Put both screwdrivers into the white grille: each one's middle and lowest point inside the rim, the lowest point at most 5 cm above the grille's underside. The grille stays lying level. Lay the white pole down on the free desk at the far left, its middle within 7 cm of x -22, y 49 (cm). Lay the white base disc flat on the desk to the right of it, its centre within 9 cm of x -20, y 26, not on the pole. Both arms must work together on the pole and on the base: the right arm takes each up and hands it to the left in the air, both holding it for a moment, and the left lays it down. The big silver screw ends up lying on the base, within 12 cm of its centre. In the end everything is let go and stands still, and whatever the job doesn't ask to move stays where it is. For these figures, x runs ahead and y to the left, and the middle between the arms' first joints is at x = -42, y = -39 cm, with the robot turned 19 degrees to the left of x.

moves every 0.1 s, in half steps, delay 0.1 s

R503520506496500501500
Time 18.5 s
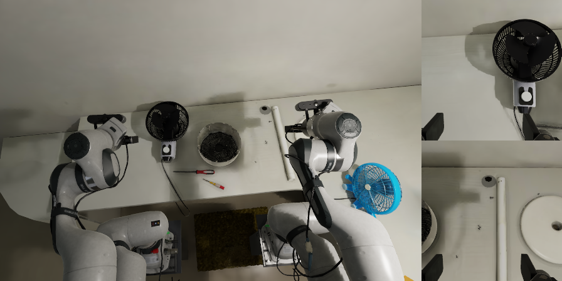C563 R590711373499587550600496508089e586666221 L406710361495586551600503504089e437667211

R507540513492500500500
R510560520490500500500
R513562524490500500500
R512564522490500500500
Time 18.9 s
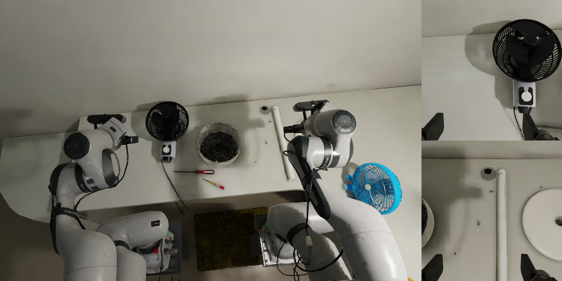C563 R591722376499590544600498508089e586659228 L406710361495586551600503504089e437667211

R512562522489500498500
R512562522489500498500
R512562522490500500500
R512562522490500500500
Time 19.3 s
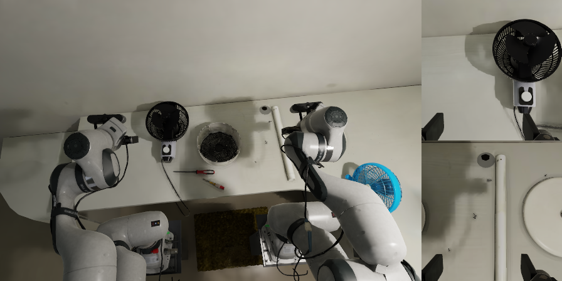C563 R593733379499593537600497508089e586651238 L406710361495586551600503504089e437667211

R511562524490500500500
R509560525490500500500
R510560522490500500500
R510562522490500500500
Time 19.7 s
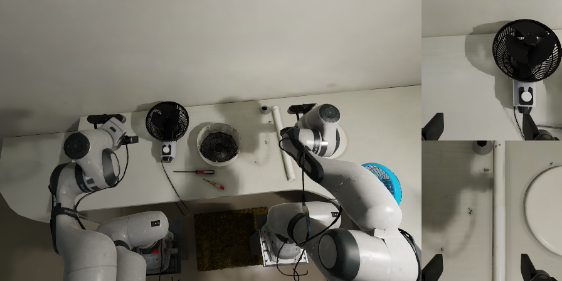C563 R595746384500595530600498508089e587644252 L406710361495586551600503504089e437667211

R510562522490500500500
R511562524490500500500
R508560523490500500500
R508562523490500500500
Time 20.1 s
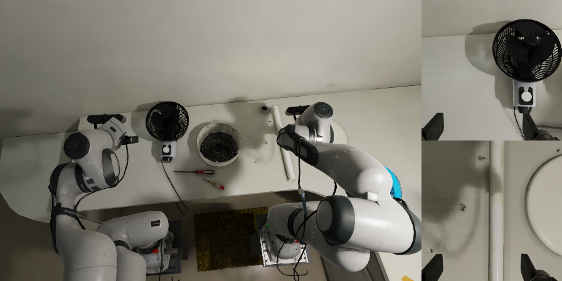C563 R597759387500597522600498507089e587639270 L406710361495586551600503504089e437667211

R508562523488500500500
R511562524488500500500
R509562525490500500500
R508562523490500502500
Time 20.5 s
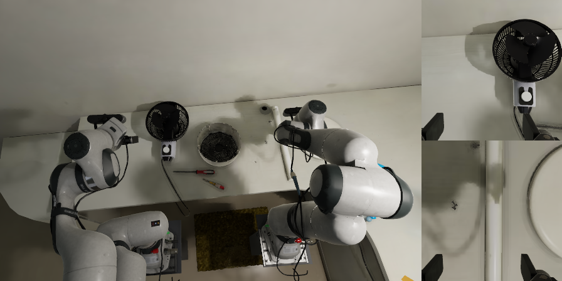C563 R600774392501599513600498507089e586638290 L406710361495586551600503504089e437667211

R508560521490500502500
R508552523490500500500
R508546519492500500500
R502526510
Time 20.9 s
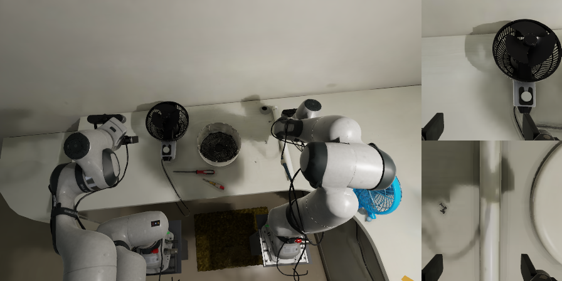C563 R601785396501600506600499507089e584641305 L406710361495586551600503504089e437667211

R504522509498500500500
R503522507496500501500
R502524508
R502520510
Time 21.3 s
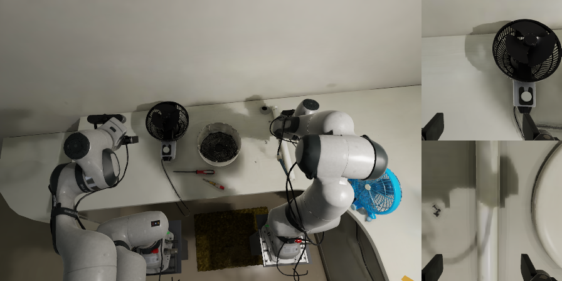C563 R602789397500600504600499507089e583642311 L406710361495586551600503504089e437667211

R501514506498498500500
R503516506
R502518508496500501500
R501514506
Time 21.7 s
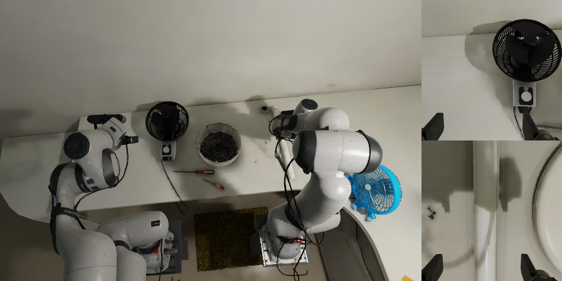C563 R603792398500600502600499507089e582644316 L406710361495586551600503504089e437667211

R503514504
R501512504498500500500
R499512504
R499508504
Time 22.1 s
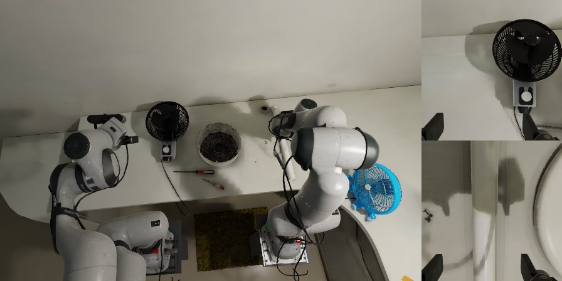C563 R603794399500600501600500507089e582645318 L406710361495586551600503504089e437667211

hold
hold
hold
hold
R500518500498500500473
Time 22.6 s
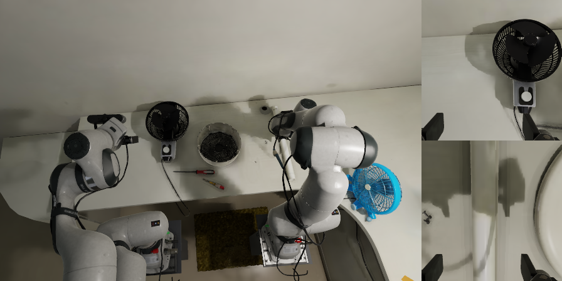C563 R603795399500600500600500507089e582646320 L406710361495586551600503504089e437667211

R500534500498500500473
R500542502500500500476
R500538502502500500486
R500518500
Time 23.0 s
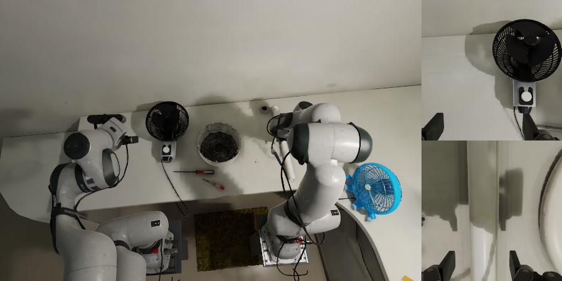C563 R603801399500600499600500507064e582649324 L406710361495586551600503504089e437667211

R500516500
R500518502
R500518502
R500516502
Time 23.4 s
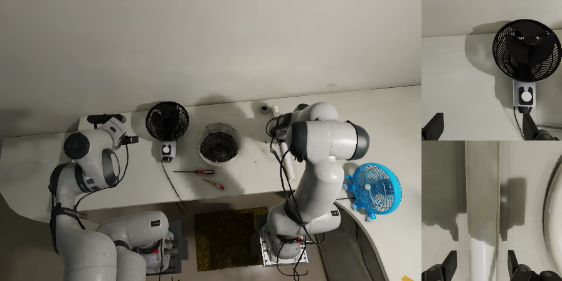C563 R603805399500600500600500507062e582650327 L406710361495586551600503504089e437667211

R498510502
R500512502
R502516502
R500516502
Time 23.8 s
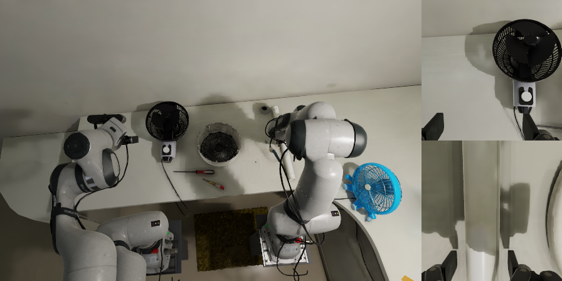C563 R603808399500600500600500507062e582652329 L406710361495586551600503504089e437667211

R498512502
R498506502
hold
hold
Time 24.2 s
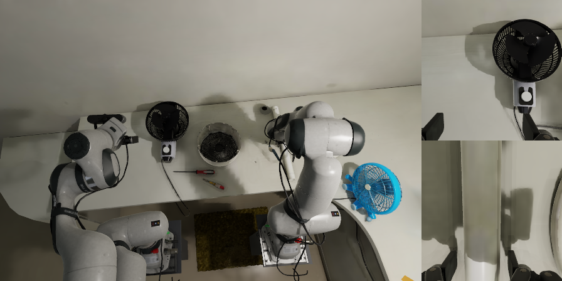C563 R603810399500600500600500507062e582653331 L406710361495586551600503504089e437667211

hold
R500500500500502500460
R500498500500502500460
R500498500500500500460
R500498500500500500460
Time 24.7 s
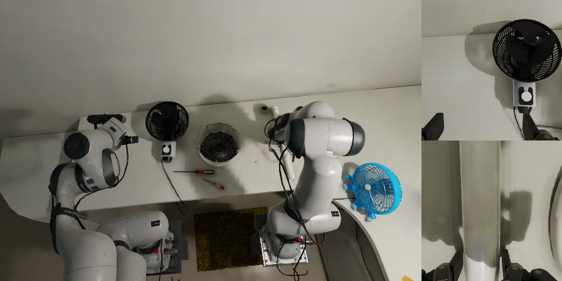C563 R603810399500600500600500507044e582653331 L406710361495586551600503504089e437667211

R502500498498500500461
R500500500498500500461
R500476498500500500461
R498456498
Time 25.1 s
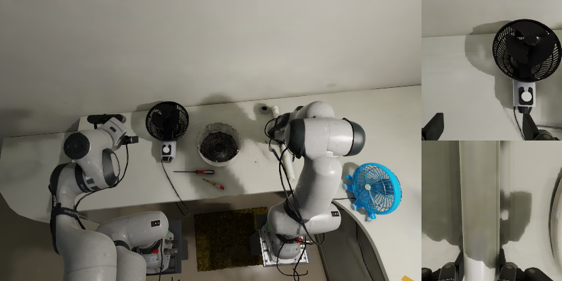C563 R603809399500600500600500507040e582652330 L406710361495586551600503504089e437667211

R482434493499500504490
R468432492497500507490
R468442494499500506490
R461456489500500508490
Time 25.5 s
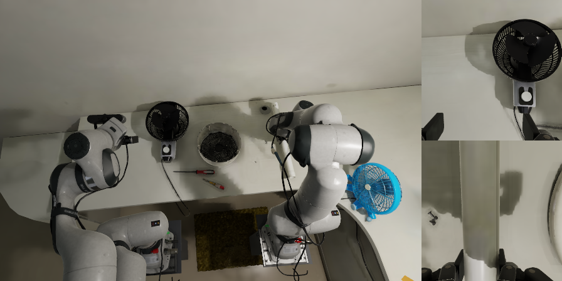C563 R599797398497600499600503507040e582647321 L406710361495586551600503504089e437667211

R450464485498500513490
R439466487499500515490
R437466490499498515490
R440470485499498515490 L520506508497502493500
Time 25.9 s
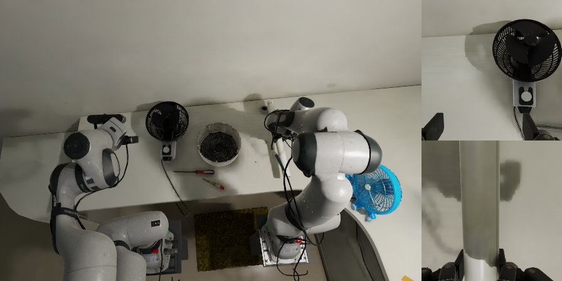C563 R589790396489599498599511507040e582643313 L406710361495586551600503504089e436666212

R440470487499500515490 L540512517493502485500
R439468487501500514490 L558516526490504480500
R439468487499500515490 L560514527490504478500
R439468487499500516490 L562514525491504475500
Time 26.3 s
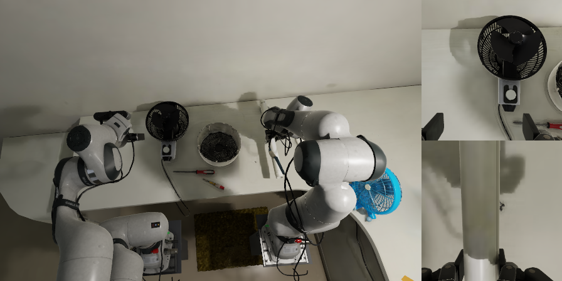C563 R575783393478598497597522507040e581641306 L417713365508589545600490502089e431660216

R441468489499498516490 L562516527491506475500
R439468489501498514490 L562516527492506477500
R436470486499500515490 L563516529490504478500
R436470486499500515490 L560514527490504478500
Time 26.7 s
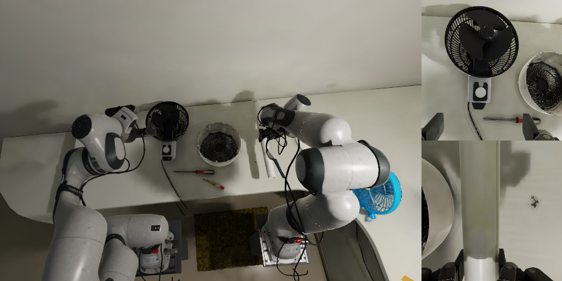C563 R564777391469595496595531508040e581639301 L428717369522589540597476500089e425654223

R440468487499500515490 L560516527491504475500
R441468489501500514490 L561516529491504475500
R439468487499500515490 L561516529492504477500
R439468487499500515490 L563514529492506477500
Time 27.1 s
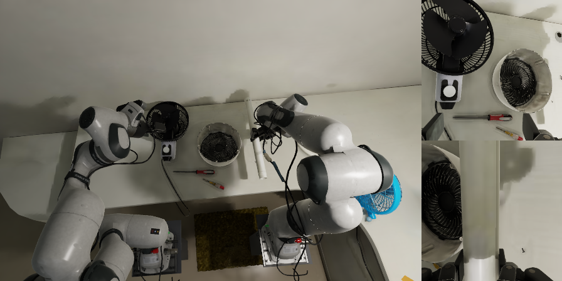C563 R550770388459591495591541507040e580638296 L442721375540586532591458500089e419647235

R439468489499500515490 L561514529492506477500
R439466489501500516490 L560516527491504475500
R439468487499500516490 L561516529492504477500
R439468487499500515490 L563514529492506477500
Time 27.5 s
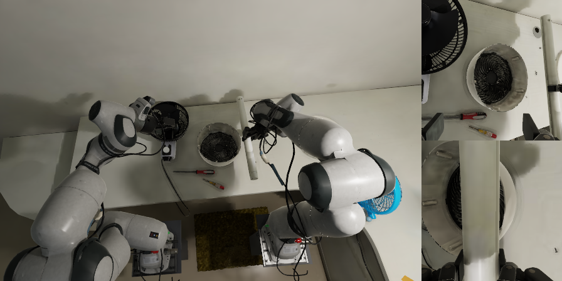C563 R538764385450586495586551507040e580638292 L455724380555580524582443500089e415642248

R439468487499498515490 L561514531490504478500
R437468490501500514490 L561514529489504476500
R439468489499500515490 L558516527491506475500
R441468489499500515490 L554514524494504479500
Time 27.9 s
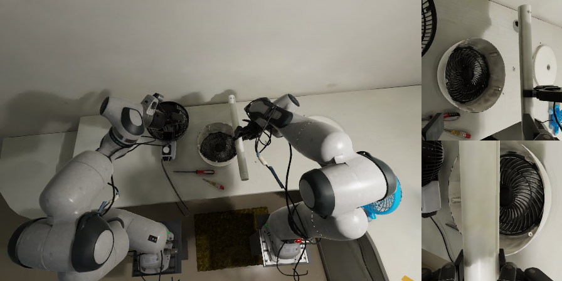C563 R527759383443582494581558507040e580638289 L466727385566573518573432503089e415639260

R439466487499500515490 L547512523494504481500
R439466489501500516490 L542508518495504485500
R439466487501500516490 L534508518493502485500
R443470489499500515490 L530506517496502489500
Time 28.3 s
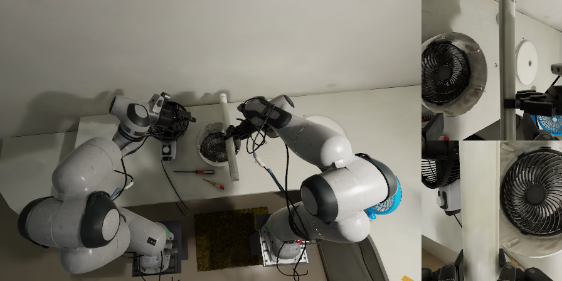C563 R515752380435576493575566507040e580637287 L476730388576564513564424504089e417638271

R447472490498500513490 L527504513496502491500
R452474493500500512490 L523504512496502491500
R460478493500500510490 L520504510497502493500
R477486496 L512504508
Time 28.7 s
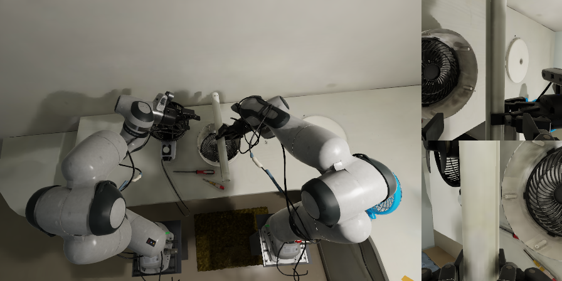C563 R504747378428569492569572506040e580637286 L481731391580559509559419506089e420638277

R479486498499500504490 L509502504499500496500
R479486498499500506490 L507498503
R479488496 L505502503
R483492497 L502502502
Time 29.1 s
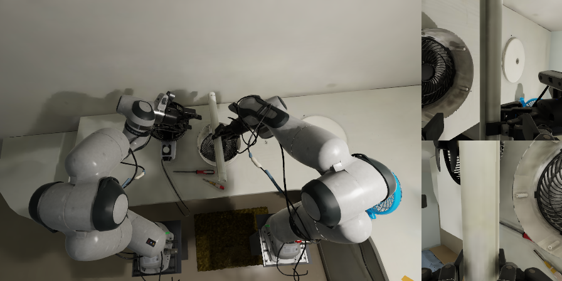C563 R500745377426567491567574506040e580637286 L483731391581558509557418507089e421638279

R485490499501500504490
R484488499
R484490499501500506490
R484490499
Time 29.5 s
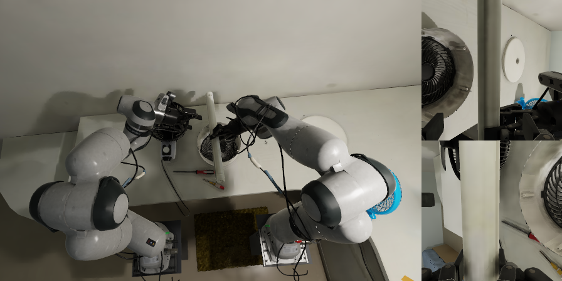C563 R498744377425566491566575507040e579637286 L483731391581558509557418506089e421638279

R485492499
R492494500
R494496501
R496496503
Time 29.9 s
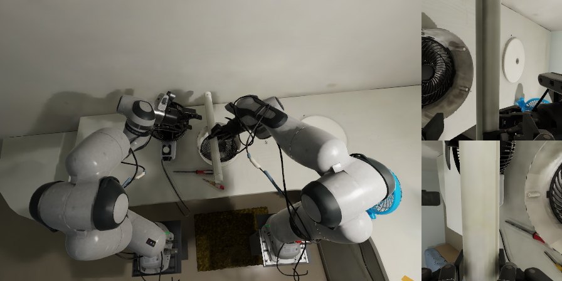C563 R496743376425565491565576507040e579637286 L483731392581558509557418506089e421638279

R496496503
R496498501
R498498500
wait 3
L517512503500500500481
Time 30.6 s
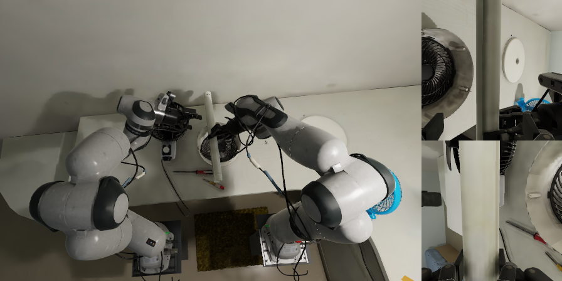C563 R496742377424565491565576507040e579637286 L483731392581558509557418506089e421638280

L533522504500500500481
L544530506500500500484
L542526506500500500494
L521514504
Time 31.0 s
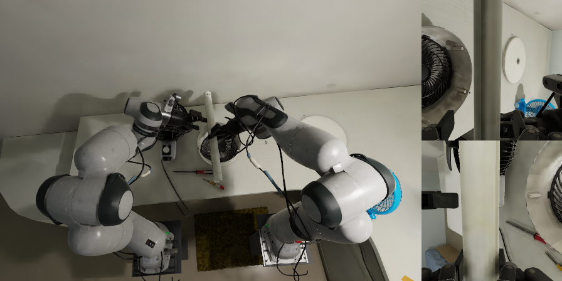C563 R496742377424565491565576507040e579637286 L489736392581557509557418506070e423638283

L519512502
L519512502
L518512501
L517512503
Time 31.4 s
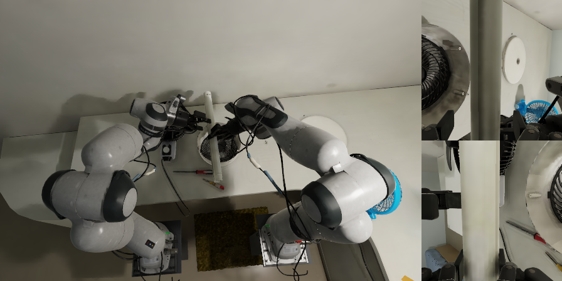C563 R496742377424565491564576507040e579637286 L494739393581557509557418506070e425638285

L513506502
L515508501
L515508501
L513506502
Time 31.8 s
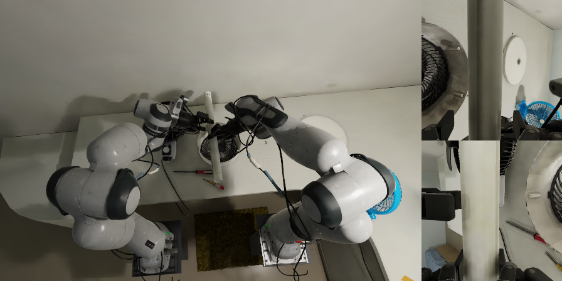C563 R496742377424565491564576507040e579637286 L497741393581557509557418506070e427639287

L513506502
L511508502
L509506502
L504502501
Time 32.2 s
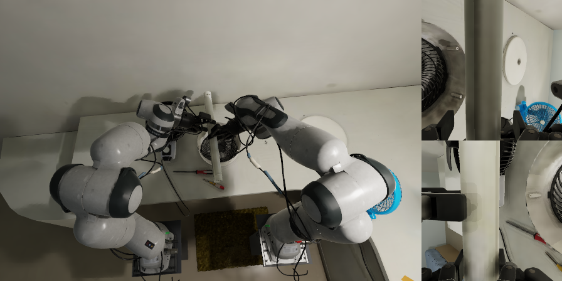C563 R496742377424565491564576507040e579637286 L499742393581557509557418506070e428639289

hold
hold
hold
L500500498500500500460
L500500498500500500460
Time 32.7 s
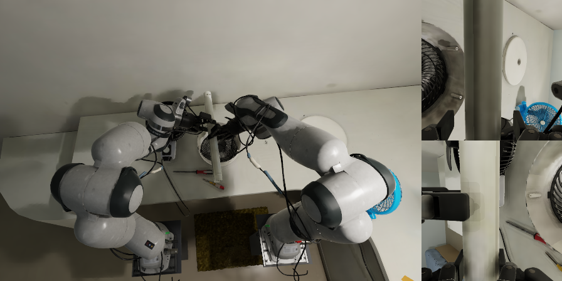C563 R496742377424565491564576507040e579637286 L499742393581557509557418506069e428639289

L500500498500500500460
L500500498500500500460
L500500498500500500460
L500500500500500500460
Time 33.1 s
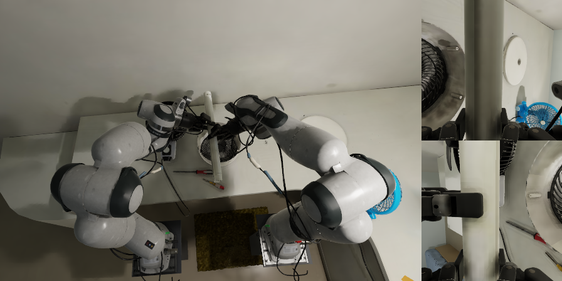C563 R496742377424565491564576507040e579637286 L499742393581557509557418506041e428639289

L500500500500500500460
L500500500500500500460
hold
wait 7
R500500500498500502525
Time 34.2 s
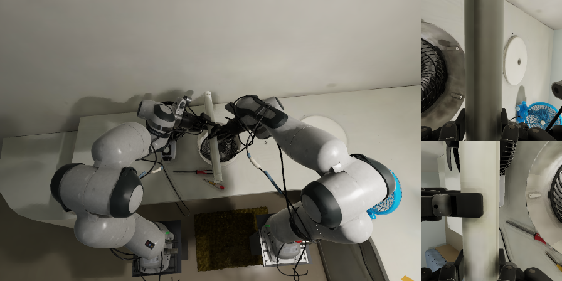C563 R496742376424565491564576507040e579637286 L499742393581557509557418506041e428639289

R500500500498500502525
R500500500500500502525
R500502502500500498518
R517488503500500498508
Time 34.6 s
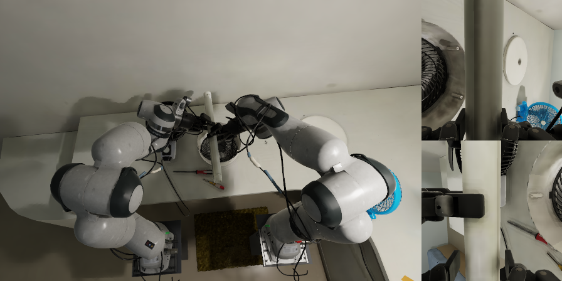C563 R496742377424564492564577507065e580637285 L499743393581558509557418506041e428639289

R535472503
R554458504 L492498500
R560458503 L484500499500500502490
R562472504499500496500 L457500498500500508490
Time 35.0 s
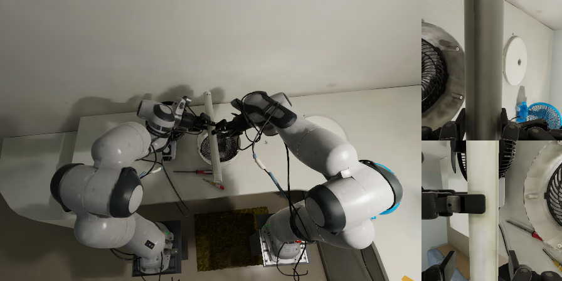C563 R503736378424564492564577507064e582637282 L498742393581558509557418506041e428639288

R564480506499502494500 L438502496498502513490
R567496508498502492500 L426500496496500513490
R569508507498502492500 L426502494496500513490
R565516508498502492500 L434504494498500513490
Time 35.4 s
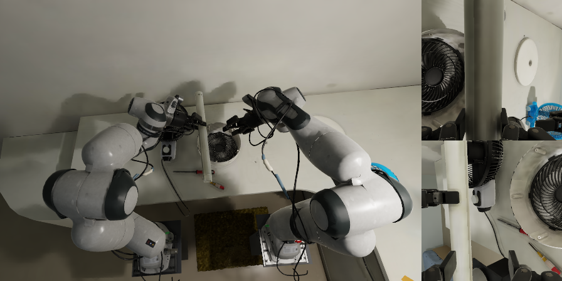C563 R517733380427567493567574506064e584638277 L486743393576564509563423507041e425638286

R563522508500502490500 L434502494498502513490
R563528510500500490500 L429504493496502513490
R561530511500502490500 L430504495496500513490
R563530512498502490500 L432500497498500513490
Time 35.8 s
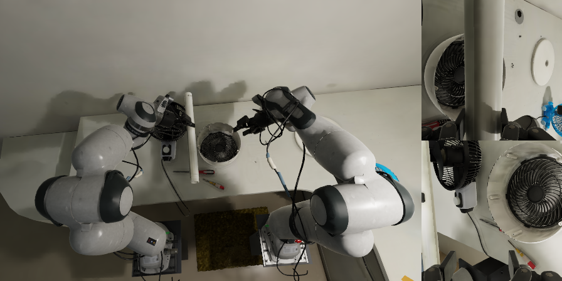C563 R530738382431572494572569504064e585638278 L472743393570571508570429508041e422638283

R563528510500502490500 L432502497499502515490
R559528511500502490500 L432504495497502515490
R561528511500502490500 L430502495496500513490
R563530510500502488500 L432502497496500513490
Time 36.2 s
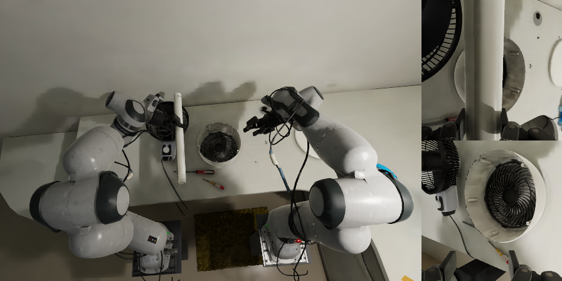C563 R544744385437578495578563503064e585637281 L456744392562578507577437508041e420638281

R561528513500502490500 L432502497498500513490
R561528513500502490500 L432502497498500513490
R563530512500502490500 L430502495498500513490
R561528511498502490500 L432504495496502513490
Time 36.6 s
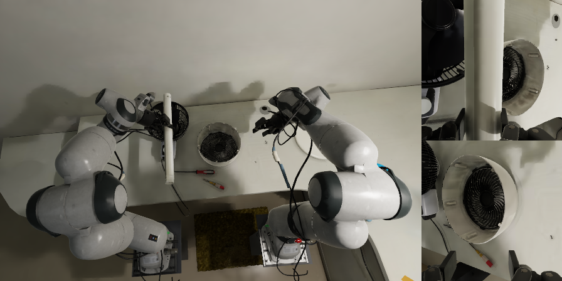C563 R557750387443582497582557501064e585637285 L442745392555583507583445509041e419638280

R561528511498502490500 L432504497496502513490
R561528513500502490500 L431506499496500513490
R561528513500502490500 L431508499498500511490
R563528510500502490500 L432508497498500511490
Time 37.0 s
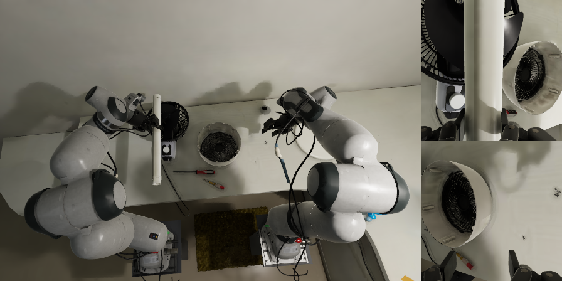C563 R568755389449586497586551499064e585638289 L429745392549587506587451509041e419638280

R563528512500502490500 L430510497498502513490
R561528511500502490500 L430512497498502513490
R561530511500502490500 L431512499498500511490
R561530513500502490500 L430512497496500511490
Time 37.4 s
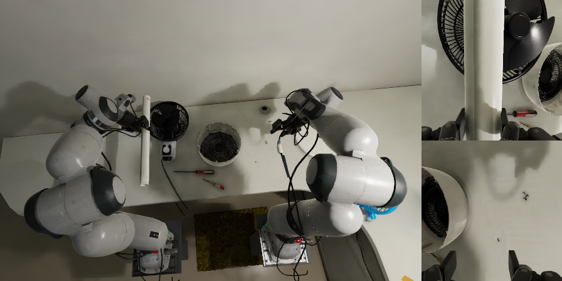C563 R582761392456590498590544498064e586638294 L414747391541591505591459510041e418638282

R561528511498502490500 L433512499498502511490
R563528510498502490500 L433512499498502509490
R563528512500502490500 L430514497498500509490
R561528511500502490500 L430516497498500511490
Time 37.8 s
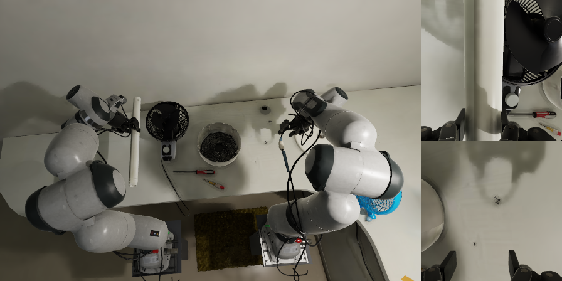C563 R593766394461592499592538496064e587639300 L402750391535593504593464510041e418639285

R561530511500502490500 L433516499498502511490
R562528515500502490500 L433518499498502509490
R561528513500502490500 L431518499498500509490
R563528510498502490500 L433518499498500509490
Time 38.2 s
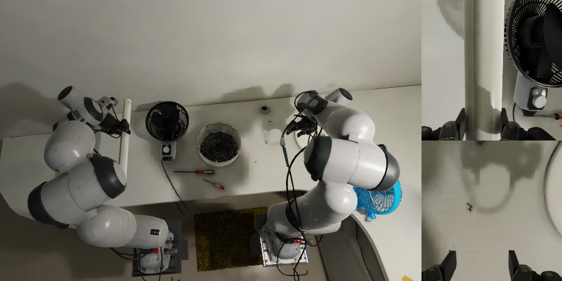C563 R607773397469595500595531494064e588641307 L386753390529596503595471510041e417640290

R563528510500502490500 L433516499498500509490
R561528511500502490500 L433518499500502508490
R561528511500502490500 L433520499500502508490
R559526511498502490500 L436520498499500506490
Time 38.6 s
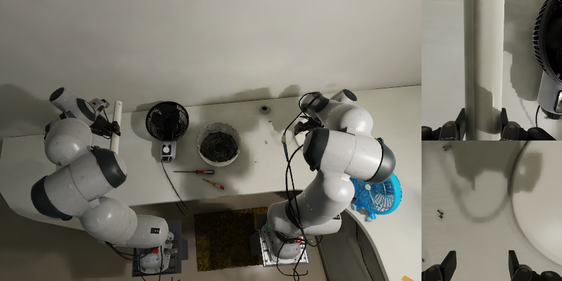C563 R618778399475597500597525492064e589644313 L374756390524597503596476510041e416641295

R563528512498502490500 L433522499497500507490
R563530510500502490500 L431522501497500507490
R561528513500502490500 L435522502499502506490
R561528511500502490500 L435522500499502506490
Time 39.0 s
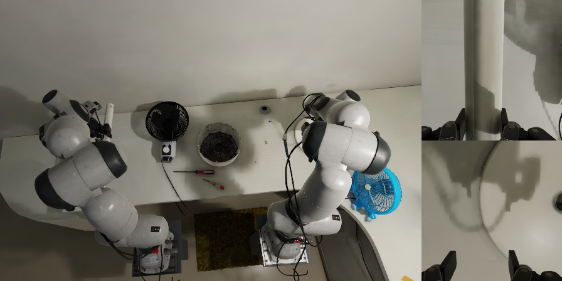C563 R631784401482598500598517490064e591647320 L361760389519598502597480511041e414643302

R563528512500502490500 L433522499499500506490
R563528512500502490500 L433522499499500506490
R559526509498502490500 L433522501499500506490
R555524510498500490500 L433522501500500508490
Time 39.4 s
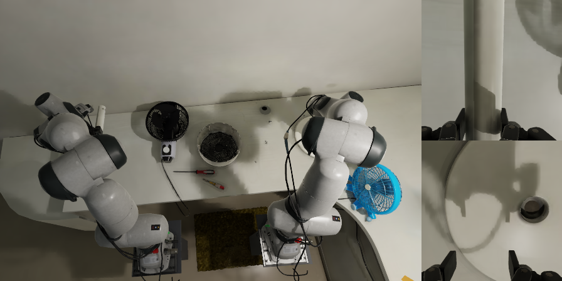C563 R645790404491600500599509488064e594652327 L346765389515599502598485511041e411647309

R547522509498500492500 L433522501500502508490
R542520508501502494500 L435522500499502506490
R536514505501502494500 L435522498497500507490
R531514504 L433522501497500507490
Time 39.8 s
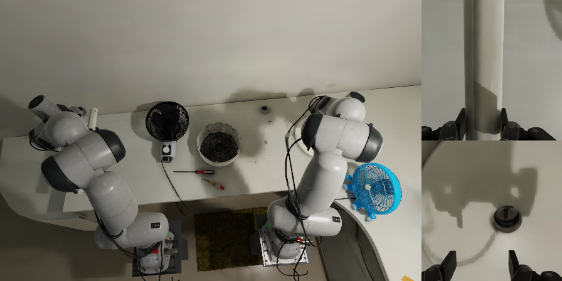C563 R654794406496600500599504487064e596656332 L332770388510600501599490511041e408652316

R525512505499500496500 L435522500499502506490
R525512505499502496500 L433522501499502506490
R523510504 L433522499499500506490
R521508502499500496500 L435524502499500506490
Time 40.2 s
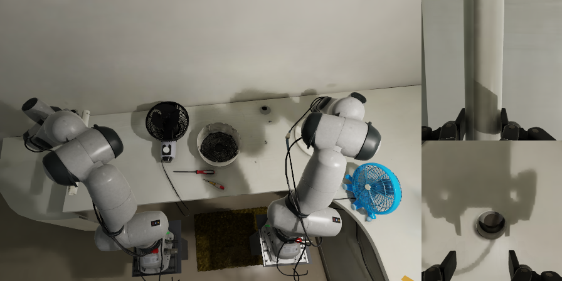C563 R658796407498600500599502487064e597658335 L319774388505600500599495511041e403658321

R513506502 L442530503
R504504499 L447534500499502504490
L464538501
L474536503499500504490
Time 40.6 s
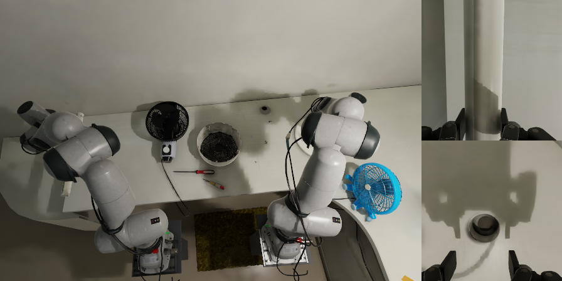C563 R660797407499600500599500487064e597659336 L310780388503600500599497511041e398663325

L486522503
L490518502
L494520501
L492522500
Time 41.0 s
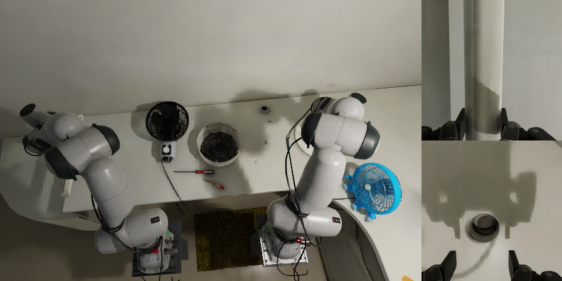C563 R660797407500600500599500487064e597659336 L307785388501600500599499511041e396666328

L492520502
L496512501
L496514501
L496512499
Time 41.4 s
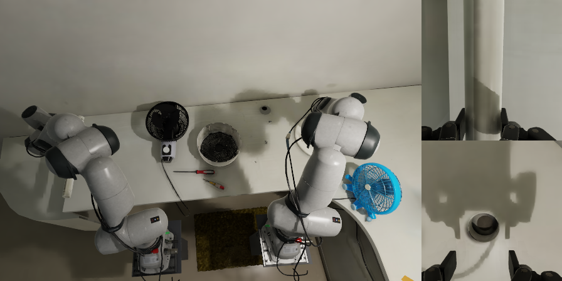C563 R660797407500600500599500487064e597659336 L307788388501600500599499511041e395668329

L496512501
L498510500
L498514500
L496510501
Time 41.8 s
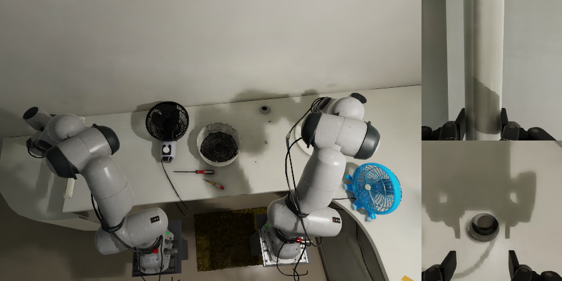C563 R660797407500600500599500487064e597659336 L306791388501600500599499511041e395669329

L496504501
hold
hold
hold
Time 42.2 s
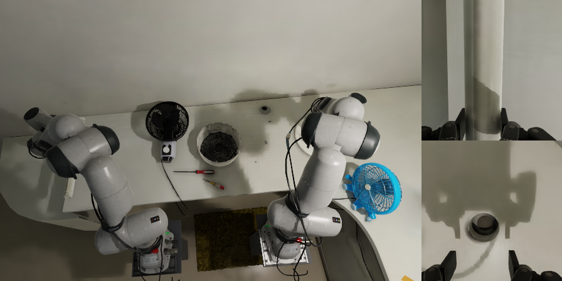C563 R660797407500600500599500487064e597659336 L306791388501600500599499511041e394670330

hold
R500504512500500500460 L500520500
R503508524500500500460 L500536500
R504512530500500500460 L498548502
R503514524500500500460 L496546503
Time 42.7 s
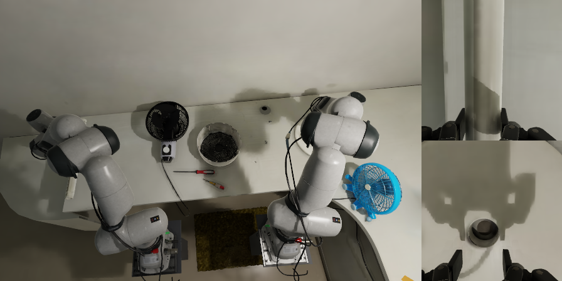C563 R660798410500600500599500487040e597661337 L306798388501600499599499511041e393672331

R501514516500500502460 L498536502
R501514514500500502470 L498532500
R500518512500500502480 L498528502
R500518510500500500490 L498524502
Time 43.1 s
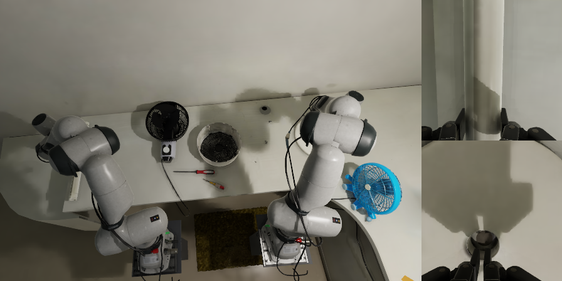C563 R660800412500600500599500487005e598663340 L306804388501600499599499511041e392675333

R500516508 L498522502
R501516506 L498520500
R499516504 L498516502
R499516504 L498510502
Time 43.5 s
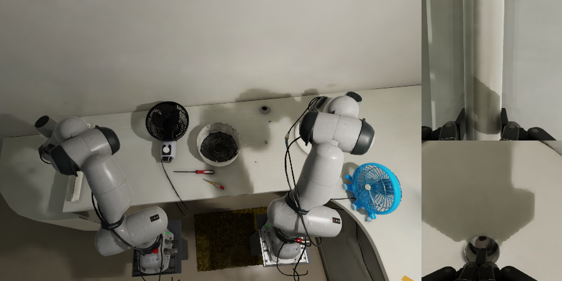C563 R661803413500600499599499487000e598665341 L306808388501600499599499511041e391678334

R499514504 L500504502
R501514504
R501514504
R501514504
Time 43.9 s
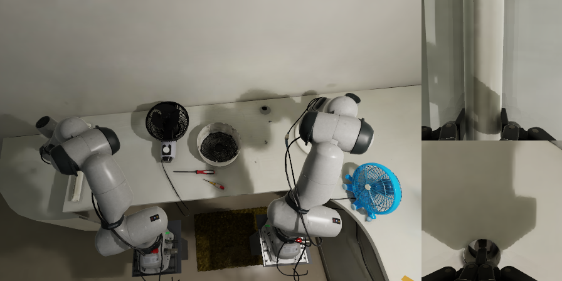C563 R660805413500600499599499487000e599666342 L306809388501600499599499511041e390678334

R499512504
R499510504
R499512504
R501512504
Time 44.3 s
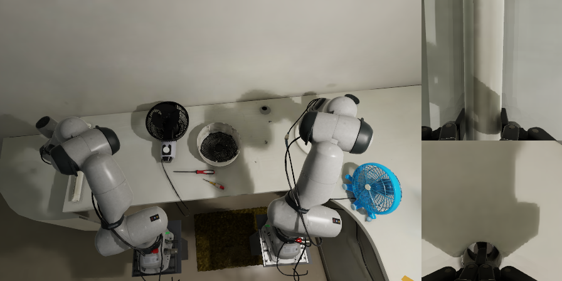C563 R660807413500600499599499487000e599667343 L306809388501600499599499511041e390678334

R501508504
R499504504
R499502504
R499502504
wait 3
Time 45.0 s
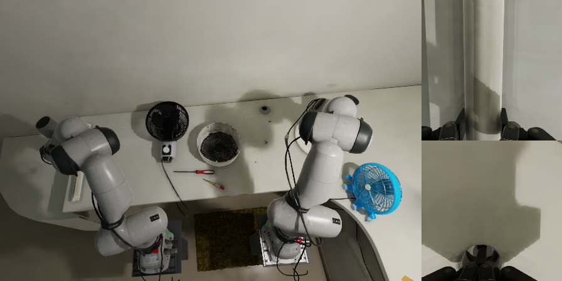C563 R660808413500600500599500487000e600668344 L306809388501600500599499511041e390678334

hold
hold
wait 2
R500500500500500500521 L500500500500500500526
R500500500500500500521 L500500500500500502526
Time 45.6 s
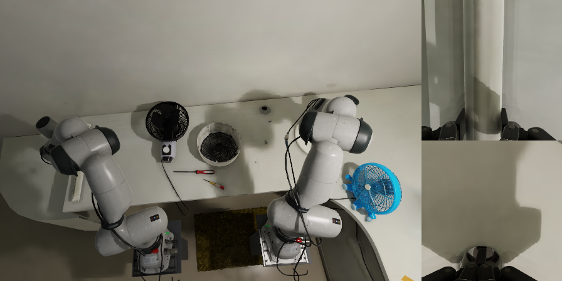C563 R660809413500600500599500487001e600668344 L306809388501600500599499511041e391678334

R500500500500500500519 L500500500500500502526
R500500500500500500510 L500502500500500500518
R500500500500500500510 L500502500500500500509
R500500500500500500510
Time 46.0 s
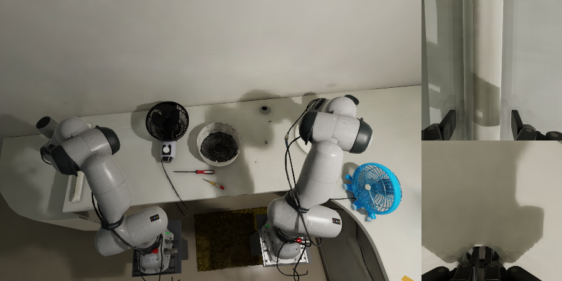C563 R660809413500600500599500487011e600668344 L306809388501600500599499511066e391678334

R500500500500500500510
R500500500500500500510
R500500500500500500510
R500500500500500500510
R500500500500500500510
R500500500500500500510
R500478500500500500510 L500478500
R500458500500500500510 L502456500
R500416500500500500510 L507416497
R502388500500500500510 L513396493
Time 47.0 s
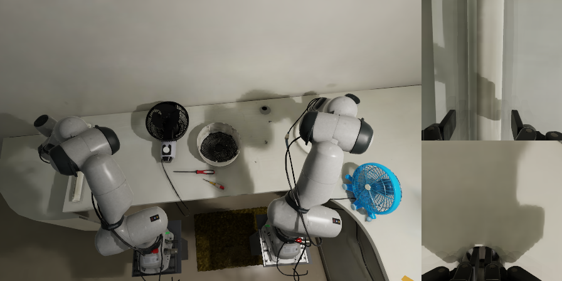C563 R660805414500600500599500487011e599666342 L306803389500600501599500511066e392675333

R499392496500500500510 L513400493
R499412496500502498510 L511416494
R501452496500502498510 L505454493
R500470498500500498510 L503476495
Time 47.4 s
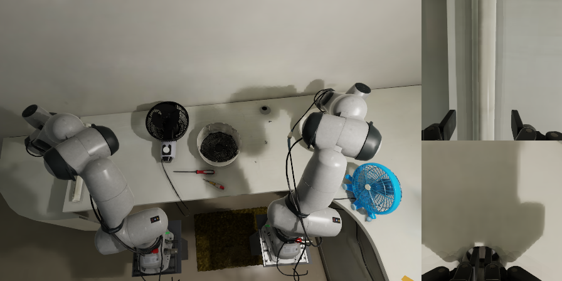C563 R660785414499600500599501487011e597658334 L308783389500600501599500511066e396666327

R502486500500500498510 L503496495
R502488500500500498510 L501498496
R502488502500500498510 L501498496
R502488500500500498510 L499498496
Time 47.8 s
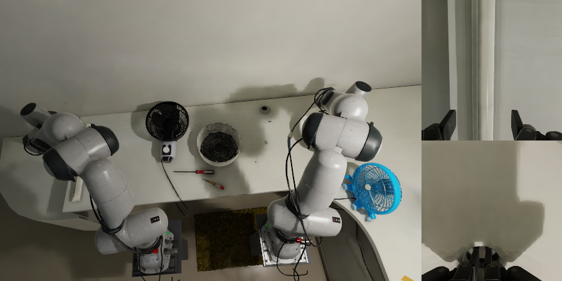C563 R660785413499600500599501487011e597657333 L308783389500600500599499511066e397665326

R502488500500500500510 L501498496
R502490500500500500510 L501498496
R502492500500500500510
R502496500500500498510
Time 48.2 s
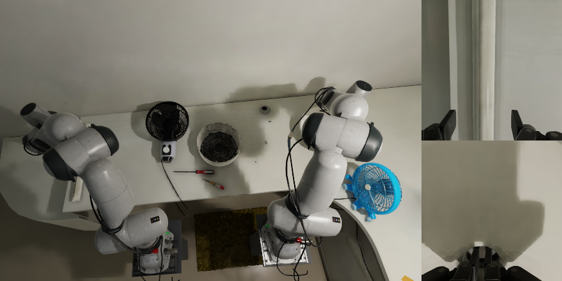C563 R660784413500600500599500487011e596657333 L308783388500600500599500511066e397664326

R500498500500500500510
R498500500500500500510
R500500500500500500510
R500500500500500500510
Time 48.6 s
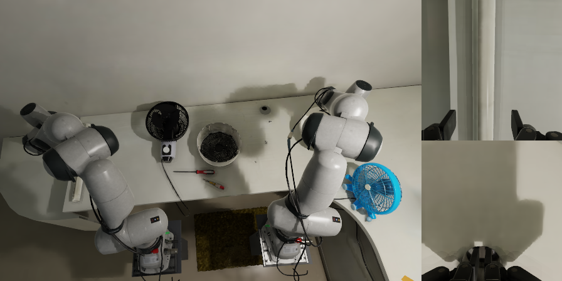C563 R660784413500600500599500487011e596656332 L308783388500600500599500511066e397663325

R500500500500500500510
R479494496501498504510 L517490493500500498500
R458488492501498506510 L536478487499500496500
R436482486502498508510 L553466480501500494500
R434482484500498508510 L555466477
R436484484500498510510 L554468475501500494500
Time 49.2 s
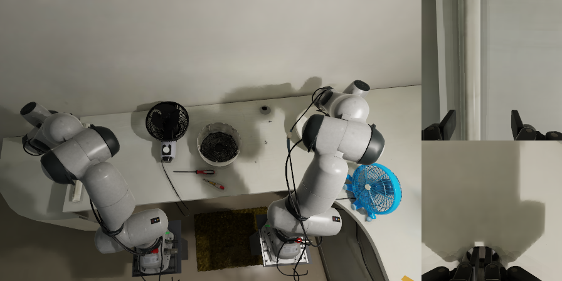C563 R651781411496600500599504488011e594653329 L316778385504600500599496511066e400659321

R438484485500498510510 L555468479
R436482486502498510510 L555466479501500494500
R434482484500498508510 L555468477
R434482486500498508510 L553468478501500494500
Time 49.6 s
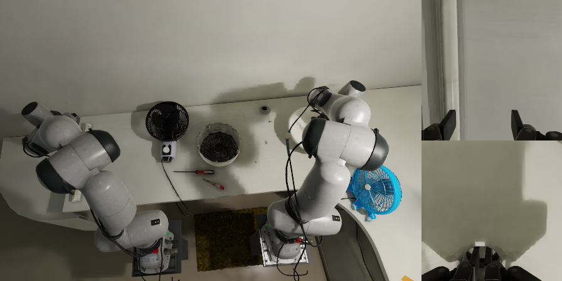C563 R639777408489599500599511490011e592648322 L327771381508600500599492511066e405651312

R436484486500498508510 L553468480
R436484484500498510510 L555466479501500494500
R434482484500498510510 L555466477501500494500
R434480486500498510510 L555466477501500494500
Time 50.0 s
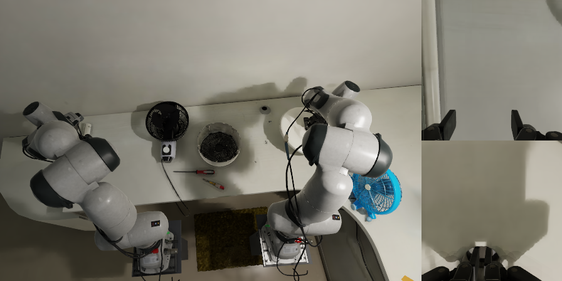C563 R624774405482598499598518492011e589645315 L340763376513599501599487511066e410644300

R435482488502498508510 L553468480501500496500
R434484486502498510510 L558468483501500496500
R434484484500498510510 L556468483501500494500
R434482486500498510510 L556466483501500494500
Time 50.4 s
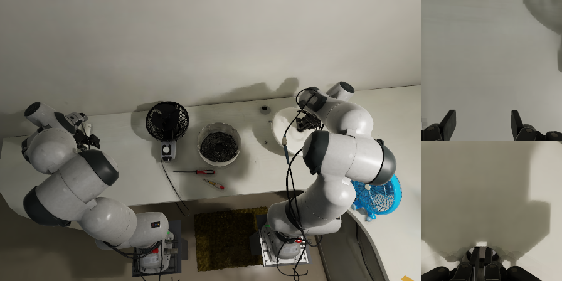C563 R610770402475597499597525494011e588642308 L352757372517599502598483511066e413640289

R434480486500498508510 L556466485501500494500
R434482486500500508510 L558468485501500494500
R434482484500500510510 L557468487501500494500
R436482486500498510510 L557470489501500494500
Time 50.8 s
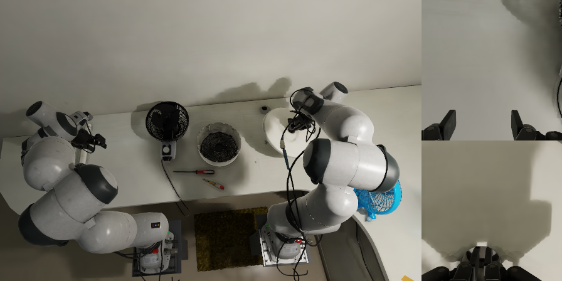C563 R599767399470595499595530496011e586640303 L362751369521598502597478510066e415638279

R434480486500498510510 L559468491501500494500
R432480487500498510510 L559470491501500494500
R434482486502498510510 L557470491501500494500
R436482486500498510510 L558470493500500492500
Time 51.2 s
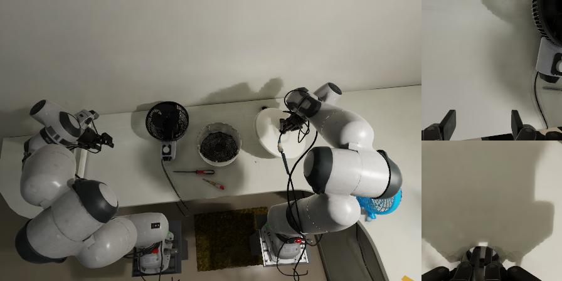C563 R584763396463593498593537498011e585639297 L376744367527596502596473510066e417638268

R434482486500498508510 L560468495502500491500
R433480489500498510510 L562470496502500491500
R432480487500500510510 L562470496502498491500
R436480484500500510510 L561472498500498492500
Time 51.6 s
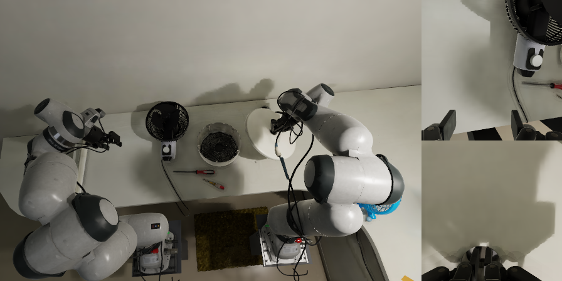C563 R572759393458591498591542500011e584638293 L387738366532595503594468510066e418638261

R436480486500498508510 L561470500500500492500
R432480487500498510510 L564472502502500491500
R432482487500498510510 L564472502502500489500
R434482486500500510510 L564472502502500489500
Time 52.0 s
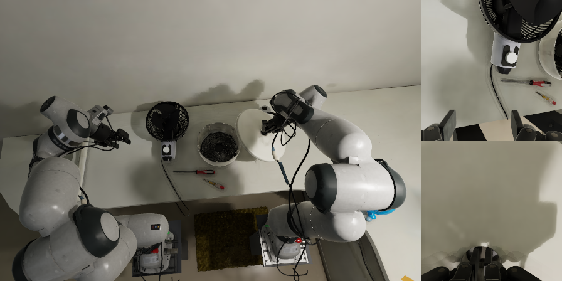C563 R558755390451587497587549502011e584638288 L402732365539592504592461510066e419640255

R434480486500500510510 L564472504502500489500
R432480487500498510510 L564472506502498491500
R434480486500498510510 L562474504502498489500
R432480487500500510510 L565472508502500489500
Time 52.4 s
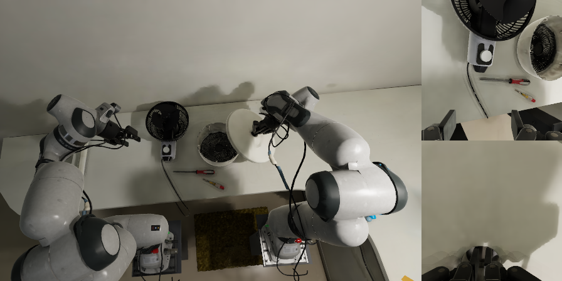C563 R546752387447584496584554503011e583637285 L413728366544589504589455510066e419640251

R434478486500500510510 L563474510502500489500
R435480488500498510510 L563474510502500489500
R435482488500498510510 L565474510502500489500
R433482489500500510510 L565476510502500489500
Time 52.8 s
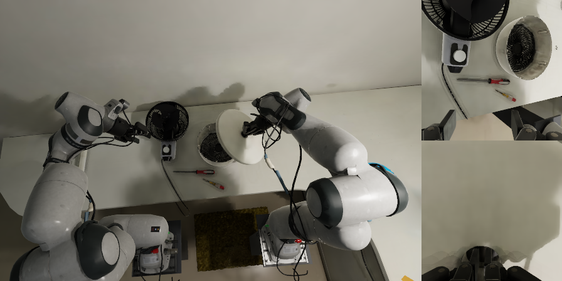C563 R533748384441581495581559505011e583637282 L427722367551586505585449509066e419641249

R435480488500500510510 L565476512502498489500
R434478486500500508510 L563476512502498489500
R435480488500498508510 L563474510502500489500
R441482491500500508510 L563474512502500489500
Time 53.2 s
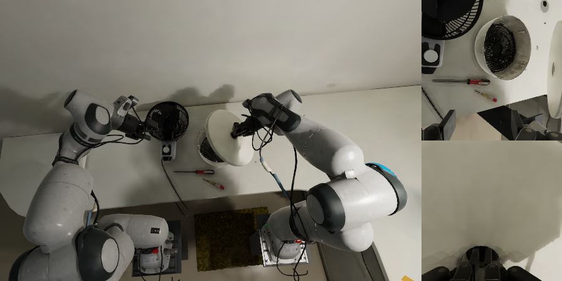C563 R520745380436577494577564506011e583637281 L440718368558582505581442509066e419642248

R448484494500500508510 L564474514502498489500
R458486496500500508510 L561474513502498489500
R458486496500500508510 L563474512502500489500
R465488497499500506510 L555478512502500491500
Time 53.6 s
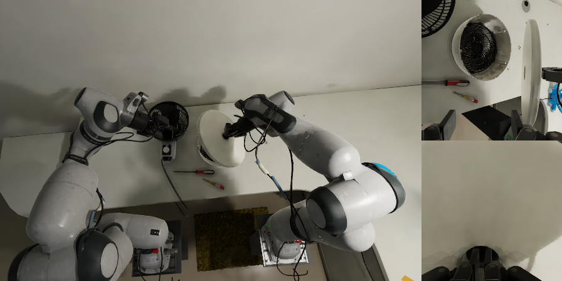C563 R509742378432573493573568507011e582637281 L454712370564576506576435508066e418642248

R469492498501500504510 L549480513502498491500
R482494501500500502510 L528488509
R482494501498502502510 L524490508501500496500
R482494501499502504510 L526490507501500496500
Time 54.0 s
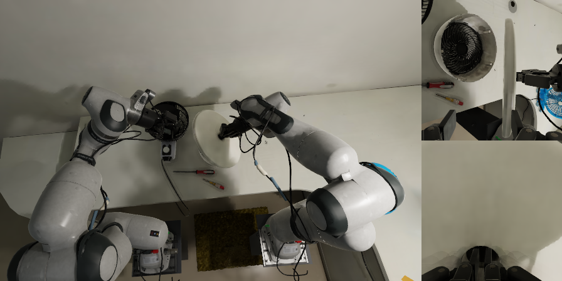C563 R506741377431572493572569508011e582637281 L461710371567574507573432508066e418642248

R482494499499500504510 L524490508
R486496501500500502510 L518492509
R493496503500502502510 L516492507501500496500
R491494504500502502510 L518490509
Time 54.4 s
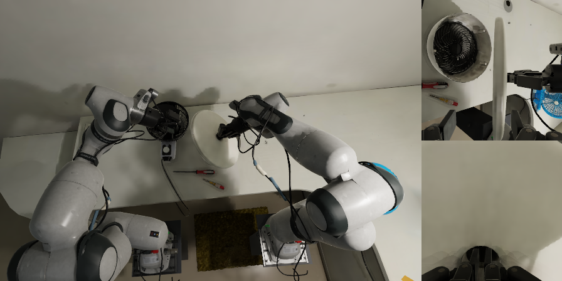C563 R503740377430571492571570508011e582637281 L465708372569572507572431508066e418641248

R492496502498500502510 L514494510
R494496501500500500510 L514494508
R496496503500500500510 L518492507500498498500
R497498505500502500510 L514492508
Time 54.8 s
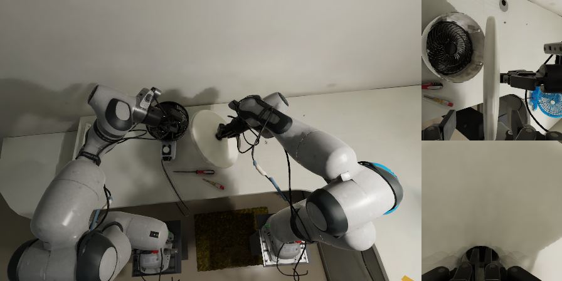C563 R503740377430571492571570508011e582637281 L469707372570571507571430508066e418641249

R496498503498502502510 L512494508501500496500
R496498503498502502510 L505496507
R498498500500500502510 L503498506
R500498502500500500510 L499498506
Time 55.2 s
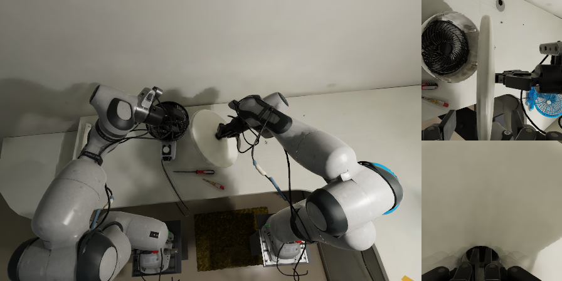C563 R502740377430571493570571508011e582637281 L470707373571570507570429508066e418641249

R500498502500500500510 L501498504
R500500500500500500510 L501498504
R500500500500500500510 L501498504
R500502500500500500510 L501498504
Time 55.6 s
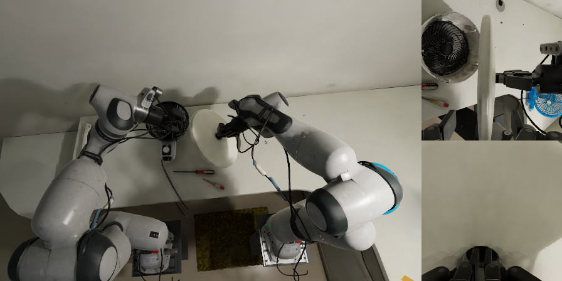C563 R502740377430571493570571508011e582637281 L470706373571570507570429508066e418641249

R500500500500500500510
R500500500500500500510
R500500500500500500510
R500500500500500500510
R500500500500500500510
R500500500500500500510 L515514501
R500500500500500500510 L527528505
R500500500500500500510 L536538505
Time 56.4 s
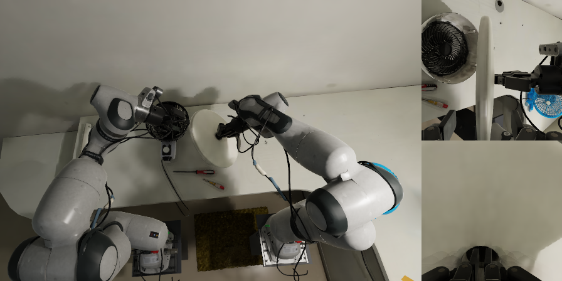C563 R502740377430571493570571508011e582637281 L472708373571570507570429507066e418641250

R500500500500500500510 L532534506
R500500500500500500510 L517516503
R500500500500500500510 L515514501
R500500500500500500510 L516516501
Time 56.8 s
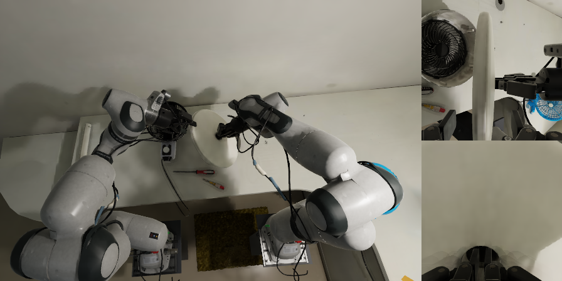C563 R502740377430571493570571508011e582637281 L477713374571570507570429508066e419640253

R500500500500500500510 L516518501
R500500500500500500510 L513516504
R500500500500500500510 L509510502
R500500500500500500510 L512512500
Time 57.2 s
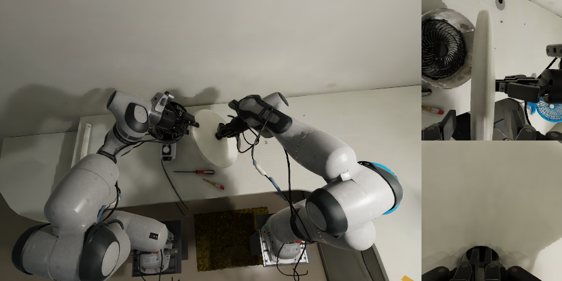C563 R502740377430571493570571508011e582637281 L480716375571570507570429508066e419640254

R500500500500500500510 L513512502
R500500500500500500510 L511510502
R500500500500500500510 L509510502
R500500500500500500510 L508510500
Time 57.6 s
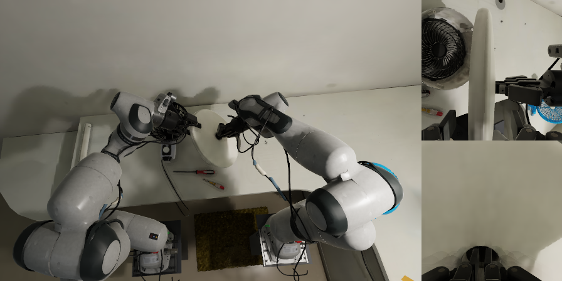C563 R502740377430571493570571508011e582637281 L482718375571570507570429508066e419639256

R500500500500500500510 L506508499
R500500500500500500510 L504504499
R500500500500500500510
R500500500500500500510
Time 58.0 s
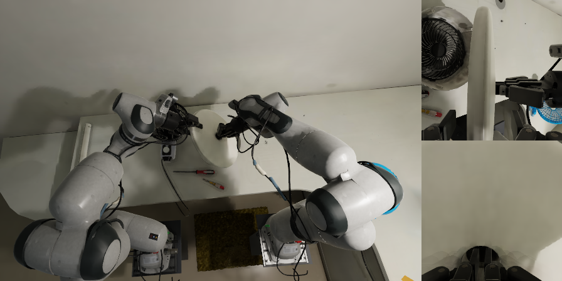C563 R503740377430571493570571508011e582637281 L483719375571570507570429508066e419639256

R500500500500500500510
R500500500500500500510 L502502500500500502460
R500500500500500500510 L500502500500500502460
R500500500500500500510 L500500500500500500460
R500500500500500500510 L498500498500500500460
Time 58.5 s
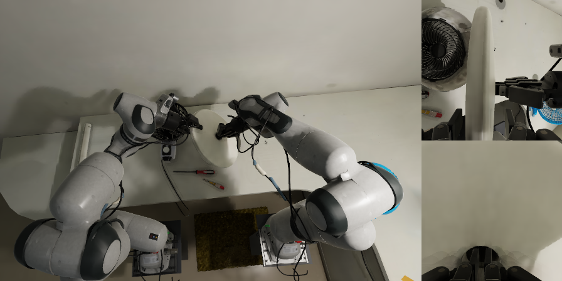C563 R503740377430571493570571508011e582637281 L483720375571570507570429507048e420639256

R500500500500500500510 L500500498500500500460
R500500500500500500510 L500500498500500500469
R498500500500500500510 L502498500500500500477
R498500500500500500510 L502498500500500500477
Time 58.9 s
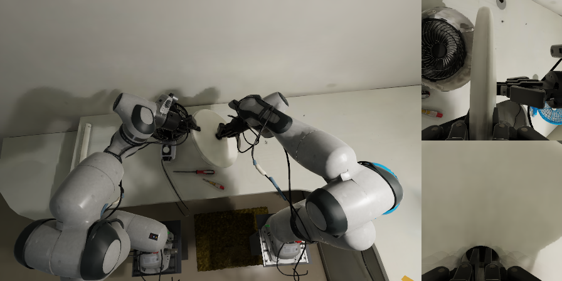C563 R503740377430571493570571507011e582637281 L483720375571570507570429507024e419639256

R498500500500500500510 L502498500500500500477
R498500500500500500510
R498500500500500500510
R498500500500500500510
R498500500500500500510
R498500498500500500510
R500500498500500500510
R500500498500500500510
R500500498500500500510
R500500500500500500496
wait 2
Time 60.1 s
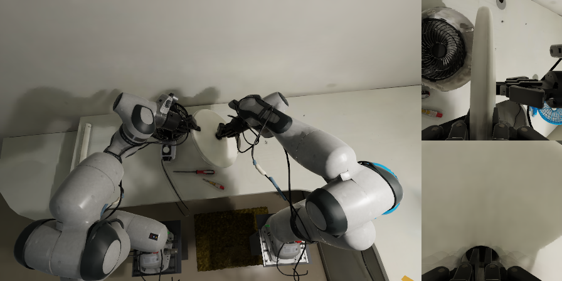C563 R502740377430571493570571508010e582637281 L483720375571570507570429507023e419639256

hold
R518484501
R533468504
R555452500500498498500 L491498498
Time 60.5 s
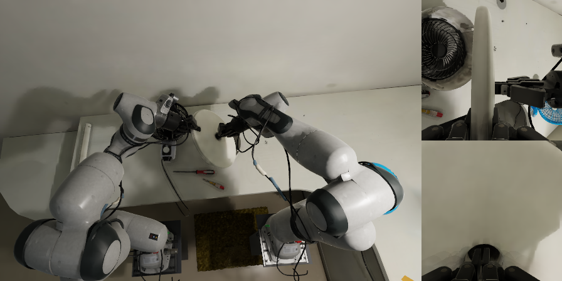C563 R503737377429571493570571508007e582637280 L483720375570571507570429508023e419639256

R566460495501494494500 L485492495
R548488493501494494500 L484488499
R531518480506486489500 L463486489502498498490
R523546463510476480500 L446486482
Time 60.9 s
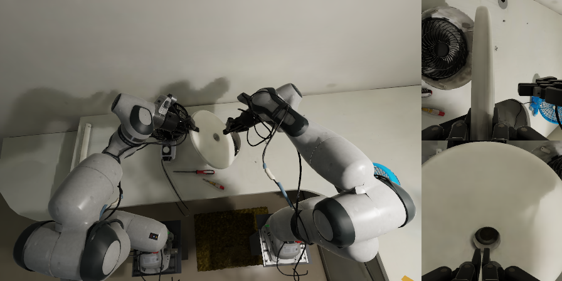C563 R512730376432572491571569514007e585638273 L481720374571571507570429508023e419640253

R518560456512474477500 L428480475502496498490
R510560459512474479500 L430478473
R505568460512474479500 L436482476502496500490
R505568462512474479500 L434484476
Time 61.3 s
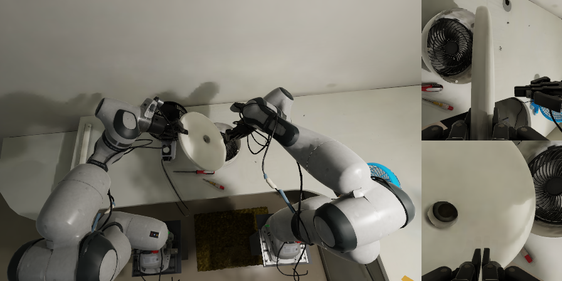C563 R513738368443581486575558532007e585638272 L468718370571570509569429509023e418642247

R505566464514476479500 L432482476502496498490
R507566462512476479500 L434482476
R505566462512474479500 L434484476502496498490
R505564462513474481500 L434484476
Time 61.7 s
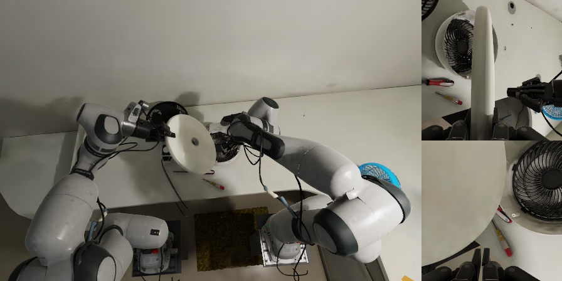C563 R511750360457589485574544551007e583638271 L455716365571570511569428510023e417644240

R505566464515474481500 L434482474502496498490
R505566462514474479500 L434482474
R505564462512476479500 L435482478502496498490
R505564464512476479500 L434482476
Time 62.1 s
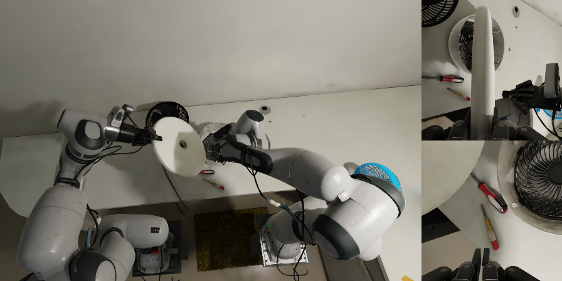C563 R510761352472595487567529568007e582638272 L442714360571569513568428512023e418647236

R508564466512474479500 L434482476
R505564464514474479500 L434482474500498500490
R503562465513476481500 L434480476500496498490
R506564466513476481500 L436482476
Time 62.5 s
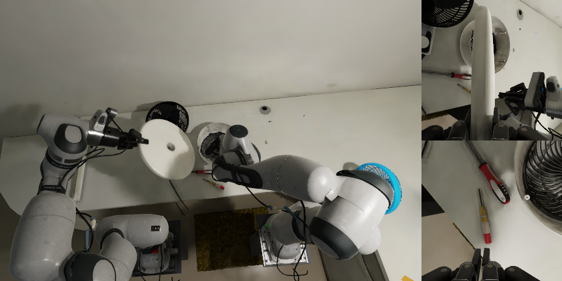C563 R509774343488599493555512583007e577638274 L427711356571569515568428513023e418648234

R507562472511480484500 L434484474502496498490
R506560478510484486500 L435486478
R508554486506488491500 L433488478502494498490
R509550492505492493500 L433492478499494496490
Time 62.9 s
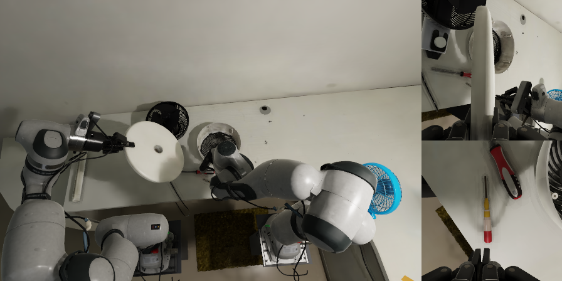C563 R508783338497600498546503589007e573638279 L416710351571568517567427514023e419648233

R510544498503494495500 L431500483501490496490
R509540496501496496500 L432504485502490498490
R510534498 L435510488504488497490
R510530500501498496500 L435514492503488495490
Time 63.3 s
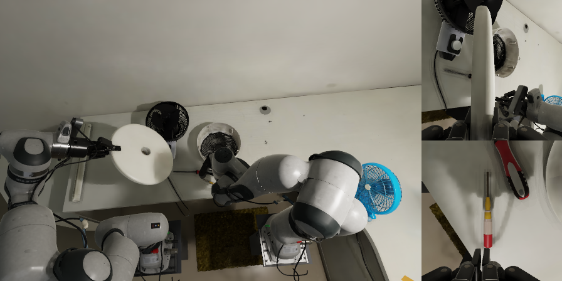C563 R508791337499600500543501590007e568638286 L402711348571567523565426518023e418648234

R508528500 L438522498503484493490
R508528500 L439528500503482493490
R508518500 L443532503503480495490
R510510500 L448534504505480493490
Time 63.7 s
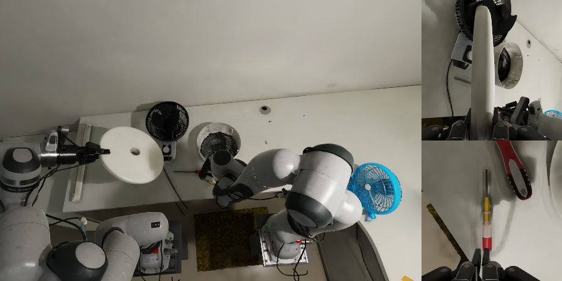C563 R508795337500600500543500590007e566639291 L389717348569565532560424524023e417646237

R508504498 L453540511505480493490
R510506498 L456544515505478493490
R510506498 L460548516505478495490
R510506498 L465548517507478493490
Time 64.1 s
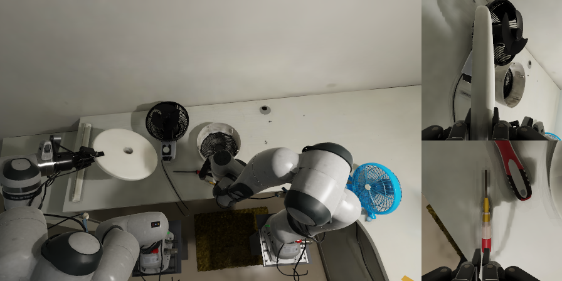C563 R508795337500600500543500590007e565639292 L378728350565561545552421532023e415645241

R506504499 L467548519507476493490
R504502499 L467550521505476493490
L470550522505478493490
L471550520507478493490
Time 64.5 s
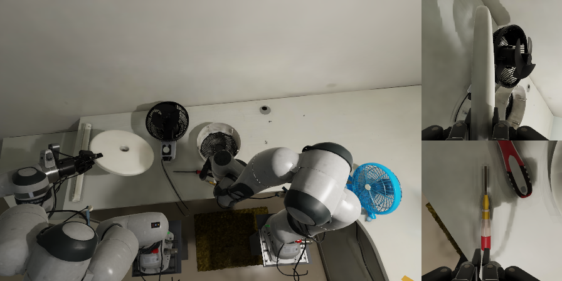C563 R509796337501600500543499590007e565639292 L372738353559558556544418538023e412643245

L469548520507478495490
L473544519507480495490
L477536517505484495490
L479530516505486495490
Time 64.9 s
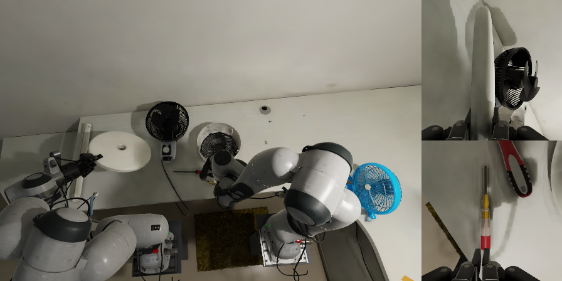C563 R509796337501600500542500591007e565639292 L367749357552554566535416541023e408642252

L488514511504490497490
L491510506506492497490
L489510506504492497490
L491510506504494497490
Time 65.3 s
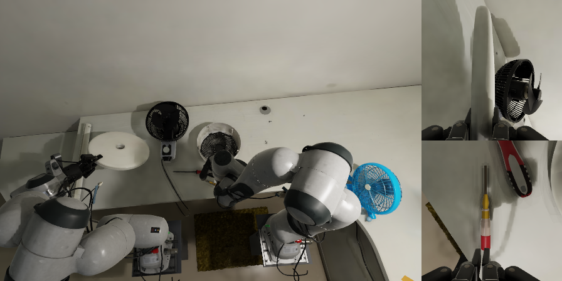C563 R509796337501600500542499591007e565639292 L364754359548552571530415543023e406641258

L493508507502496498490
L493502507506496497490
L489502504506494497490
L494500503
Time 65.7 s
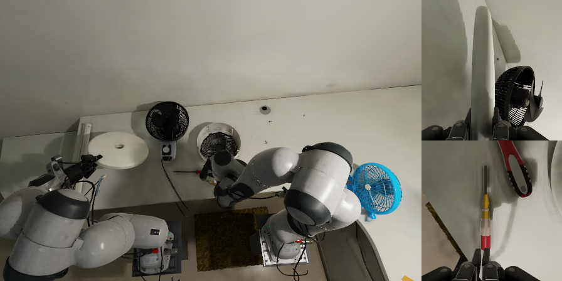C563 R509796337501600500542499591007e565639292 L362757360545552573528414544023e405641263

L497498505
L494500503504498497490
L493504503504496497490
L494500503
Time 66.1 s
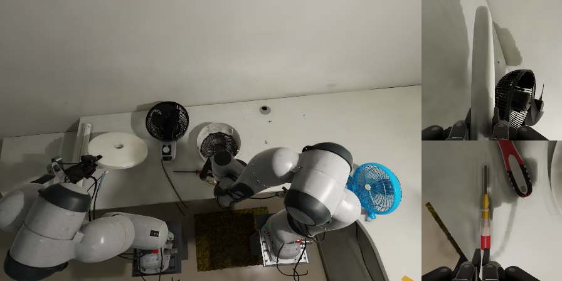C563 R509796337501600500542499591007e565639292 L361759360544551574526414544023e405640266

L498492502
L498490500
L500492498
L500492500
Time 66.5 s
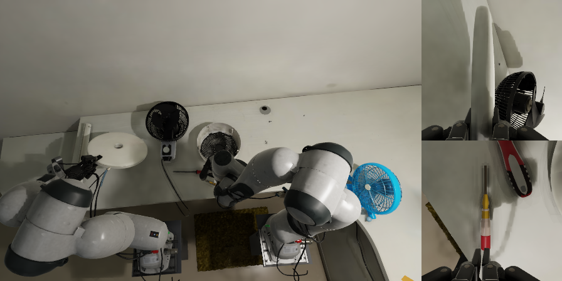C563 R509796337501600500542499591007e565639292 L361760361543551574526414544023e405640269

L500492500
L500494500
hold
hold
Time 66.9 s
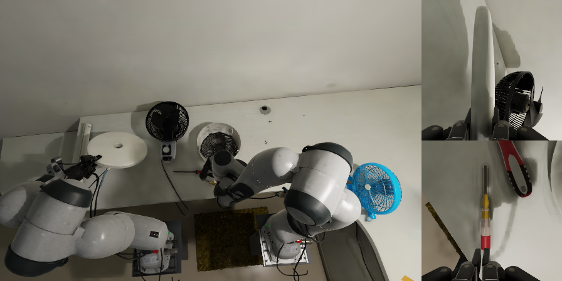C563 R509796337501600500542499591007e565639292 L361759361544550575525413543023e405640269

hold
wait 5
R485512509498500502529 L497520496504500497490
R472524515498498502529 L497532493
R476522515498500500526 L489538498504500501490
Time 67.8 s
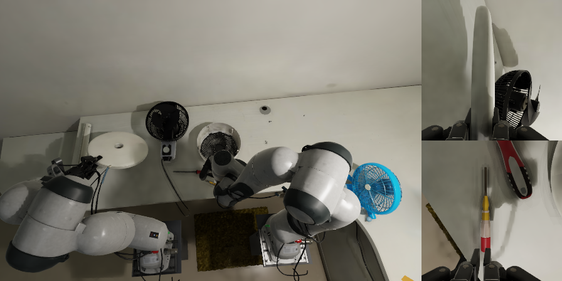C563 R508797337500600500542500591015e565640294 L361760359545547576523412542023e405641275

R484526511500500500516 L486548503506500499490
R485528509502500500507 L489550488513498493490
R487540505 L482554471515498493490
R493540507 L486564482509500494490
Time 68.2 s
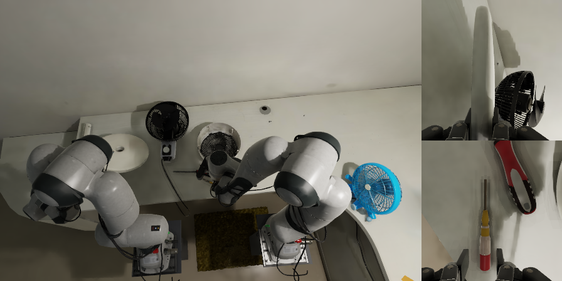C563 R504804339500600499542501591036e561643304 L358772356545542579521409536023e403650309

R499528506 L493550493511502492490
R498524498 L489540484509500494490
R498516500 L491520485506498497490
R499516504 L496518491504500497490
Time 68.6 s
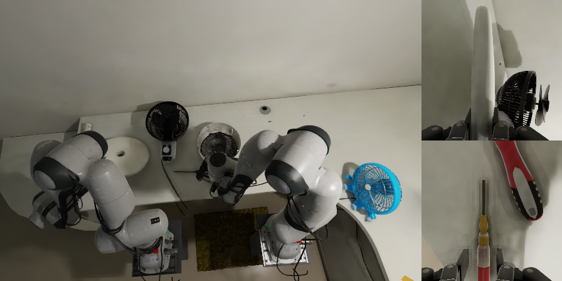C563 R504808339500600499542501591036e557646311 L356780354547535581518406530023e393660319

R499516504 L501520494503500495490
R498516500 L500522490503500495490
R498510500 L495520487504500497490
L498512492504500497490
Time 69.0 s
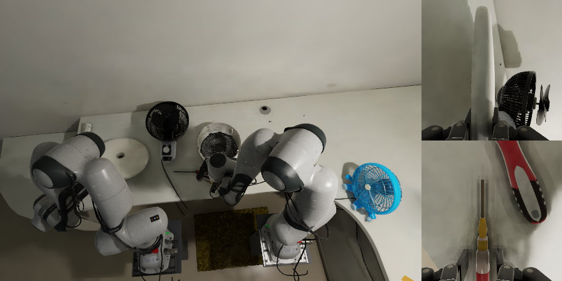C563 R504811339500600499542501591036e556647313 L356783353547533582517406528023e389664320

L500514492503500495490
L502514491
L500512492502500498490
L501512494504500497490
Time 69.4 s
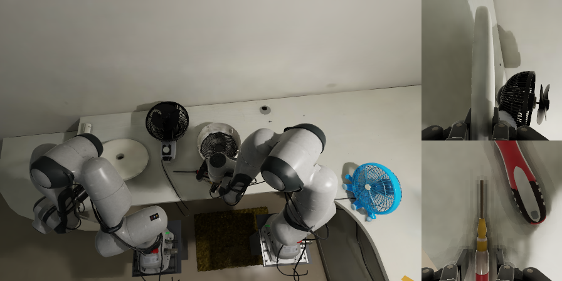C563 R504811340500600500542500591036e556647313 L355785352548531582516405526023e386667321

L500516492
L500512492
L503504495
L504502497
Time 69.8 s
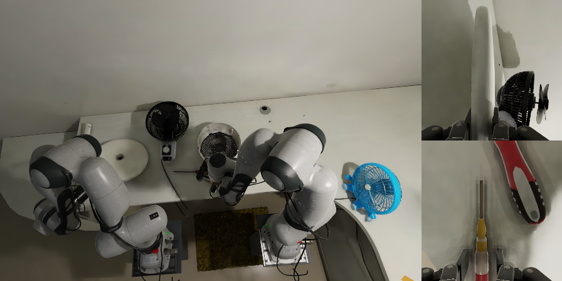C563 R504811340500600500542500591036e556648313 L355787352548529583515404524023e383669322

L506504497
L506504497
L505504495
L506502497
L504502497
hold
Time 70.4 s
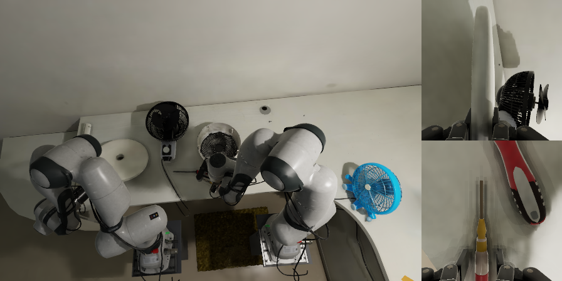C563 R504811340500600500542500591036e556648313 L355787352548529583515404525023e383669322

hold
hold
hold
R500500500500500500464 L499516496493502503535
R500500500500500500464 L497530493487502507535
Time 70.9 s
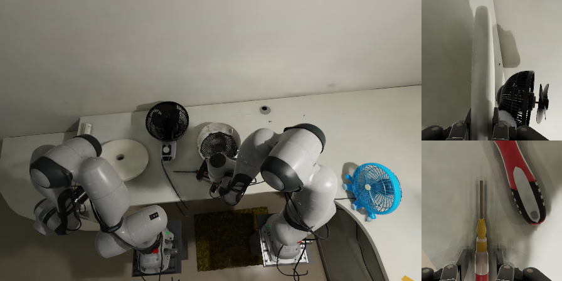C563 R504811340500600500542500591035e556648313 L355787351548529583515404525023e384669322

R500500500500500500466 L494542491481500510535
R500500500500500500477 L495540493481498510526
R500498500500500500485 L493540493482498512516
R500498500500500500485 L493540495482500512506
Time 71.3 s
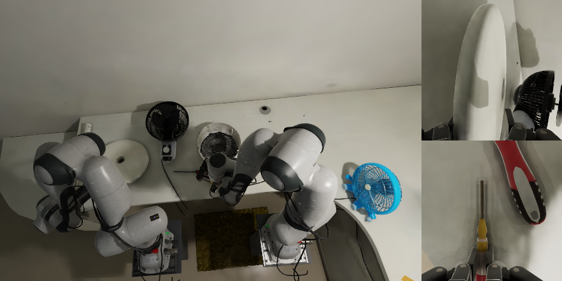C563 R504811340500600500542500591015e556647313 L355794350547541578520409536056e387669324

R500476500500500500485 L491538494482500512500
R500454500 L490538492482500512500
R503430504 L489530488487498509500
R504426501 L489520486491498506500
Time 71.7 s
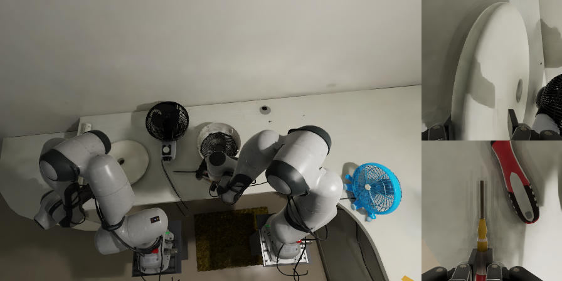C563 R503803341500600500542500591015e560644306 L354802348543555572527416547059e390669326

R504428501498502500490 L486516480494498503500
R505432513498506500490 L484512481
R503436528500508500490 L484508479
R502440534500508500490 L484504479
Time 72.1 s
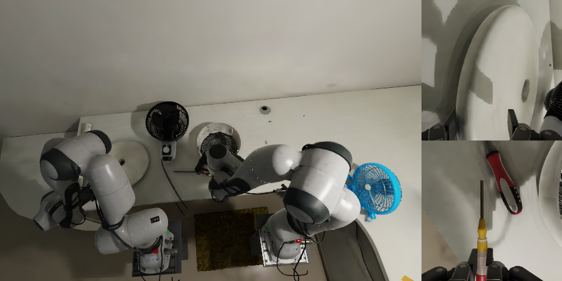C563 R504789344500600501546500589015e566639292 L351803344542557571528418549059e389669326

R504450542498512500490 L483504475
R503458548498514500490 L483504473
R503472560498516500490 L482502469
R502480561500518498490 L482498469
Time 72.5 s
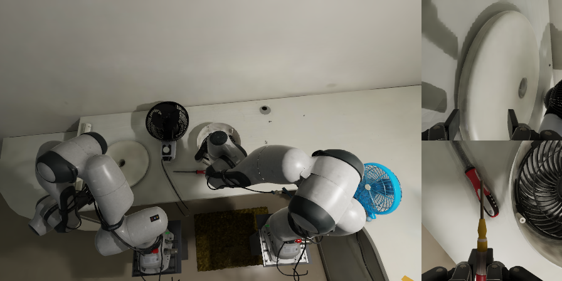C563 R504780352499600500553500585015e568638288 L349802340542556571527417549059e387670325

R502490563500518498490 L485484474
R502492565500518500490 L486472480
R501498559498516500490 L488452482
R502504551500514500490 L490440480
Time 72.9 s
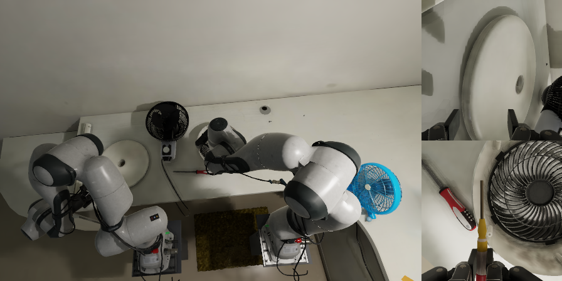C563 R504778365499600500564501577015e567639295 L346797336542556571528417549059e386667322

R500504541500512498490 L492442481
R502508540500510500490 L491444483
R502510542500512500490 L491444483
R500514543500512500490 L490440481
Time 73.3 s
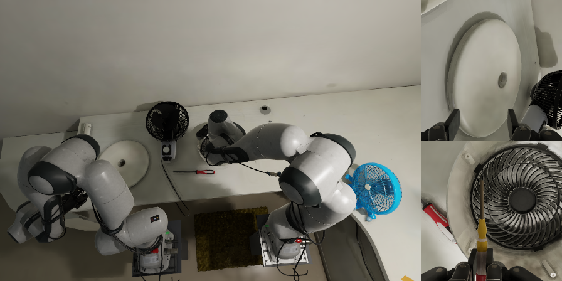C563 R505779375499600500572501569015e566642304 L344782332543556571528417548059e392657313

R499522549500512500490 L491446483
R500530553500514500490 L491456485
R502544553500514500490 L495482493
R500552545500512500490 L495500497
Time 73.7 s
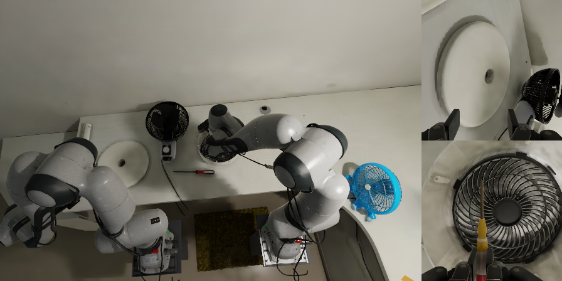C563 R505785385500600499579501562015e565645314 L343771330543556571527417548059e396651306

R498554531502508500490 L498512498
R496552523502506500490 L496510499
R496546513 L494510499
R498538511 L494510499
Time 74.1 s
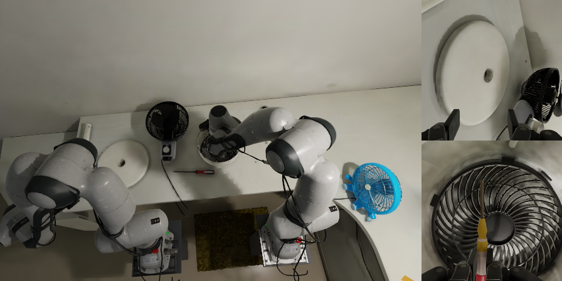C563 R505796390500600500582500558015e563651324 L343772330542556571528417549059e396650305

R499520506 L496506501
R498518502 L496502501
R498518502 L498500498
R498520502
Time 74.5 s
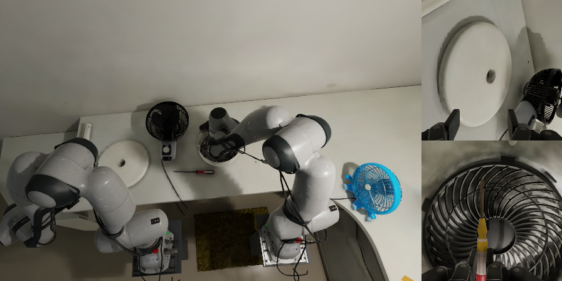C563 R505801391500600500581500558015e561653327 L342772330542557571528418549059e396650306

R499518504
R498512502
R498514500
R498516500
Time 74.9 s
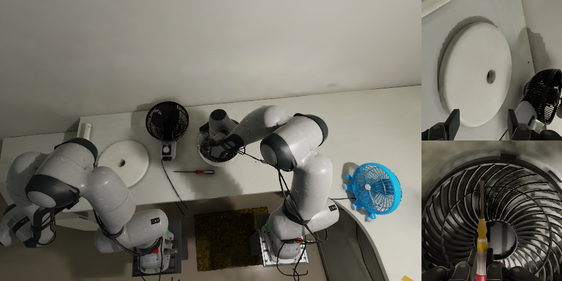C563 R505804391500600500581500558015e561655329 L342772330542557571528418549059e396650306

R500514502
R500512502
R498506502
hold
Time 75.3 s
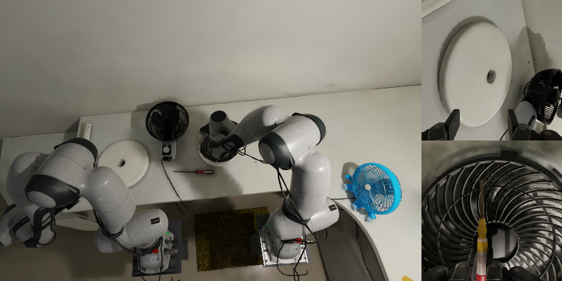C563 R505806391500600500582500558015e560656331 L342772330542557571528418549059e396650306

hold
hold
hold
R500500500500502500517
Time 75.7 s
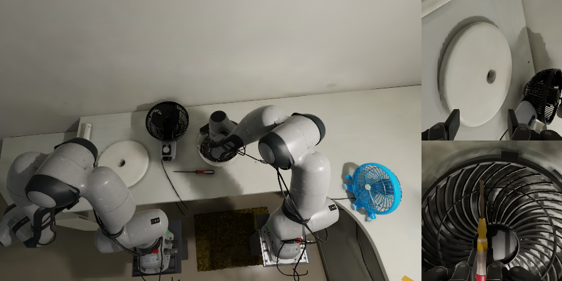C563 R505806391500600500582500558015e560656331 L342773330542557571528418549059e396650306

R500500500500502500517
R500500500500500500517
R500498500500500500509
R500476500
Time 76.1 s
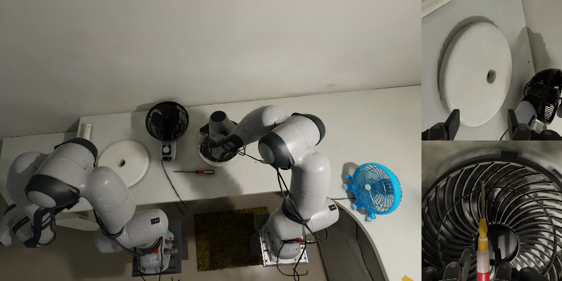C563 R505806391500600500582500557032e560656330 L342773330542557571528418549059e396650306

R500452500
R498414488500496500500
R494396477500490500500
R488404460504480497500
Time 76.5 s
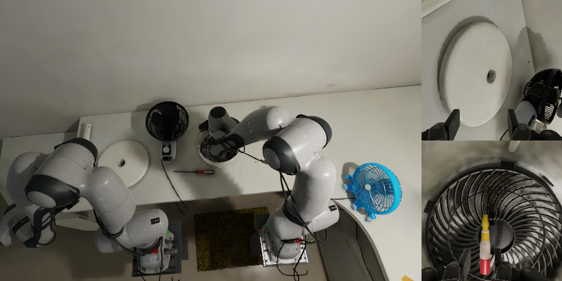C563 R504794391500600501580499559032e562651324 L342772330542557571528418549059e396650306

R482424448505472495500
R476454439507468497500
R478468441509466496500
R478482441509466494500
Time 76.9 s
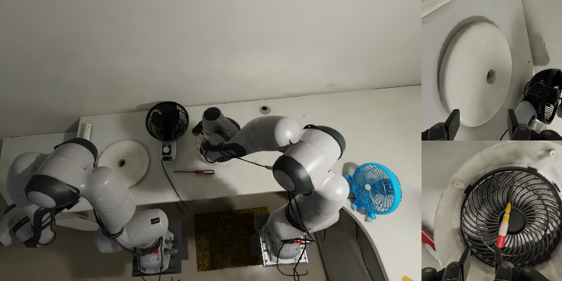C563 R500780381502600506566494575032e564643309 L342772330542557571528418549059e396650306

R476490441509464494500
R475496442509464496500
R478498441511464496500
R478502439511464494500
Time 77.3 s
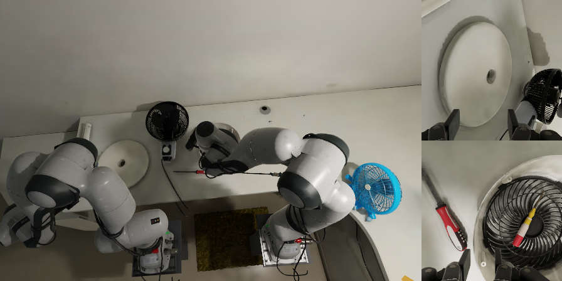C563 R494778369503599514543486589032e564641300 L342772330542557571528418549059e396650306

R475502442509464494500
R476514450509466496500
R478524451509466496500
R483536463507474497500
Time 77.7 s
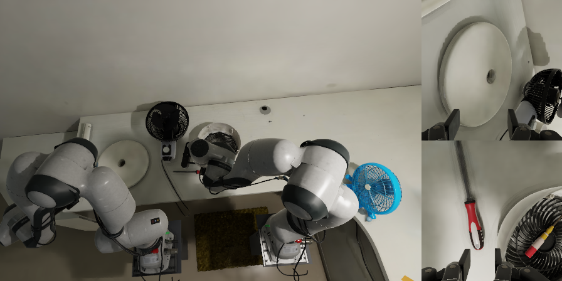C563 R489779357502598522517478596032e564640295 L342772330542557571528418549059e396650306

R484542479506482497500
R491528498504490499500
R494526501
R499522504502496500500
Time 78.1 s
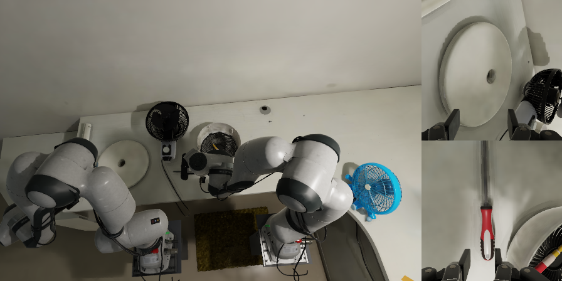C563 R486786353501597525505475597032e561642300 L342772330542557571528418549059e396650306

R498524500
R496522503
R497516505
R498516502
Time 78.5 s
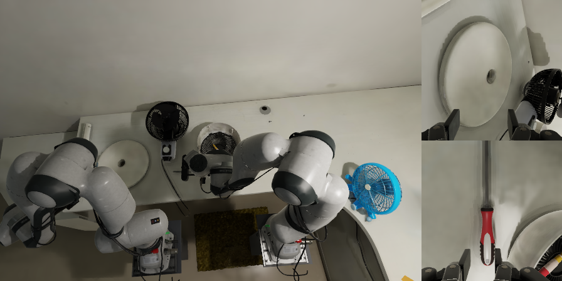C563 R486790353501597526503474597032e559643304 L342772330542557571528418549059e396650306

R499516504
R499514506
R499514504
R498514502
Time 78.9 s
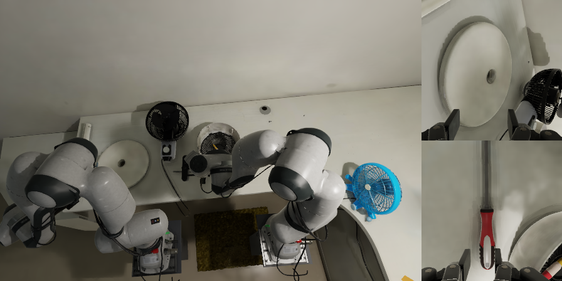C563 R486793354501597526503474597032e558644307 L342772330542557571528418549059e396650306

R497510505
R498506502
hold
hold
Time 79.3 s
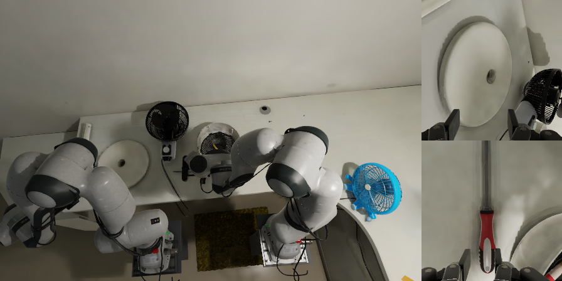C563 R486795354501597526503474597032e557645309 L342772330542557571528418549059e396650306

hold
hold
R503506495512498500514
R507510493526498499514
R513520491535498499511
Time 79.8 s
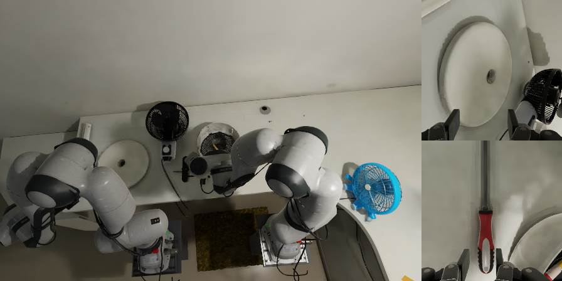C563 R486795354501595531502469595040e556646309 L342772330542557571528418549059e396650306

R512522498535500499500
R508530509524500499500
R502532512512500500500
R498520513
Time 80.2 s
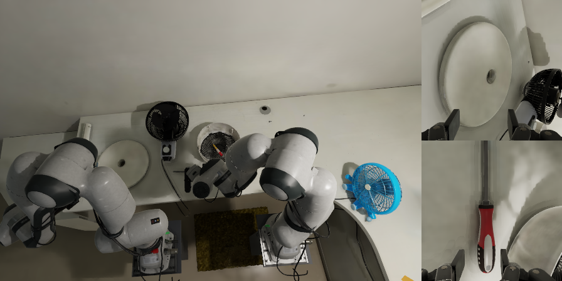C563 R488800353501587549501451587046e552647309 L342772330542557571528418549059e396650306

R501516514
R500514508
R500516508
R500514508
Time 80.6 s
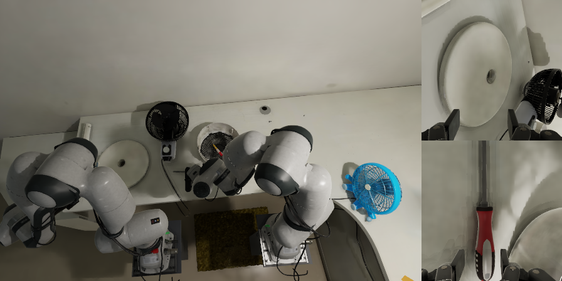C563 R489804356501587550501450587046e549650312 L342772330542557571528418549059e396650306

R498510509
R500512508
R500514508
R499510506
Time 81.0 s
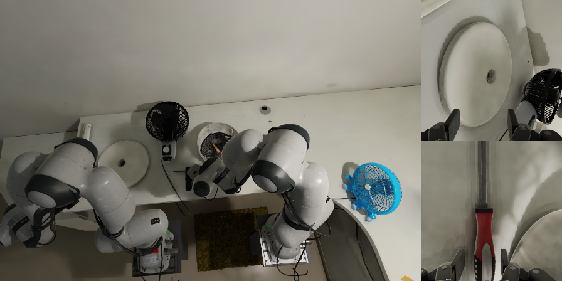C563 R488806357501587550501450587046e548651314 L342772330542557571528418549059e396650306

R499504504
hold
hold
hold
R502500502502500500460
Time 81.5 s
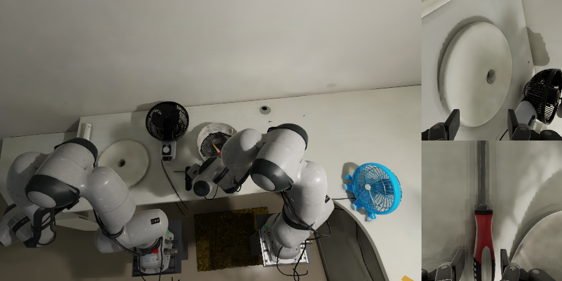C563 R488807357501587550502450587046e547652315 L342772330542557571528418549059e396650306

R502500500502500500460
R500500500500500500460
R500500498500500500467
R500500498500500500476
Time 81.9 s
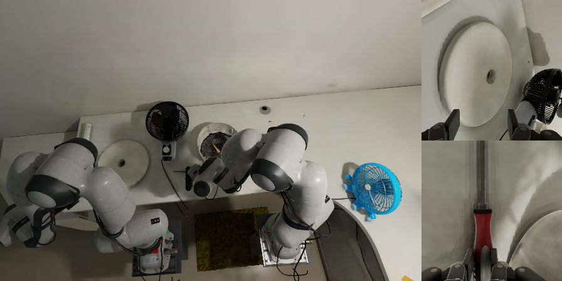C563 R488807358501586550501450586024e547652315 L342772330542557571528418549059e396650306

R500500500500500500477
R500480488500500500477
R500462478
R500426459
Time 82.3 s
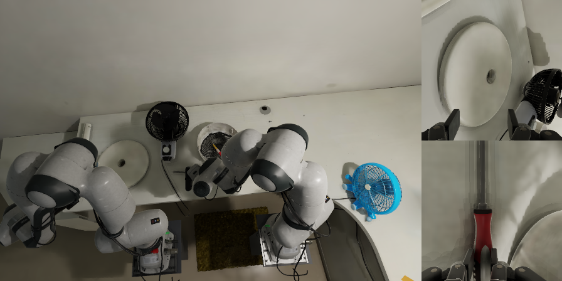C563 R488805356501587550502450587023e549650313 L342772330542557571528418549059e396650306

R502408449
R509396449498500500490
R512392457496500503490
R524404489489498508490
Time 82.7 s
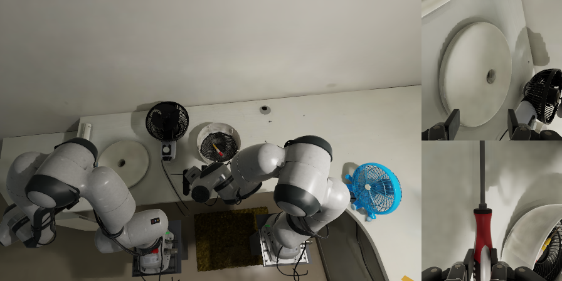C563 R488787347500587550502450587023e560642296 L342772330542557571528418549059e396650306

R533416512484496513490
R538448540480496514490
R534466548482496514490
R528486550484496513490
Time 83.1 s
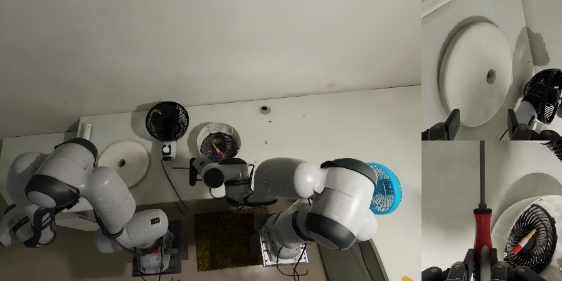C563 R495772351492591541504459591023e575638280 L342772330542557571528418549059e396650306

R527490554484496513490
R529494556484496513490
R525498554484496513490
R523500557486496513490
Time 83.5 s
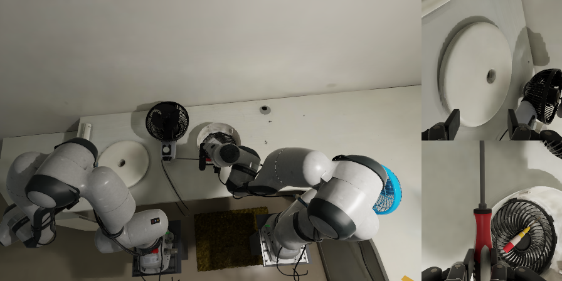C563 R501770362483594530505470595023e579637284 L342772330542557571528418549059e396650306

R523500557486496513490
R524498559486496513490
R524500559484496513490
R524504559484496513490
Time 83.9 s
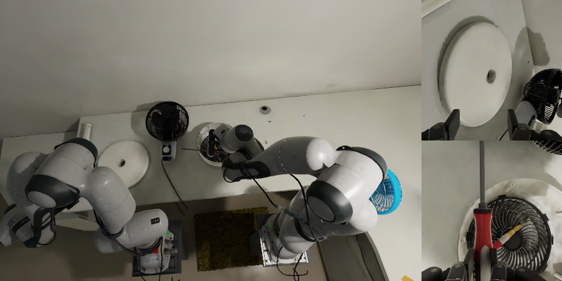C563 R508771375473594519506482598023e580638292 L342772330542557571528418549059e396650306

R522508561487496515490
R521520557488496512490
R521526555488496511490
R516536550488496511490
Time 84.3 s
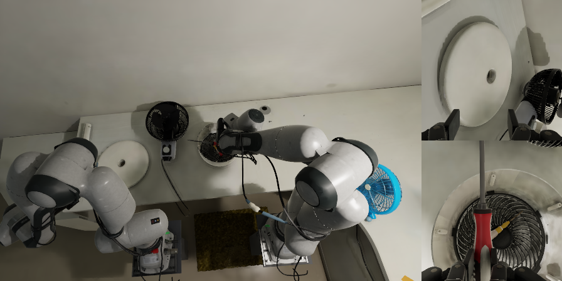C563 R512774385466593511505491599023e575639299 L342772330542557571528418549059e396650306

R515542548490496510490
R513550538494498509490
R510554533495498507490
R504550520497498505490
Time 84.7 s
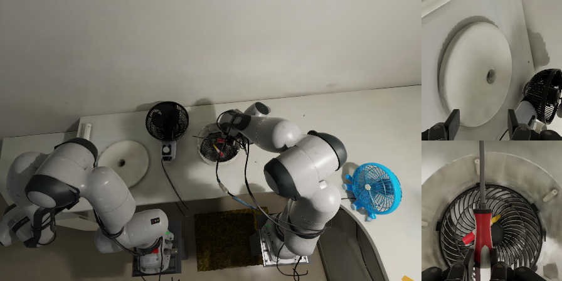C563 R516783394460592503503498600023e559644306 L342772330542557571528418549059e396650306

R501546516
R498524509
R497520507500500502490
R501520506
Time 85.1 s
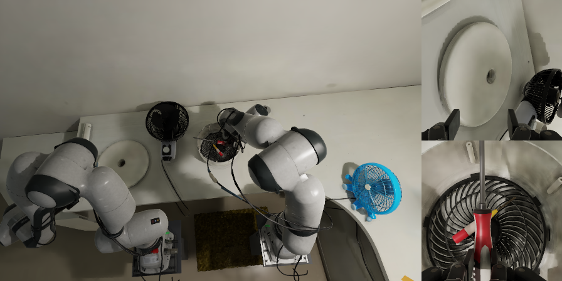C563 R516792396459591502503499600023e550649312 L342772330542557571528418549059e396650306

R503520506
R499518504
R495512505
R501514506
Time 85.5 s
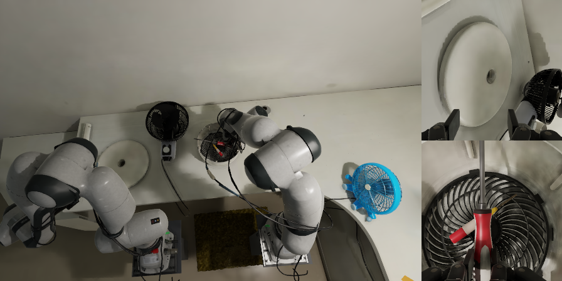C563 R516796396459591501503500600023e548651314 L342772330542557571528418549059e396650306

R503516506
R496512503
R498512502
R499510504
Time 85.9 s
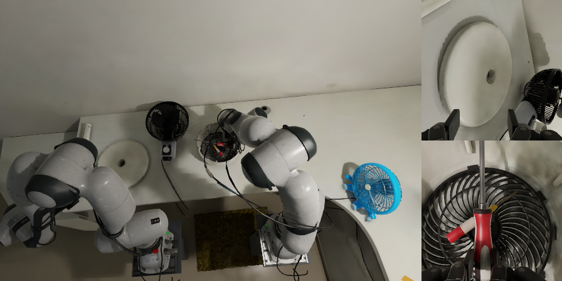C563 R517799396459591501503500600023e546653315 L342772330542557571528418549059e396650306

R501508504
R499504504
hold
R499498504
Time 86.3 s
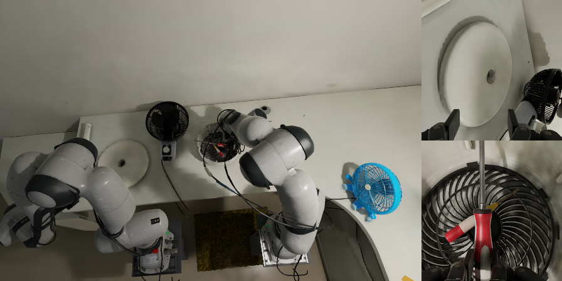C563 R517800396459591501503500600023e545653316 L342772330542557571528418549059e396650306

hold
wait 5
R500498500498500502522
R500498500498500502522
R500500500500500500522
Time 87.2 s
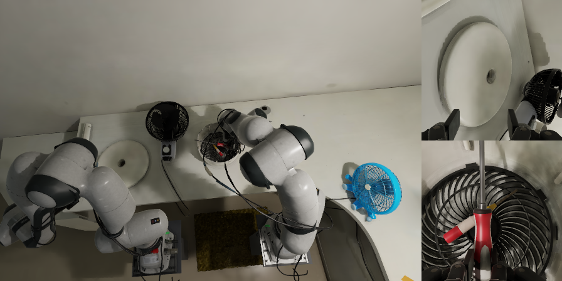C563 R517800396458591501503500600031e545653316 L342772330542557571528418549059e396650306

R500500500500500500514
R500478498
R504454499
R518418507500500498500
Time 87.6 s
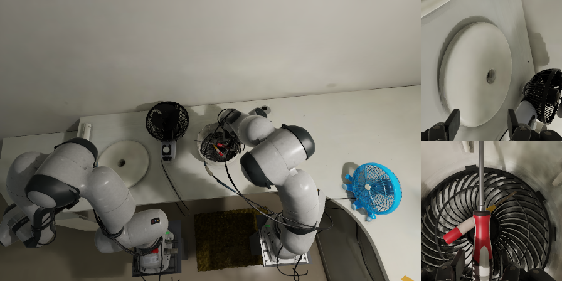C563 R516798397458591502503500600045e547652315 L342772330542557571528418549059e396650306

R529404513499498494500
R545422520498496492500
R549448523498496492500
R559476529498496490500
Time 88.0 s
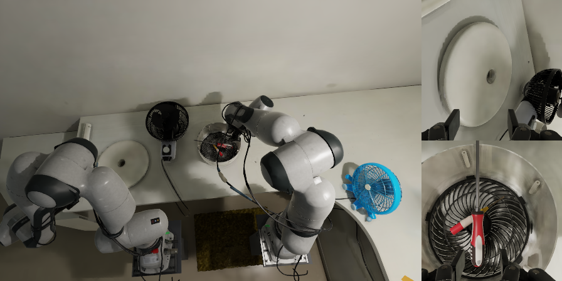C563 R524780401461592501501499600045e559645309 L342772330542557571528418549059e396650306

R555482534500496490500
R557490534500496490500
R561500533498496490500
R560502535498496490500
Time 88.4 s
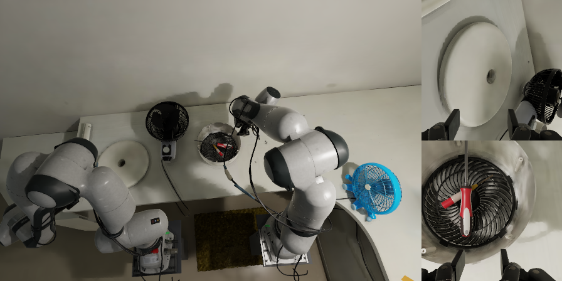C563 R534777407466594501498498600045e561645311 L342772330542557571528418549059e396650306

R560500537498496490500
R558500536500496490500
R557502534500496490500
R560502535500496490500
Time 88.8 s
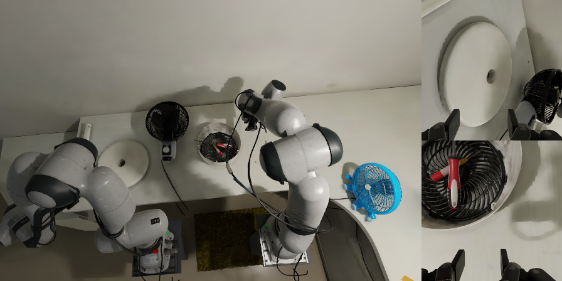C563 R546777415473596501496498600045e559647315 L342772330542557571528418549059e396650306

R562500535498494490500
R560498537498494490500
R560500537498496490500
R560502535500496492500
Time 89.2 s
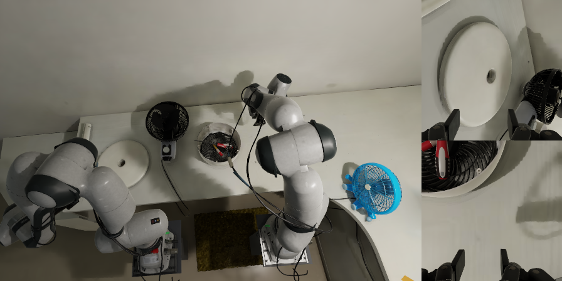C563 R560777423480598500492498600045e558651321 L342772330542557571528418549059e396650306

R559502533500496492500
R560500535498496490500
R558500536498494490500
R556502538498494490500
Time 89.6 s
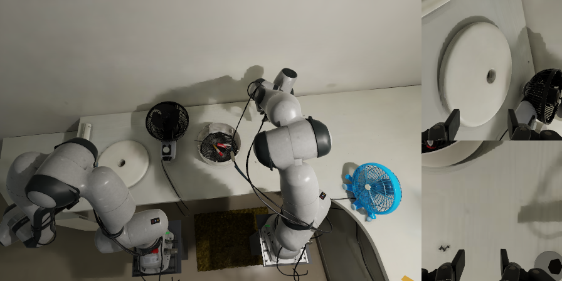C563 R570777429486599500490498599045e557654326 L342772330542557571528418549059e396650306

R560502535498496492500
R560502535498496490500
R560502535500496490500
R557514534500496490500
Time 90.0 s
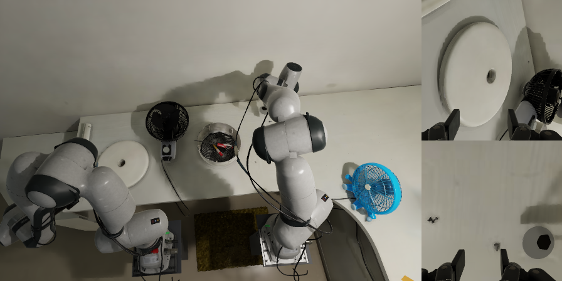C563 R582778437492600500486499599045e558659333 L342772330542557571528418549059e396650306

R555520534500496492500
R546534530499496494500
R537540525499498494500
R524544518
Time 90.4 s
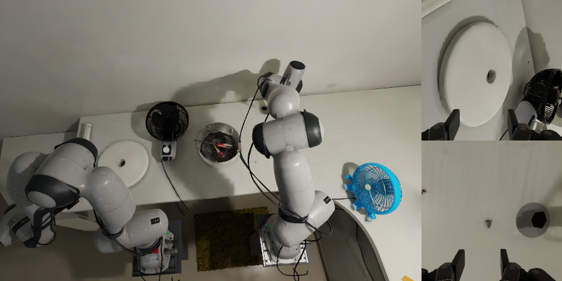C563 R593783443497600500484500599045e559665340 L342772330542557571528418549059e396650306

R515540513
R507524505500498500500
R505518505
R503520504
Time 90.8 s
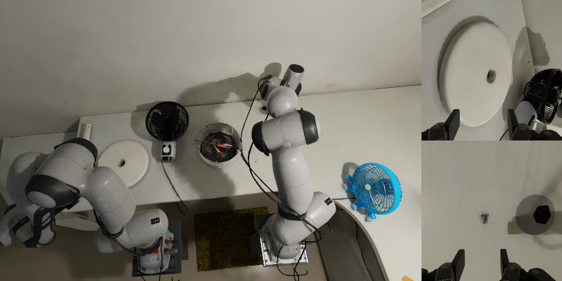C563 R595790445498600499483500599045e559670344 L342772330542557571528418549059e396650306

R505522503
R507520503
R502512502
R500514502
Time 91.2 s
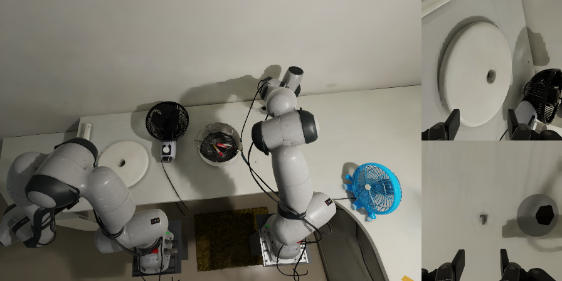C563 R596793445499600499483500599045e560671346 L342772330542557571528418549059e396650306

R502512502
R502512502
R502512502
R502514502
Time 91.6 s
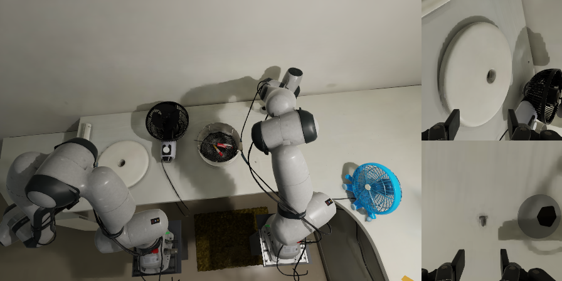C563 R596795445498600499483500599045e560672346 L342772330542557571528418549059e396650306

R502510502
hold
hold
hold
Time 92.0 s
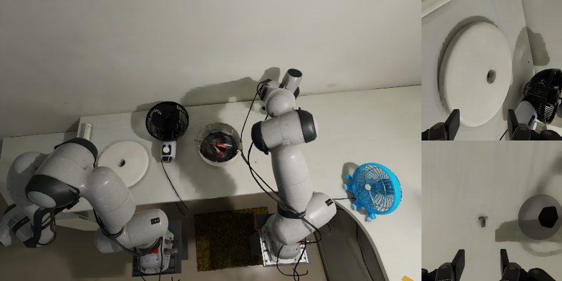C563 R596797445499600500483500599045e560673347 L342772330542557571528418549059e396650306

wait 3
R483506495500494498483
R465512488502490498483
R459524486501490496486
R468532484501490496500
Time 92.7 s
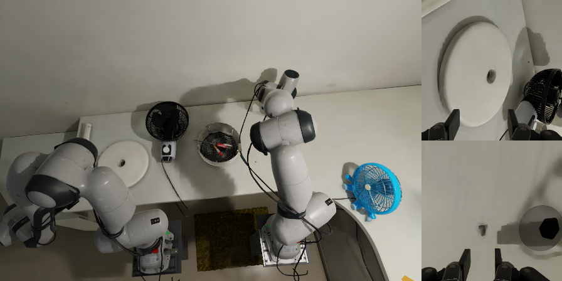C563 R591799444499600500479500598030e558673346 L342772330542557571528418549059e396650306

R490520492500494498500
R500520498
R498522500
R496522499
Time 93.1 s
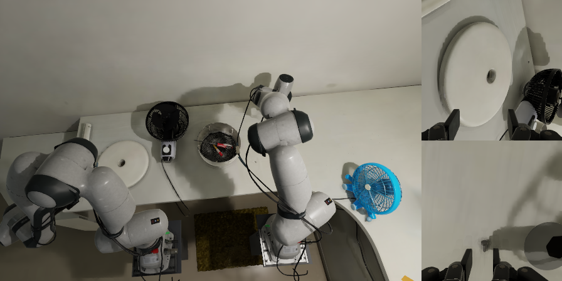C563 R588804442500600499475501597028e557674346 L342772330542557571528418549059e396650306

R498522500
R500514502
R502516502
R502516502
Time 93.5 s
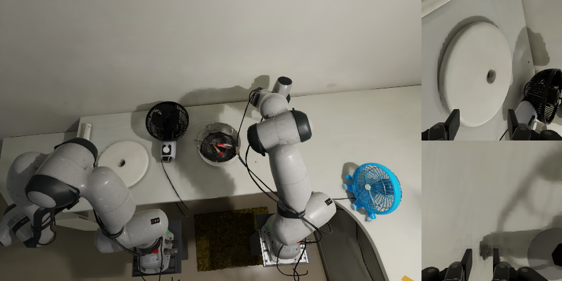C563 R588807442500600499475501597028e557676347 L342772330542557571528418549059e396650306

R500514502
R500514502
R500514502
R500512502
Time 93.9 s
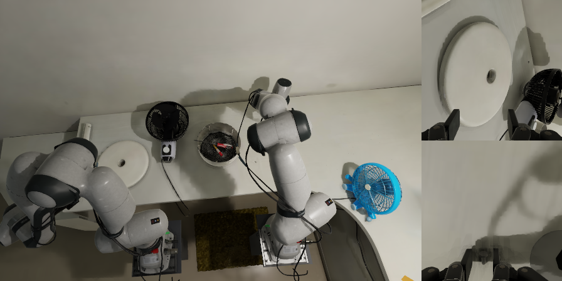C563 R588811442500600499475501597028e557677349 L342772330542557571528418549059e396650306

R500504502
hold
hold
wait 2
R500502500502498500472
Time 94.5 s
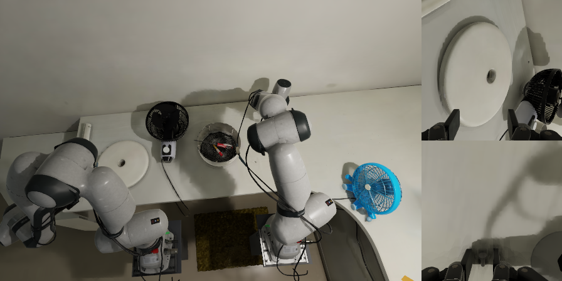C563 R588811442500600500475500597028e557678349 L342772330542557571528418549059e396650306

R500502500502498500472
R500502498500500500475
R500502498500500500485
R500494500500500500491
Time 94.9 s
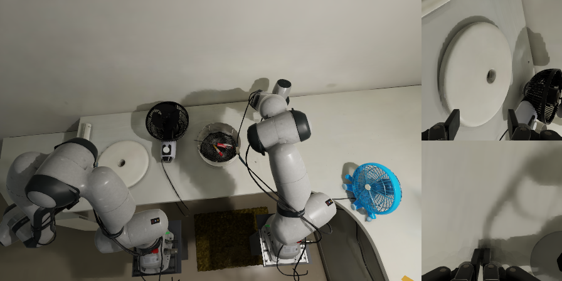C563 R588811442500600500475500597009e557677349 L342772330542557571528418549059e396650306

R500484500500500500491
R496448499500502500491
R493414495
R472396483498512500491
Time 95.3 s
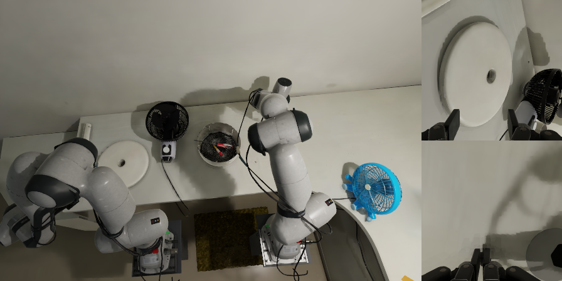C563 R588806443500600501475499597009e557675347 L342772330542557571528418549059e396650306

R458402471496520501491
R447434467496522499491
R447456467496524501491
R454472470498522500491
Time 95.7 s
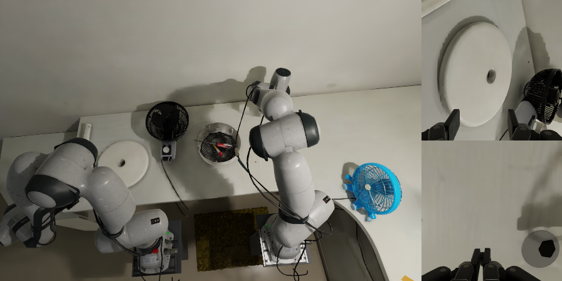C563 R576788438498600499492501600009e556663336 L342772330542557571528418549059e396650306

R451476469498522500491
R443478466498526500491
R445486466498526500491
R445490468498526500491
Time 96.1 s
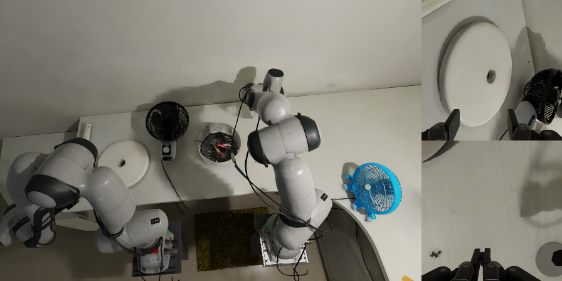C563 R565785432497600498510502599009e553659330 L342772330542557571528418549059e396650306

R443488466498526502491
R443488468498524502491
R443488468498526502491
R445490468498528502491
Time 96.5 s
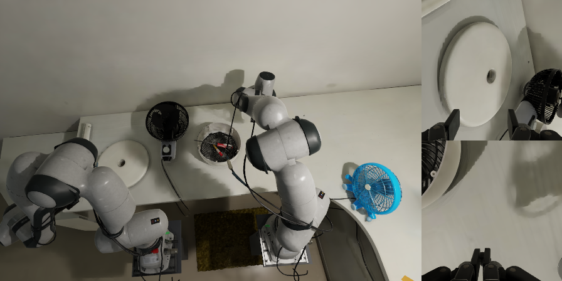C563 R554783426495600497526504596009e551656325 L342772330542557571528418549059e396650306

R443490468498526502491
R441488469498524502491
R441490469498526502491
R443490470498526502491
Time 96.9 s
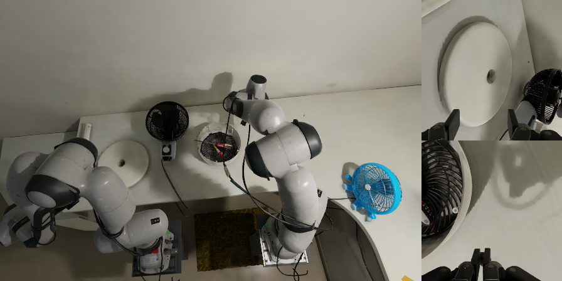C563 R541782420492600497544506589009e550653320 L342772330542557571528418549059e396650306

R443490468498526502491
R443490468498526502491
R443490468498526502491
R443490468498526502491
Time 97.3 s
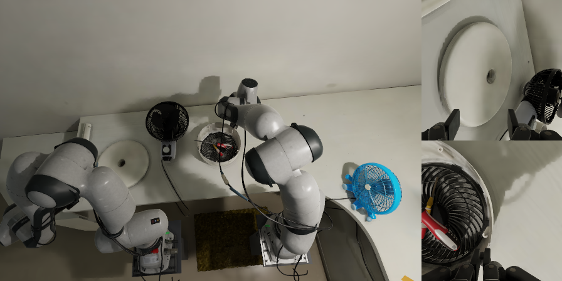C563 R529780414490599497561509579009e549651315 L342772330542557571528418549059e396650306

R441490469498526502491
R443490470498526502491
R443490468498526502491
R443490470498528502491
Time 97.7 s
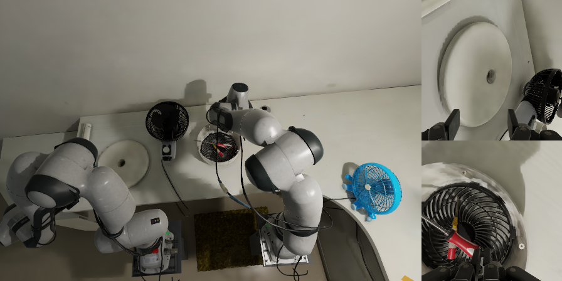C563 R516779407488599498575511566009e548649311 L342772330542557571528418549059e396650306

R443490470498526502491
R441490469498524502491
R441492469496526503491
R441490469498526502491
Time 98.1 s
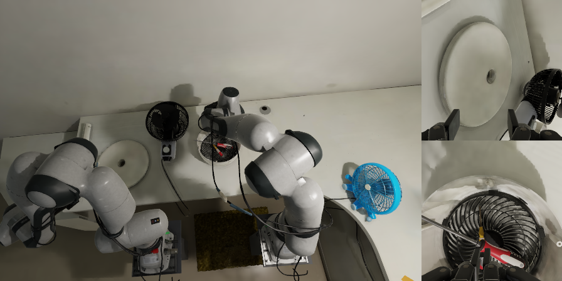C563 R504778401486599499586513550009e547649307 L342772330542557571528418549059e396650306

R443490470498526502491
R441490471498528502491
R443490470499526504491
R441492471499524504491
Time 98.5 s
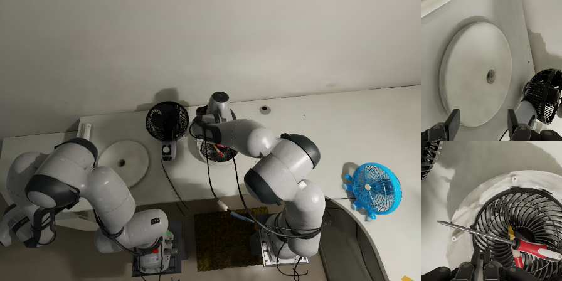C563 R491776395484599500594515532009e546648304 L342772330542557571528418549059e396650306

R441492469498526502491
R441490469498526502491
R439490471498526502491
R442492473498526502491
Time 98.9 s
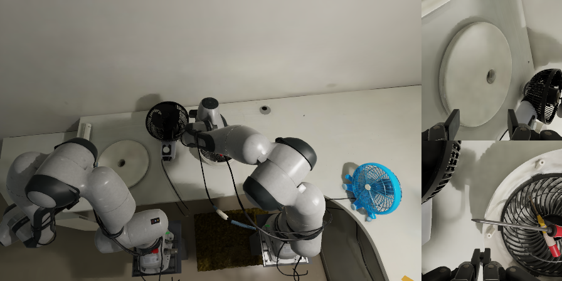C563 R479774388482598502597518513009e544648300 L342772330542557571528418549059e396650306

R442492474498524500491
R440494473498524502491
R440496475498524502491
R441496477498522502491
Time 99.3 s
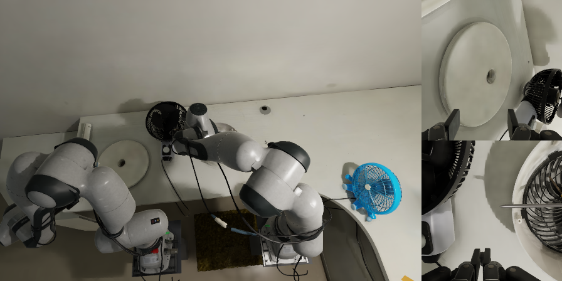C563 R465773382480598504598520493009e540650297 L342772330542557571528418549059e396650306

R437498478498520500491
R435500478498520500491
R439500479498518500491
R437500480498516502491
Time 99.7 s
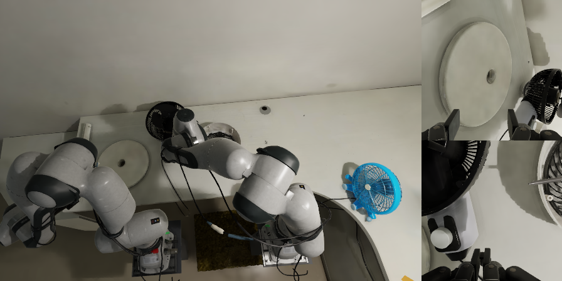C563 R453773377480598506596520480009e535653295 L342772330542557571528418549059e396650306

R435500482498516502491
R436502484498514500491
R436506484500510500491
R434506486500510500491
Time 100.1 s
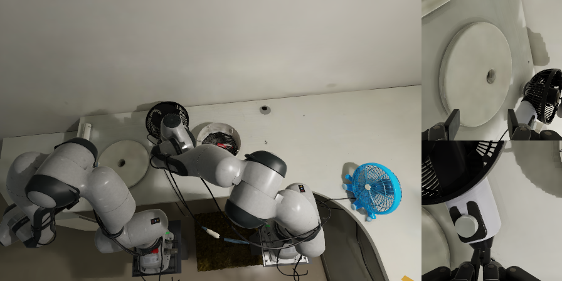C563 R440774373480598507593521470009e528657293 L342772330542557571528418549059e396650306

R437506488498510500491
R435508488498508500491
R431510491
R435512492500504500491
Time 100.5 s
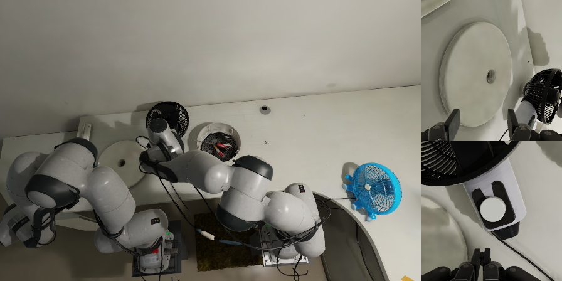C563 R427776370480598508591522464009e521664292 L342772330542557571528418549059e396650306

R433512492
R432512495
R434512496
R435514498
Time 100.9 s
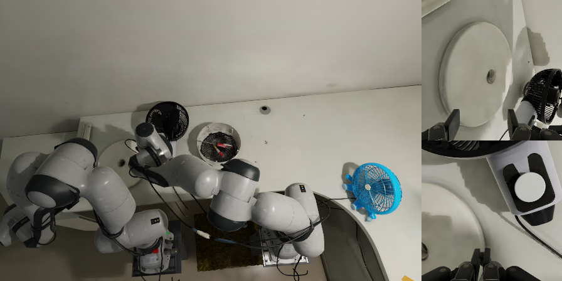C563 R411780368480598508590522463009e513675294 L342772330542557571528418549059e396650306

R432512497
R434510494
R436518496
R436522498
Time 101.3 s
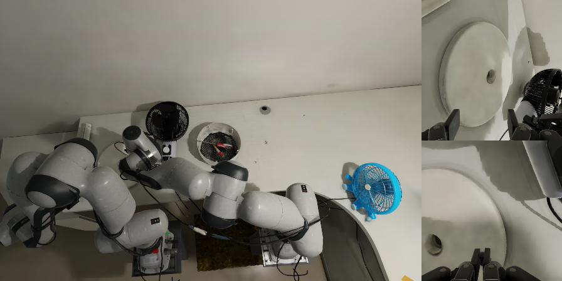C563 R400784367480598508590522463009e508685297 L342772330542557571528418549059e396650306

R438522498
R449528500
R459534500
R470538502
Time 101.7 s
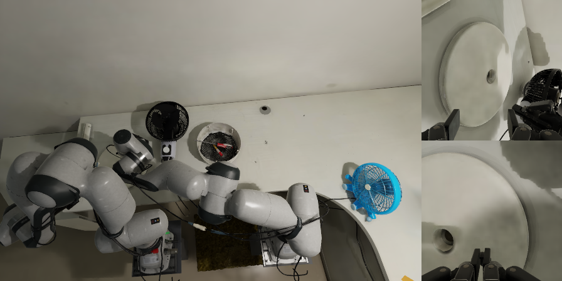C563 R388791366480598508590522463009e504700302 L342772330542557571528418549059e396650306

R478534500
R490514500
R494510501
R496514501
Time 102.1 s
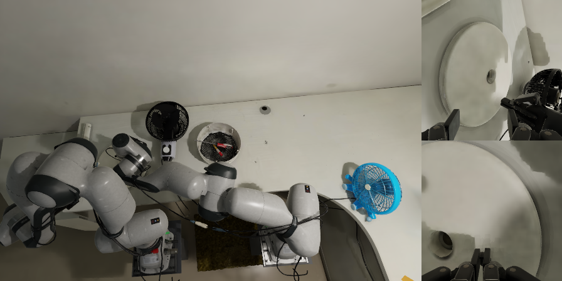C563 R385797366480598508590522463009e503709305 L342772330542557571528418549059e396650306

R496516501
R496512501
R496504501
R498508502
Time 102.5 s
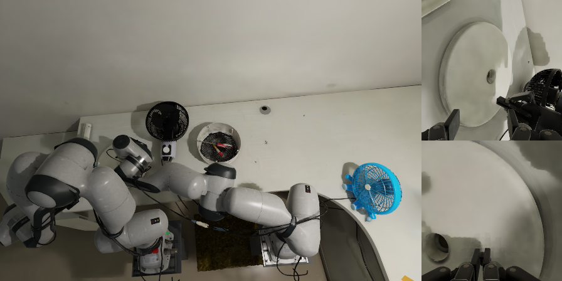C563 R384801365480598508590521463009e503712306 L342772330542557571528418549059e396650306

R500508502
R498504502
R498504500
R498508500
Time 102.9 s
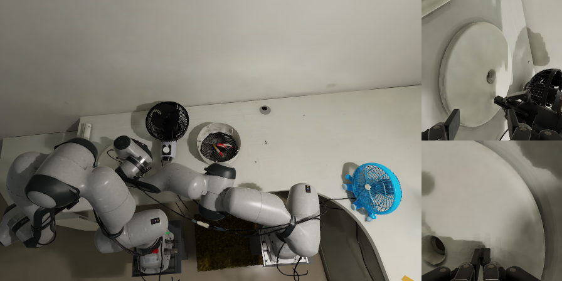C563 R385803366480598508590521463009e503714307 L342772330542557571528418549059e396650306

R498504502
R498496502
R498494502
R500496500
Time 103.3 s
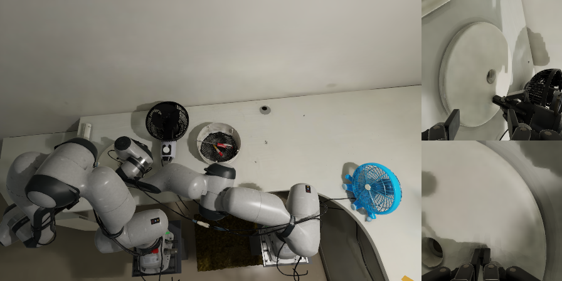C563 R384804366480598508590522463009e503715307 L342772330542557571528418549059e396650306

R500496500
R500496500
R500496500
hold
hold
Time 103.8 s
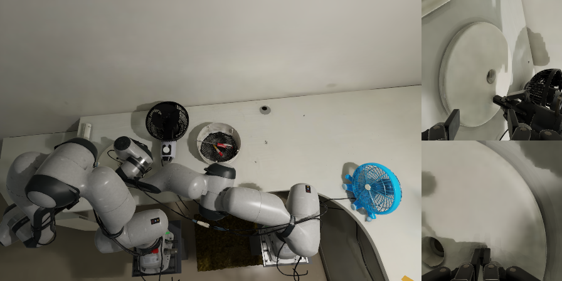C563 R384804366480598508590522463009e503715307 L342772330542557571528418549059e396650306

hold
hold
R500498500500500500518
R500500500500500500518
R500500500500500500518
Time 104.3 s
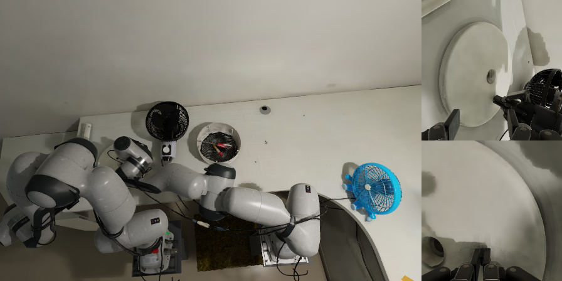C563 R384804366480598508590522463018e503714307 L342772330542557571528418549059e396650306

R500500500500500500509
R504480499
R507460497
R515428493
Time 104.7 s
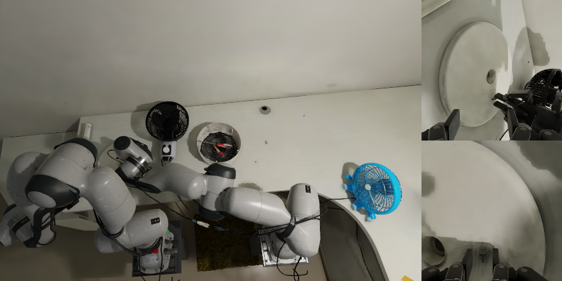C563 R385800366480598508590522463027e503710305 L342772330542557571528418549059e396650306

R519414490
R523410494
R523412494
R520436496
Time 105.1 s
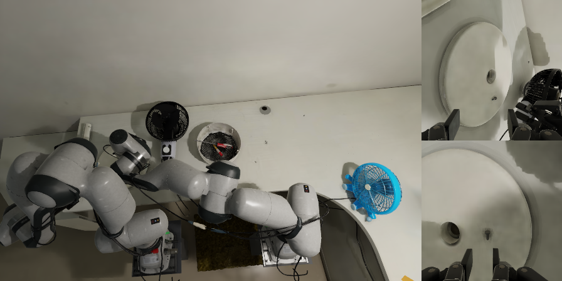C563 R388784364480598508590522463027e505696301 L342772330542557571528418549059e396650306

R513454495
R506484499
hold
R501502504
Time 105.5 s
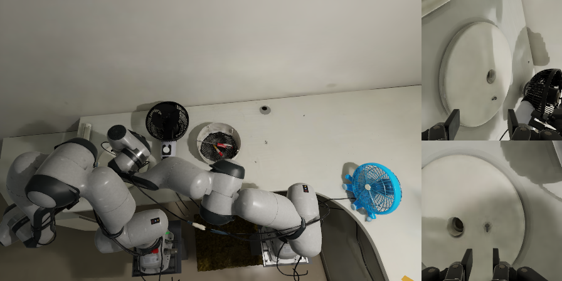C563 R390775363480598508590522463027e507689299 L342772330542557571528418549059e396650306

hold
hold
hold
hold
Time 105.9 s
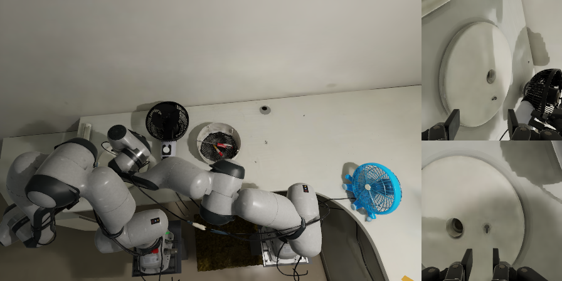C563 R390775363480598508590521463027e507689300 L342772330542557571528418549059e396650306

hold
hold
hold
hold
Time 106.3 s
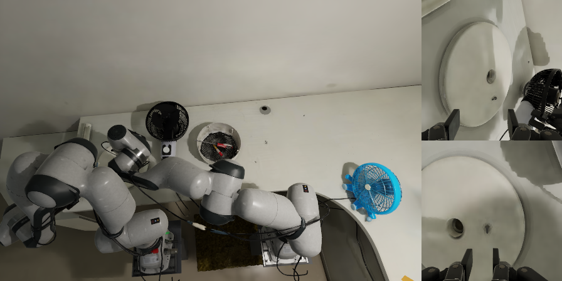C563 R390775363480598508590522463027e507689300 L342772330542557571528418549059e396650306

hold
hold
hold
hold
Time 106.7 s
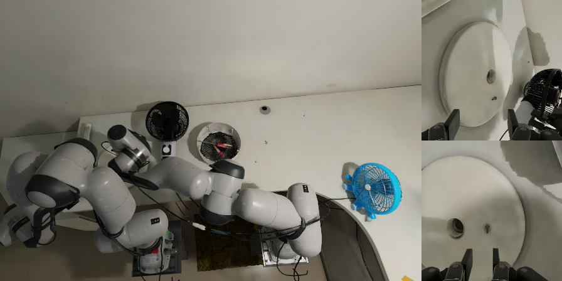C563 R390775363480598508590522463027e507689300 L342772330542557571528418549059e396650306

hold
hold
hold
hold
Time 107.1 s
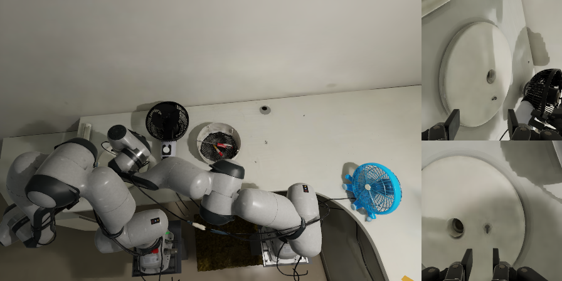C563 R390775363480598508590522463027e507689300 L342772330542557571528418549059e396650306

done
